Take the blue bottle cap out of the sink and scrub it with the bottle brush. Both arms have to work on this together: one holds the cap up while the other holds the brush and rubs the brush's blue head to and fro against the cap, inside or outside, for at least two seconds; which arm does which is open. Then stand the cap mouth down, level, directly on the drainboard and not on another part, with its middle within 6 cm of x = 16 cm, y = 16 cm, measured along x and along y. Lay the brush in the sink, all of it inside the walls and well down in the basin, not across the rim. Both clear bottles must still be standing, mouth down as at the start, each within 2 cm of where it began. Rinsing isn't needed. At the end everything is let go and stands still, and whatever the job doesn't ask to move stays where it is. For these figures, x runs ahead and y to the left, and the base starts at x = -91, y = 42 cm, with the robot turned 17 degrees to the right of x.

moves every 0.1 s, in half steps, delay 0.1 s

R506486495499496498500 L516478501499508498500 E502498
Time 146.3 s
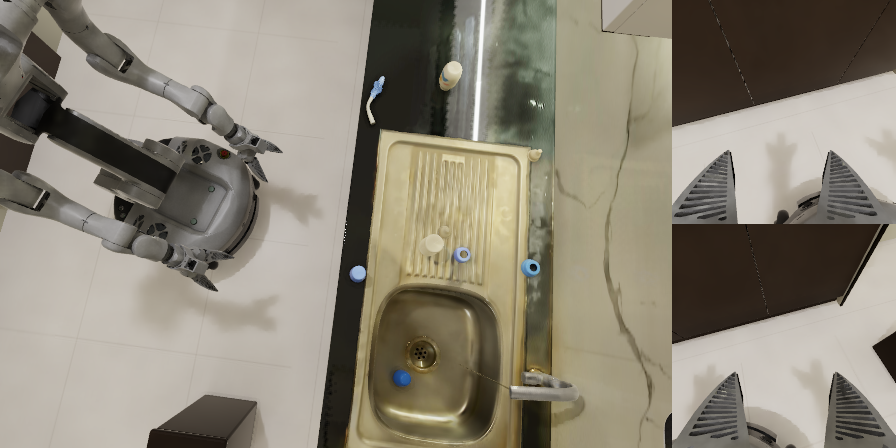C579 R395857272550585484461506408119e289754328 L438861374545587481457502410119e335754434 E500530

R512472488499490498500 L531456501498514496500
R518452481497482497500 L557422505497524493500
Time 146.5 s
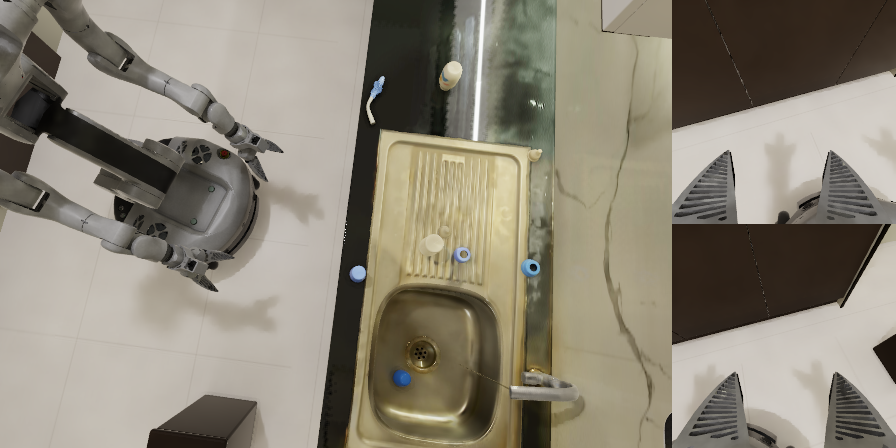C579 R396855271551585485464506407119e288754326 L441857374545587478453502412119e337753437 E500530

R528436474496478495500 L571398505496532491500
R533424467494476496500 L584386515500536489500
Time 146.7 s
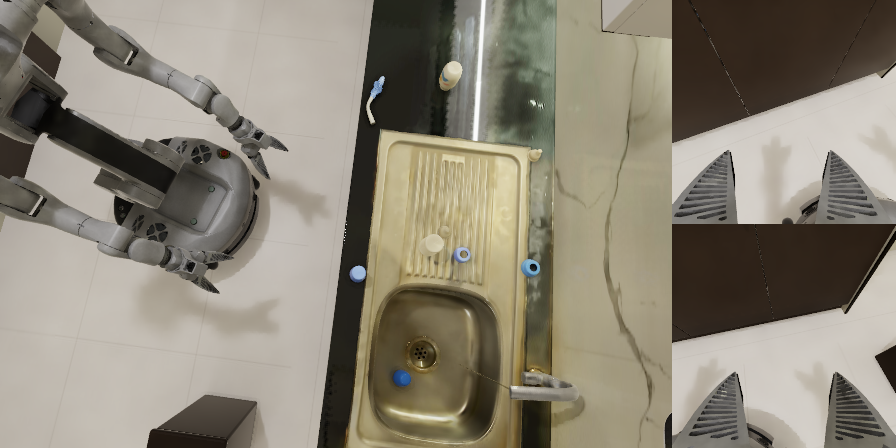C579 R398849269553584489471505404119e287755321 L447847374544585471444501417119e343751443 E500530

R536416464494472496500 L586384516500536489500
R537410461493472494500 L582380526505538491500
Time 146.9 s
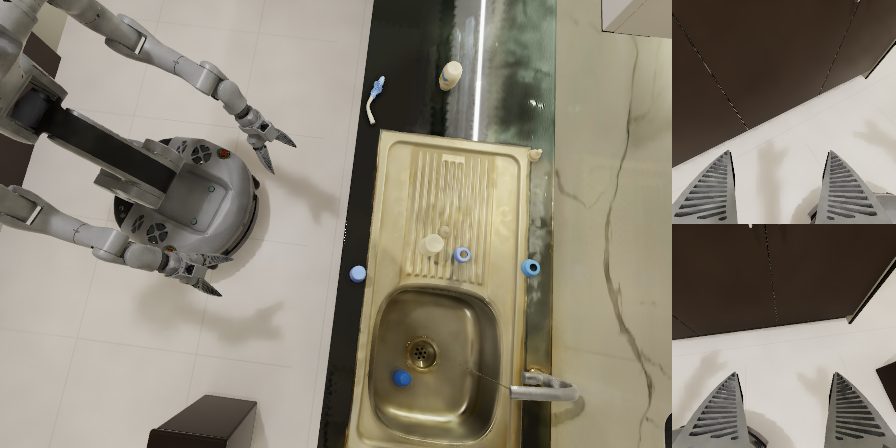C579 R402841266555583493481504402119e287755314 L454836374542583464433502426119e352747451 E500530

R536408457491472495500 L578376537510540493500
R535408460493474499500 L567374551518542496500
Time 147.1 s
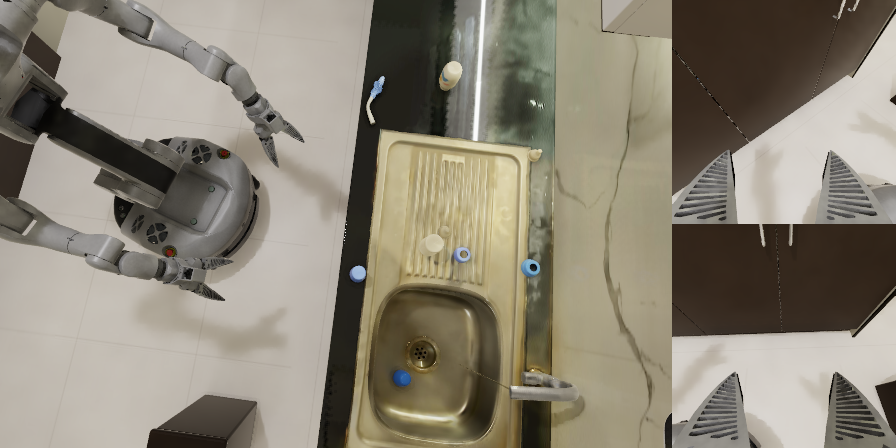C579 R406832263557582497491502400119e287754305 L460824376538583460423504436119e363739458 E500530

R533408456493476499500 L557376562525542497500
R531406457492480501500 L547388569528538498500
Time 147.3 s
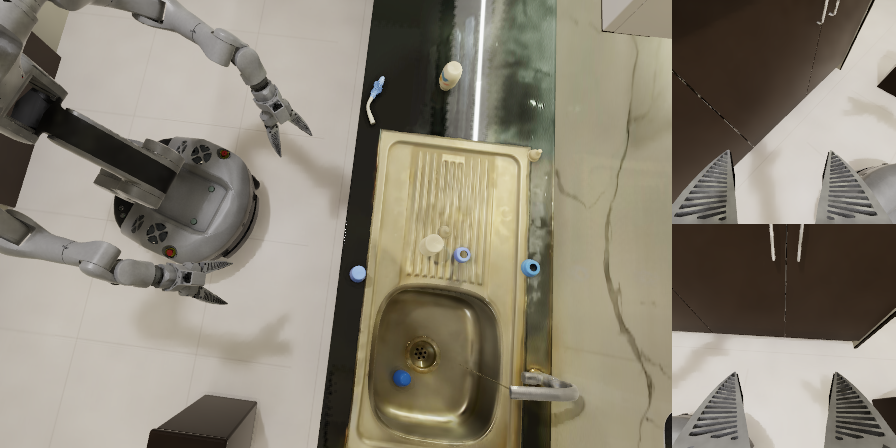C579 R409823259558582500500501400119e289752295 L464813381531586460414508450119e374727465 E500530

R527406457493484503500 L540398568529532500500
R525402458494486505500 L530404572531532501500
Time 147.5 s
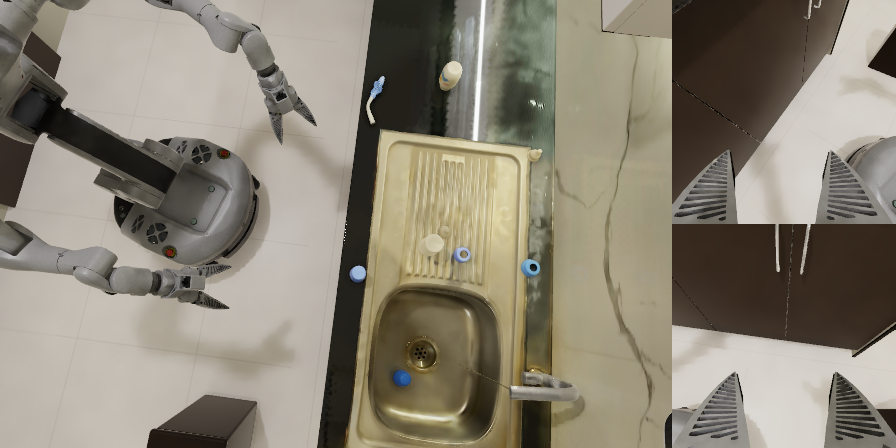C579 R411814255556583502506499400119e292749287 L465804386525590465408511463119e383714468 E500530

R520402458493488508500 L531398578535532500500
R517402455492494510500 L532392584539534500500
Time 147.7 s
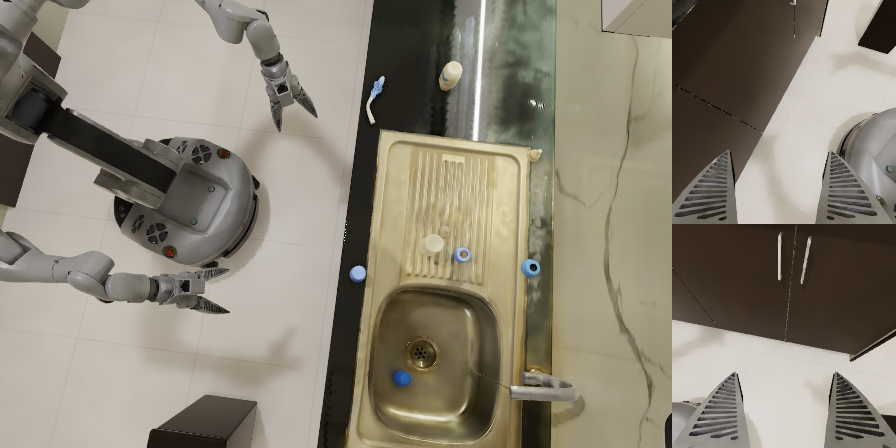C579 R413805252554584504511497401119e296745278 L465797394519595474404512476119e389702469 E500530

R518400452490496511500 L532386584541534499500
R511396438485500516500e543344349 L536376585541534499500
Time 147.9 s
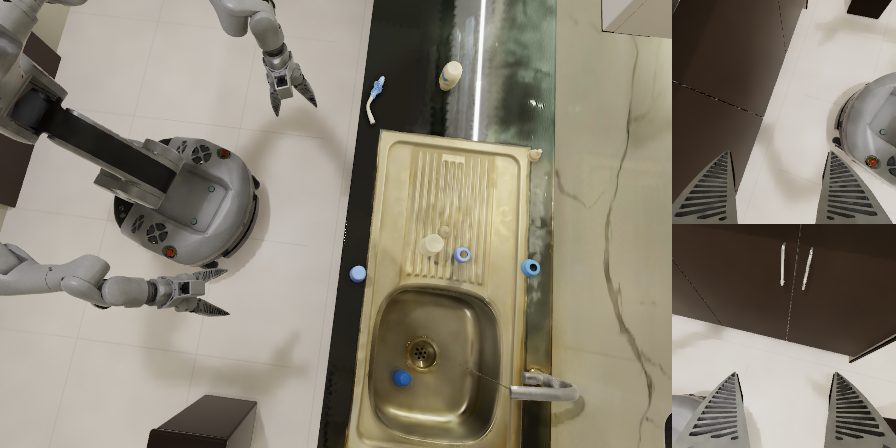C579 R415798252551586505514497401119e299738268 L465789404514598487401512490119e395690468 E500530

R505382428485504520500e551312352 L528376582542536501500e539328480
R503358409481508522500e563290364 L533356593546540499500e533290467
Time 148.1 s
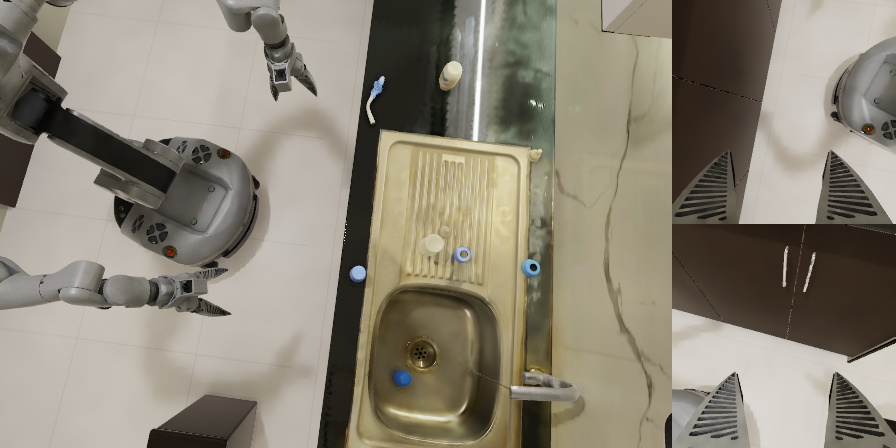C579 R416794253547588505517497402119e303728259 L465785409511599497401511501119e398681466 E500530

R502338394481510522500e569276385 L526334611554548502500e522256451
R508328382481514517500e563282412 L522312640565554503500e506224431
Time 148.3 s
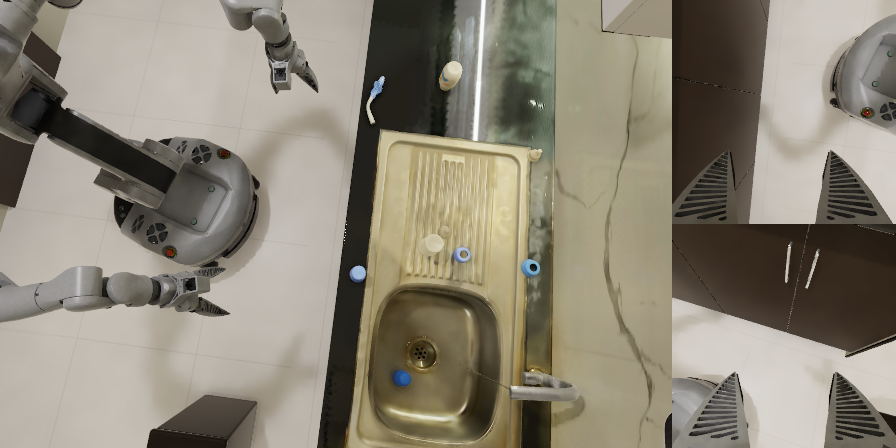C579 R415788251539592503519495402119e308715251 L465782410509600502401509510119e402673463 E500530

R513326389482514513500e558296439 L522288674576558503500e486204416
R516344405486514508500e545328460 L524284698577554500500e467212418
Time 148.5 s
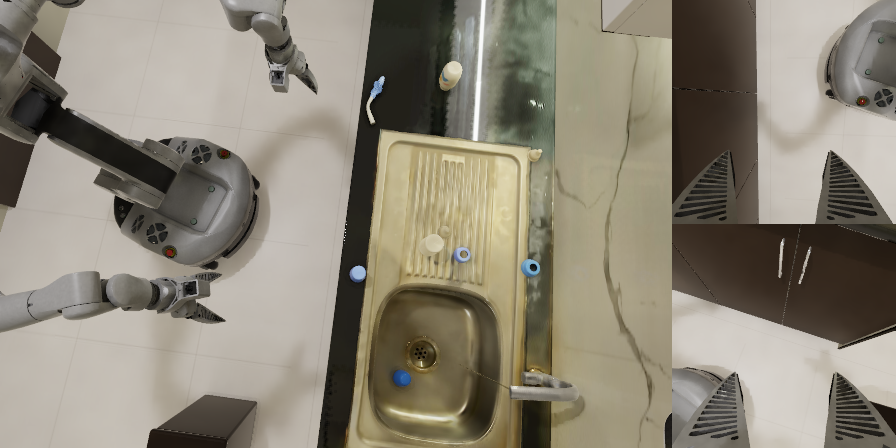C579 R414780245533594499518492402119e313702246 L463779408507599507402505521119e405665459 E500530

R521362420488512503500e535358475 L532278720578548498500e450224424
R527392444490508498500e521408488 L542292723568534491500e438262447
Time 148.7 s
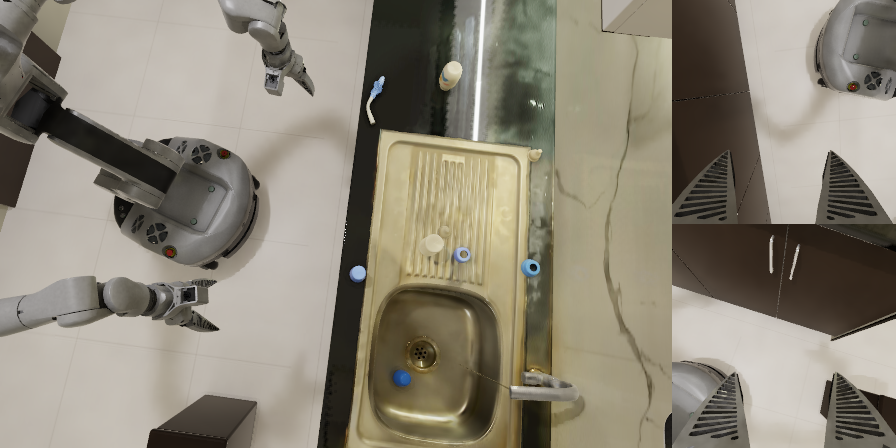C579 R412772239528596495515491402119e316690243 L461775410505599515406500533119e407655454 E500530

R535428471494502492500 L548310711556522488500e433308469
R512480497 L546342673540510486500e435360488
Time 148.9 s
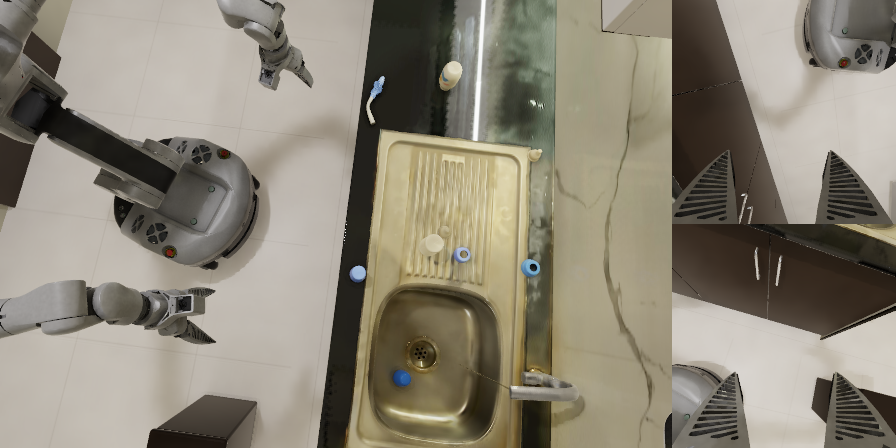C579 R416763235531595492513488402119e318685242 L463766423508595529409495541119e404642450 E500530

L537384604521502488500e452414500
L529438515502502490500
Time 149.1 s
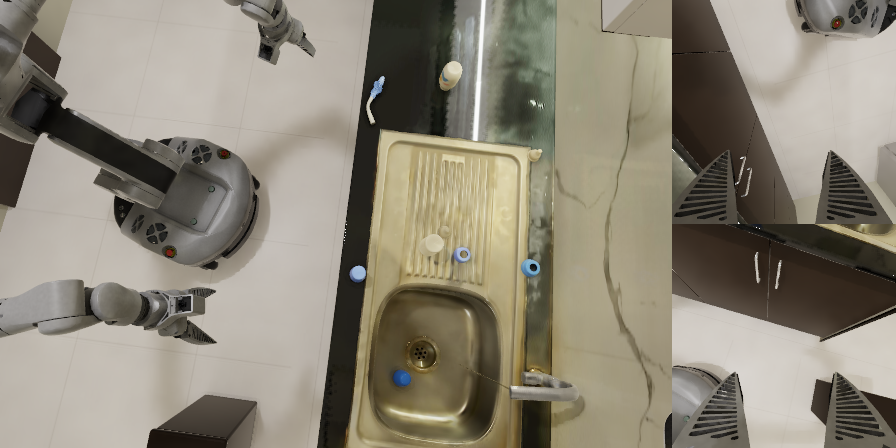C579 R416763236531595493514488402119e318684242 L466753437512592538409495541119e400634450 E500530

L506488495
hold
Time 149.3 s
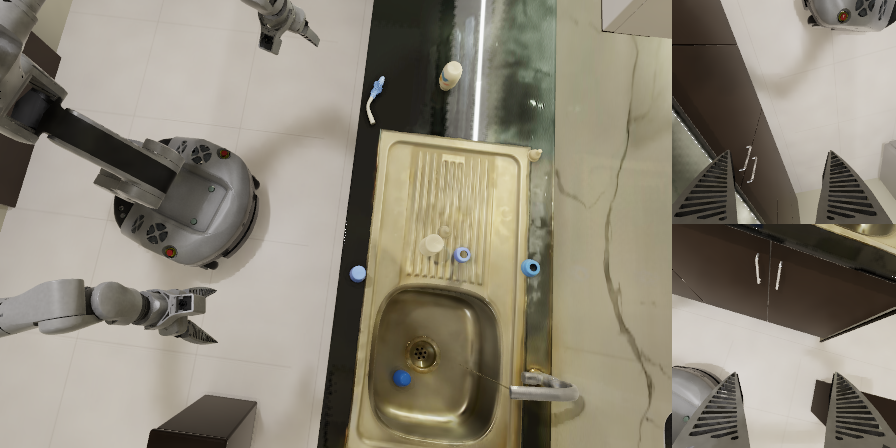C579 R417763236532595493514488402119e318684242 L467751437513592537409497541119e399631450 E500530

hold
hold
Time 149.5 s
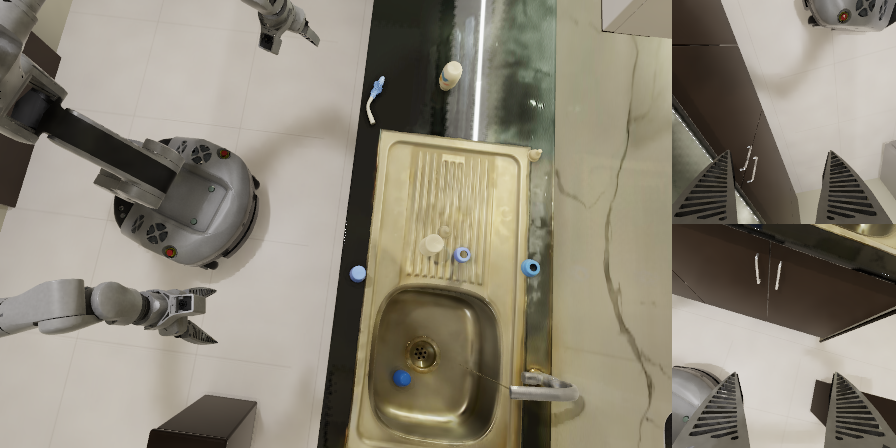C579 R417763235531595492514488402119e319684242 L467752437513592537409496541119e399631450 E500530

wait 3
B505498502
B509496504
B514494505
B517492505
B519491506
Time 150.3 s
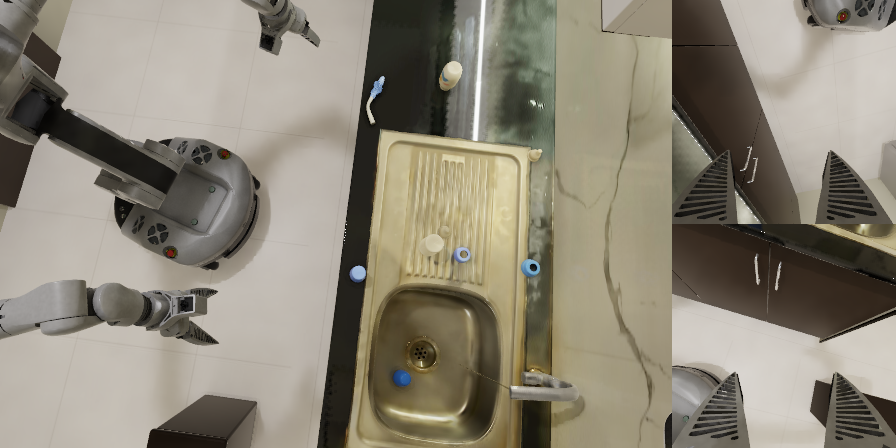C579 R419763235531595493514488402119e320684241 L468752436513592537409496541119e400631449 E500530

B520490506
B520490505
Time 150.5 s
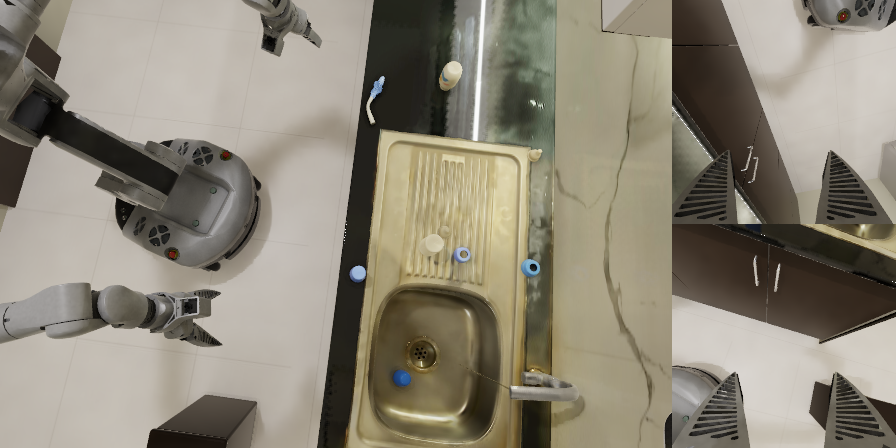C579 R421763234532595493515488402119e322684239 L469752435513592538409496541119e401631448 E500530

B520490505
B520489506
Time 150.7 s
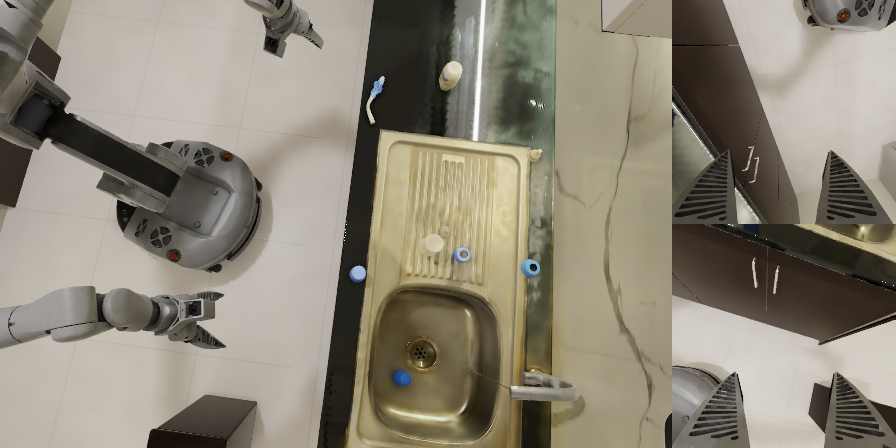C579 R423763232532595493515488402119e325684238 L471752434513592538408496540119e402631447 E500530

B520489506
B520489506
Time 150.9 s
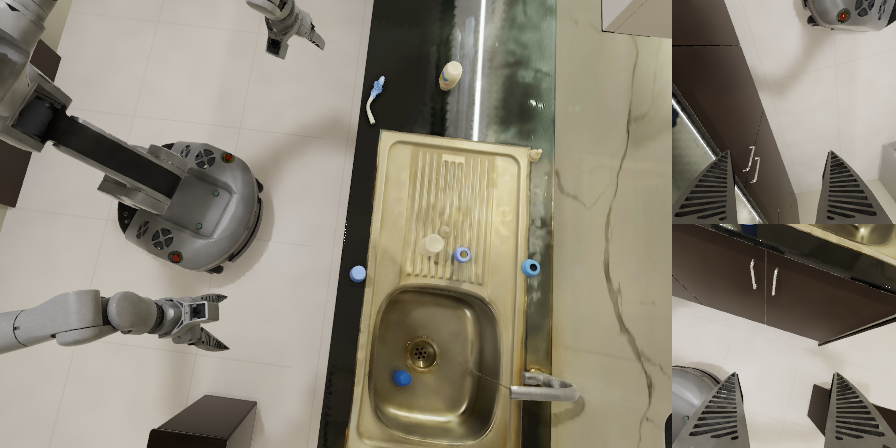C579 R426763231532595493516488402119e327684236 L472752433513592538408496540119e403631445 E500530

B521489506
B521490505
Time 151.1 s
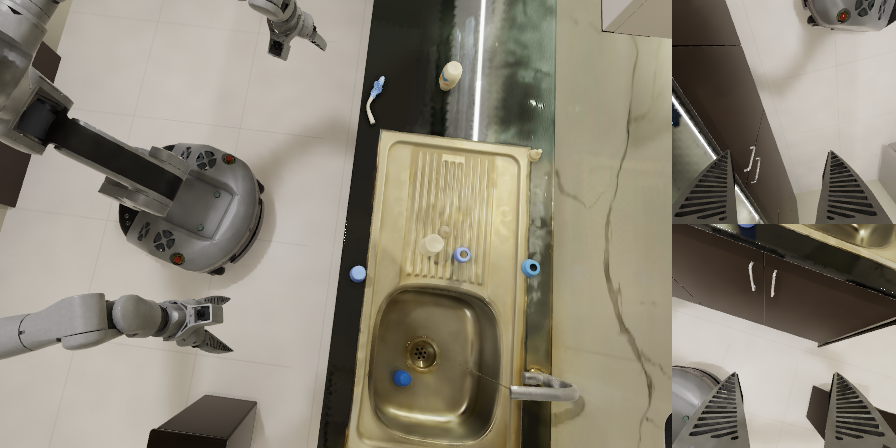C579 R428763230532595493516488402119e329684234 L473752432512592538408496539119e404631444 E500530

B521490505
B520490505
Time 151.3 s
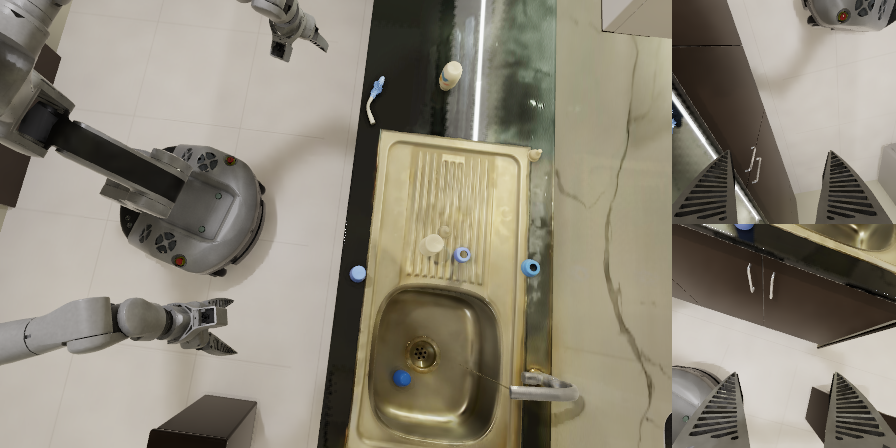C579 R430763228532595493517488402119e332684232 L474752431512592538408496539119e405631442 E500530

B520490506
B520489506
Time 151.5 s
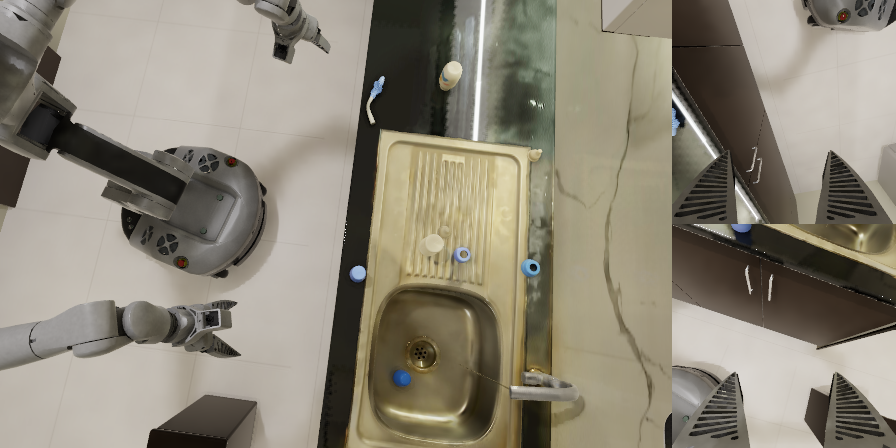C579 R433763227532595494517488402119e334684230 L475752430512592538408496538119e406631441 E500530

B520489506
B520489506
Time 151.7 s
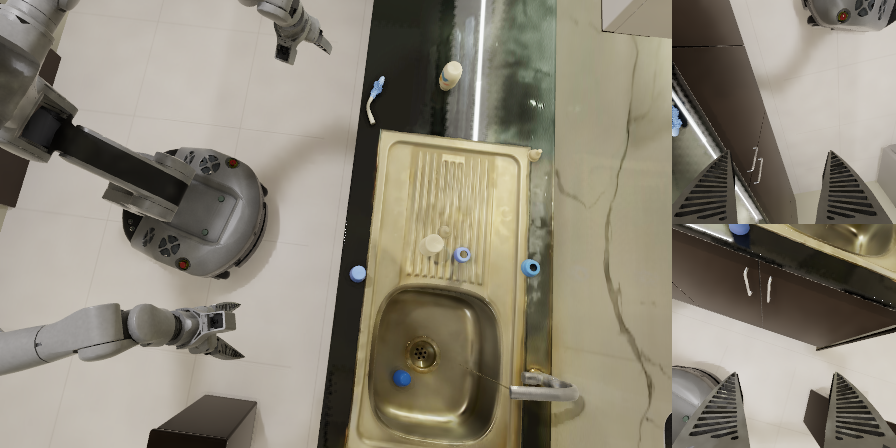C579 R435763226532595494518488402119e336684229 L477752429512592538407496537119e408631440 E500530

B520489506
B520490505
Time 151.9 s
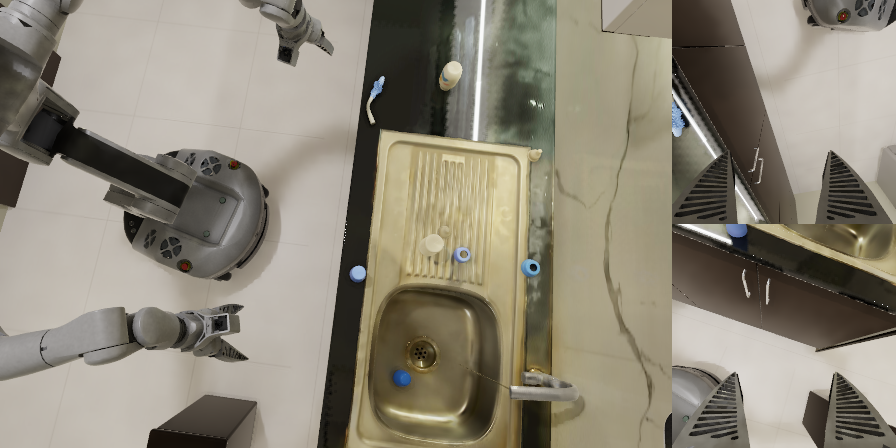C579 R437763225532595494519488403119e339684227 L478752428511592538407496537119e409631438 E500530

B520490505
B520490505
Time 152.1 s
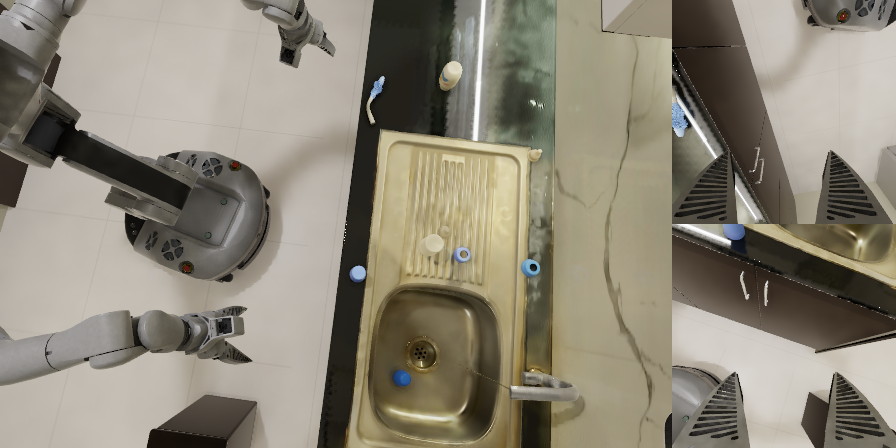C579 R440763224532595494519488403119e341684225 L479752427511592538407496536119e410631437 E500530

B521490506
B521489506
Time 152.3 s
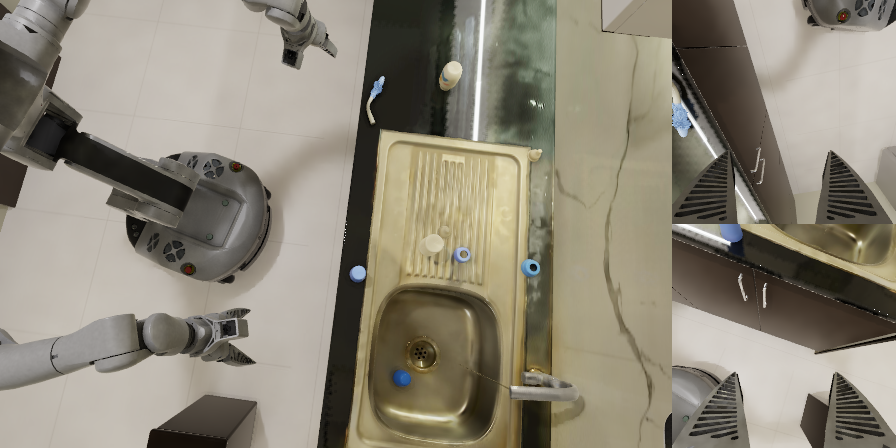C579 R442763222532595494520488403119e344684223 L480752426511592538407496536119e411631436 E500530

B521489506
B520489506
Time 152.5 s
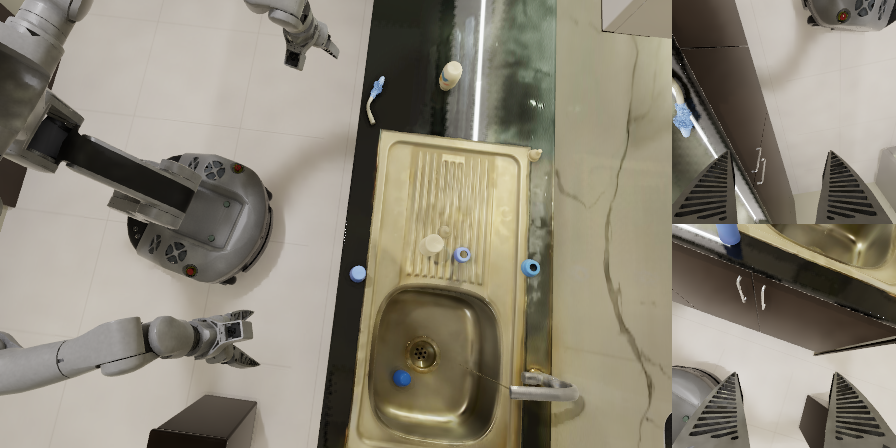C579 R445763221532595495520488403119e346684222 L482752425511592538407496535119e412631434 E500530

B520489506
B520490506
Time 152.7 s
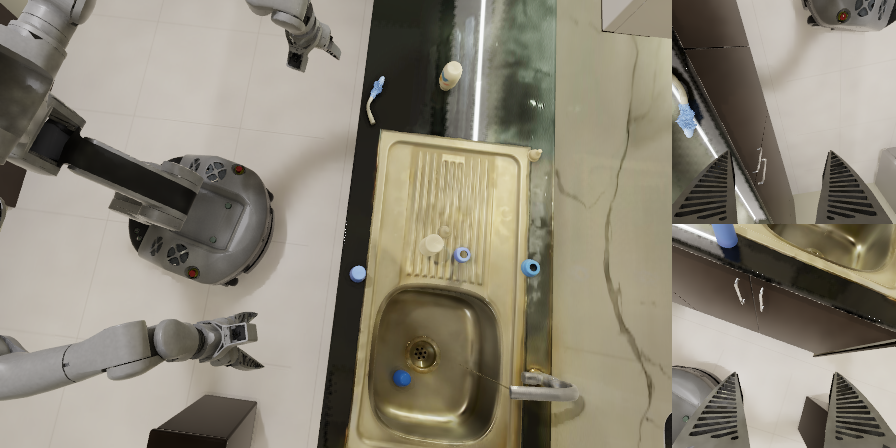C579 R447763220532595495521488403119e349684220 L483752424511592538406496535119e414631433 E500530

B520490505
B520490505
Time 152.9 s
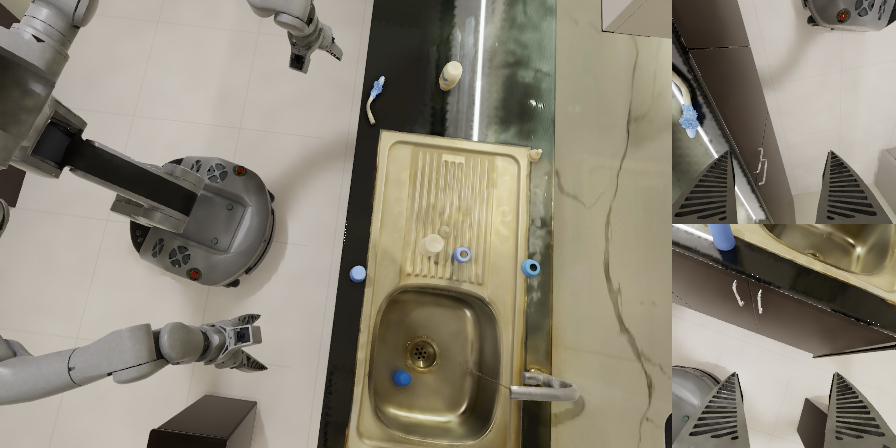C579 R450763219532595495521488403119e351684218 L484752424510592538406496534119e415631432 E500530

B520489505
B520489506
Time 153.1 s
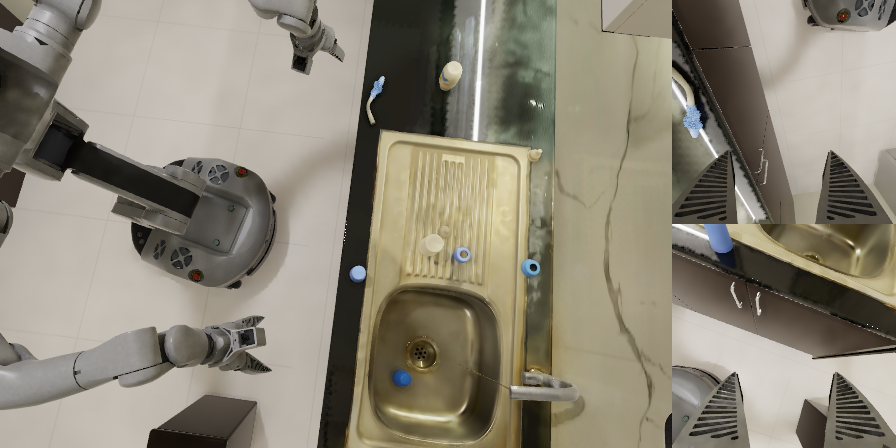C579 R452763218532595495522488403119e353684216 L486752423510592538406496534119e416631430 E500530

B520489506
B520489506
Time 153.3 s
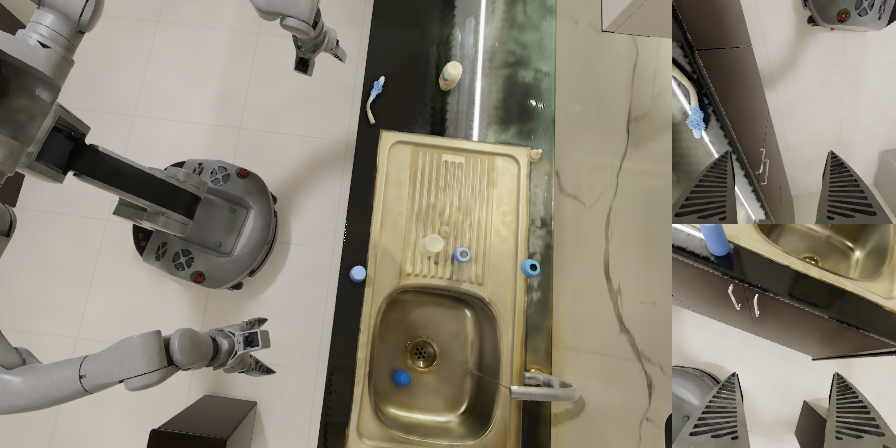C579 R454763217532595495522488403119e356684215 L487752422510592538406496533119e417631429 E500530

B520490506
B520490506
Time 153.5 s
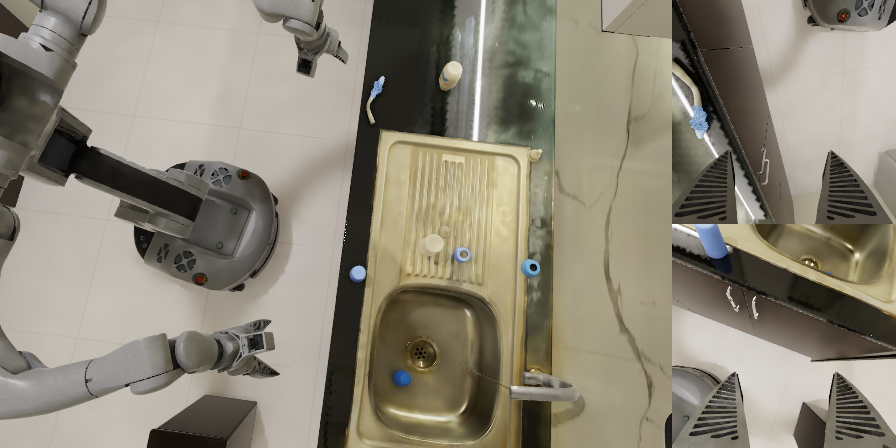C579 R457763216532595495523488403119e358684213 L488752421510592538406496533119e419631428 E500530

B520490506
B520489506
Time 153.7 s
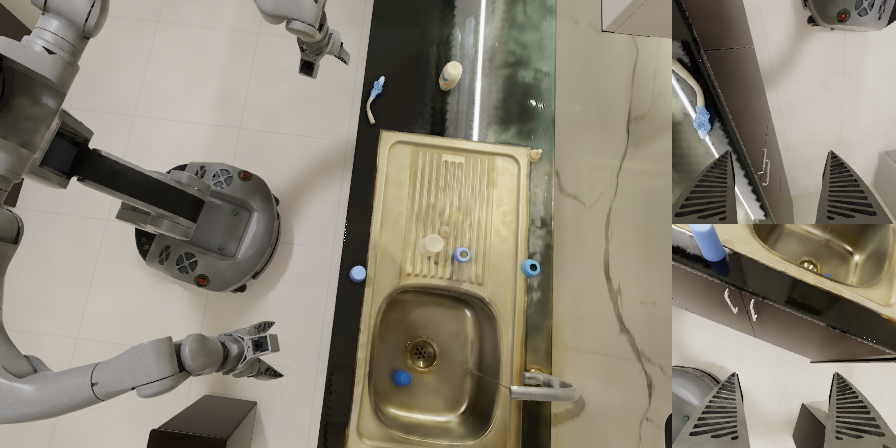C579 R459763215532595496524488404119e361684212 L489752420509592539405496532119e420631426 E500530

B520489505
B520489505
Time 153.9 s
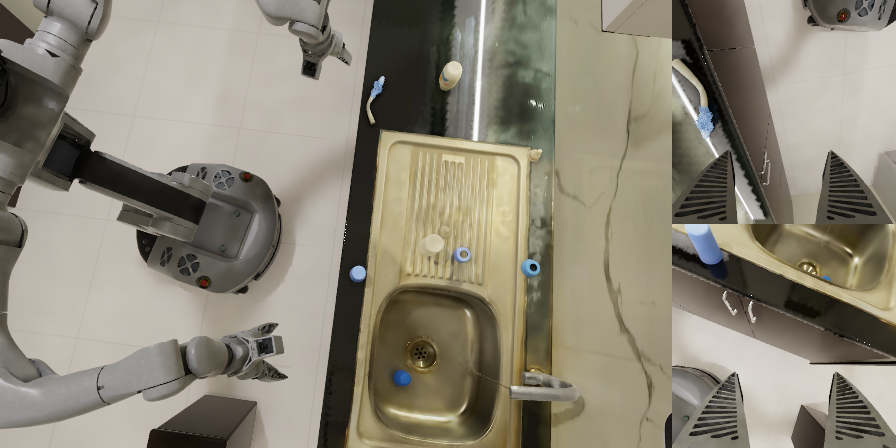C579 R462763214532595496524488404119e363684210 L491752419509592539405496532119e421631425 E500530

B520489505
B520489506
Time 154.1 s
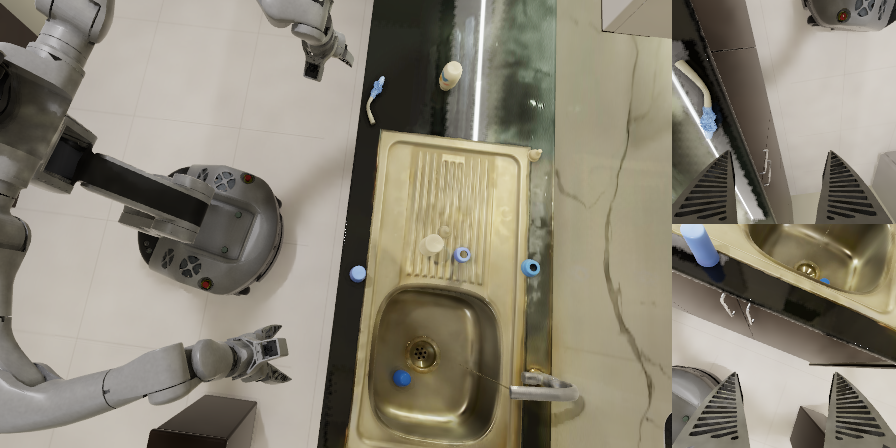C579 R464763212532595496525488404119e366684208 L492752418509592539405496531119e422631424 E500530

B520489506
B521490506
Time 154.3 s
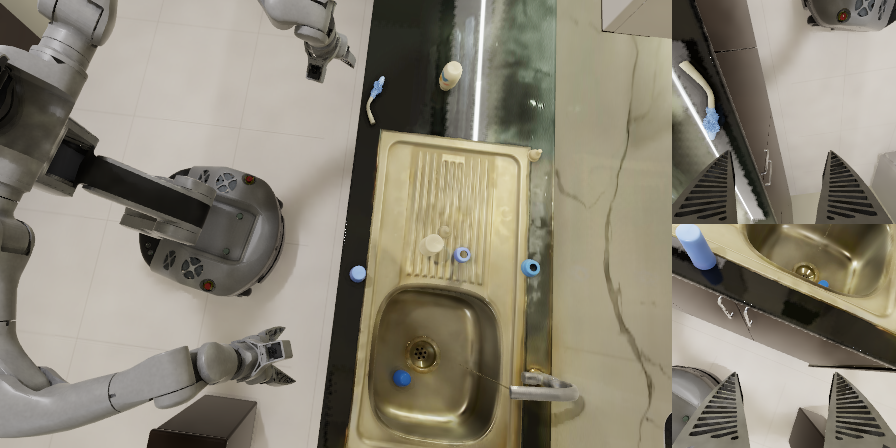C579 R467763211532595496525488404119e368684207 L493752417509592539405496531119e424631422 E500530

B521490506
B521490506
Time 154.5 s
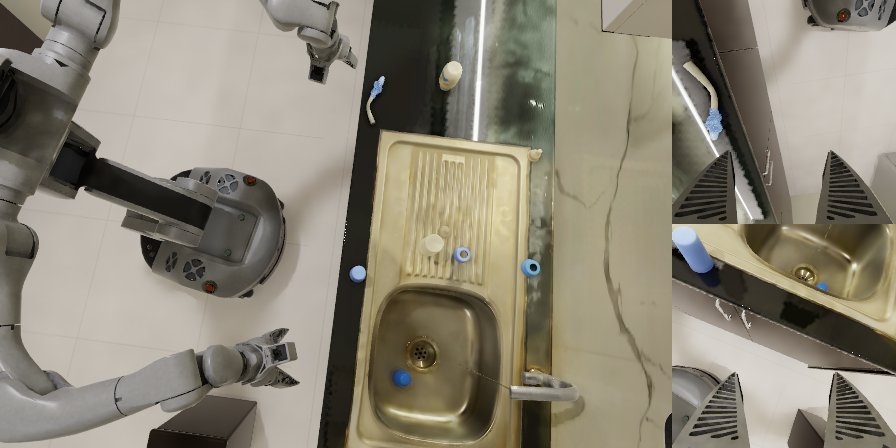C579 R469763210532595496526488404119e371684205 L495752416509592539405496530119e425631421 E500530

B520489506
B520489505
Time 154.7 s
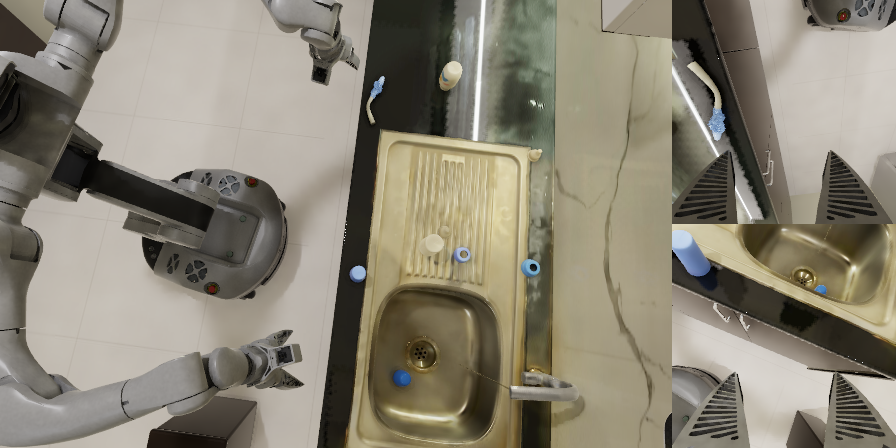C579 R472763209532595497526488404119e373684204 L496752416508592539405496529119e426631420 E500530

B520489505
B520489505
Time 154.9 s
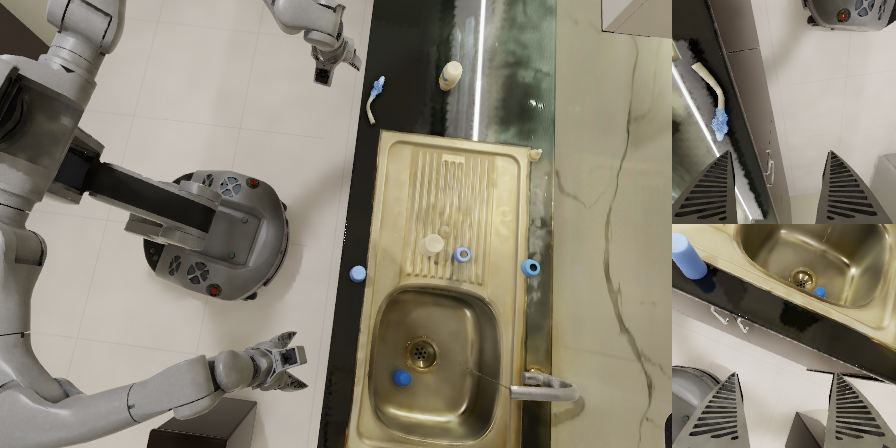C579 R474763208532595497527488404119e376684202 L497752415508592539404496529119e428631419 E500530

B520489506
B520489506
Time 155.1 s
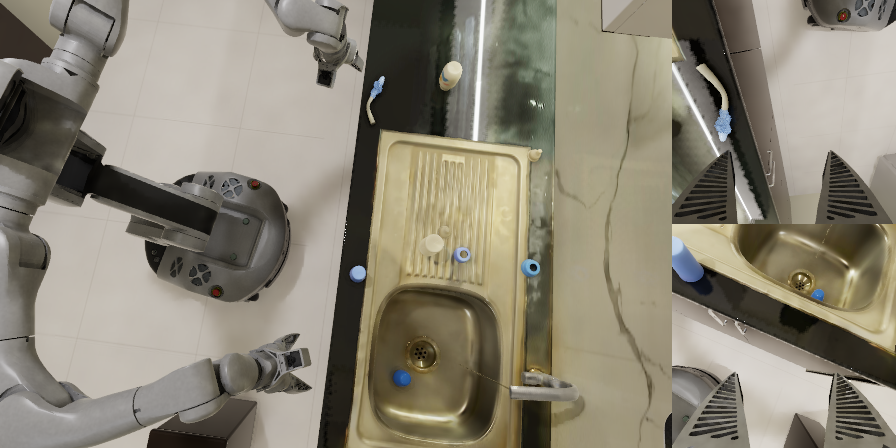C579 R477763207532595497527488405119e378684200 L499752414508592539404496528119e429631417 E500530

B520490506
B520490506
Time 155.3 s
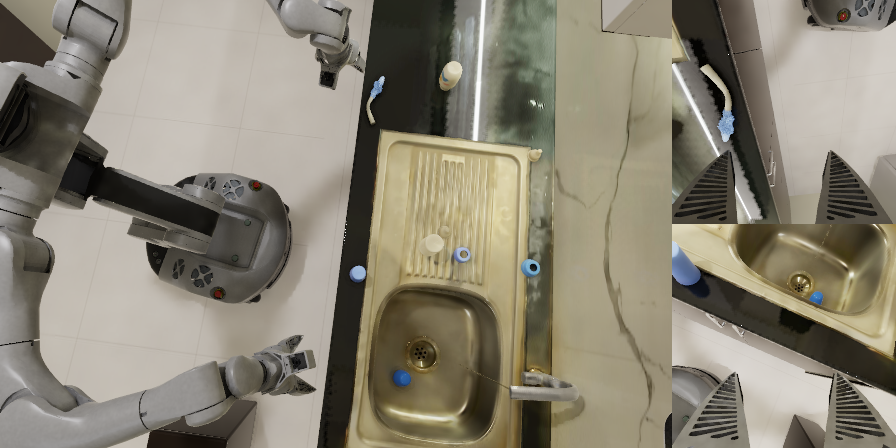C579 R479763206532595497528488405119e381684199 L500752413508592539404496528119e430631416 E500530

B520490506
B520489506
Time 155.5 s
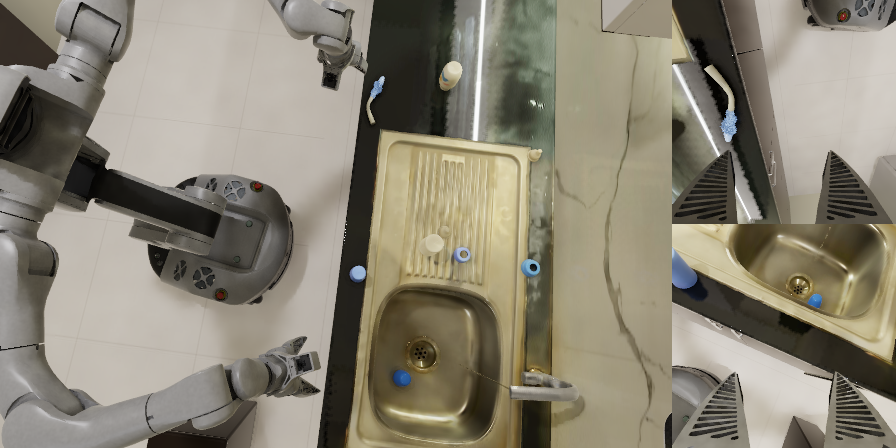C579 R482763206532595497528488405119e384684197 L501752412508592539404496527119e432631415 E500530

B520489505
B520489505
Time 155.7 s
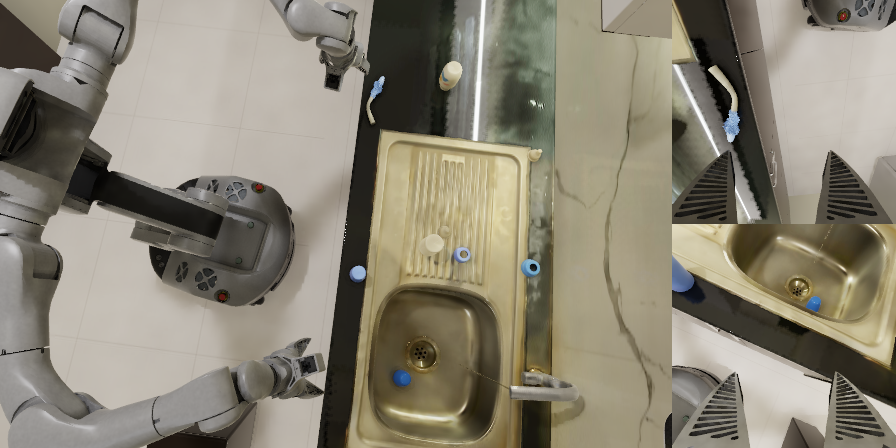C579 R484763205532595497529488405119e386684196 L503752411507592539404496527119e433631414 E500530

B520489505
B520489506
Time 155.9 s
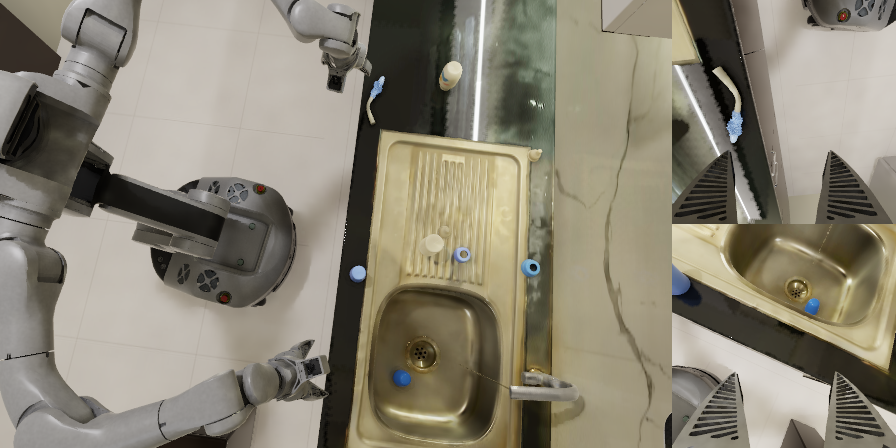C579 R487763204532595498529488405119e389684194 L504752410507592539404496526119e434631413 E500530

B520489506
B520489506
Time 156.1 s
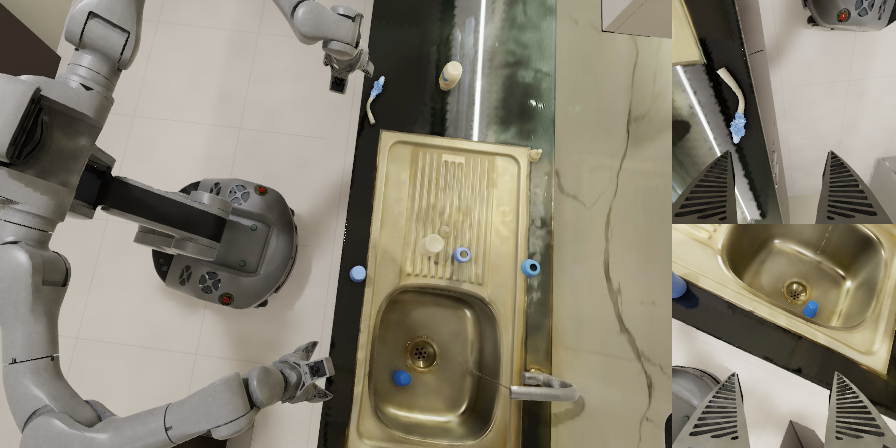C579 R489763203532595498530488405119e391684193 L505752410507592539403496526119e436631411 E500530

B520490506
B520490506
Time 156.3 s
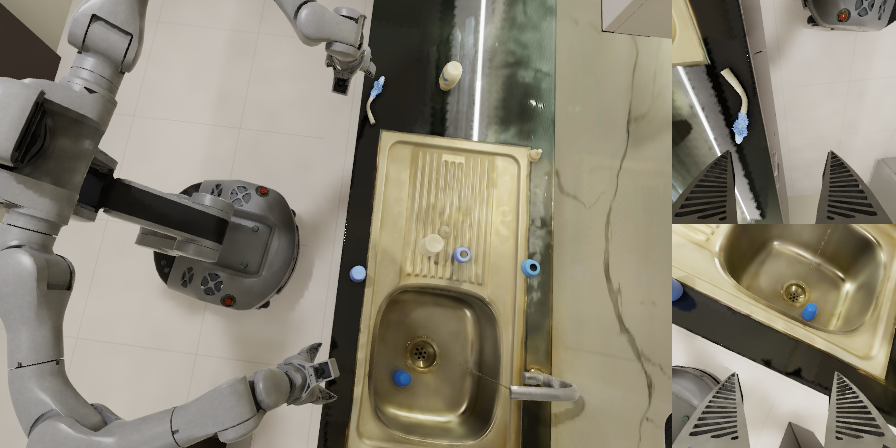C579 R492763202532595498531488406119e394684192 L507752409507592539403496525119e437631410 E500530

B520490506
B520489505
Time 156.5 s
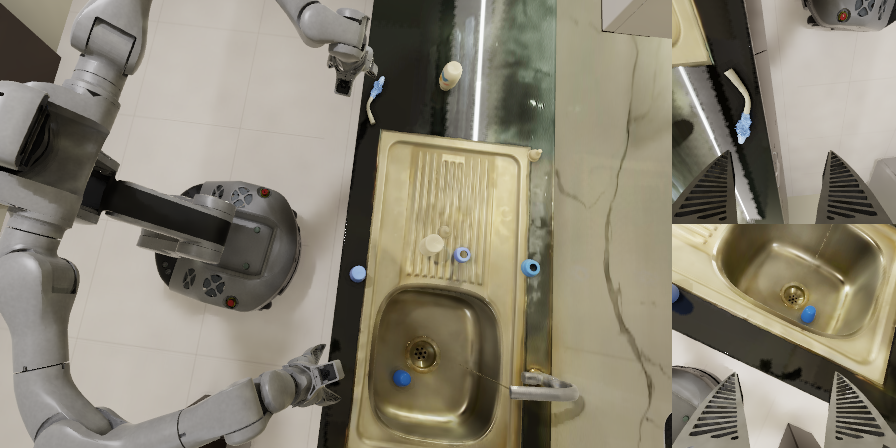C579 R495763201532595498531488406119e397684190 L508752408506592539403496525119e438631409 E500530

B520489505
B520489506
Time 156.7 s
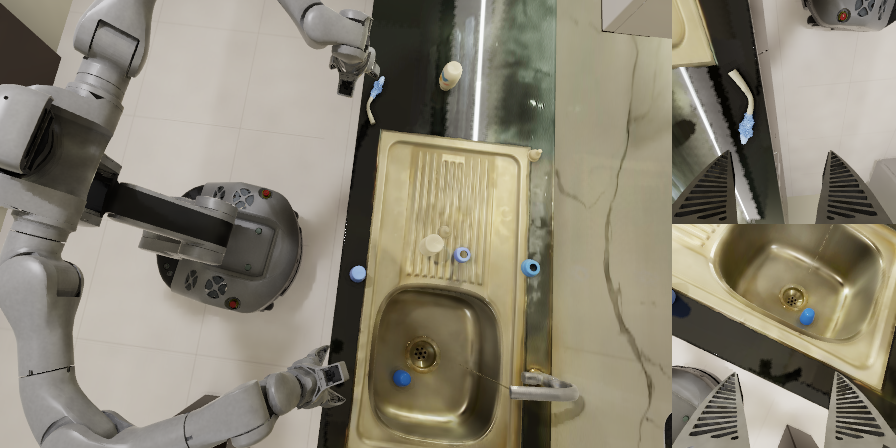C579 R497763200532595498532488406119e399684189 L510752407506592539403496524119e440631408 E500530

B520489506
B520489506
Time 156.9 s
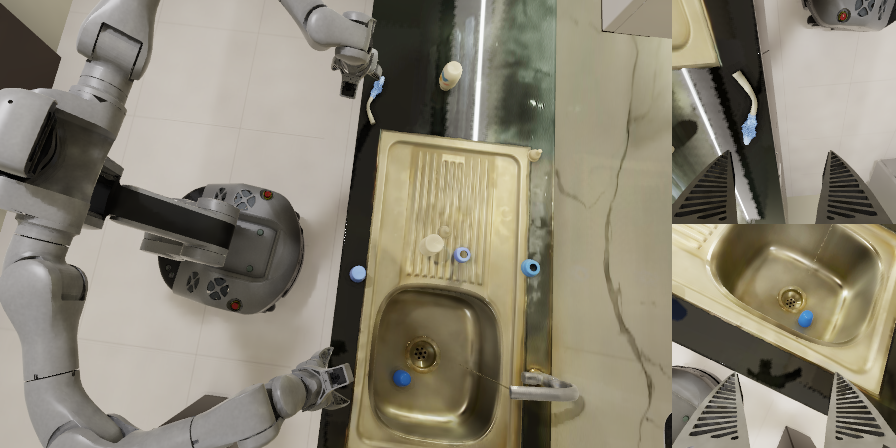C579 R500763199532595498532488406119e402684187 L511752407506592539403496523119e441631407 E500530

B520489506
B520489505
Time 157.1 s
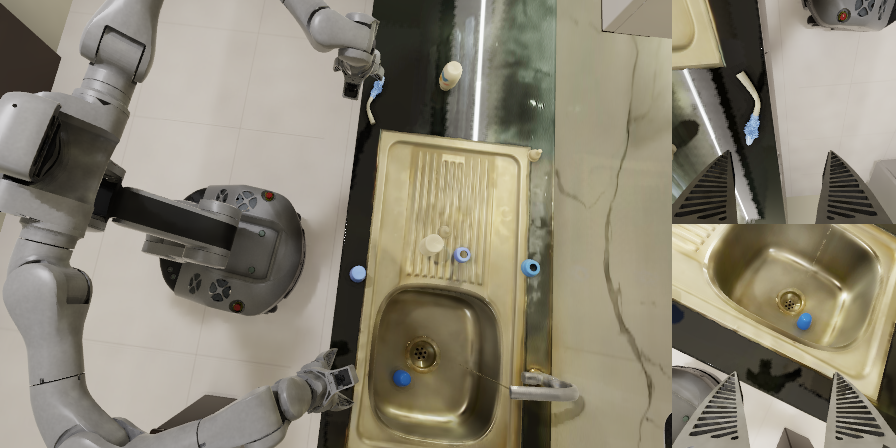C579 R502763198532595499533488406119e404684186 L512752406506592539403496523119e442631406 E500530

B520489505
B520489505
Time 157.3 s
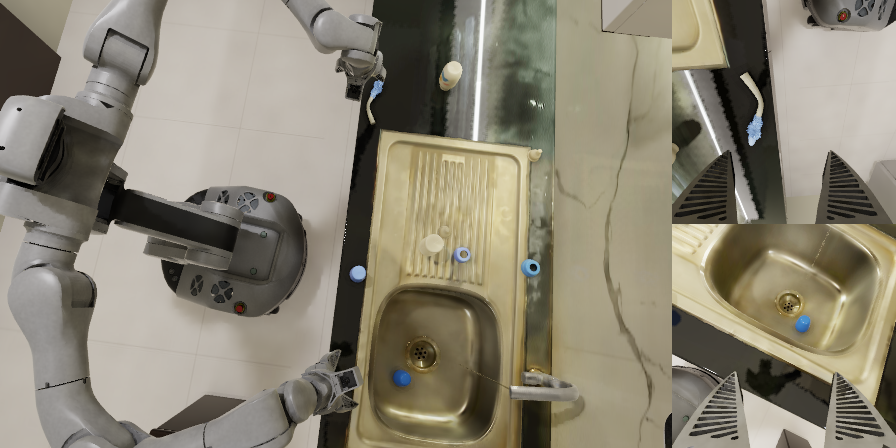C579 R505763198532595499533488406119e407684185 L514752405506592539403496522119e444631404 E500530

B520489506
B520490506
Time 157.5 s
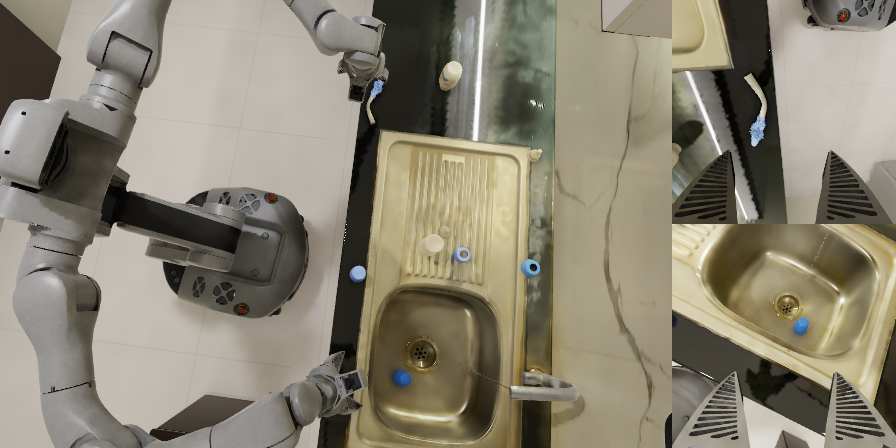C579 R507763197532595499534488407119e410684183 L515752404505592539402496522119e445631403 E500530

B520490506
B520490506
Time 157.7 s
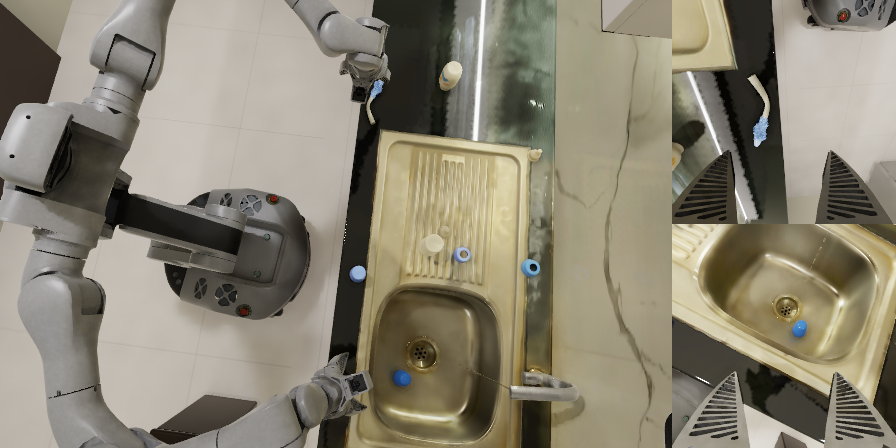C579 R510763196532595499534488407119e412684182 L517752403505592539402496521119e447631402 E500530

B520489506
B520489505
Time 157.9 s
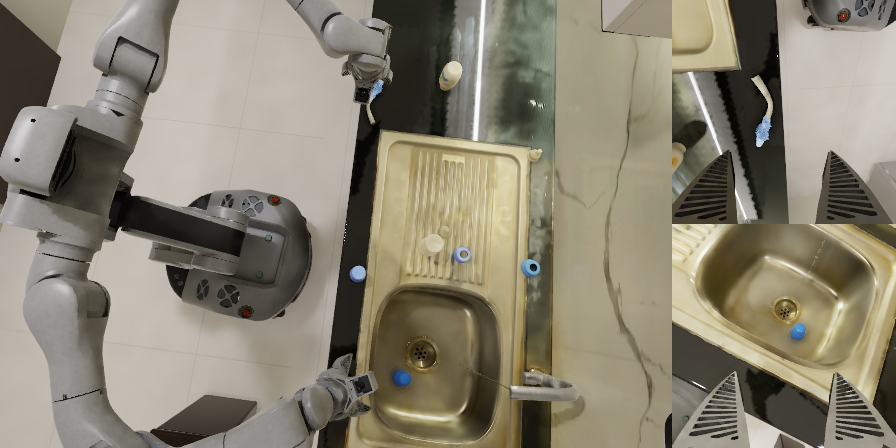C579 R513763195532595499535488407119e415684181 L518752403505592539402496521119e448631401 E500530

B520489505
B520489505
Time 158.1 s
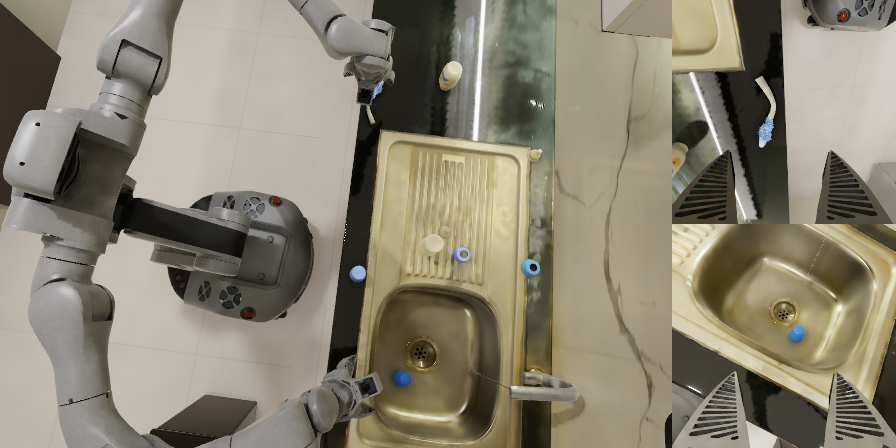C579 R515763194532595500535488407119e418684179 L519752402505592539402496520119e450631400 E500530

B519489506
B519489506
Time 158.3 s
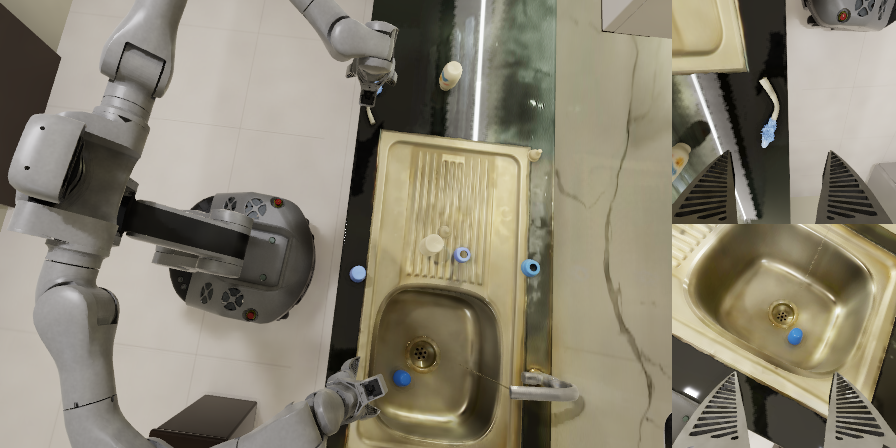C579 R518763194532595500536488407119e420684178 L521752401504592539402496520119e451631399 E500530

B519489506
B520489506
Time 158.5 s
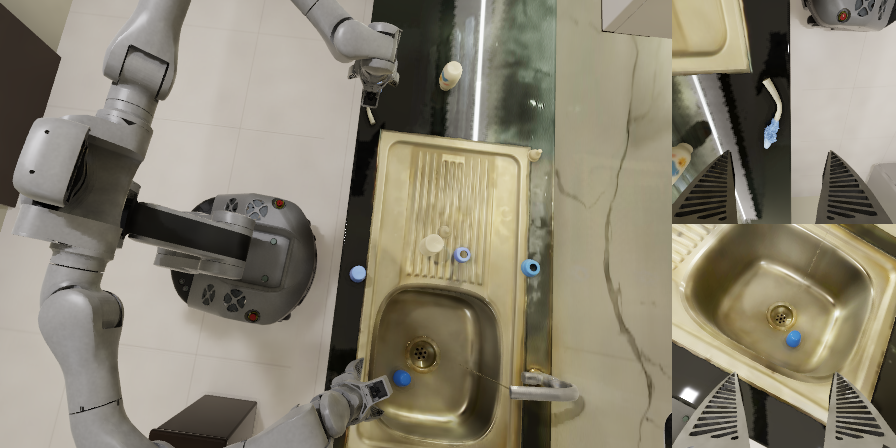C579 R520763193532595500536488408119e423684177 L522752401504592539402496519119e452631398 E500530

B520489506
B520489506
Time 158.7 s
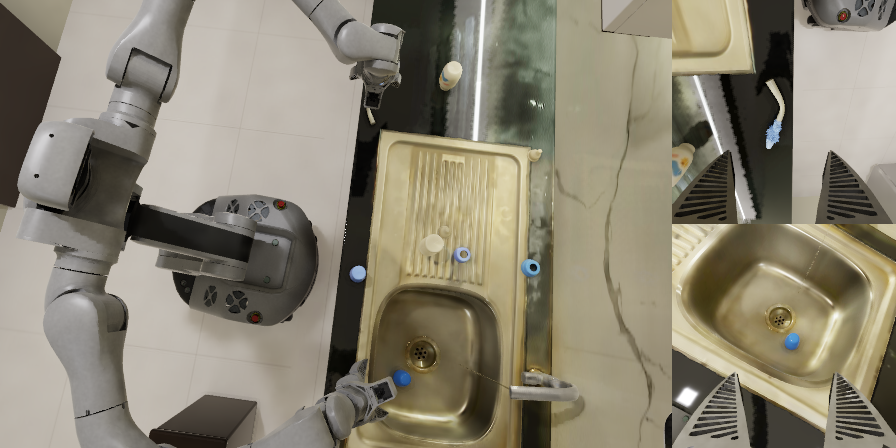C579 R523763192532595500537488408119e426684175 L523752400504592539402496519119e454631397 E500530

B520489505
B520489505
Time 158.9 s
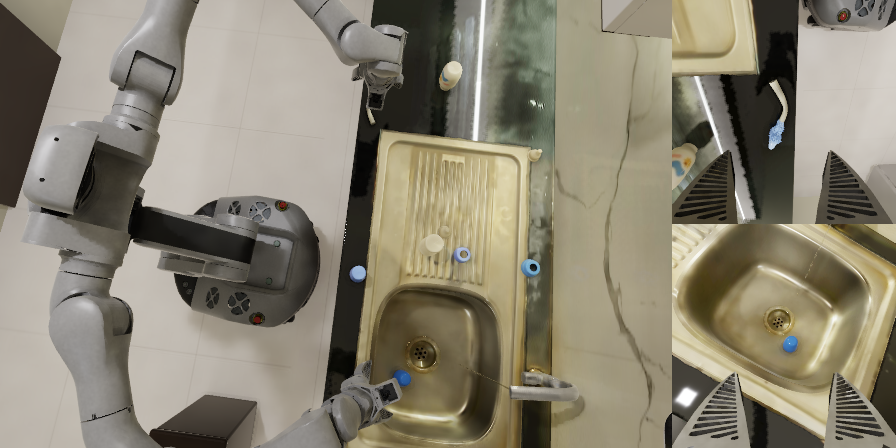C579 R525763192532595500537488408119e428684174 L525752399504592540402496518119e455631395 E500530

B520489506
B520489506
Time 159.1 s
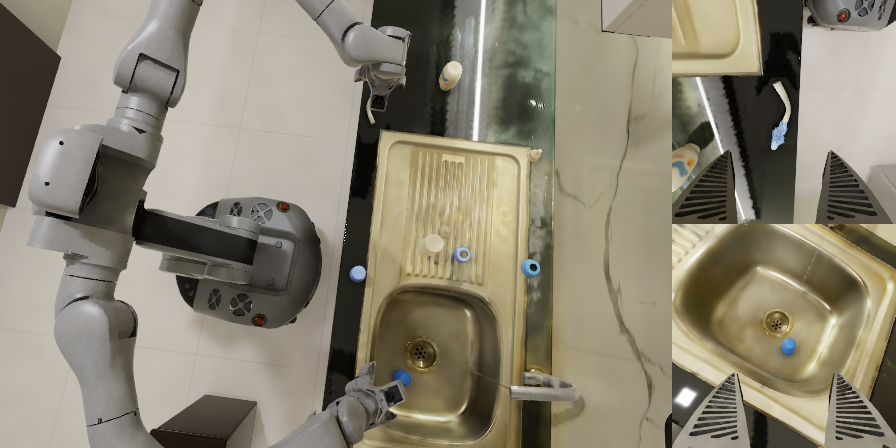C579 R528763191532595500538488408119e431684173 L526752398504592540402496517119e457631394 E500530

B520490506
B520490506
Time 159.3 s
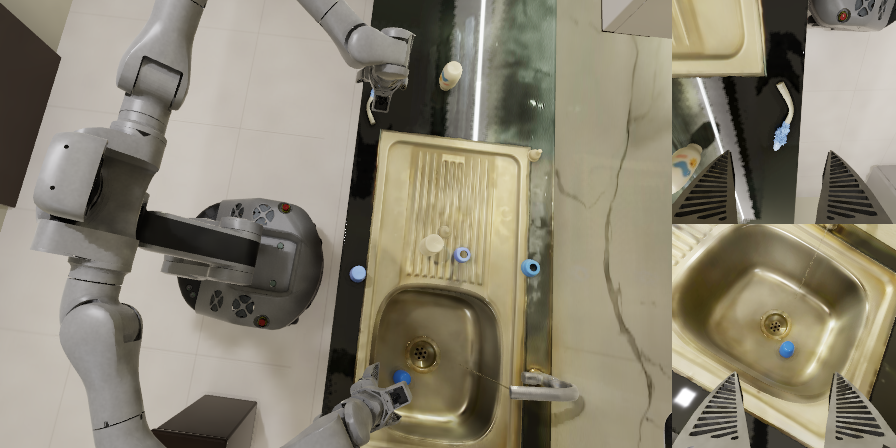C579 R531763190532595501538488409119e434684172 L528752398503592540401496517119e458631393 E500530

B520490506
B520489505
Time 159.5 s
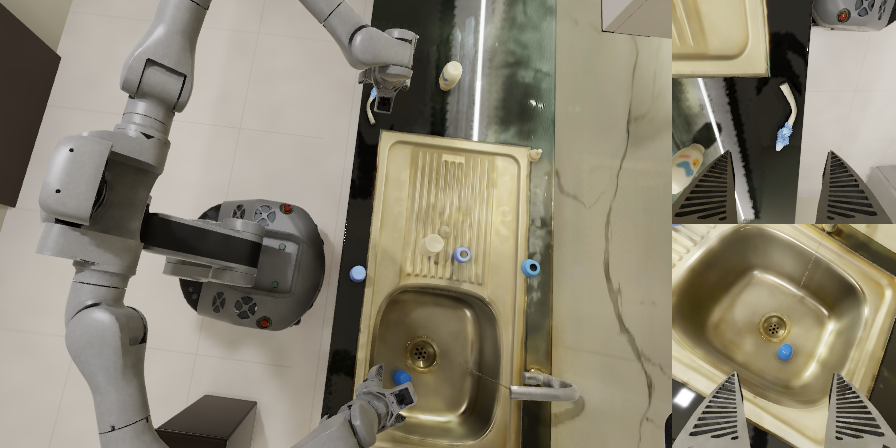C579 R533763190532595501539488409119e437684171 L529752397503592540401496516119e460631392 E500530

B519489505
B519489505
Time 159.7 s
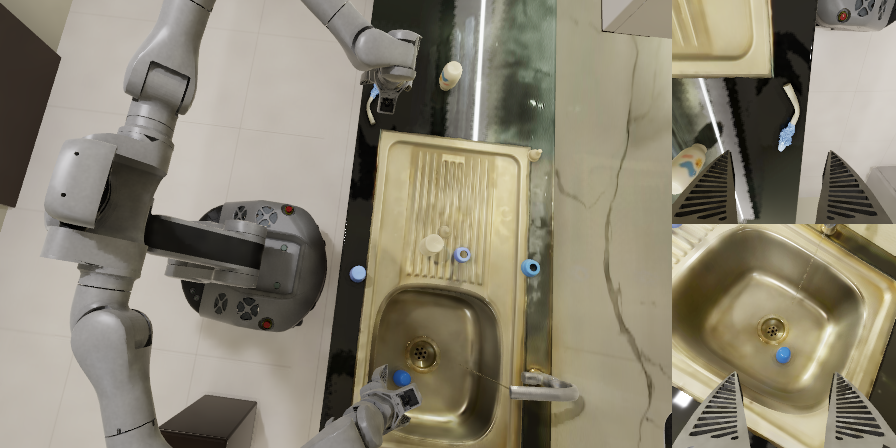C579 R536763189532595501539488409119e439684169 L531752397503592540401496516119e461631391 E500530

B519489506
B520489506
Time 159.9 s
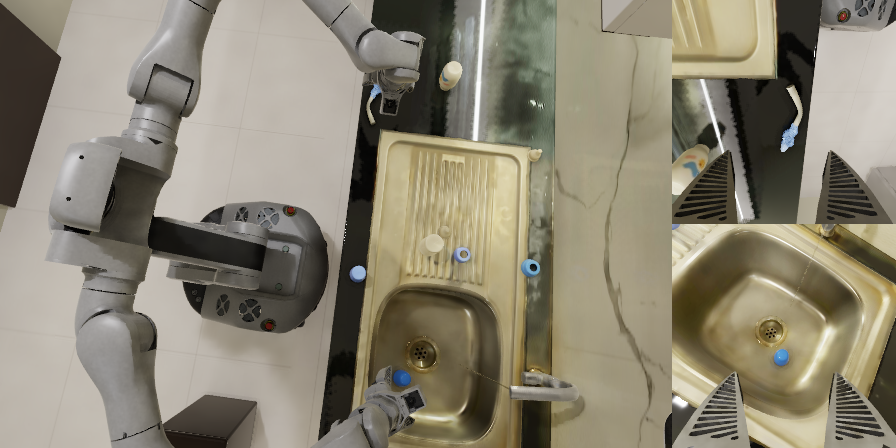C579 R538763188532595501540488409119e442684168 L532752396503592540401496515119e463631390 E500530

B520489506
B520489506
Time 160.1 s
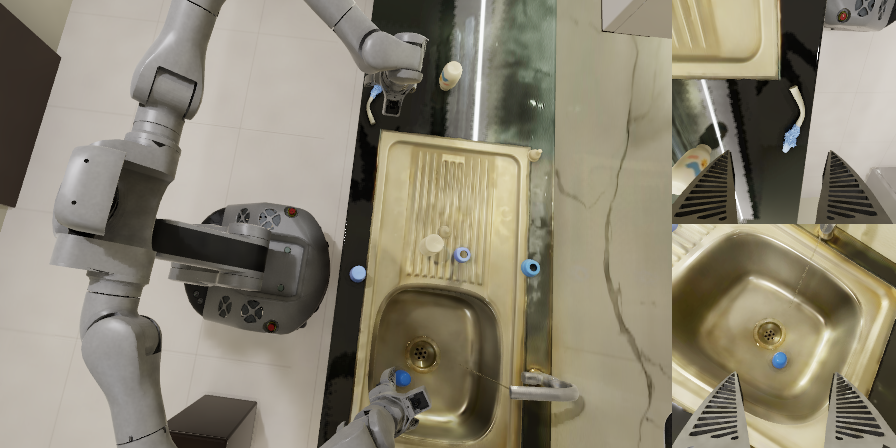C579 R541763188532595501540488409119e445684167 L534752395502592540401496515119e464631389 E500530

B520489506
B520489506
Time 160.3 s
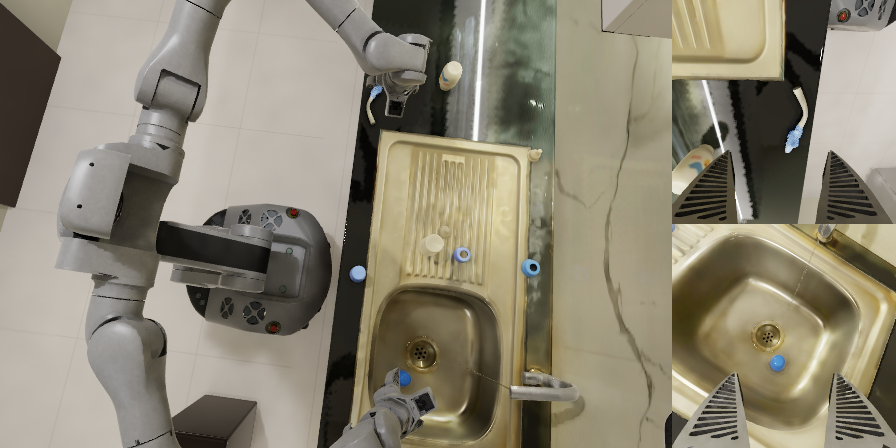C579 R544763187532595502541488410119e447684166 L535752395502592540401496514119e465631388 E500530

B515491504
B511493502
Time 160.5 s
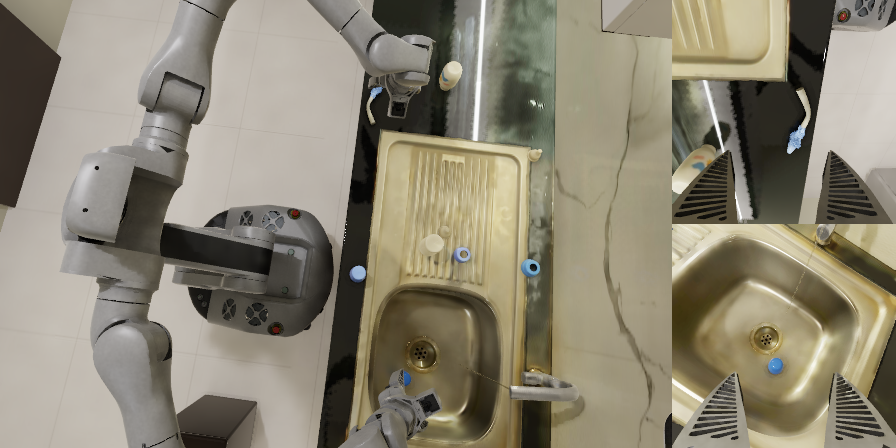C579 R546763187532595502541488410119e450684165 L536752394502592540401496514119e467631387 E500530

B506495501
hold
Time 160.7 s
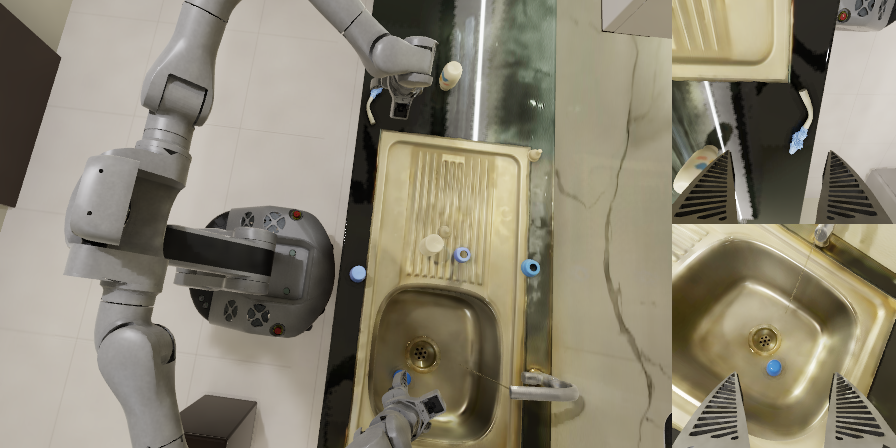C579 R547763186532595502542488410119e451684164 L537752393502592540401496513119e468631387 E500530

hold
hold
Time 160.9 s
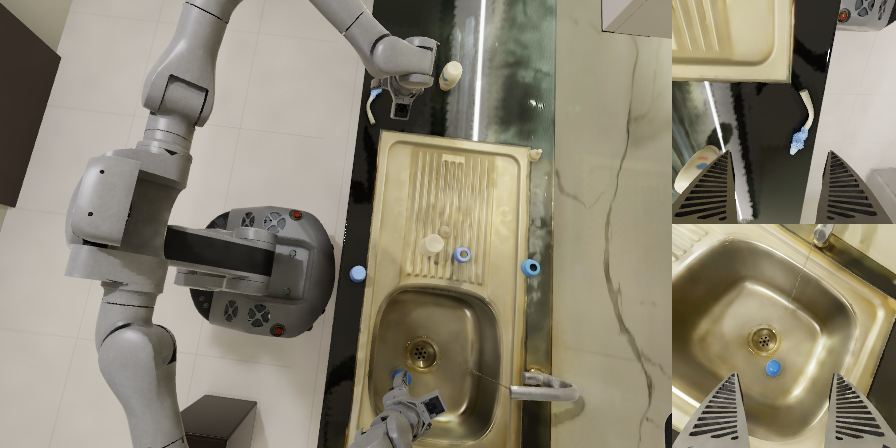C579 R547763186532595502542488410119e451684164 L537752393502592540401496513119e468631386 E500530

hold
R500522500500500502500 L490508503502500502495
R500544500501500506500 L482514504503500504495
R501578504502500512488 L472524506503500506485
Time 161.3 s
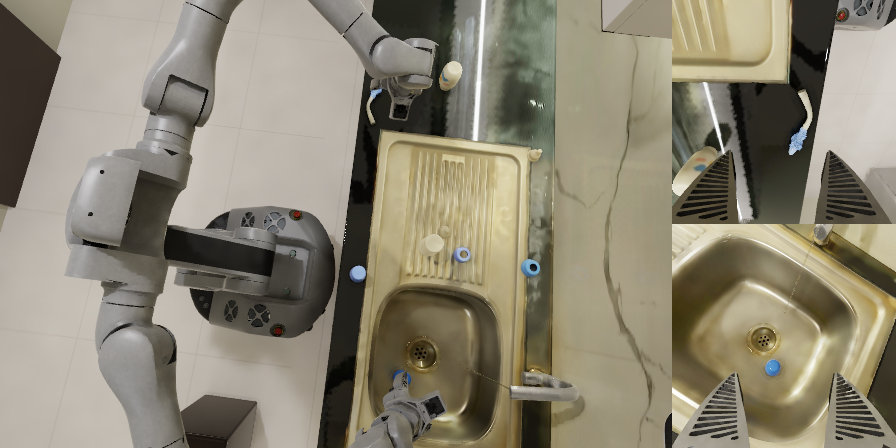C579 R547766185530595502542488410119e452685165 L536753394501592540401495514114e468632386 E500530

R503600506502502516488 L467532508503500508488e510486481
R501616510502500518485e541518533 L457540510503500510479e513486478
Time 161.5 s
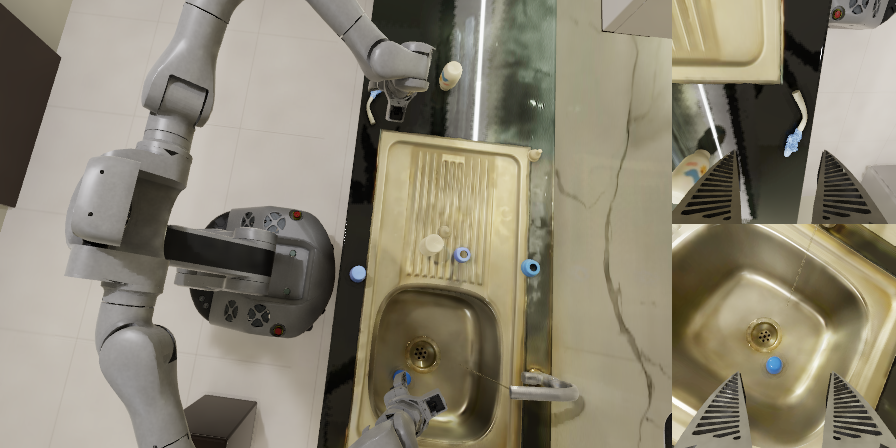C579 R547776185525597502541491409106e455687167 L531757394497591541401491513100e469631385 E500530

R501622510502500518491e544518541 L461534509505502507484
R517600508502500514488 L459536507503500508482
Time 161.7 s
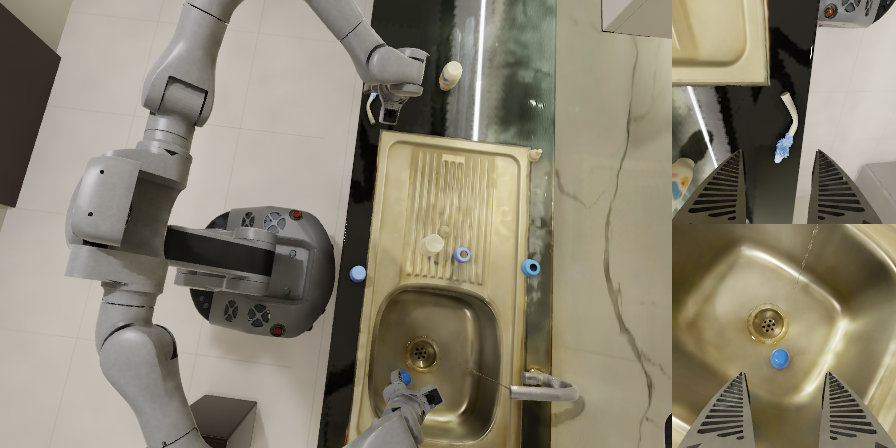C579 R546790185517598502542495409097e459690171 L527760395496591542402489514082e470631384 E500530

R515598510502500514492 L459536509501498510490
R506584511502500512492 L469530508501500508489e513500488
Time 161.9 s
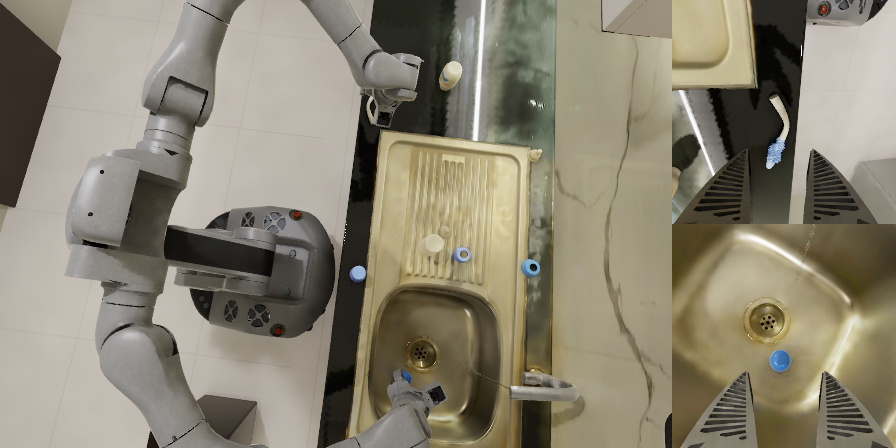C579 R547799185512599503542497409089e464692176 L523764396493590543402485514071e471632384 E500530

R504564512501498508500 L474524505503500506494e512496484
R503534508 L490508501
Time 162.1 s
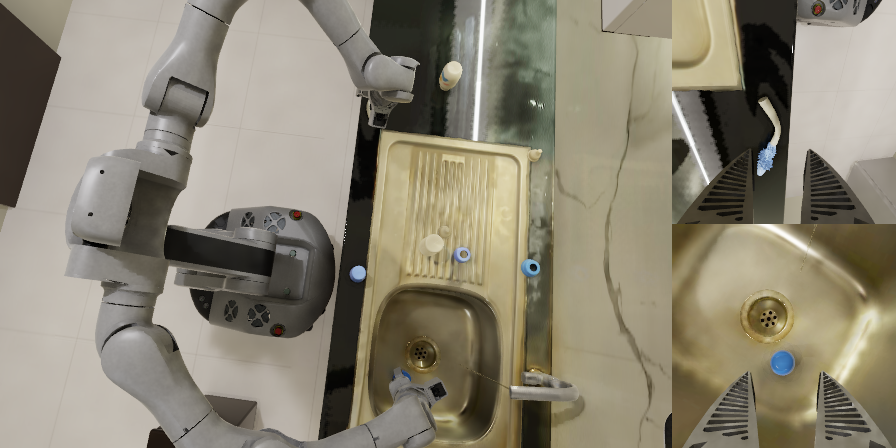C579 R548805186509600503542499409085e467695180 L521766397491590543402483514065e472632383 E500530

R501514506 L496502501
R500504502
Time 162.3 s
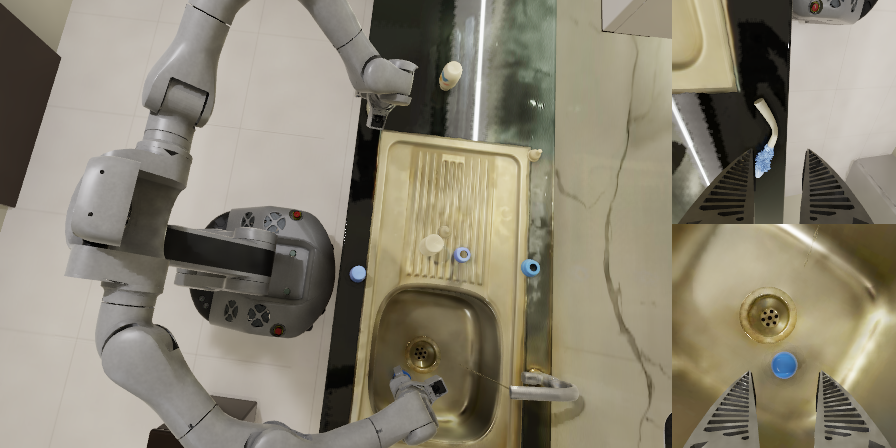C579 R548807187509600503542499409085e468696182 L520767397490590544403483514065e472632382 E500530

R500504502
hold
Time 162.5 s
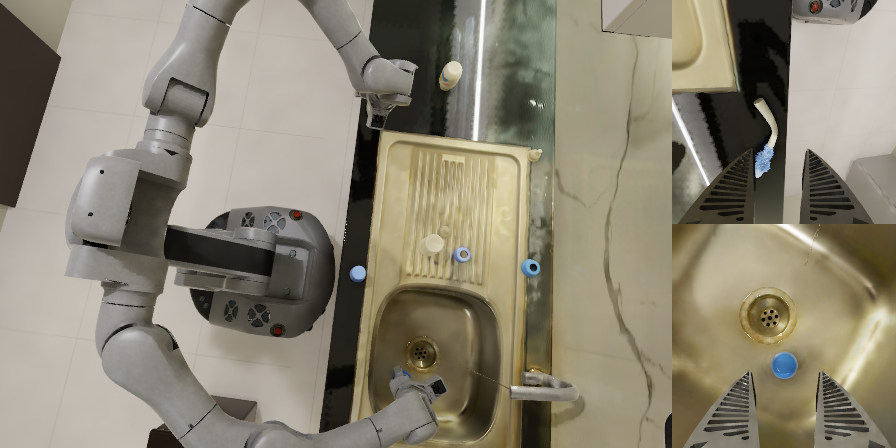C579 R548807187509600503542499409085e468696182 L520767397490589544403483514065e472632382 E500530

hold
hold
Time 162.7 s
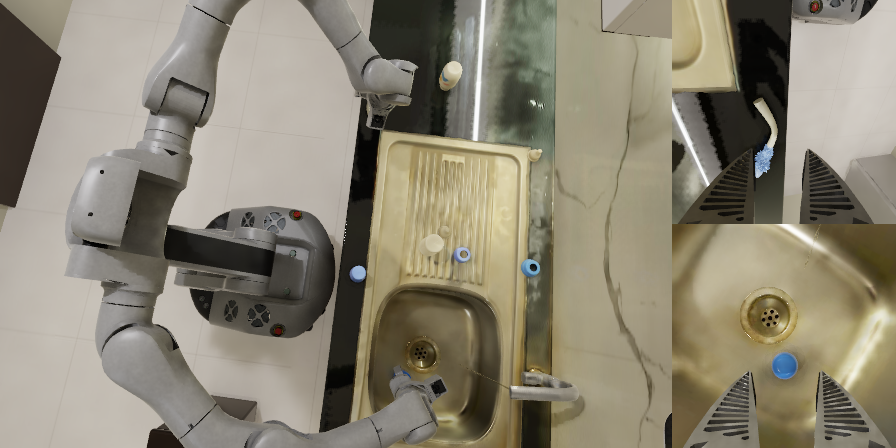C579 R548807187509600503542499409085e468696182 L520767397490589544402483514065e472632382 E500530

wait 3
R500520500500500500492 L500520500490498497485
R502542500500500500492 L500540500479496497485
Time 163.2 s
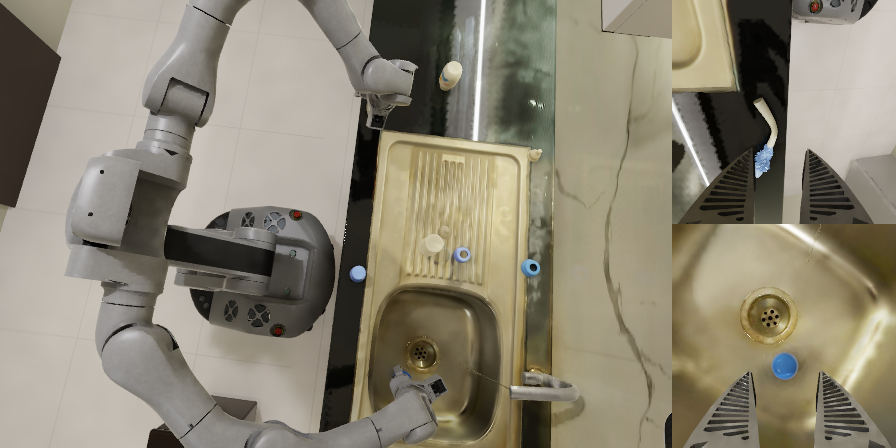C579 R548808187509600503542499409081e468697183 L520768397491590542402484514056e471633384 E500530

R500552502500500502489 L500548502473496497479
R503552504500500502493 L502546502473498497486
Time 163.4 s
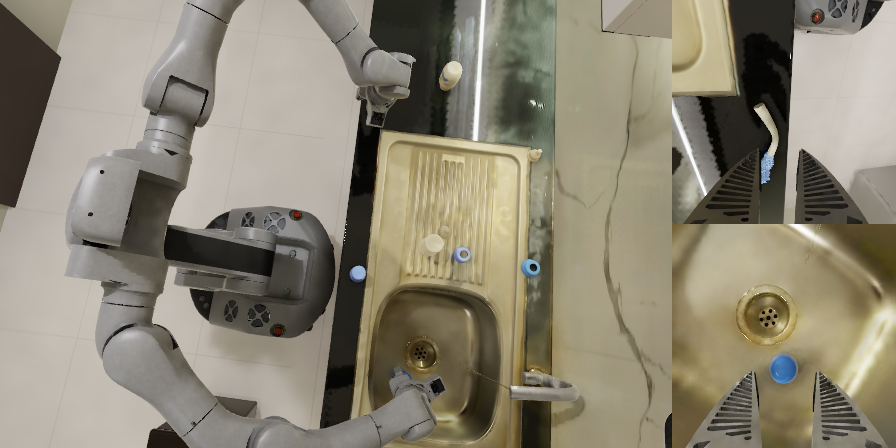C579 R548813186509600503542499409073e469700185 L520773397491594533402485513040e469636388 E500530

R503540504 L502534500486498498495
R501530504 L504524499
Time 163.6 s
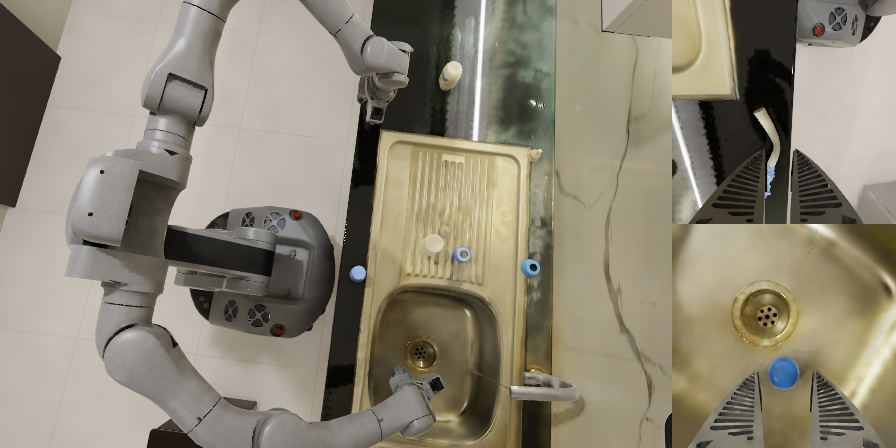C579 R549818187508600503542499409069e469702187 L520777397491596527402487513033e467638391 E500530

R500520502 L500518500e500524512
R500514502 L498516502e496524515
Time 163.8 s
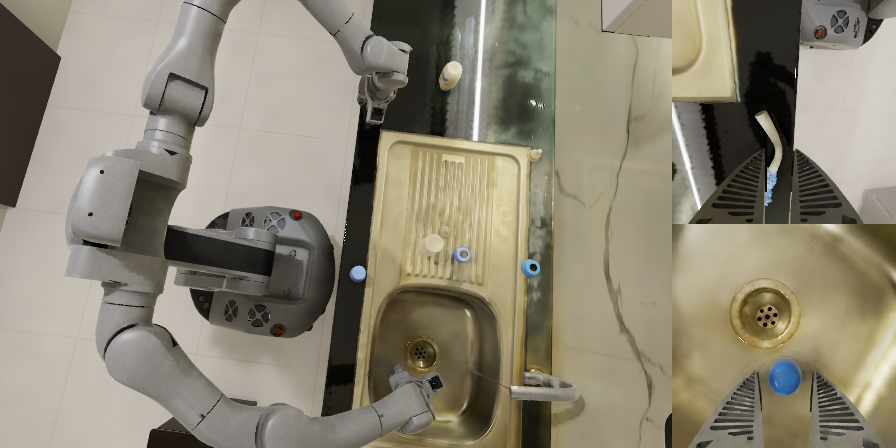C579 R549820187508600503543499409069e470703188 L521778397492596527402488514033e467640392 E500530

R500506502500500500460 L494512501498500502467
R498502500500500500460 L494506503498500502467
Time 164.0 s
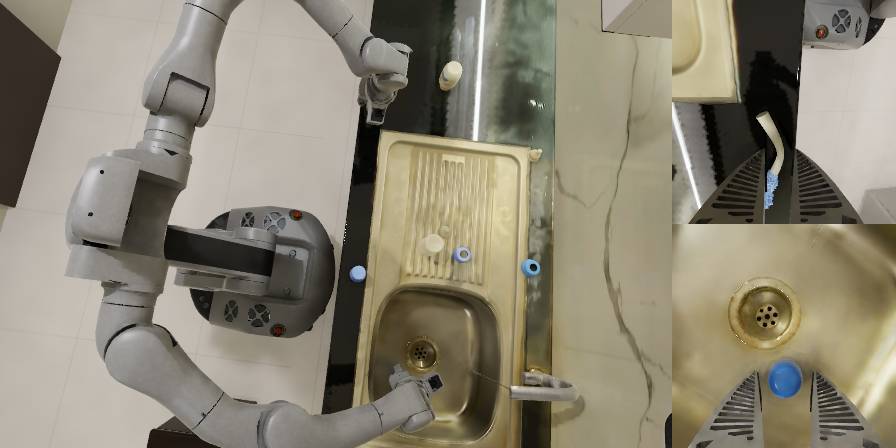C579 R549821187508600503543499410050e470704189 L520779397491596527402487513013e467641393 E500530

R498502500500500500460 L500500502500500500487
R500500498500500500460 L500500502500500500490
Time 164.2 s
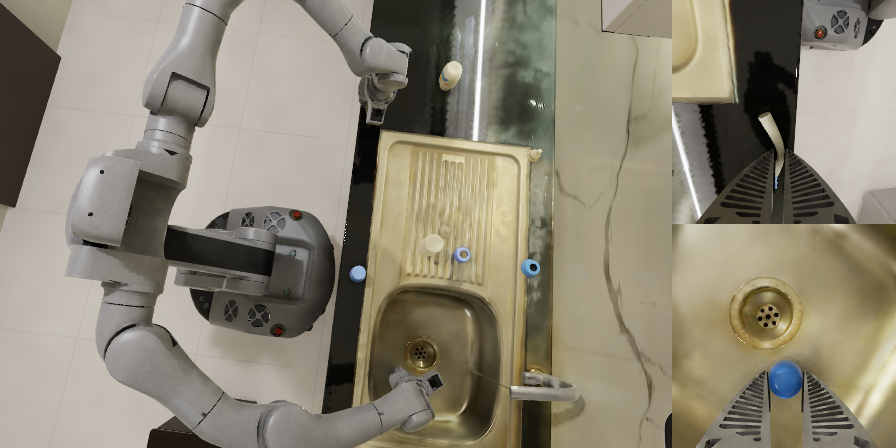C579 R549821187508600503543500410044e470704189 L520779397491596527402487513011e467642393 E500530

R500500498500500500460 L500500502500500500490
R500500498500500500460 L500500502500500500490
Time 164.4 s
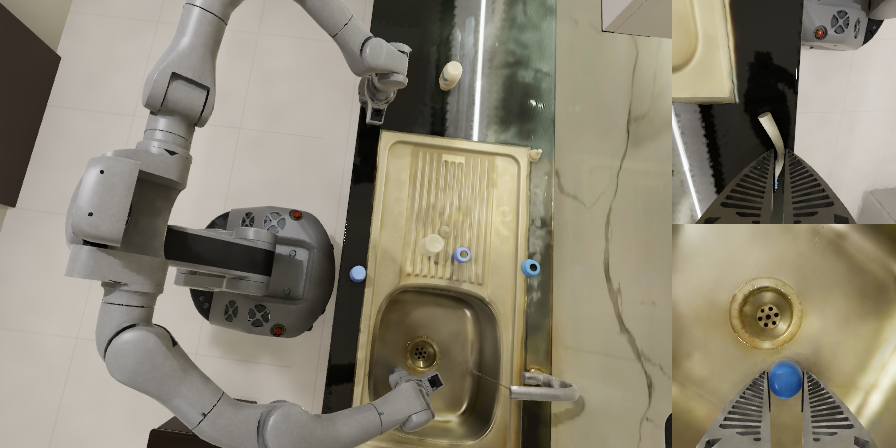C579 R549821187508600503543500410044e470704189 L520780397491596527402487513011e467642393 E500530

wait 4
R502466500 L501468494498498498490
R504430503500500498490 L504436487498494496490
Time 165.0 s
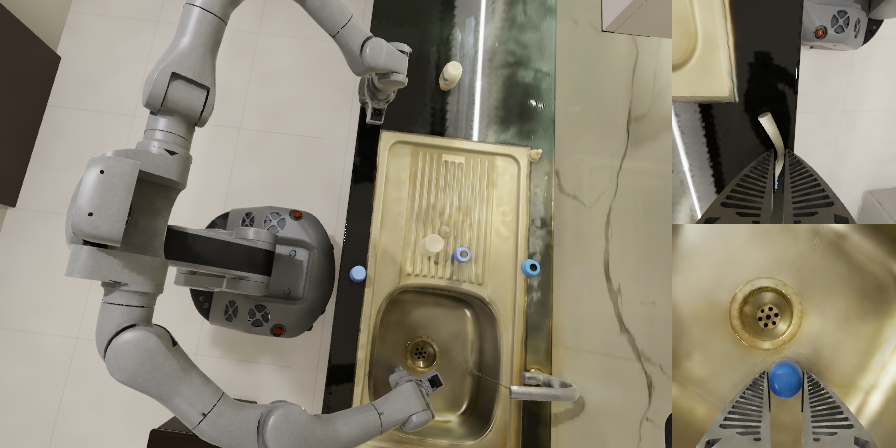C579 R549819187508600503543500410044e470702187 L520778397490596526402487512011e465641394 E500530

R511388507499500494490 L522400465495486491490
R513364510499500492490 L528382452492478487490
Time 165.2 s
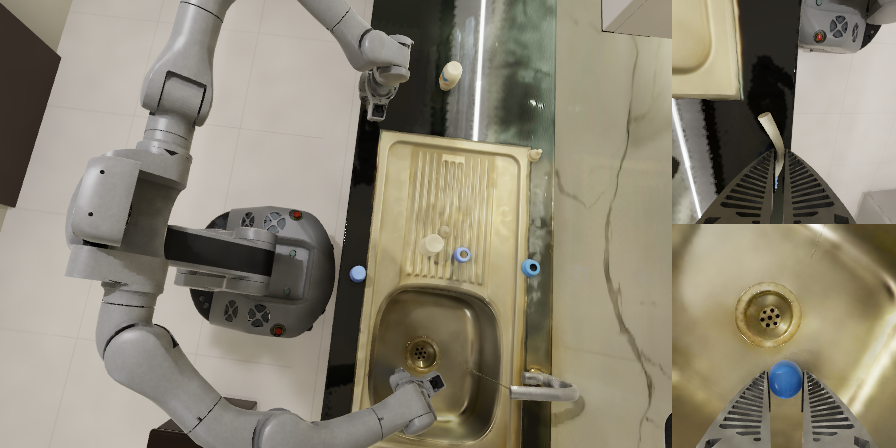C579 R549810188509600503543499410044e469698184 L521769394491597524401489508011e462637394 E500530

R515354510497500490490 L544394434490474485490
R515354510497498490490 L550414419490474483490
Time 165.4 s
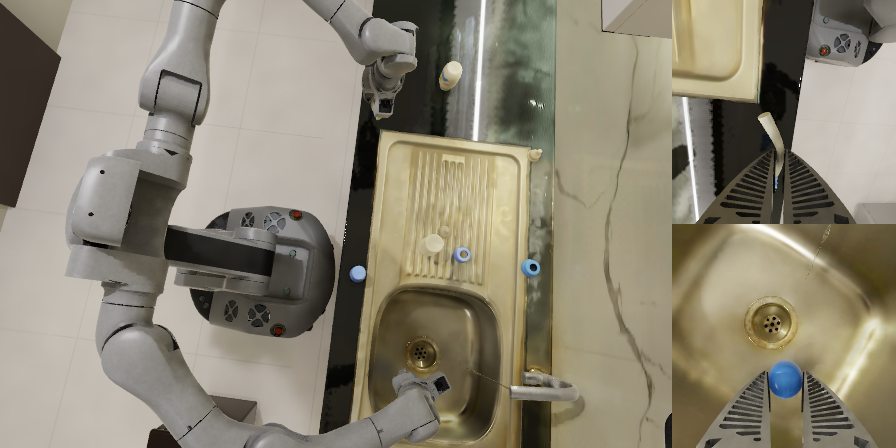C579 R551796190513599502543497410044e468691180 L526757386495598519400495500011e460634393 E500530

R513366521497498490490 L548448415492472487490
R514374532496498488490 L549470409492472487490e540470450
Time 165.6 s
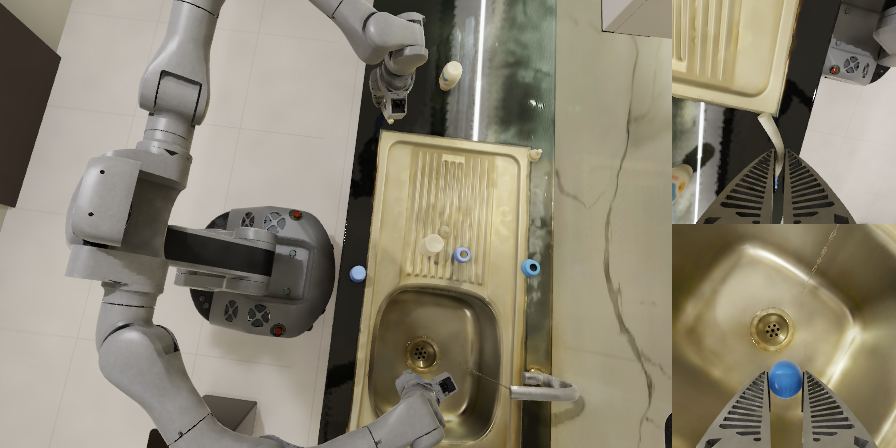C579 R552782192516599501544494410044e467686178 L532749376500599515400501491011e462631390 E500530

R509396553495496489490 L552486405493472489490e549478445
R509412567492496487490e504452499 L564482399492472487490
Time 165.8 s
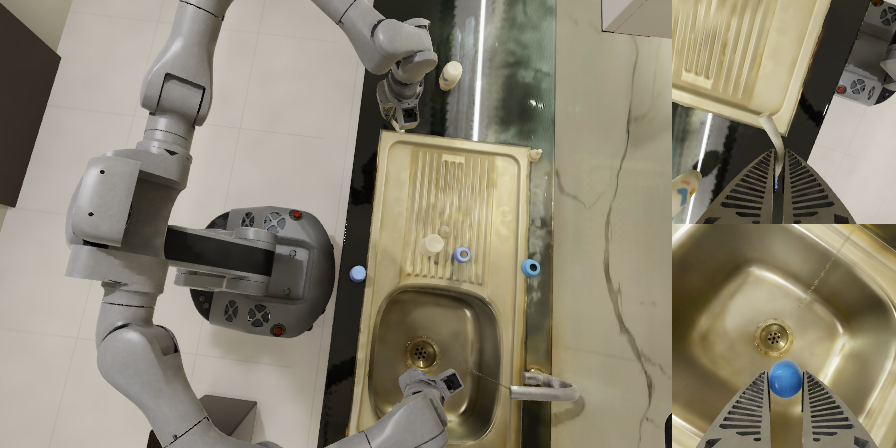C579 R553772197519598500544491411044e468682177 L538747365504599510402506481011e466629386 E500530

R513424589492494481490 L557494398491470489490
R516436611493492477490 L553498398491470489490
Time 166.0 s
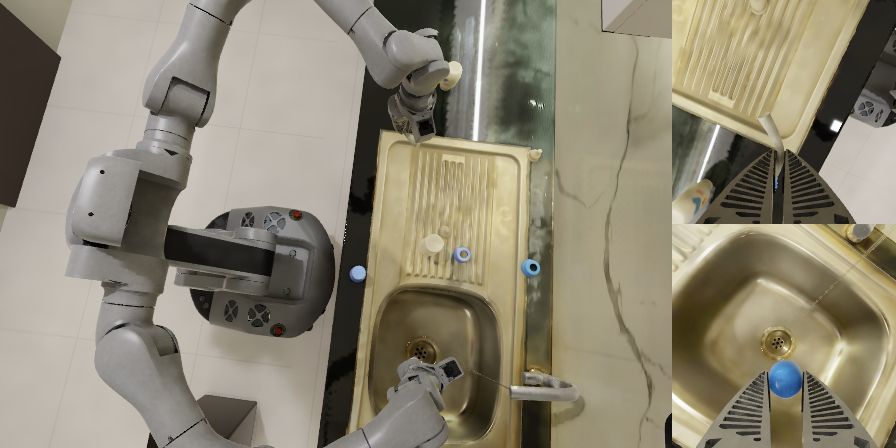C579 R553765205525597497545486412044e468678177 L546744353508599506405510470011e471628381 E500530

R513454629493492477490 L555498398493470489490
R511462636491492477490e524458527 L554500400493470489490e559518438
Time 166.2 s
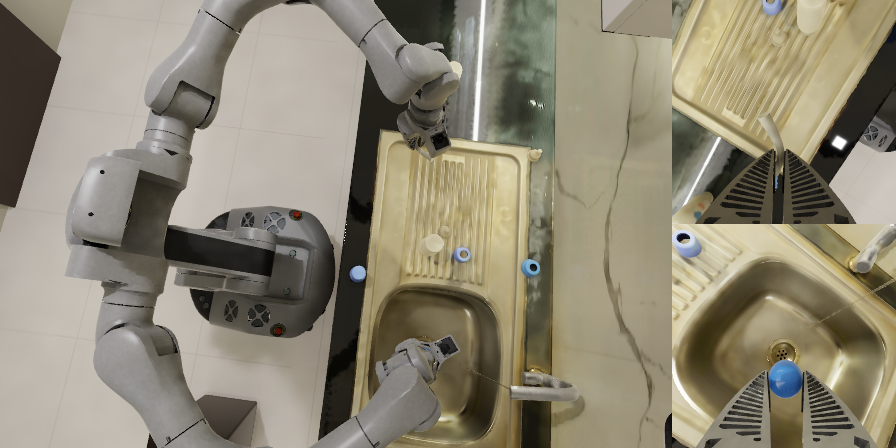C579 R554761217533594495545480413044e469676178 L554742341514599503409514460011e476630376 E500530

R510462642491492477490e531452540 L553502398493470491490e553510427
R517450645493492475490 L559494396493472489490
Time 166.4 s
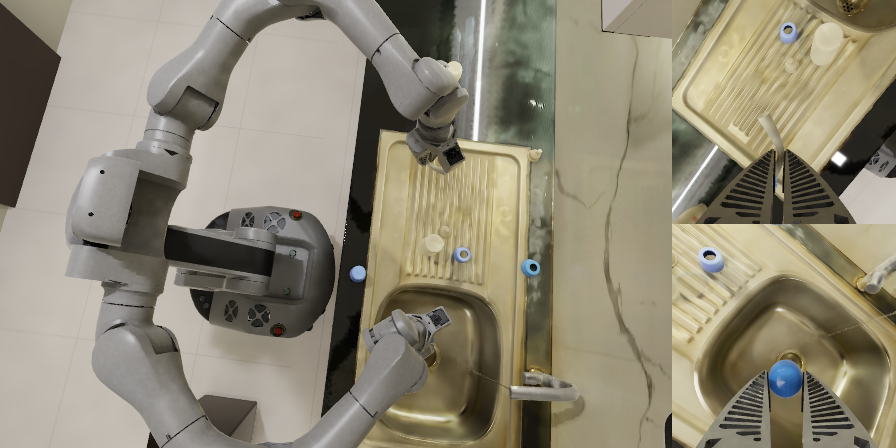C579 R555758230540591493545474415044e472673182 L560741329518598500415516450011e481631369 E500530

R511456646493492477490 L561492391492472487490
R504464645491492477490 L565488391492472487490
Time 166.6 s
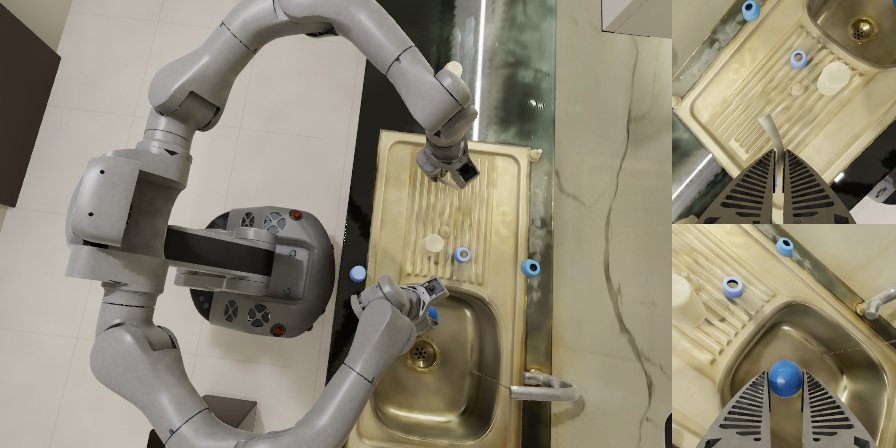C579 R556755243547588491544468416044e476668188 L567740318523597498422517440011e486631361 E500530

R507460646491492475490e534392609 L564486389492472487490
R513448650492490473490 L562490387490472487490
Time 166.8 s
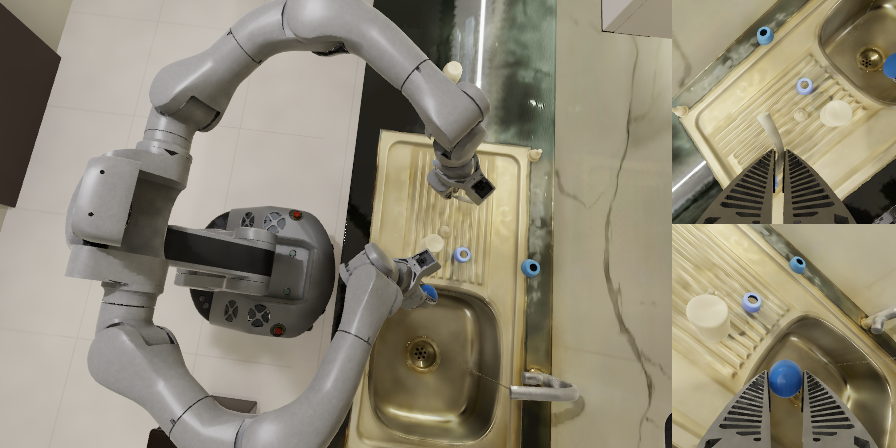C579 R556753257553584489543462418044e480660198 L574738307528596498430519431011e489632351 E500530

R511450646493490475490 L562488385490476485490e510498390
R505460636491492479490e503426647 L556488390492476485490e502502389
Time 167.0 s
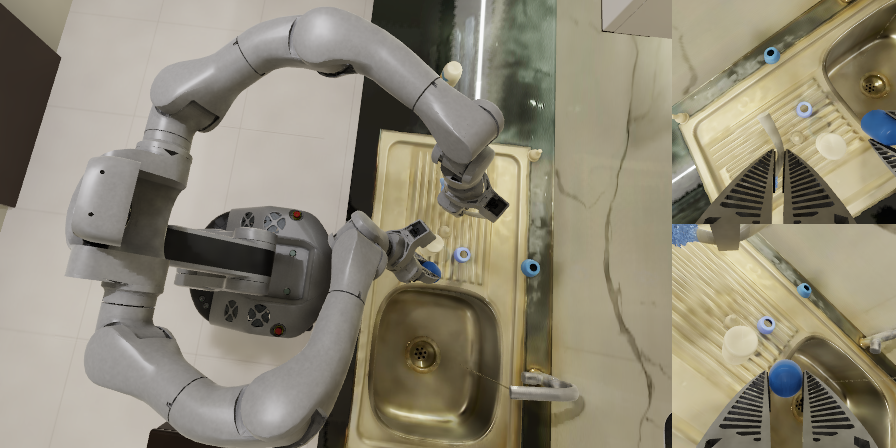C579 R557749271560579489542457420044e482651211 L580738296531595497438518424011e490633341 E500530

R506466606492494483490e493446622 L525486410494486487490
R505472584494494485490 L488502437497494494490
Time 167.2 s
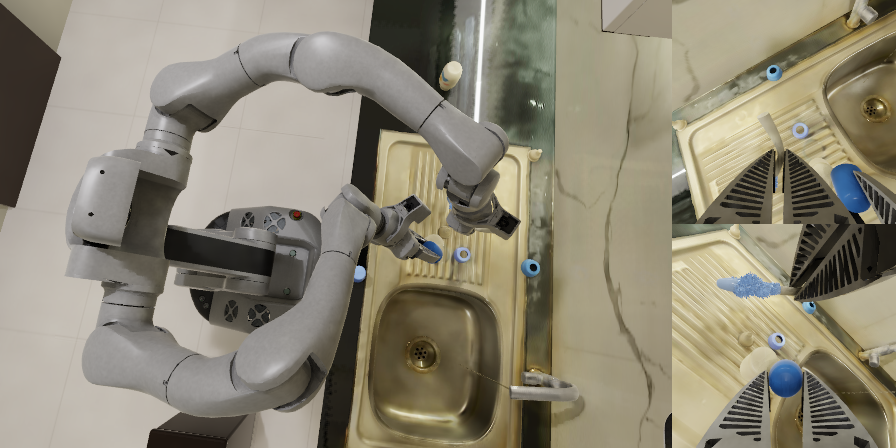C579 R558746282565575488540452422044e482647223 L584735286537593496444519419011e491633334 E500530

R501486542497496492490 L474510467
R498494514 L477506477
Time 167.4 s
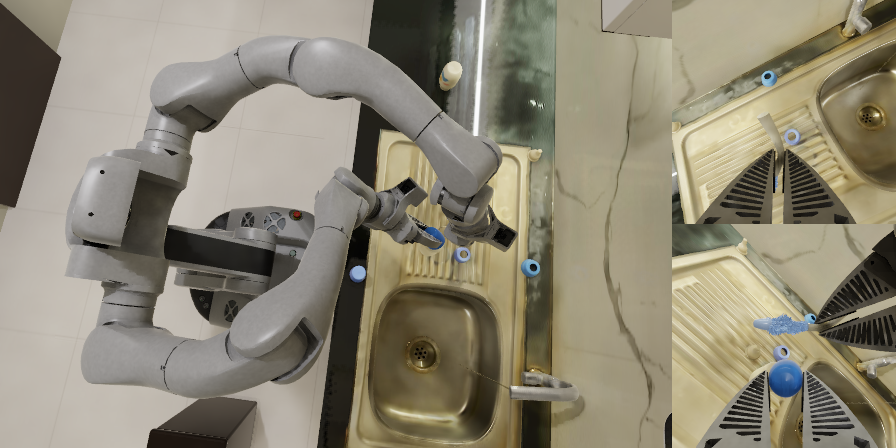C579 R559745287568572488540449424044e481645228 L581736282537593496445519419011e490633333 E500530

R499496504e486470520 L485504490e491488495
R499498504e486470520 L494500499e493490495
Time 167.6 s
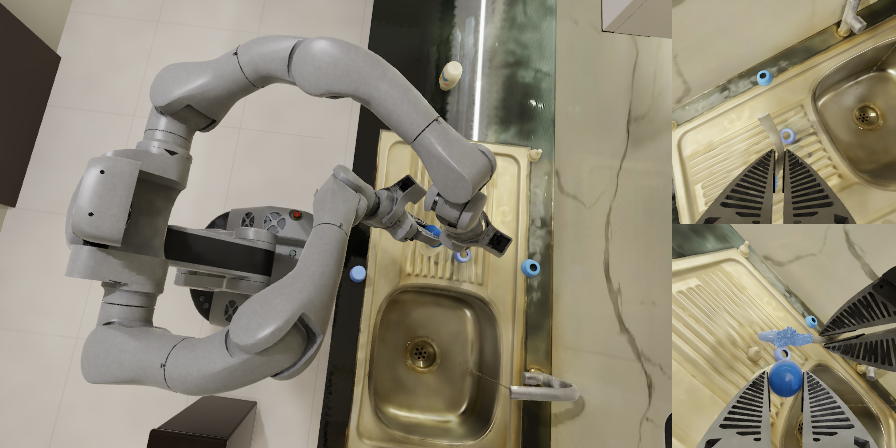C579 R558746286567573488540450423044e481644230 L580737281537593497445519419011e490632333 E500530

R501488506 L497496494
L497500494
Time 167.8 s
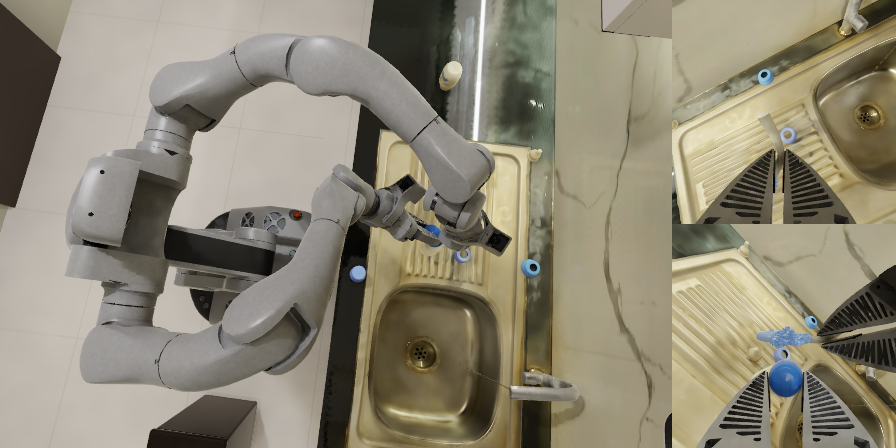C579 R559744288568572488540449424044e480642231 L580737281537593497445519419011e489631332 E500530

L495500495
L496500497
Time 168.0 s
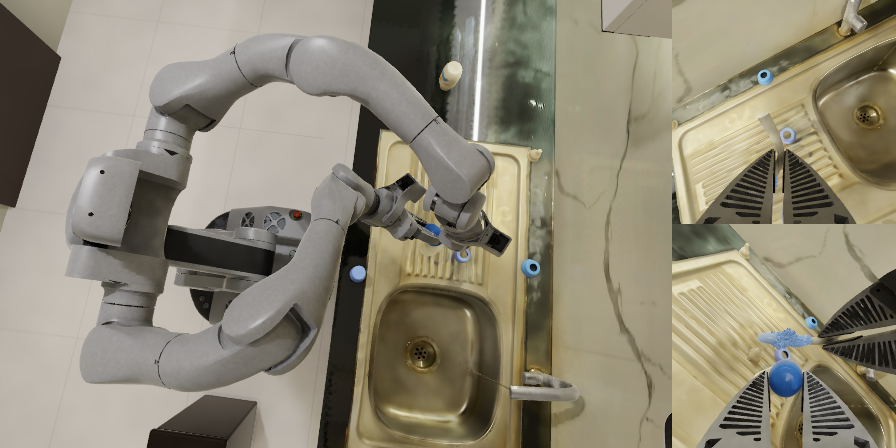C579 R559744287568572488540449424044e480642231 L580737281537593496445519419011e489631332 E500530

hold
hold
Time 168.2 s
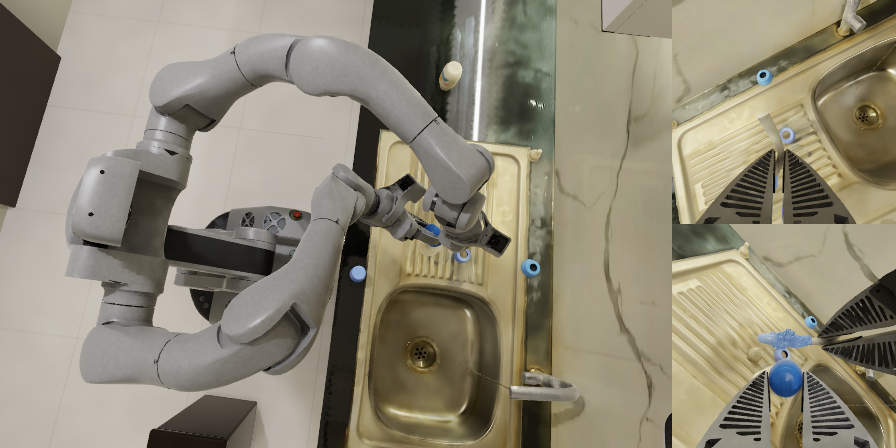C579 R559744287568572488540449424044e480642231 L580737281537593496445519419011e489631332 E500530

hold
hold
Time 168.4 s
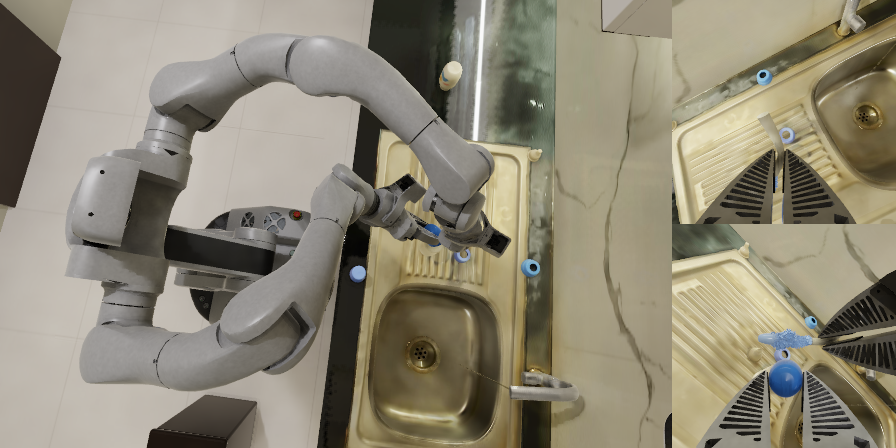C579 R559744287568572488540449424044e480641231 L579737281537593496445519419011e489631332 E500530

hold
L489508495
L477514493
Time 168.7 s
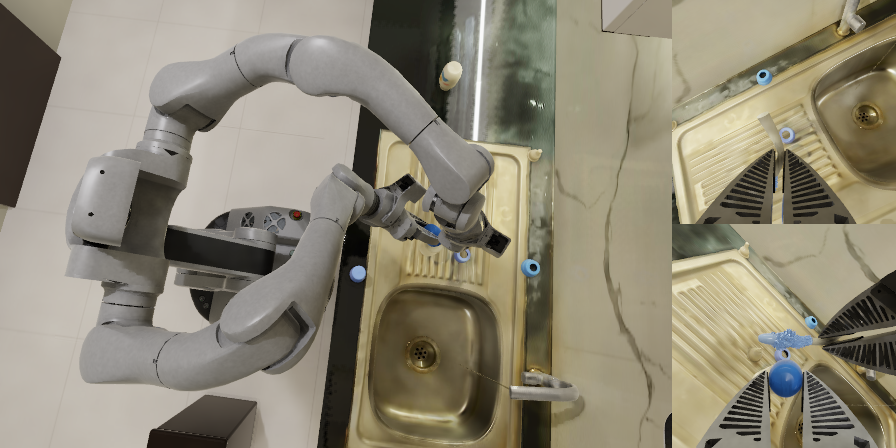C579 R559744287568572488540449424044e480641231 L578737280537593496444519419011e489631333 E500530

L479512493
L483506492
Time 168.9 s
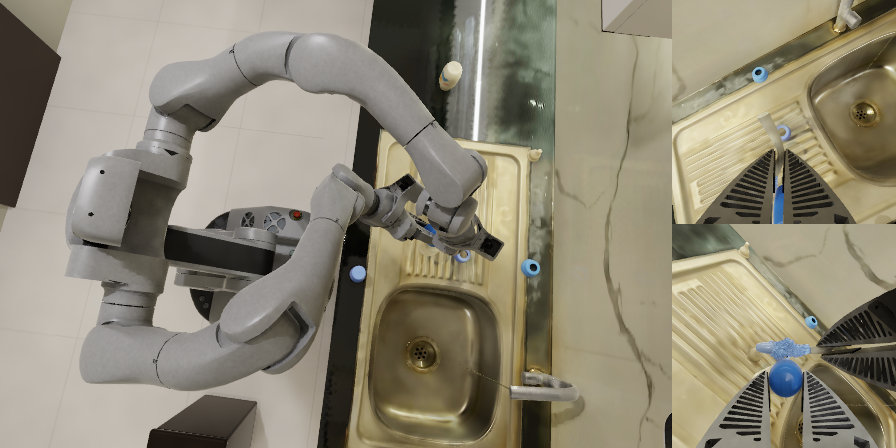C579 R558744287568572488540449424044e480641231 L576738279537593497444519419011e489630333 E500530

L499496480
L510488468
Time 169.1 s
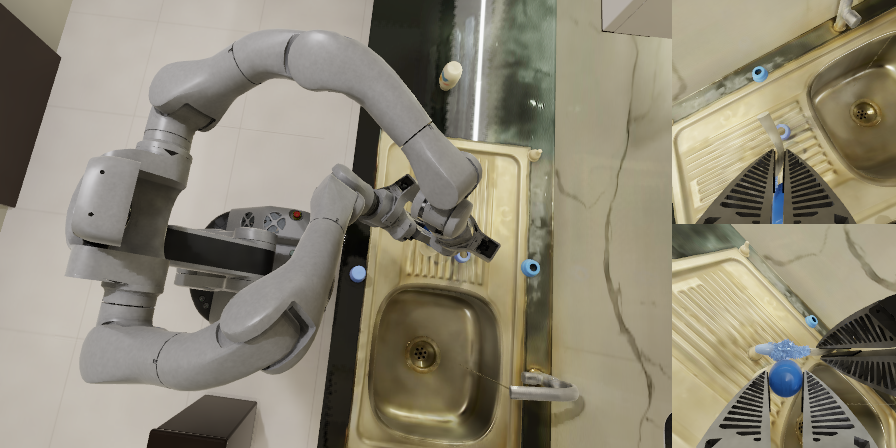C579 R558744287568573488540449424044e480641231 L576738278538592497445520419011e489630332 E500530

R504498501 L504496483
R502498502 L492506503
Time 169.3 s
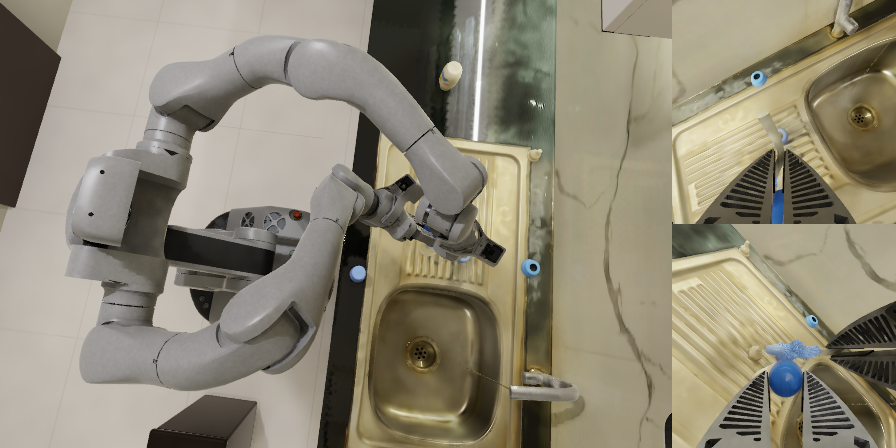C579 R558744287568573488540450424044e480641231 L577737275538592497445520419011e489631330 E500530

L481516523
R504498499 L472520534
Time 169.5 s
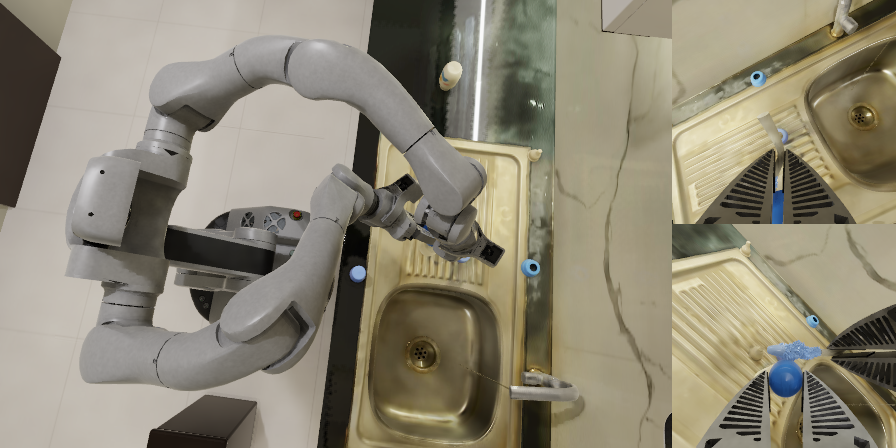C579 R558745287568573488541450424044e480641231 L576738277538592497445520419011e489630333 E500530

R504498499 L476516529
R504496499 L482510516
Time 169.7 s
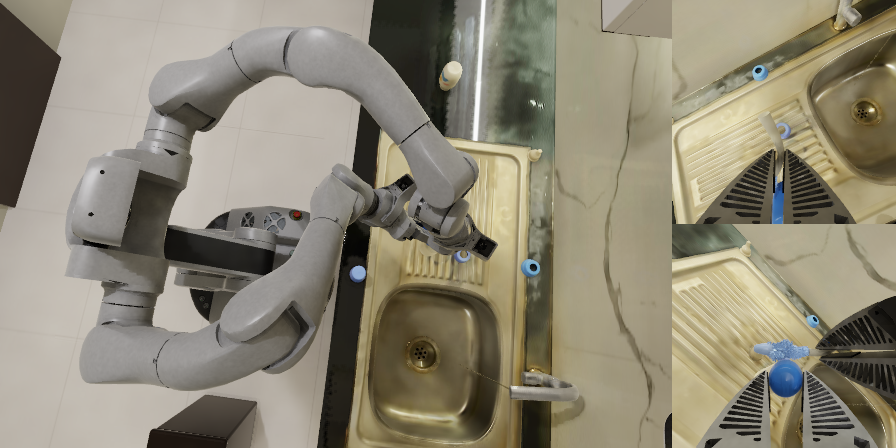C579 R558745287568573488541450424044e480641231 L574739281538592497445520419011e488629337 E500530

R504496499 L497502492
R504498498 L509492473
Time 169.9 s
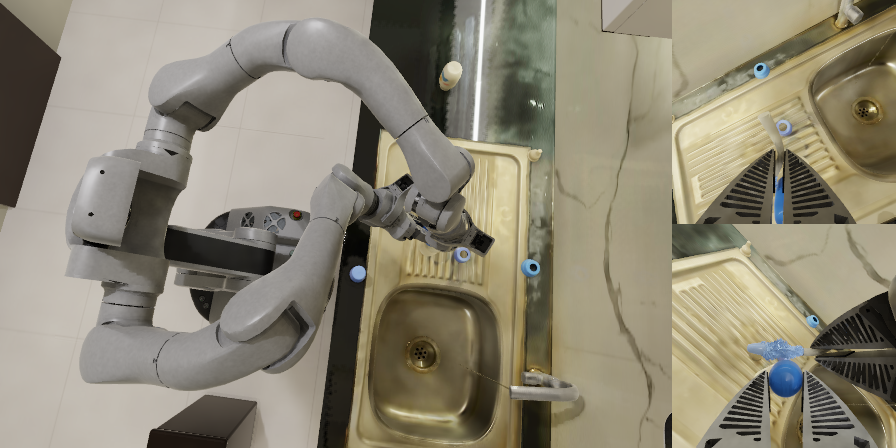C579 R558744287568573488540450424044e480641231 L574739281538592497445520419011e488629337 E500530

L514490464
L513490462
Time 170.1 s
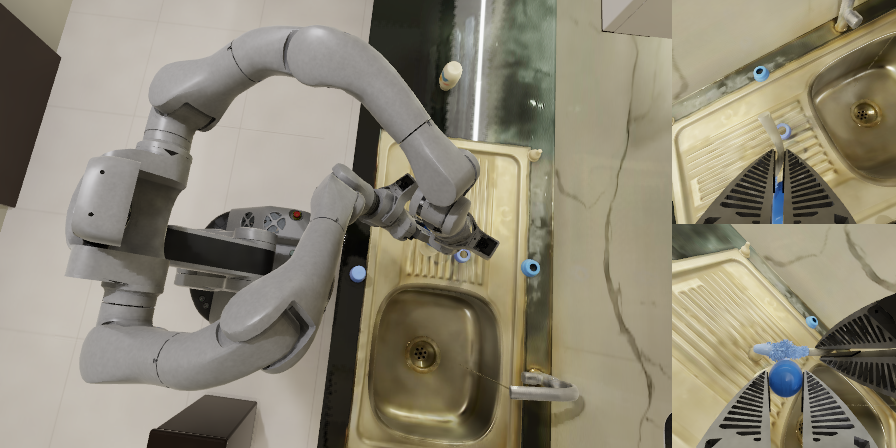C579 R559744287568572488540449424044e480641231 L576738278538592497445520419011e489630333 E500530

L502498482
L490506499
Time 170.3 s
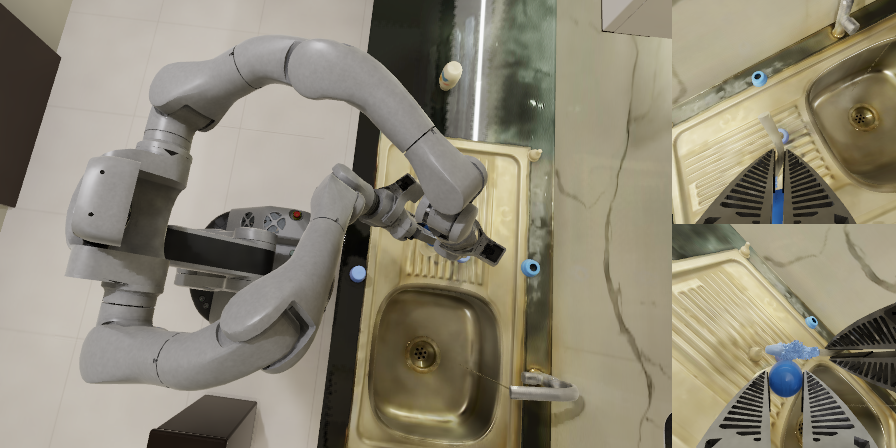C579 R559744287568572488540449424044e480641231 L578737276538592497445520419011e489631330 E500530

L478516521
L470520534
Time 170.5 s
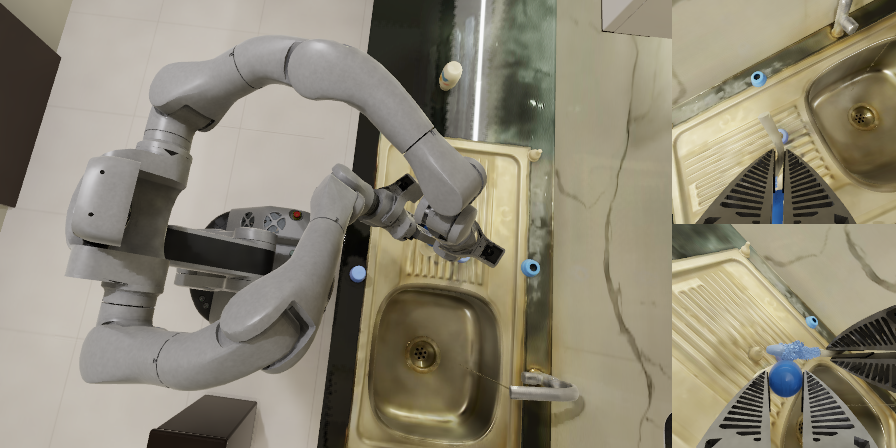C579 R558744287568572488540449424044e480641231 L576738277538592497445520419011e489630333 E500530

L473518528
L482510514
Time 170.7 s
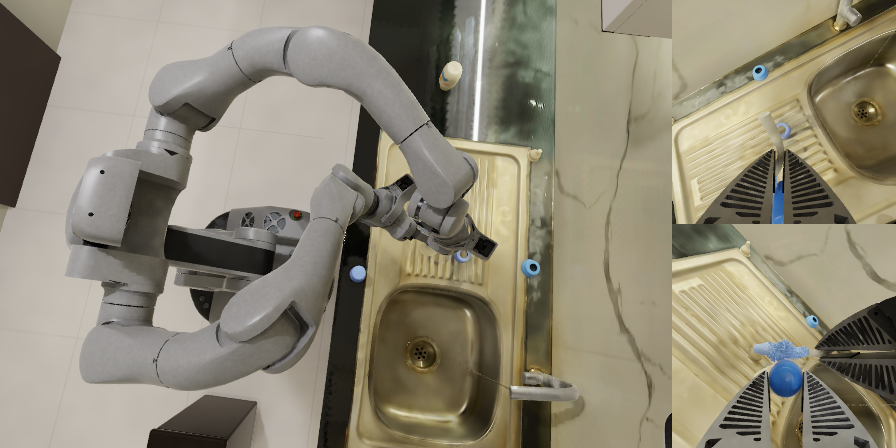C579 R558745287568573488540449424044e480641231 L574739281539592497445521419011e488629337 E500530

L497500490
L507494473
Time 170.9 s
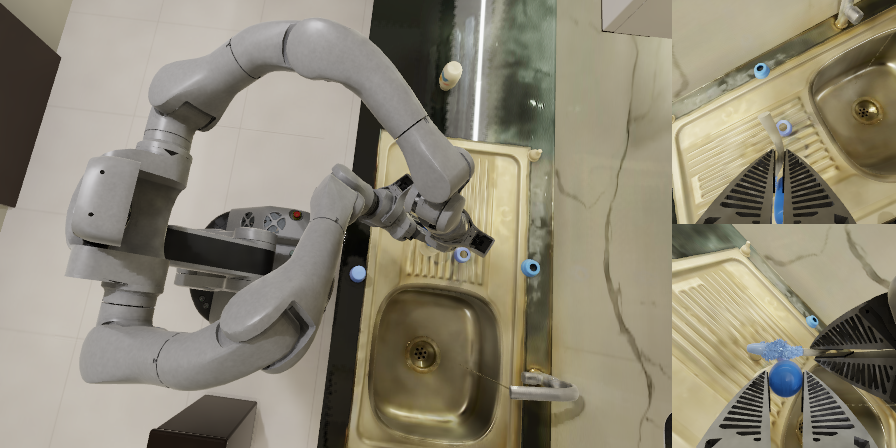C579 R558744287568572488540449424044e480641231 L574739281538592497445520419011e488629337 E500530

L514490464
L513490462
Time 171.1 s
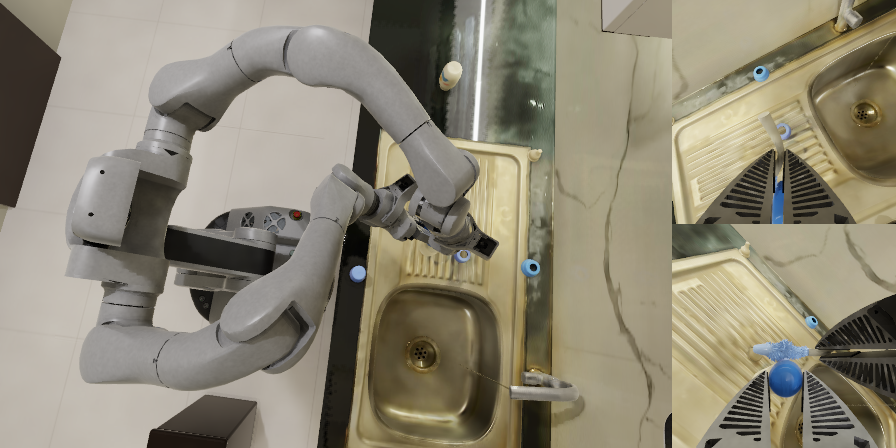C579 R559744287568572488540449424044e480641231 L576738278538592497445520419011e489630333 E500530

L501498480
L490508499
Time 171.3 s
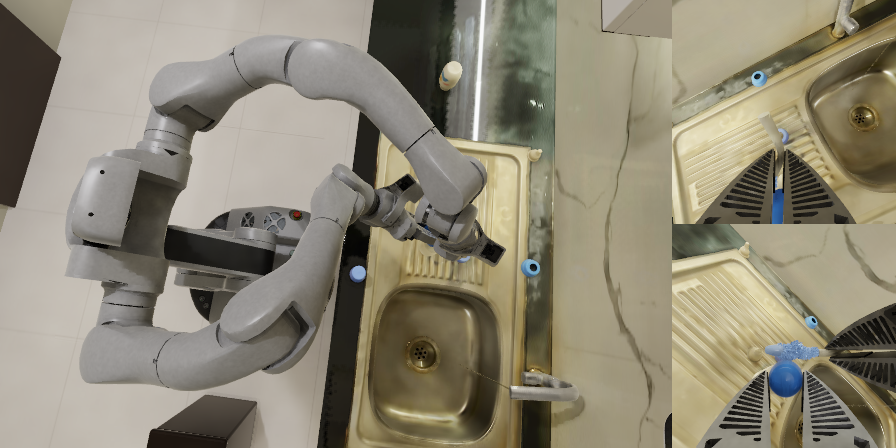C579 R559744287568572488540449424044e480641231 L577737276538592497445520419011e489631330 E500530

L478516521
L470520534
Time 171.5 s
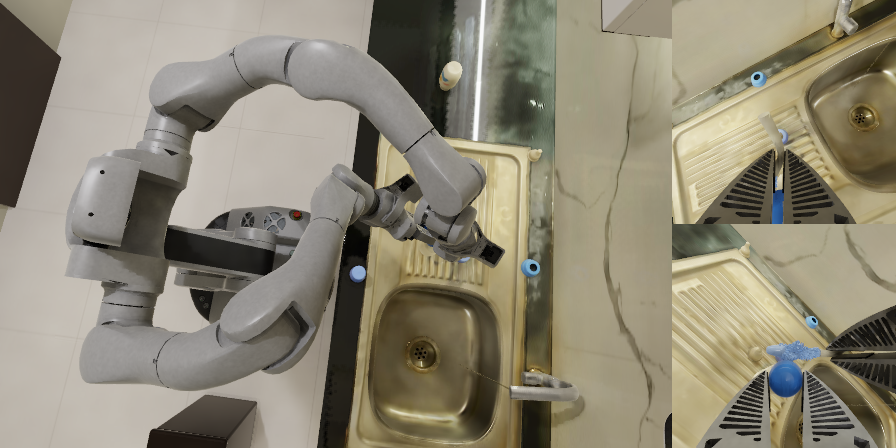C579 R558745287568573488540450424044e480641231 L576738277539592497445520419011e489630333 E500530

L473516528
L480510515
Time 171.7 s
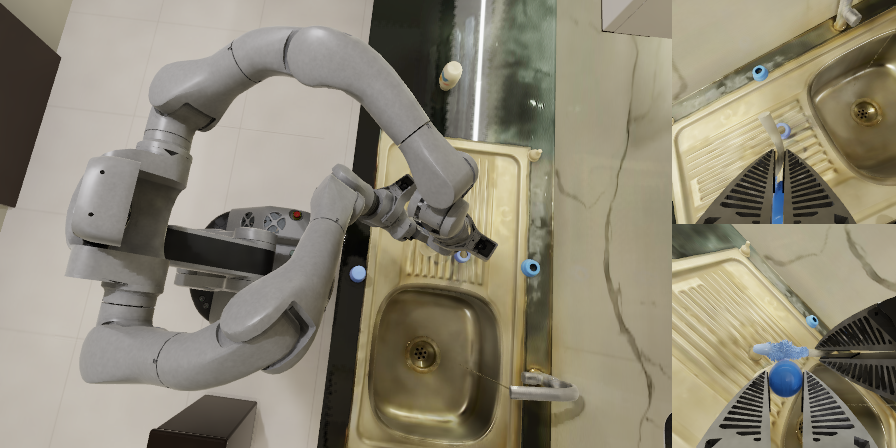C579 R558745287568573488540450424044e480641231 L574739281539592497445521419011e488629337 E500530

L495502491
L507494473
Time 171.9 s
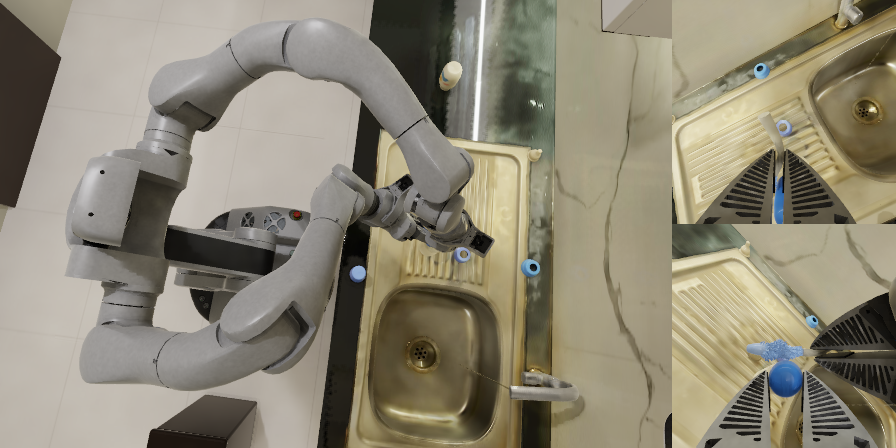C579 R558744287568572488540449424044e480641231 L574739281539592497445520419011e488629337 E500530

L513490462
L513490462
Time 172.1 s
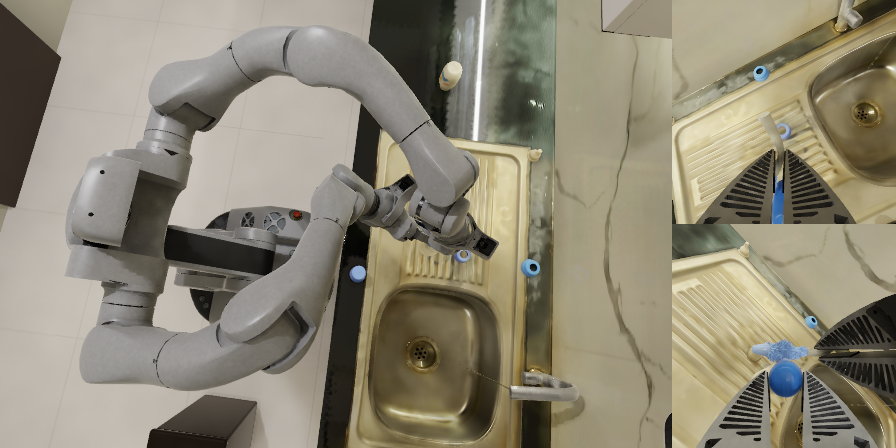C579 R559744287568572488540449424044e480641231 L576738278538592497445520419011e489630333 E500530

L501500480
L490508499
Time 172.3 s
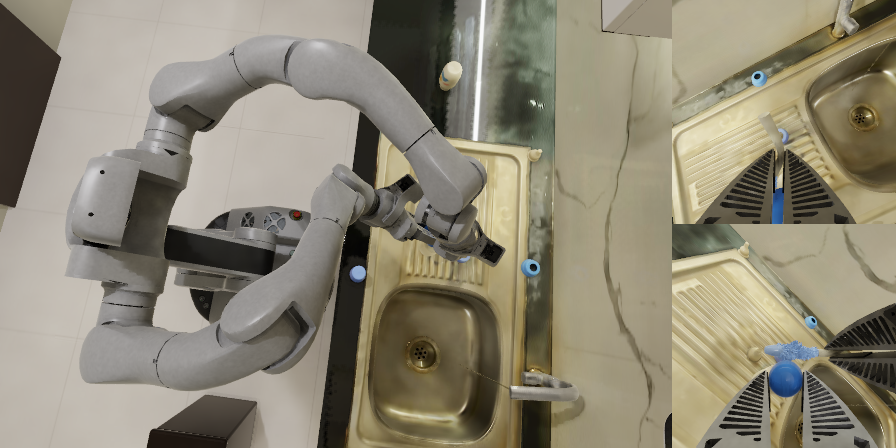C579 R559744287568572488540449424044e480641231 L577737276538592497445520419011e489631330 E500530

L478516521
L470520534
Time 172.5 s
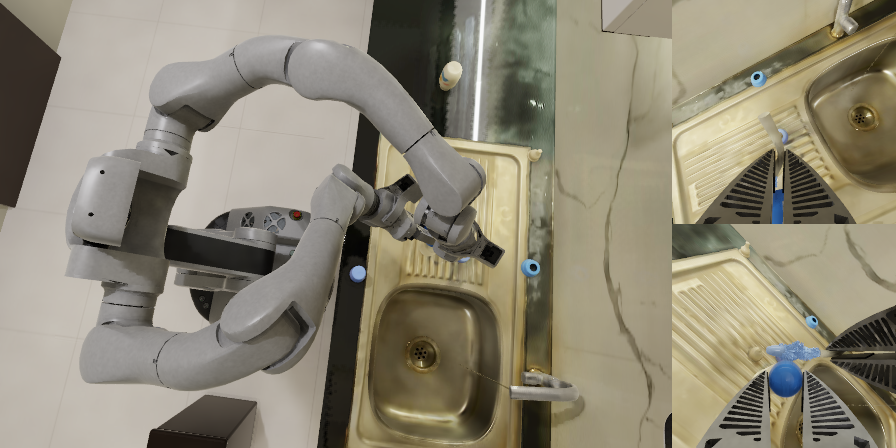C579 R558745287568573488540450424044e480641231 L576738277538592497445520419011e489630333 E500530

L473516528
L482510514
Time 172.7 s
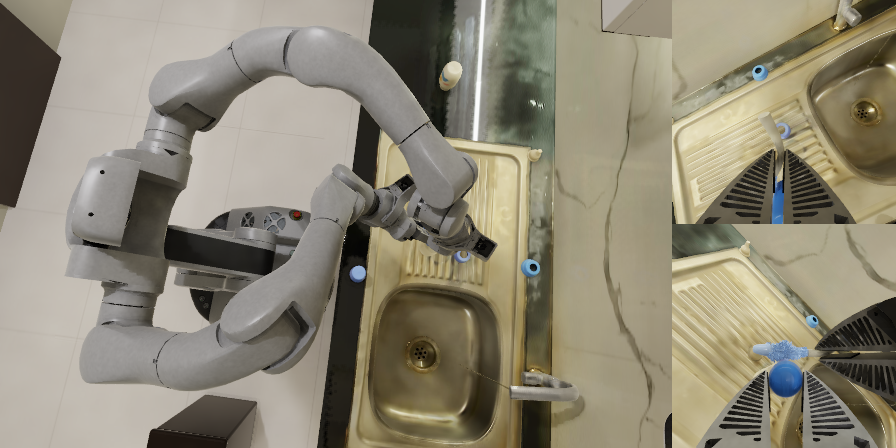C579 R558745287568573488540450424044e480641231 L574739281539592497445521419011e488629337 E500530

L510498503
L538486497
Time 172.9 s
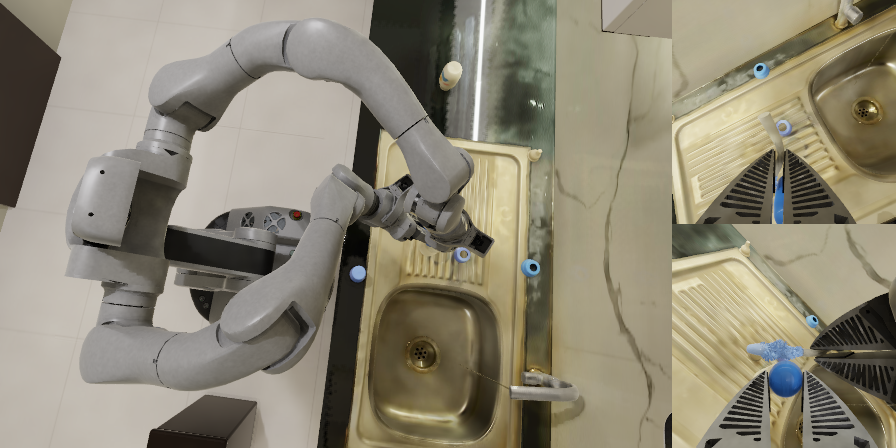C579 R558744287568572488540450424044e480641231 L574739281538593496445519419011e489629337 E500530

L530488498
L506500501
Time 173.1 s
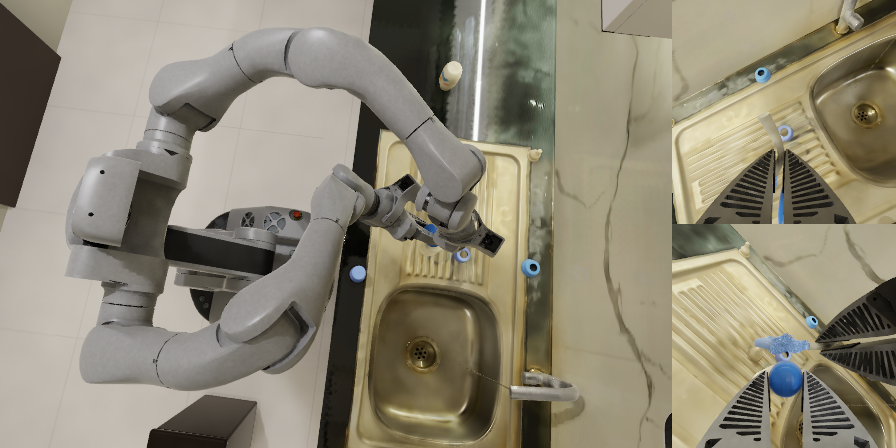C579 R559744287568572488540450424044e480641231 L578737281538593496445519419011e489630335 E500530

hold
hold
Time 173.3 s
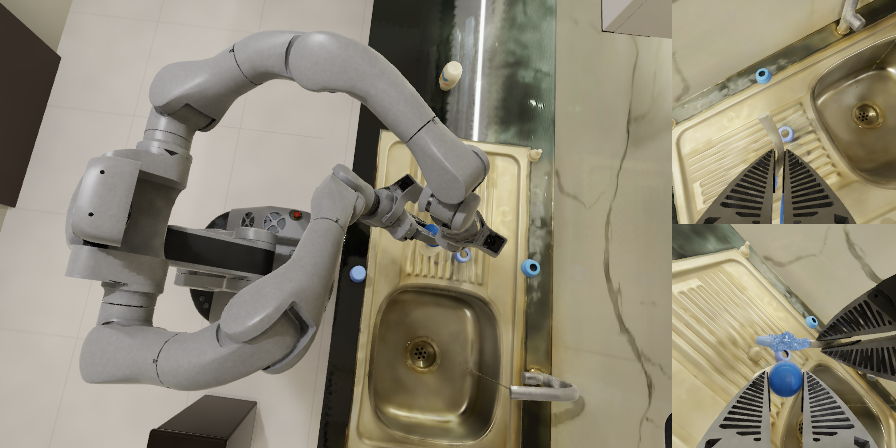C579 R559744287568572488540449424044e480641231 L578738281537593496445519419011e489631334 E500530

hold
L511498511
L525494521
Re485472522 L538492547502508498490
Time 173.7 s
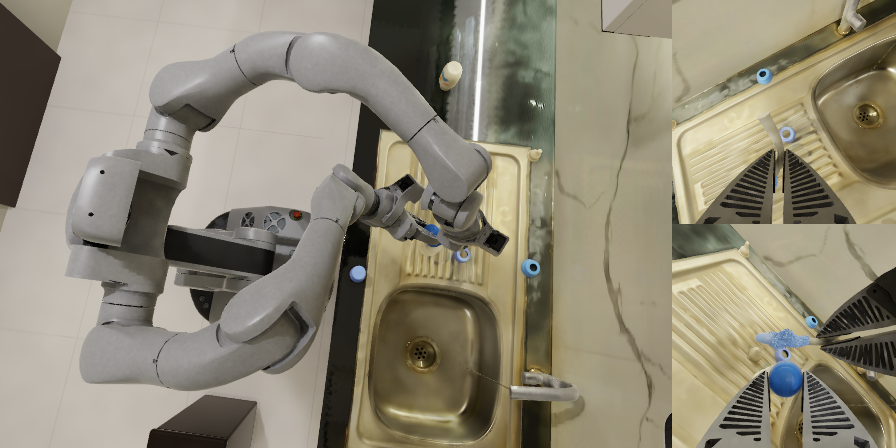C579 R559744287568572488540449424044e479641231 L581737283538593496445519419011e490631334 E500530

Re479464527 L547494567502514498490
R513492494505494507490 L549498597502522498490
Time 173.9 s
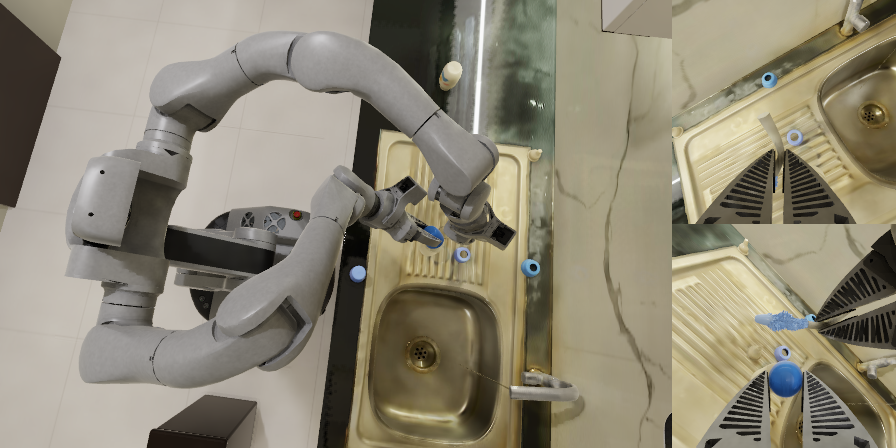C579 R559744287568572488540449424044e478639232 L586736288539592495440521423011e490632337 E500530

R523498473511492519490 L549500613502528498490
R545494444516488532490 L545502613502530498490
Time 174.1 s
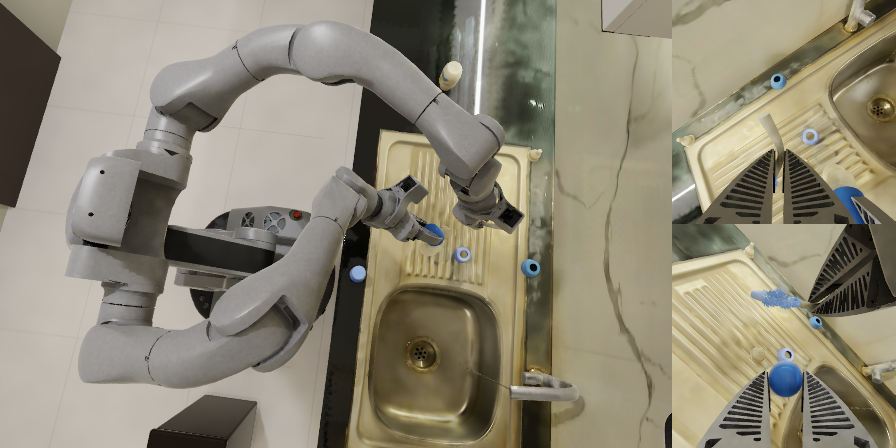C579 R561745286564577493546455424044e478637228 L591736299539592492433523430011e490632343 E500530

R558494432522484544490 L548498609501530496490
R557494428522486544490 L536494578499524496490
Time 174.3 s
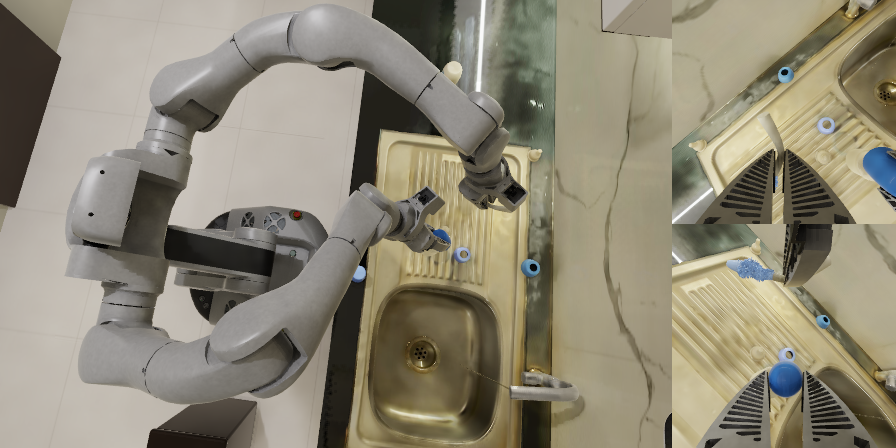C579 R567744280552585503558468425044e478638221 L595737311539592489425524438011e490633349 E500530

R532500448516494530490 L519492534498510496490
R526504464514494526490 L517492524498508496490
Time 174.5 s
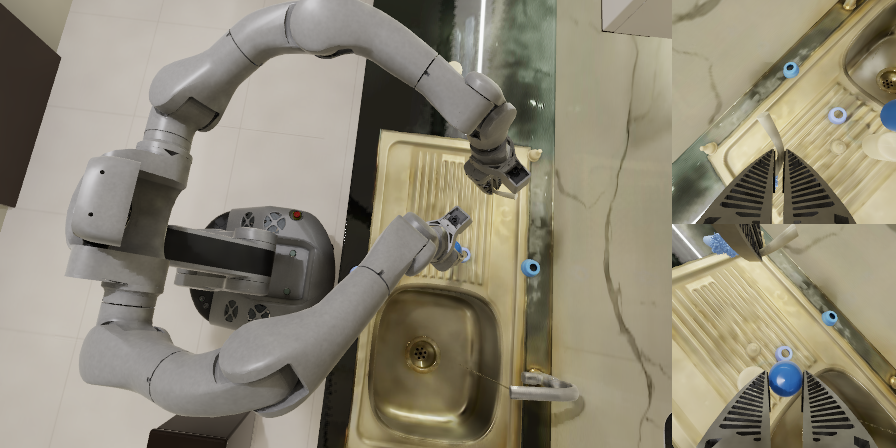C579 R572743274542590510563479425044e479642218 L597736315539591487423525441011e489633353 E500530

R519504473513492525490 L512496519500508498490
R520520467514492526490 L507496509
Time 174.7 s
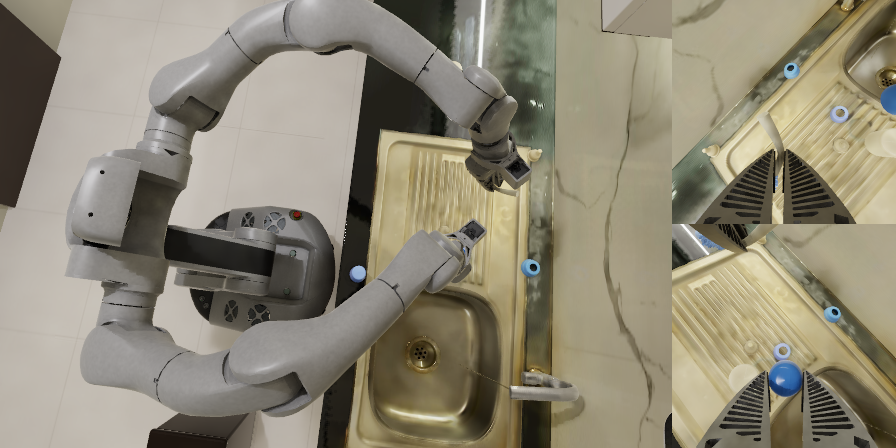C579 R575744270534593515566487426044e481646218 L598736317539591486421525444011e489633354 E500530

R523534473516488528490 L504496501
R515562488511492521490 L504498503
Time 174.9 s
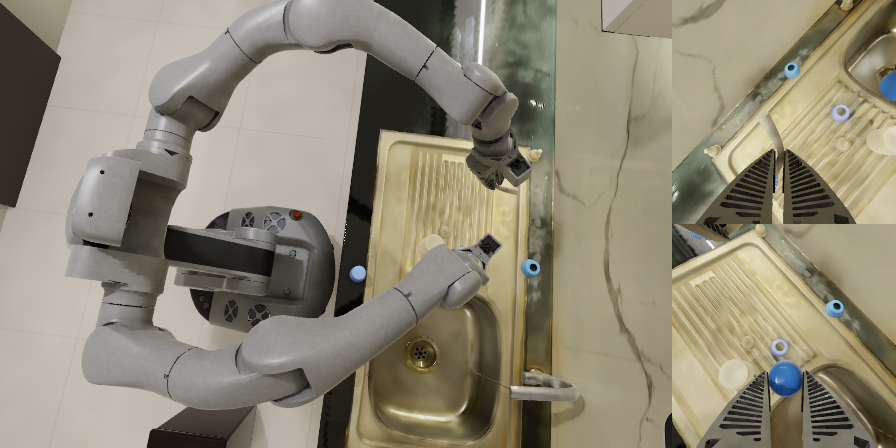C579 R578747265526594520569496428044e484654221 L598736317539591486421525444011e489633354 E500530

R502582504508494513490e518596534 L502498504
R495588521505494505490
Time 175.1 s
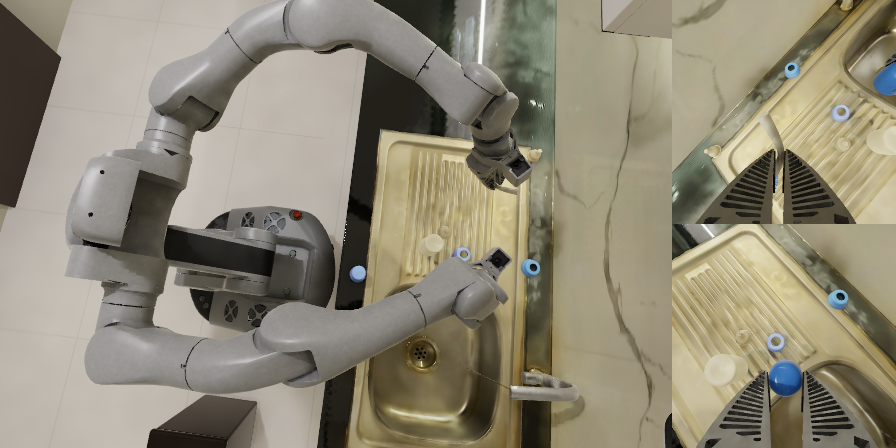C579 R580755263522595521570500429044e486663223 L598736317539591486421525444011e489633354 E500530

R490588519504496503490
R492566517
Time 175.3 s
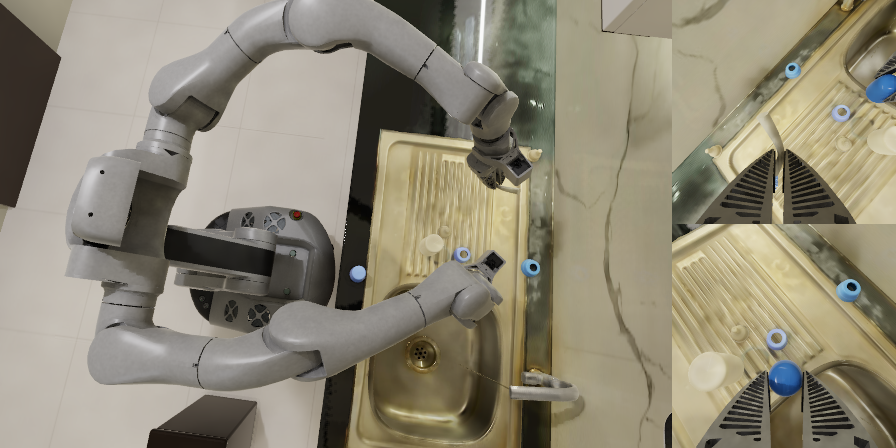C579 R579765263521595522570501429044e486669223 L598735317539591485421525444011e489633354 E500530

R493546521
R493516523
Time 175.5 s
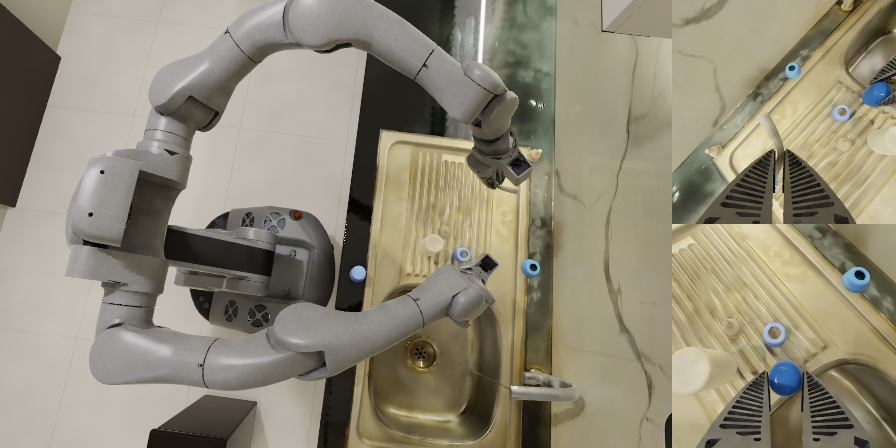C579 R579771263521595522570501429044e486673223 L598735317540591485421525444011e489633354 E500530

R495498521
R497488521
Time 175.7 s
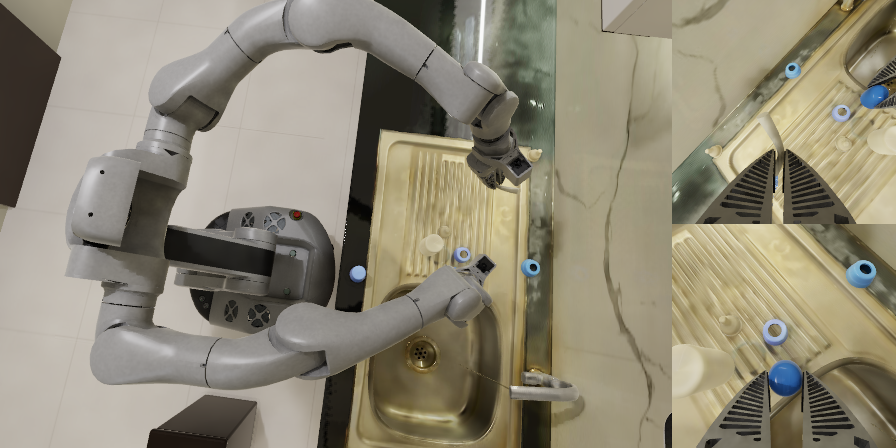C579 R579772263521595522570501429044e486674223 L598735317540591485421525444011e489633354 E500530

R497486521
R497488523
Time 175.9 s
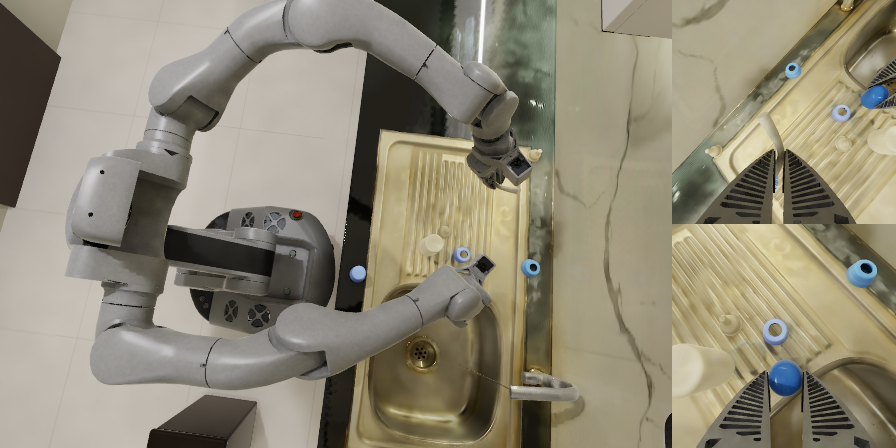C579 R579772263521595522570501429044e486674223 L598735317540591485421525444011e489633354 E500530

R497486523
R498488514
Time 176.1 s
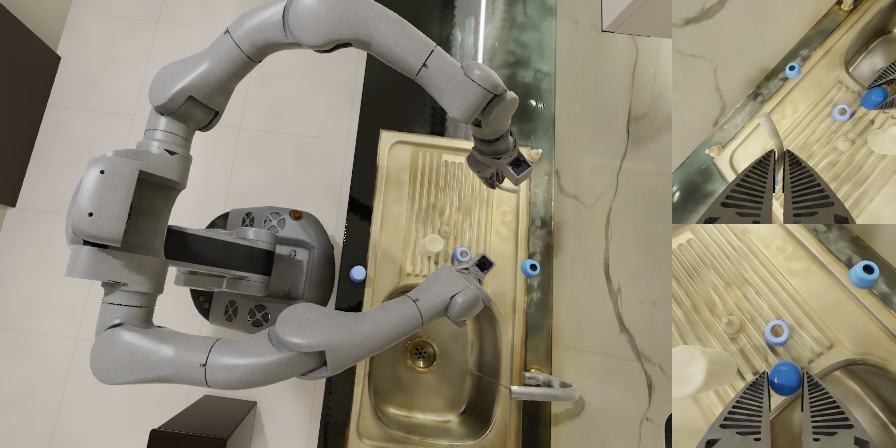C579 R578772265520595523571502429044e486673223 L598735317540591485421525444011e489633354 E500530

R501492508
R499498506
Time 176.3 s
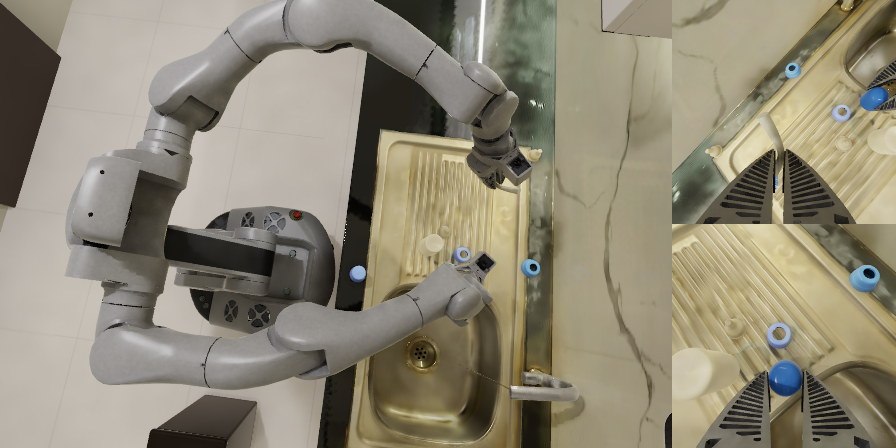C579 R578771265520595523571502430044e486673223 L598735317540591485421525444011e489633354 E500530

hold
hold
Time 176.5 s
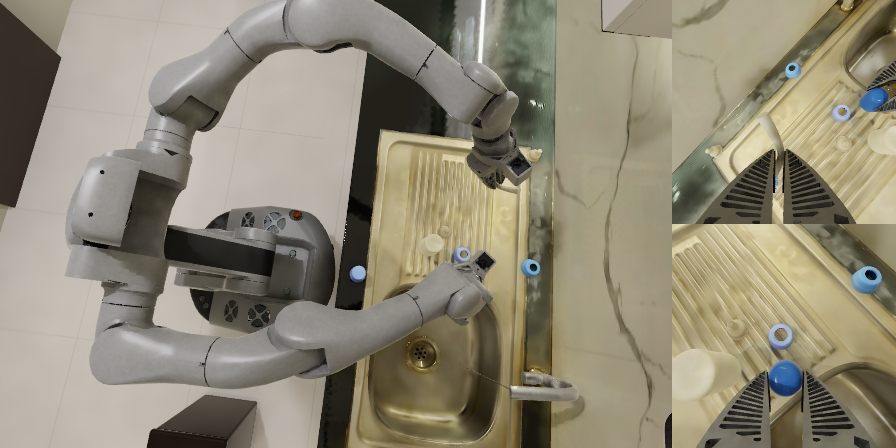C579 R578771266520595524571502430044e486673224 L598735317540591485421525444011e489633354 E500530

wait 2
R500510500
R500522500
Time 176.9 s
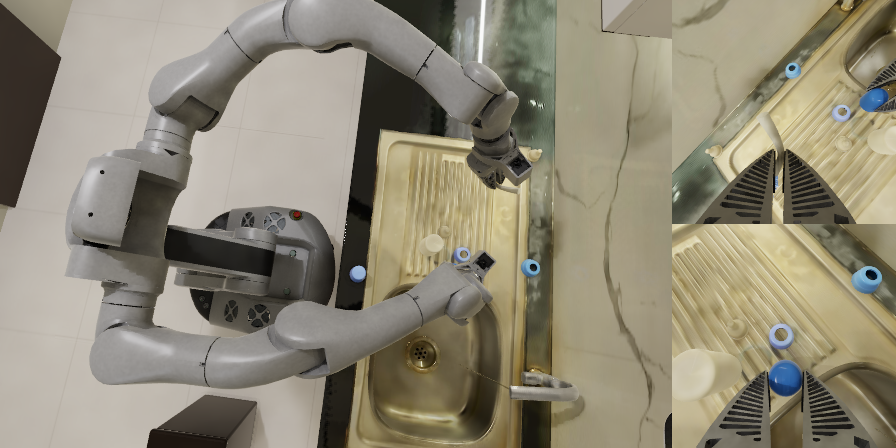C579 R579771266520595524571502430044e486673224 L598735317540591485421525444011e489633354 E500530

R498530498
R498534498
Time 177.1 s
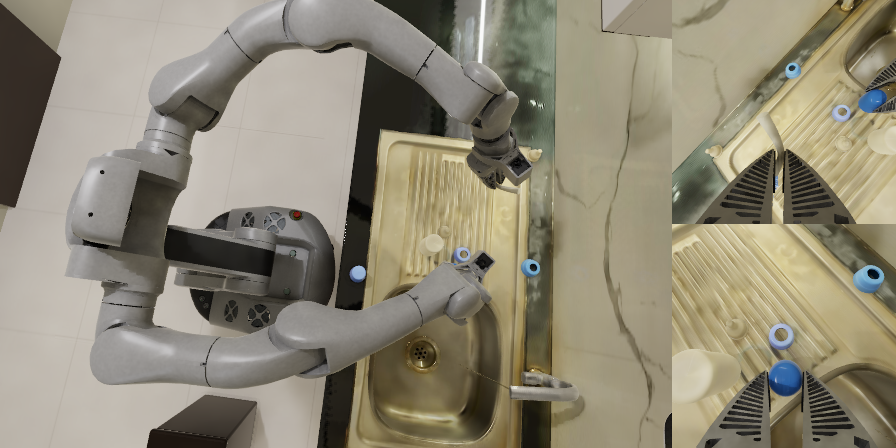C579 R579773266520595524571502430044e486674224 L598735317540591485421525444011e489633354 E500530

R498526498
R498520498
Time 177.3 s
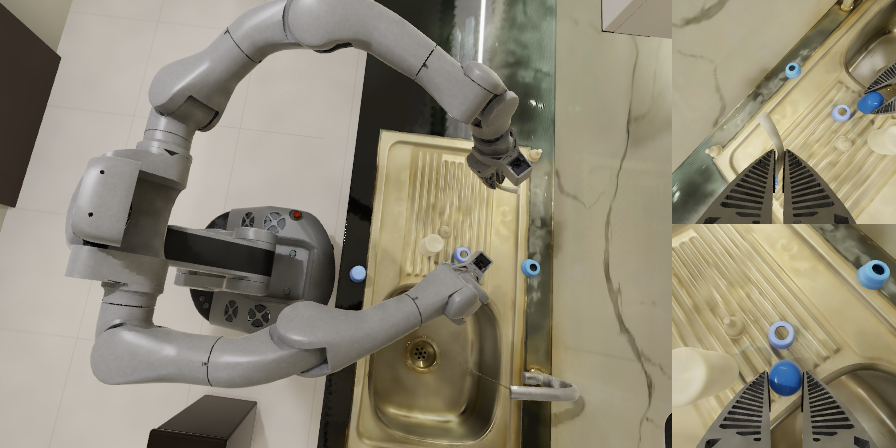C579 R578776266520595524571503430044e486676224 L598735317540591485421525444011e489633354 E500530

R500516498
R500514498
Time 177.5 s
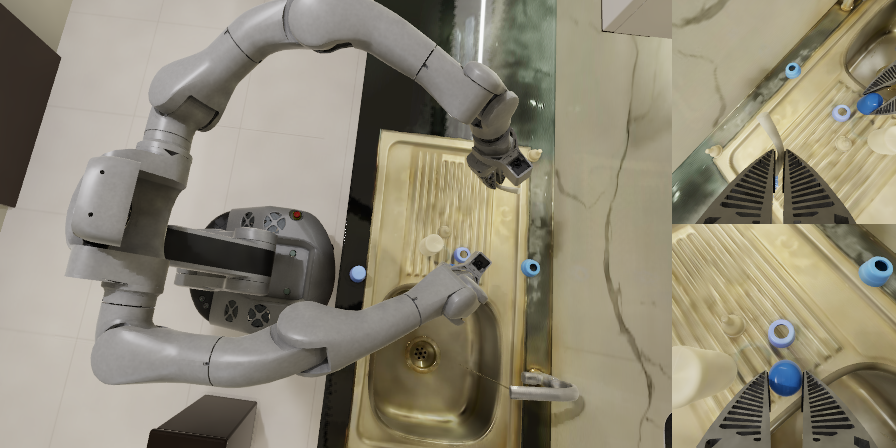C579 R578777266520595524571503430044e486677224 L598735317540591485421525444011e489633354 E500530

R500508498500500500518
R500506498498500500519
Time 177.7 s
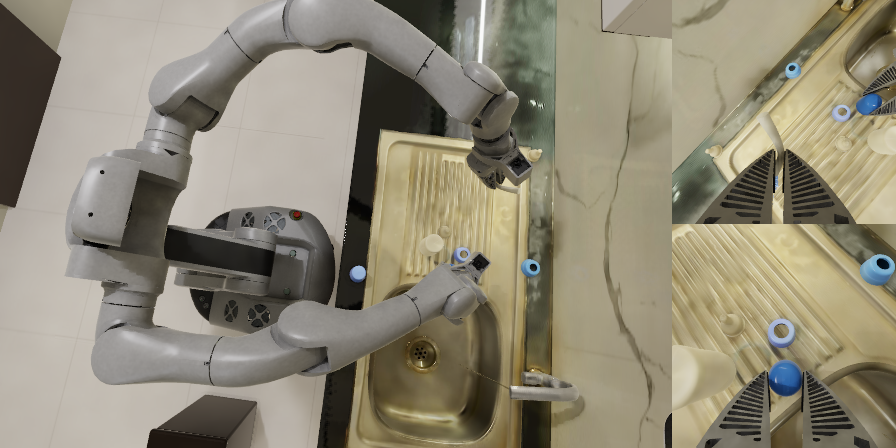C579 R578778266520595524571503430044e486677224 L598735317540591485421525444011e489633354 E500530

R500504498498500500517e499510506
R498504498
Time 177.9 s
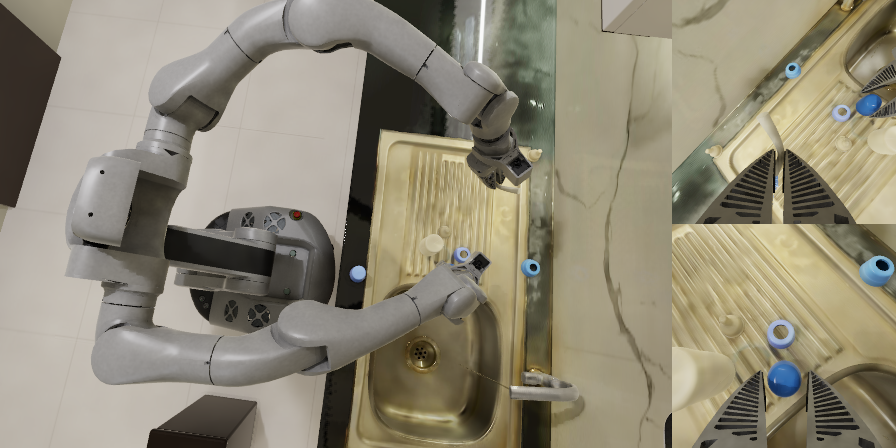C579 R579777267521595524572502430060e486678224 L598735317540591485421525444011e489633354 E500530

R495508493
R497504492
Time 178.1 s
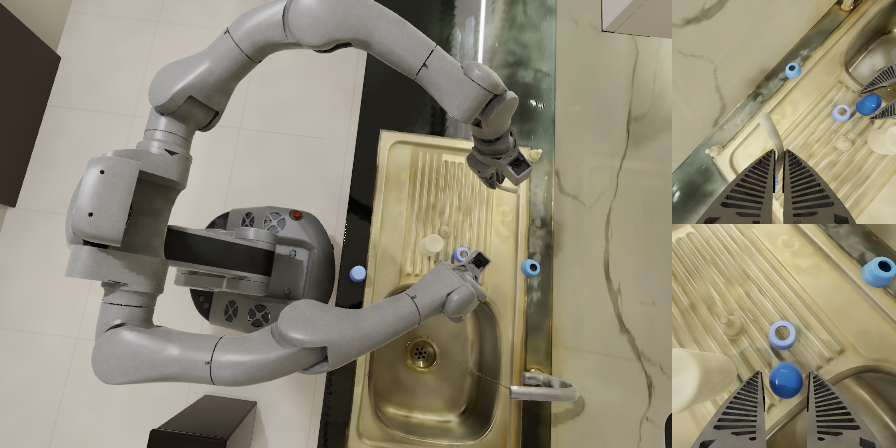C579 R579778266520595524572502430060e486678224 L598735317540591485421525444011e489633354 E500530

hold
R498484498
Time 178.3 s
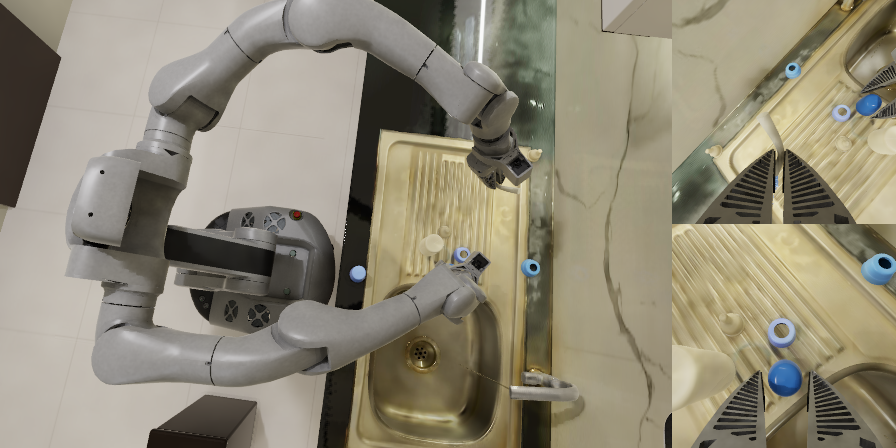C579 R578778266520595524571502430060e486678224 L598735317540591486421525444011e489633354 E500530

R500470498
R501444494 L493504475500504498491
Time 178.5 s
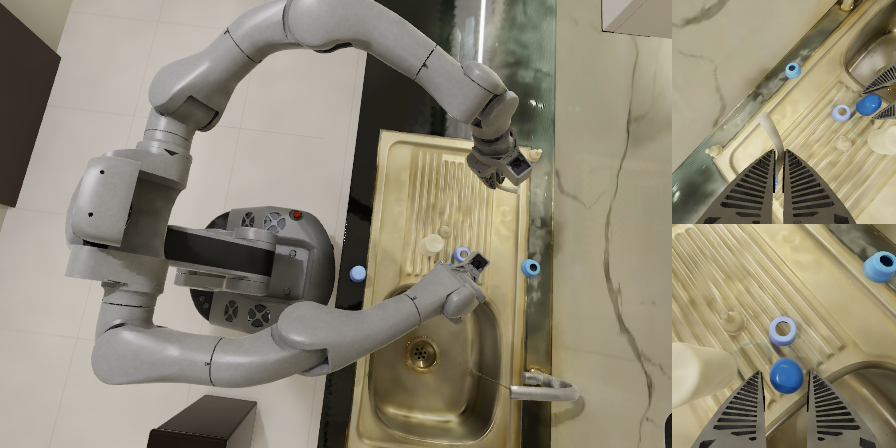C579 R578776265520595523572502430060e486676223 L598735317540591486421525444011e489633354 E500530

R499426494 L487510447501510496490
R495404464502504498500 L474516407503518496491
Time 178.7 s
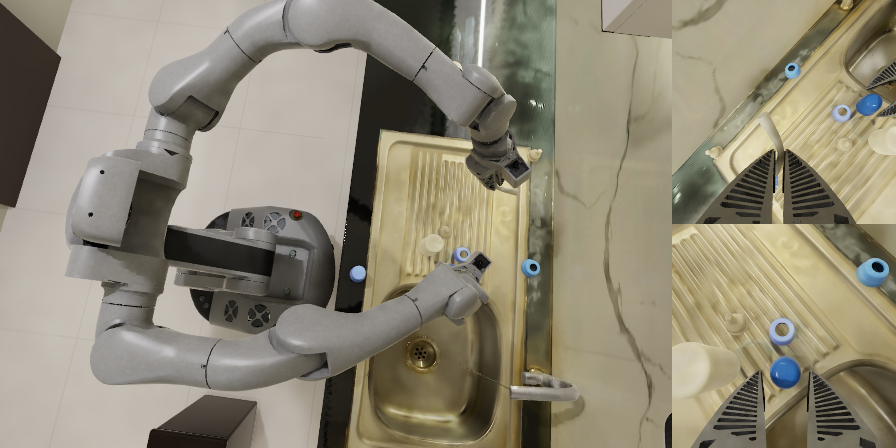C579 R577770265520595523572502430060e486671221 L598736314541590485420528446011e489632354 E500530

R492392437502506498500 L465520382505524493490
R482420406499510494505 L459526366507528493491
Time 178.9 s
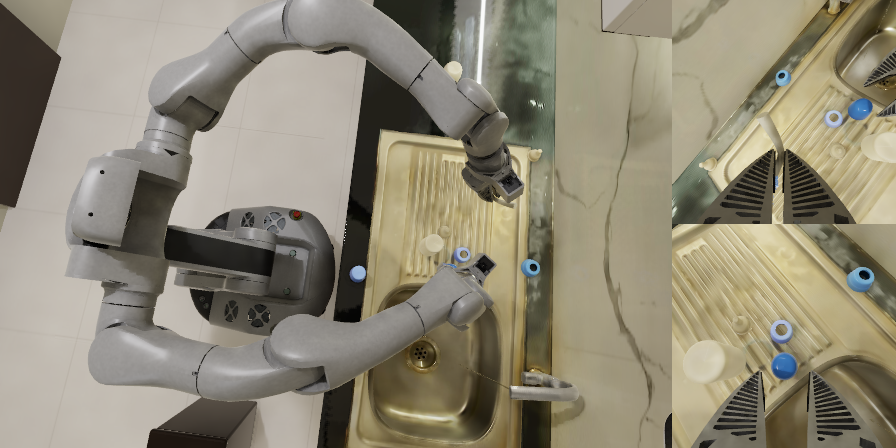C579 R575761259520595523571502429060e485663214 L595738303543589484417531453011e489632352 E500530

R471458395497512494505 L457528364507528493491e516518468
R457478382499514494507e447474370 L456530360507528495491e519524461
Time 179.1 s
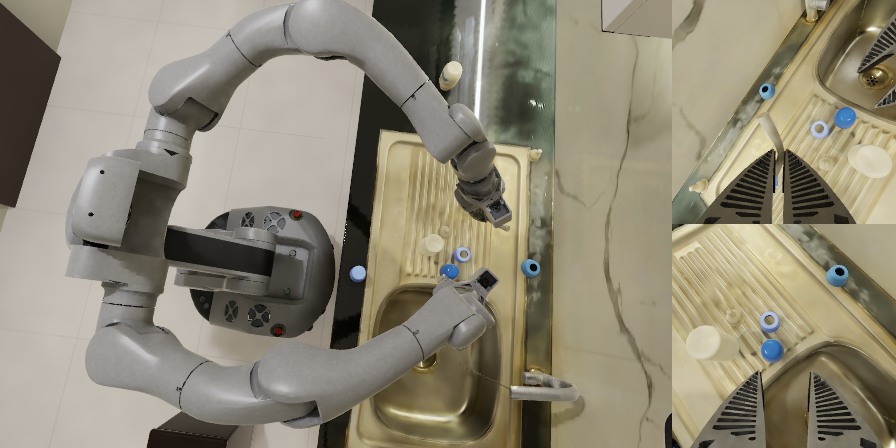C579 R572757248522595520567500426064e481657204 L591739288544588481414535463011e490633349 E500530

R456484375499516492505e435492367 L452542377510526497491
R448494359499518494506 L454538373509526495491
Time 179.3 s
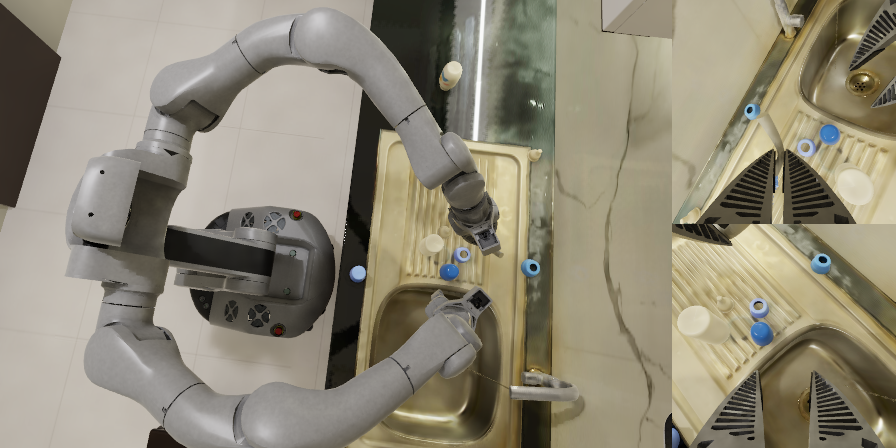C579 R567757236526595518563498423068e475655192 L587742276544588480412538471011e491635344 E500530

R449492365499516492505 L455532367509528493491
R452488373499516492506 L456530362509528493491
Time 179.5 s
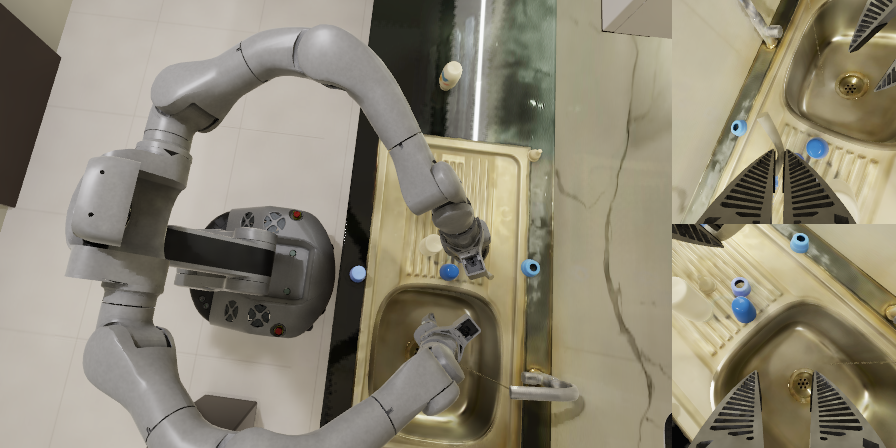C579 R561757221528595515559496419071e467655180 L583745263545587479411541481011e492636337 E500530

R454486377499516490500 L458528362507528493491e509532424
R458486372499516490506e405530419 L459534368507528491491e507538429
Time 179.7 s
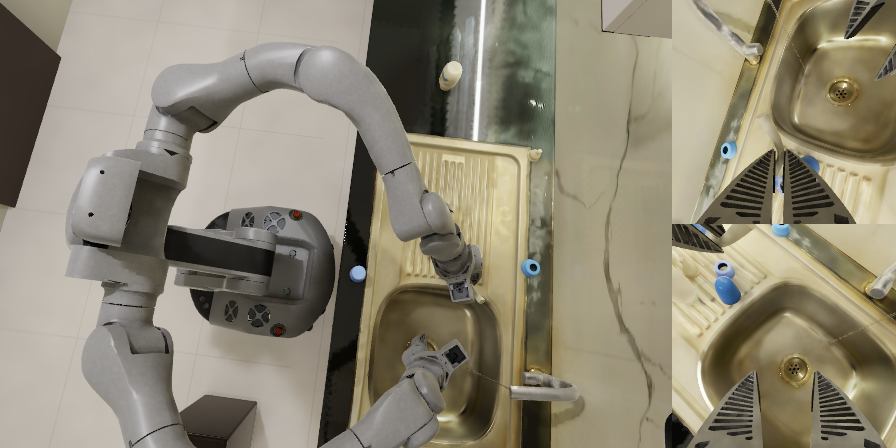C579 R555757208531594513554494416074e459656171 L580746249546586476411545492010e493639330 E500530

R458484372501516490505e404540429 L455552385507526495491
R449494371499518492506 L465564400507524495491
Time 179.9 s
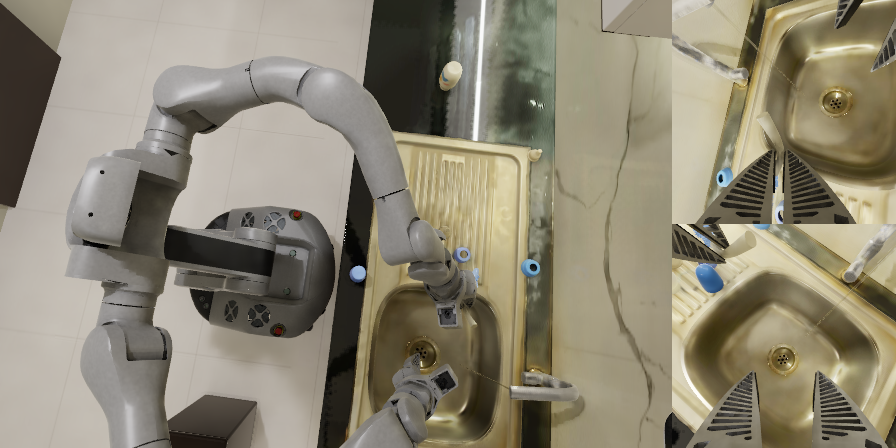C579 R550756196534593511549492413078e449659164 L576751238546585474412548501010e493642322 E500530

R452492377499518492500 L471574411507524495491
R468488405499512492500 L476598435507522495491
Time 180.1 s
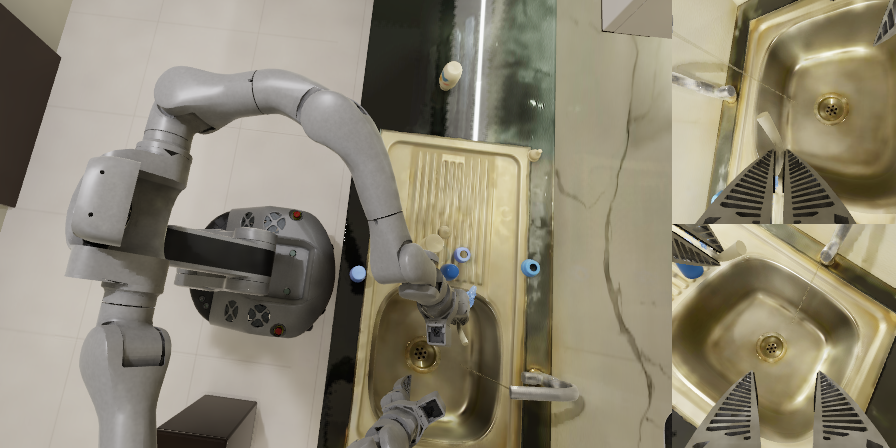C579 R545757183537593507544490411081e440662159 L574758229546585473414550509010e493647315 E500530

R477488432499508494500 L481610448505522495491
R490490467 L488628467505520495491e511590474
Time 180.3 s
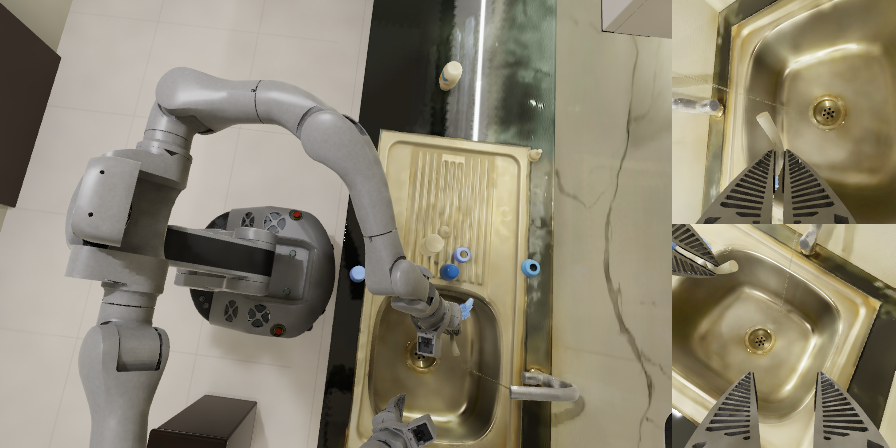C579 R542756175539592506541489409081e434664157 L573769224546584471416552517010e493654311 E500530

R501492492 L491638477504518497491e510602481
R504494499 L486652488504518499491
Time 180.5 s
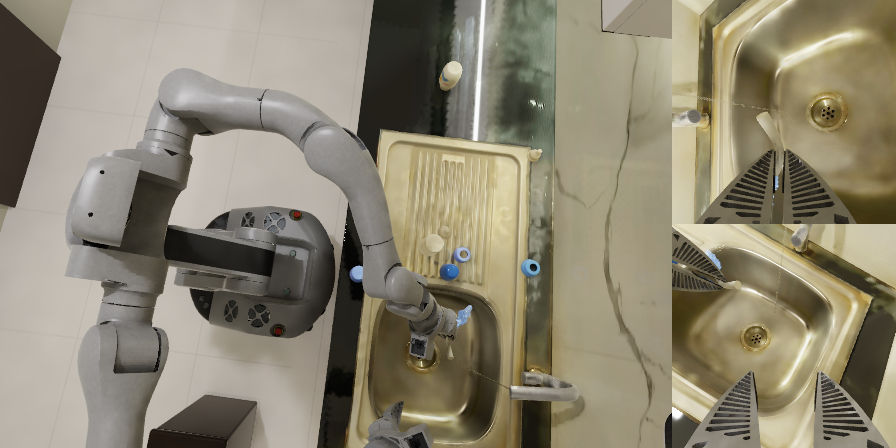C579 R541756174539592505540489409081e433665157 L573781222547583470419554524010e494663308 E500530

R504494499 L489650489504518497491
R504494499 L490644485504518497491
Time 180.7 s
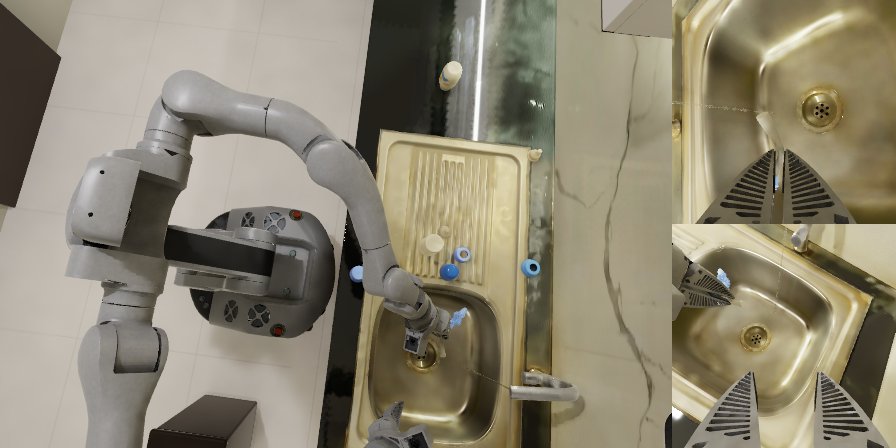C579 R541756174539592505540489409081e433665157 L573796222546583468422555530010e493673305 E500530

R504494499 L490644483504518497491
R504494499e500482502 L486606486502510500491
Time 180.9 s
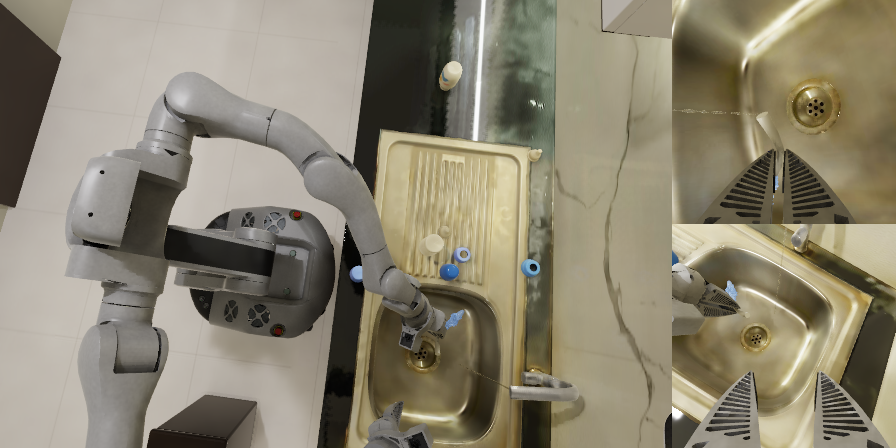C579 R541756174539592505540488409081e432665157 L575809221546582467426556536010e490684301 E500530

R502496500e500480502 L480570488500504502491
R513484504 L489542493
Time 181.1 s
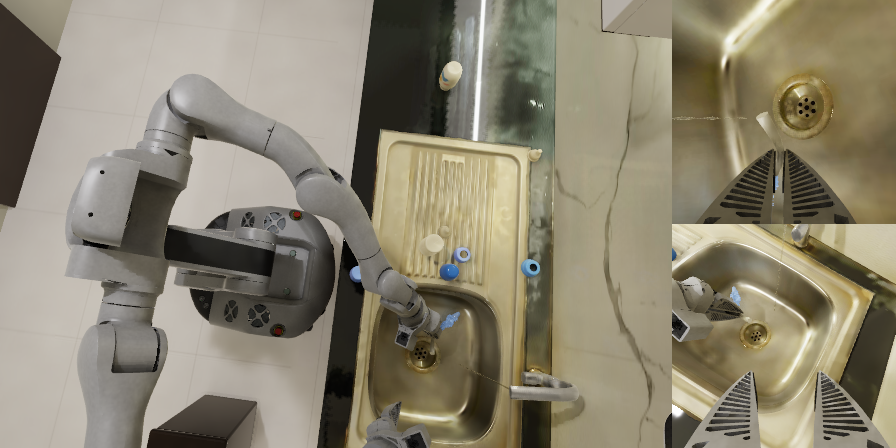C579 R541756173539592505540488409081e432664157 L574816220545582466426556538010e486692297 E500530

L489536495
R496504501 L491520495
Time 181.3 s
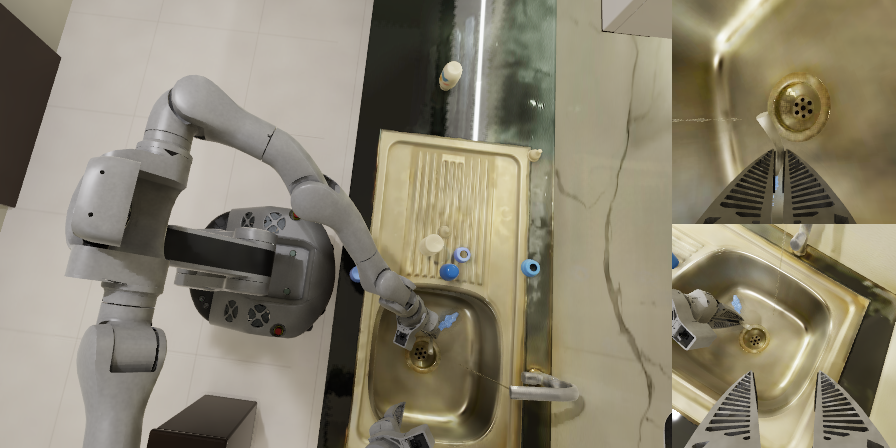C579 R542755173540592505540488409081e432663157 L574819220545582466426556538010e483695295 E500530

R496504501 L489510495
L496504499
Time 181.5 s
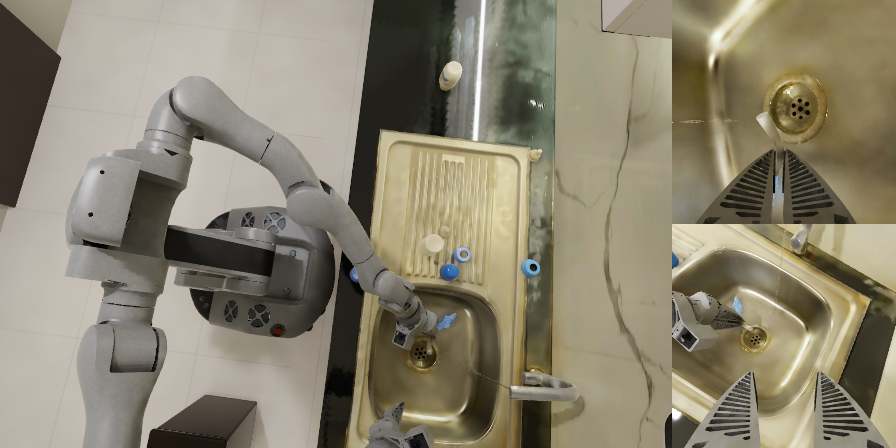C579 R541756174539592505540488409081e432663157 L573820220545583466426556538010e482697294 E500530

hold
Le505504505
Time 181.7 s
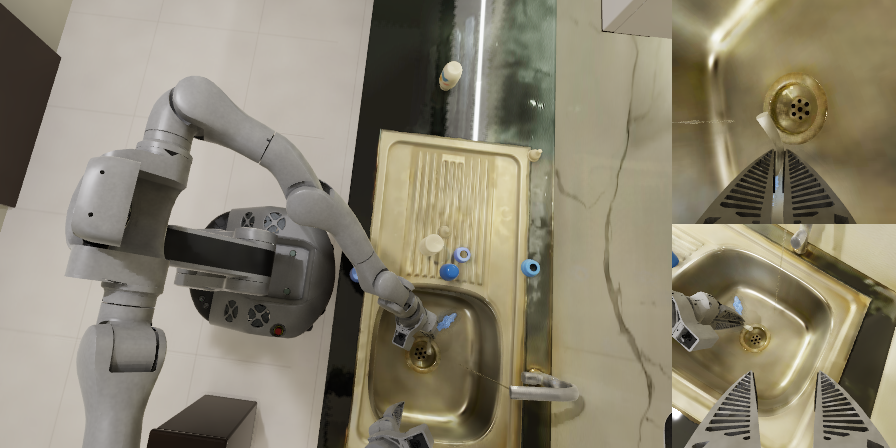C579 R542755174539592505540488409081e432663157 L573820220545583466426556538010e482697294 E500530

L496502499e505502507
L497508508
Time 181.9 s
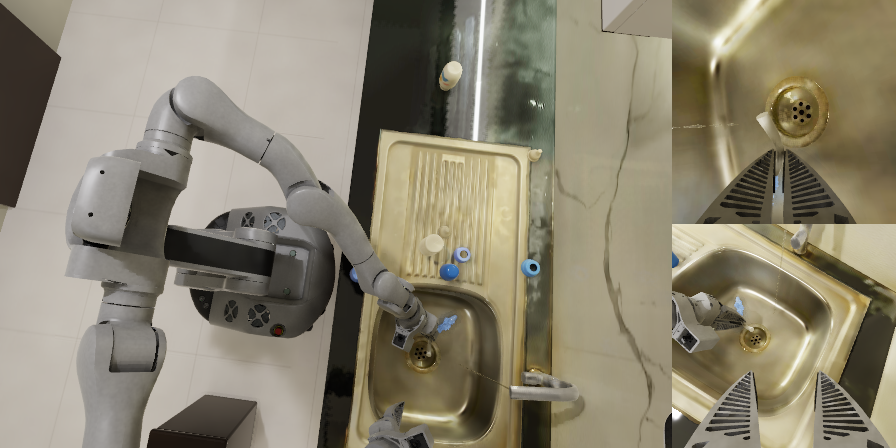C579 R542755174539592505540488409081e432663157 L572820219545583465426556538010e482697295 E500530

hold
hold
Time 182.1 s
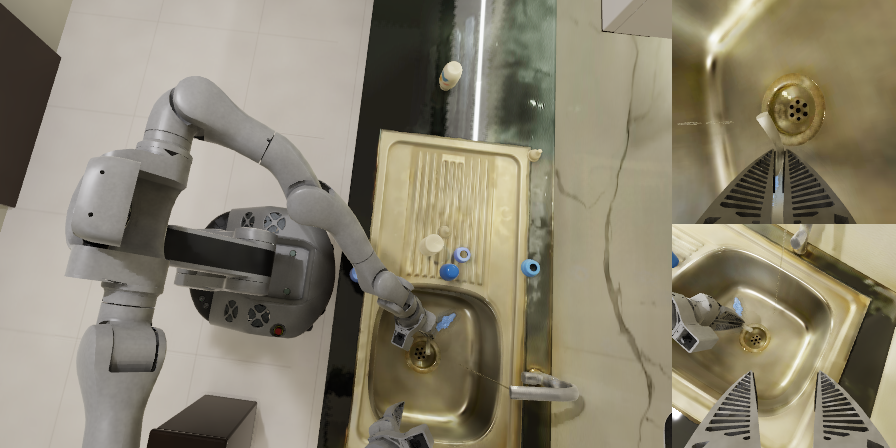C579 R542755174539592505540488409081e432663157 L572821220545583466426555538010e482697295 E500530

hold
hold
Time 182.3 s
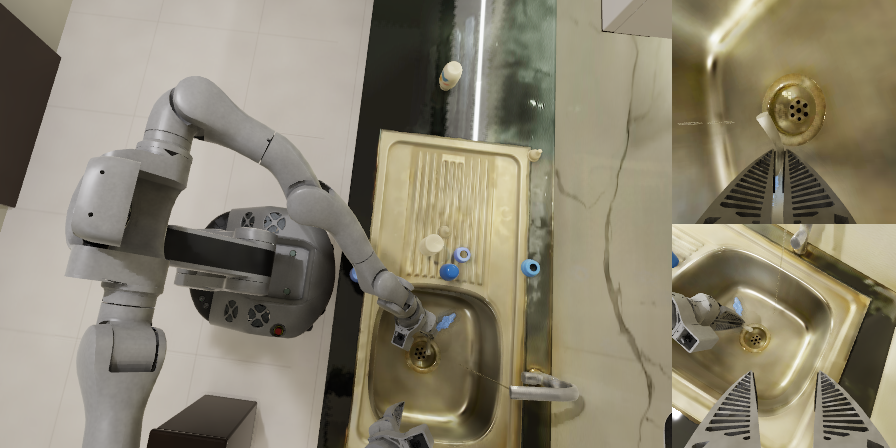C579 R542755174539592505540488409081e432663157 L572821219545583466426556538010e482697295 E500530

hold
hold
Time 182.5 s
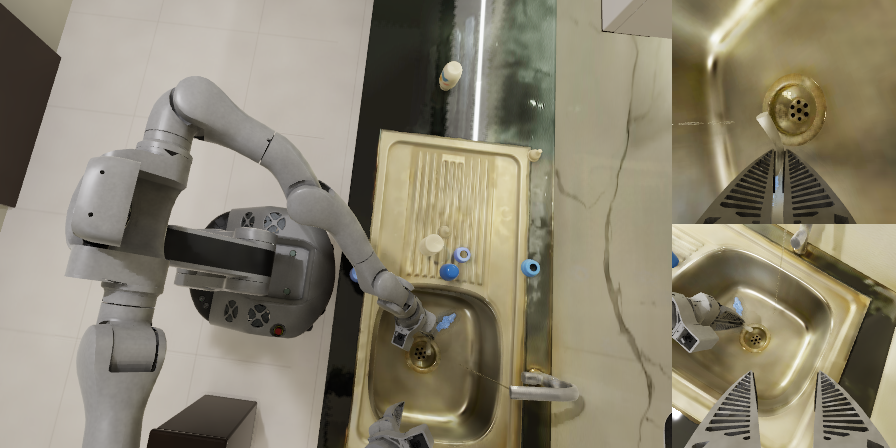C579 R542755174539592505540488409081e432663157 L572821219545583466426556538010e482697295 E500530

hold
hold
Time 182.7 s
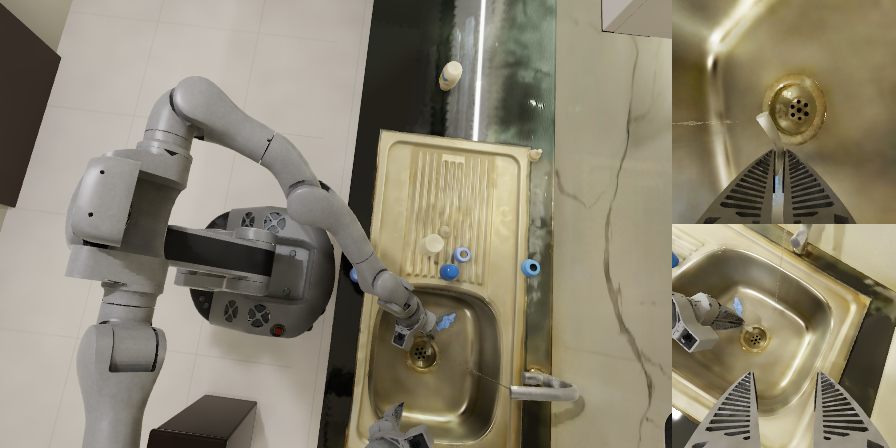C579 R542755174539592505540488409081e432663157 L572821220545583466426556538010e482697295 E500530

L500500500500500500531
L498500498500500500531
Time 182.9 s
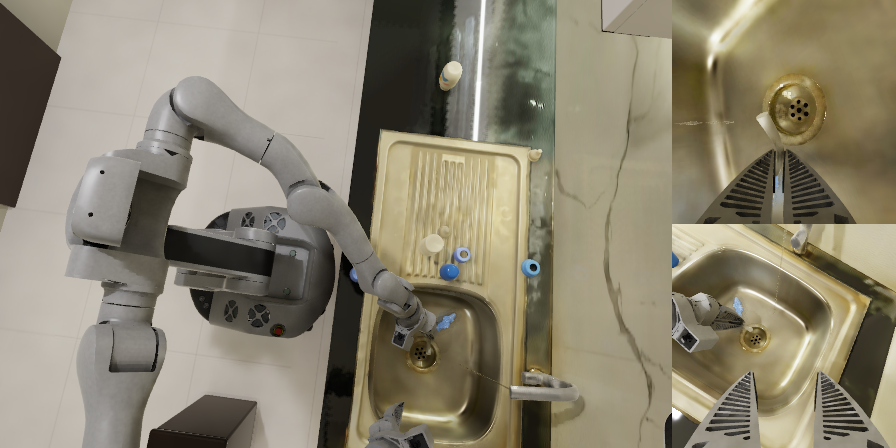C579 R541755174539592505540488409081e432663157 L572821220545583466426556538017e482697295 E500530

L498488498500500500523
L500476500
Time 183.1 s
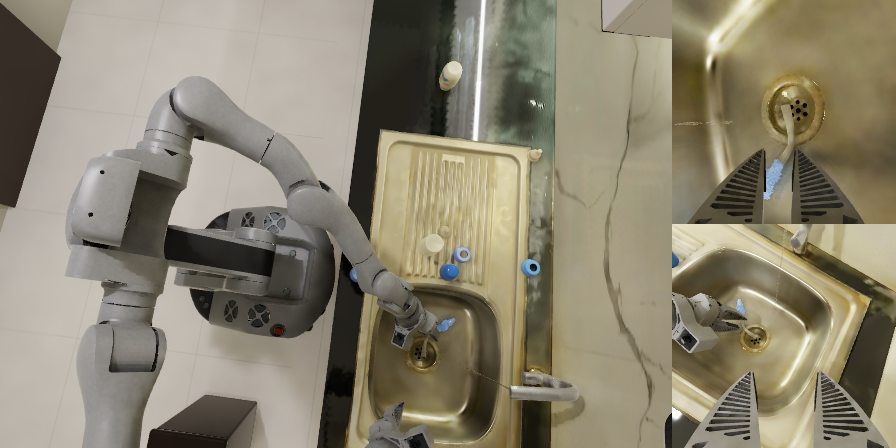C579 R541755174539592505540488409081e432663157 L571821219544583466426555538039e484696296 E500530

L504440503500498498506
L503414506500498498506
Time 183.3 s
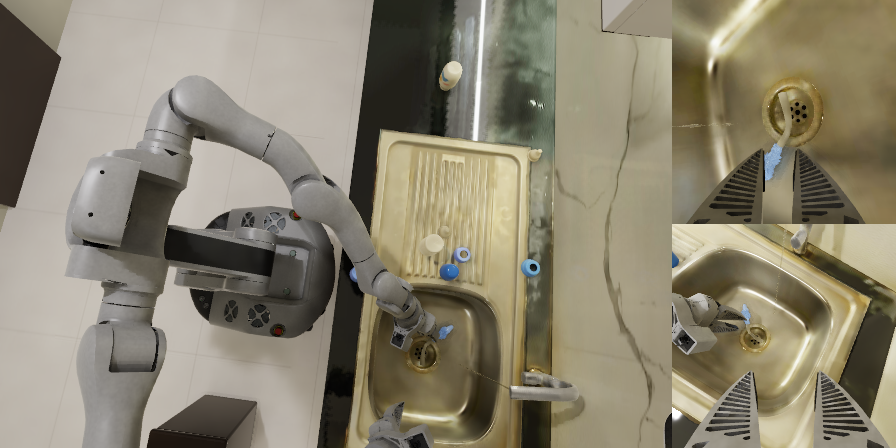C579 R541755174539592505540488409081e432663157 L570817219544583466426555538041e488691300 E500530

L503386510499500496512e556414573
L504370512497500494509e548412576
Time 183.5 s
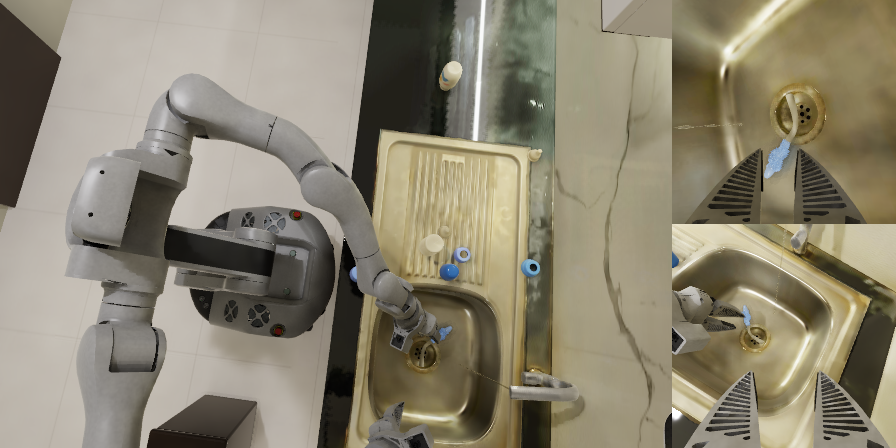C579 R541755174539592505540488409081e432663157 L569806218545582465426556538048e493683306 E500530

L498372518497500496513
L500366516497498496510
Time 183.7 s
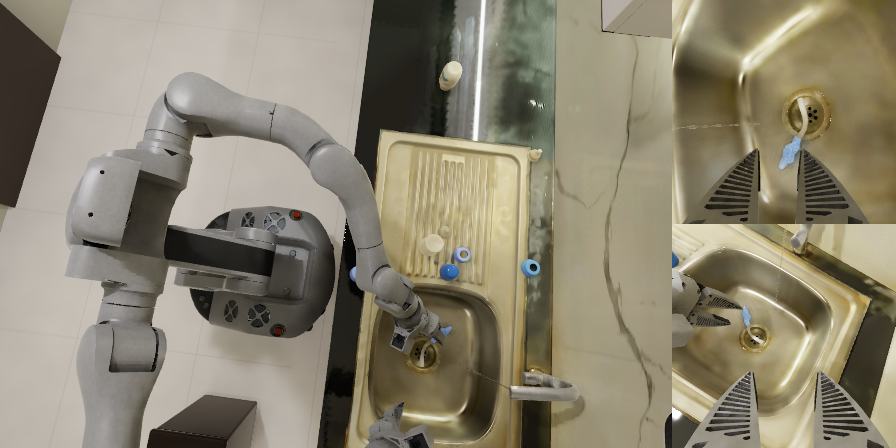C579 R541755174539592505540488409081e432663157 L568794220545582465427557537056e497674313 E500530

L502370512499498494513
L499376510499500494509
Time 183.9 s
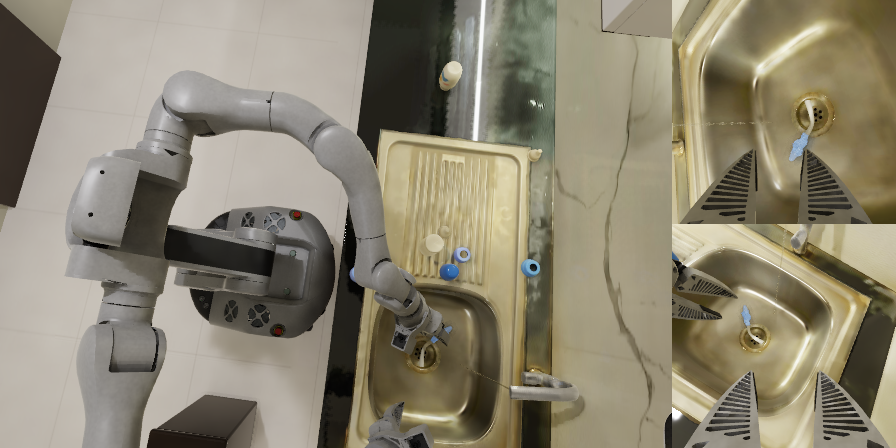C579 R541755174539592505540488409081e432663157 L568781221547581464427558537064e498665317 E500530

L499404508497500496508e503452538
L501428508498500498505e502470532
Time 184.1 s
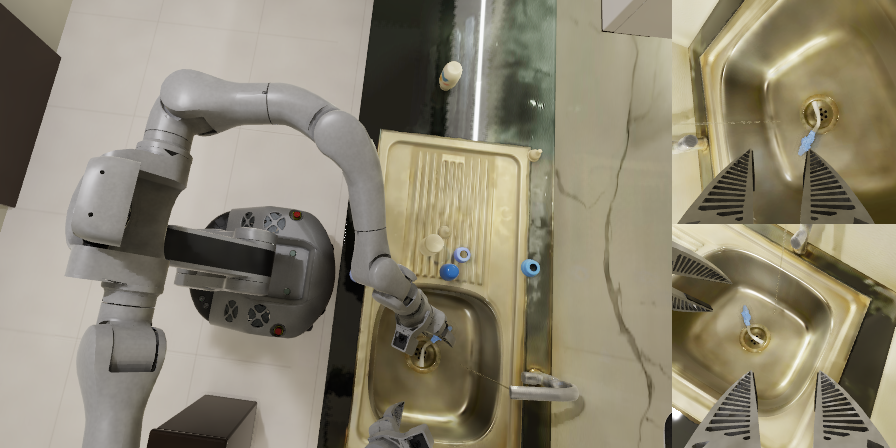C579 R541755174539592505540488409081e432663157 L567770221548580463428559536069e498660321 E500530

L501470510
L503488504
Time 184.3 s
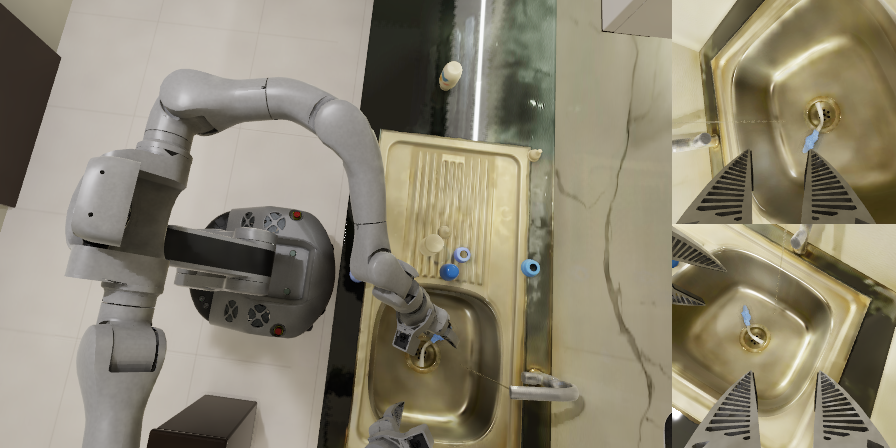C579 R541755174539592505540488409081e432663157 L567766222547580463428559536071e498658323 E500530

hold
hold
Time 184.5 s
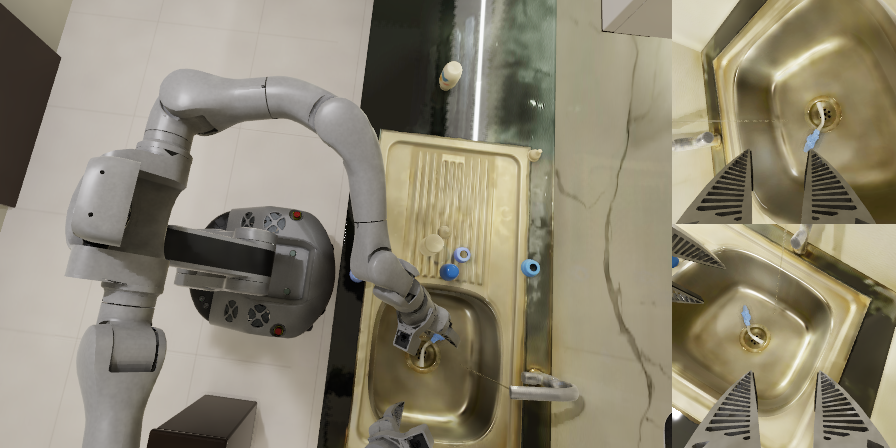C579 R541755174539592505540488409081e432663157 L567766222547580463428559536071e498657323 E500530

hold
hold
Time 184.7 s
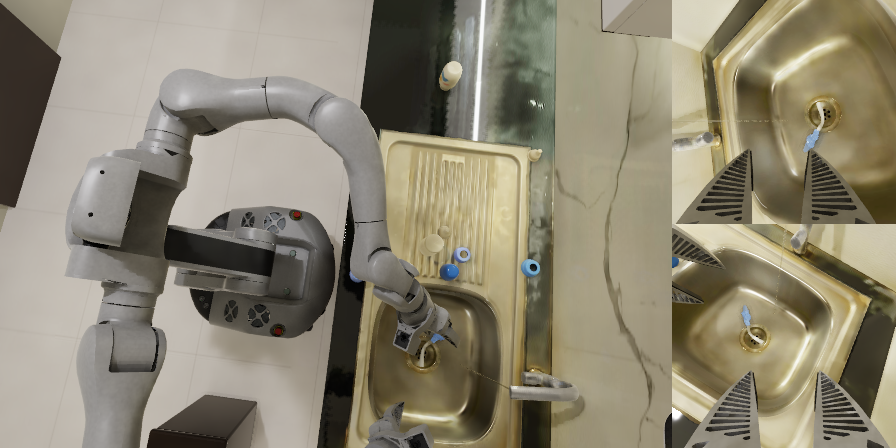C579 R541755174539592505540488409081e432663157 L567766222547580463428559536071e498657323 E500530

hold
hold
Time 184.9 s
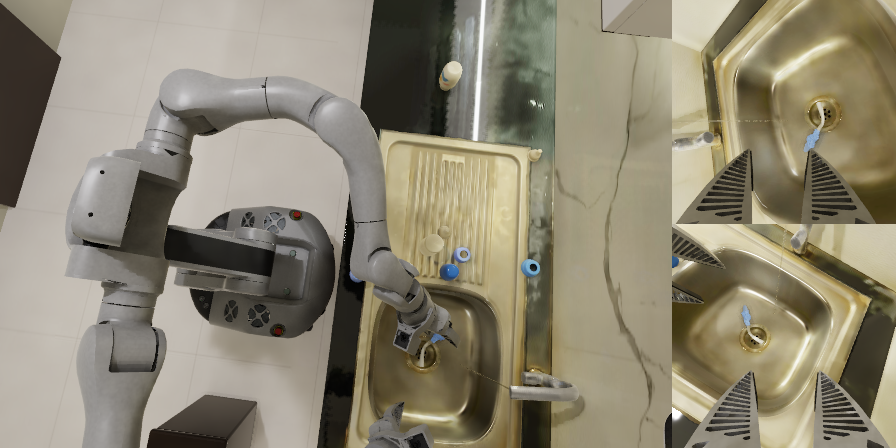C579 R541755174539592505540488409081e432663157 L567766222547580463428559536071e498657323 E500530

hold
hold
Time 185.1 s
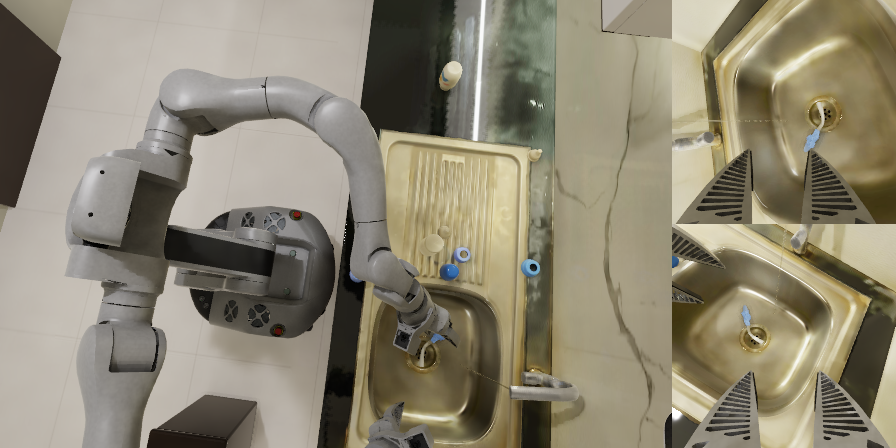C579 R541755174539592505540488409081e432663157 L567766222548580463428559536071e498657323 E500530

hold
hold
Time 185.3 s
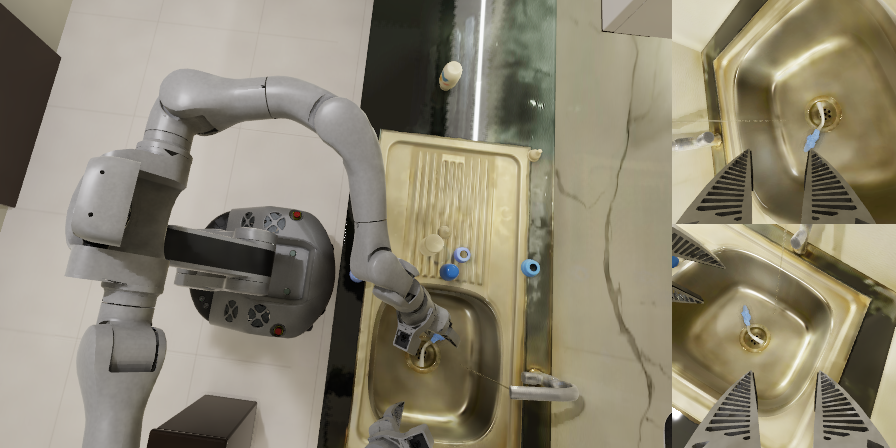C579 R541755174539592505540488409081e432663157 L567766222548580463428559536071e498657323 E500530

hold
hold
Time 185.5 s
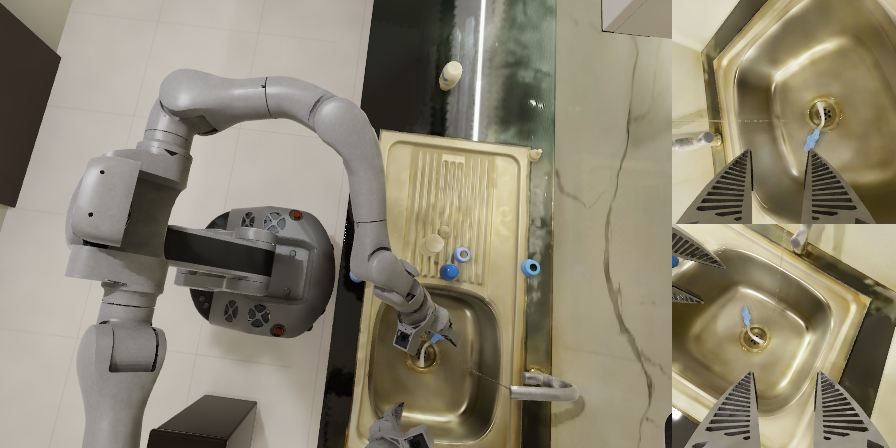C579 R541755174539592505540488409081e432663157 L567766222548580463428559536071e498657323 E500530

hold
hold
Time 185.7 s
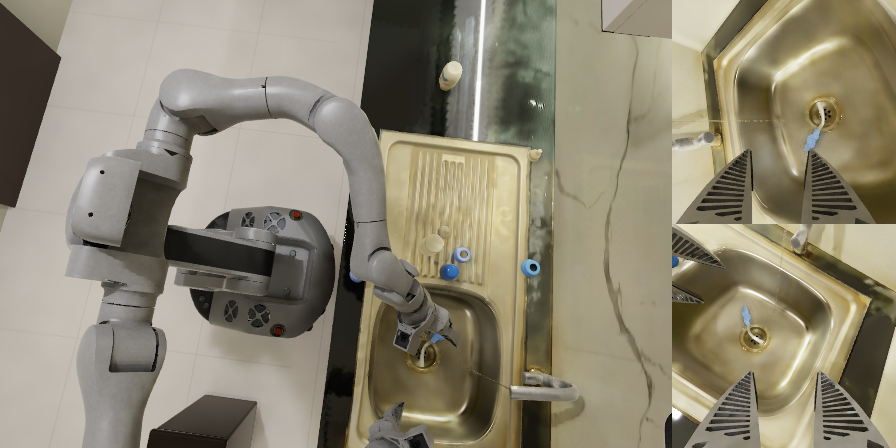C579 R541755174539592505540488409081e432663157 L567766222548580463428559536071e498657323 E500530

done
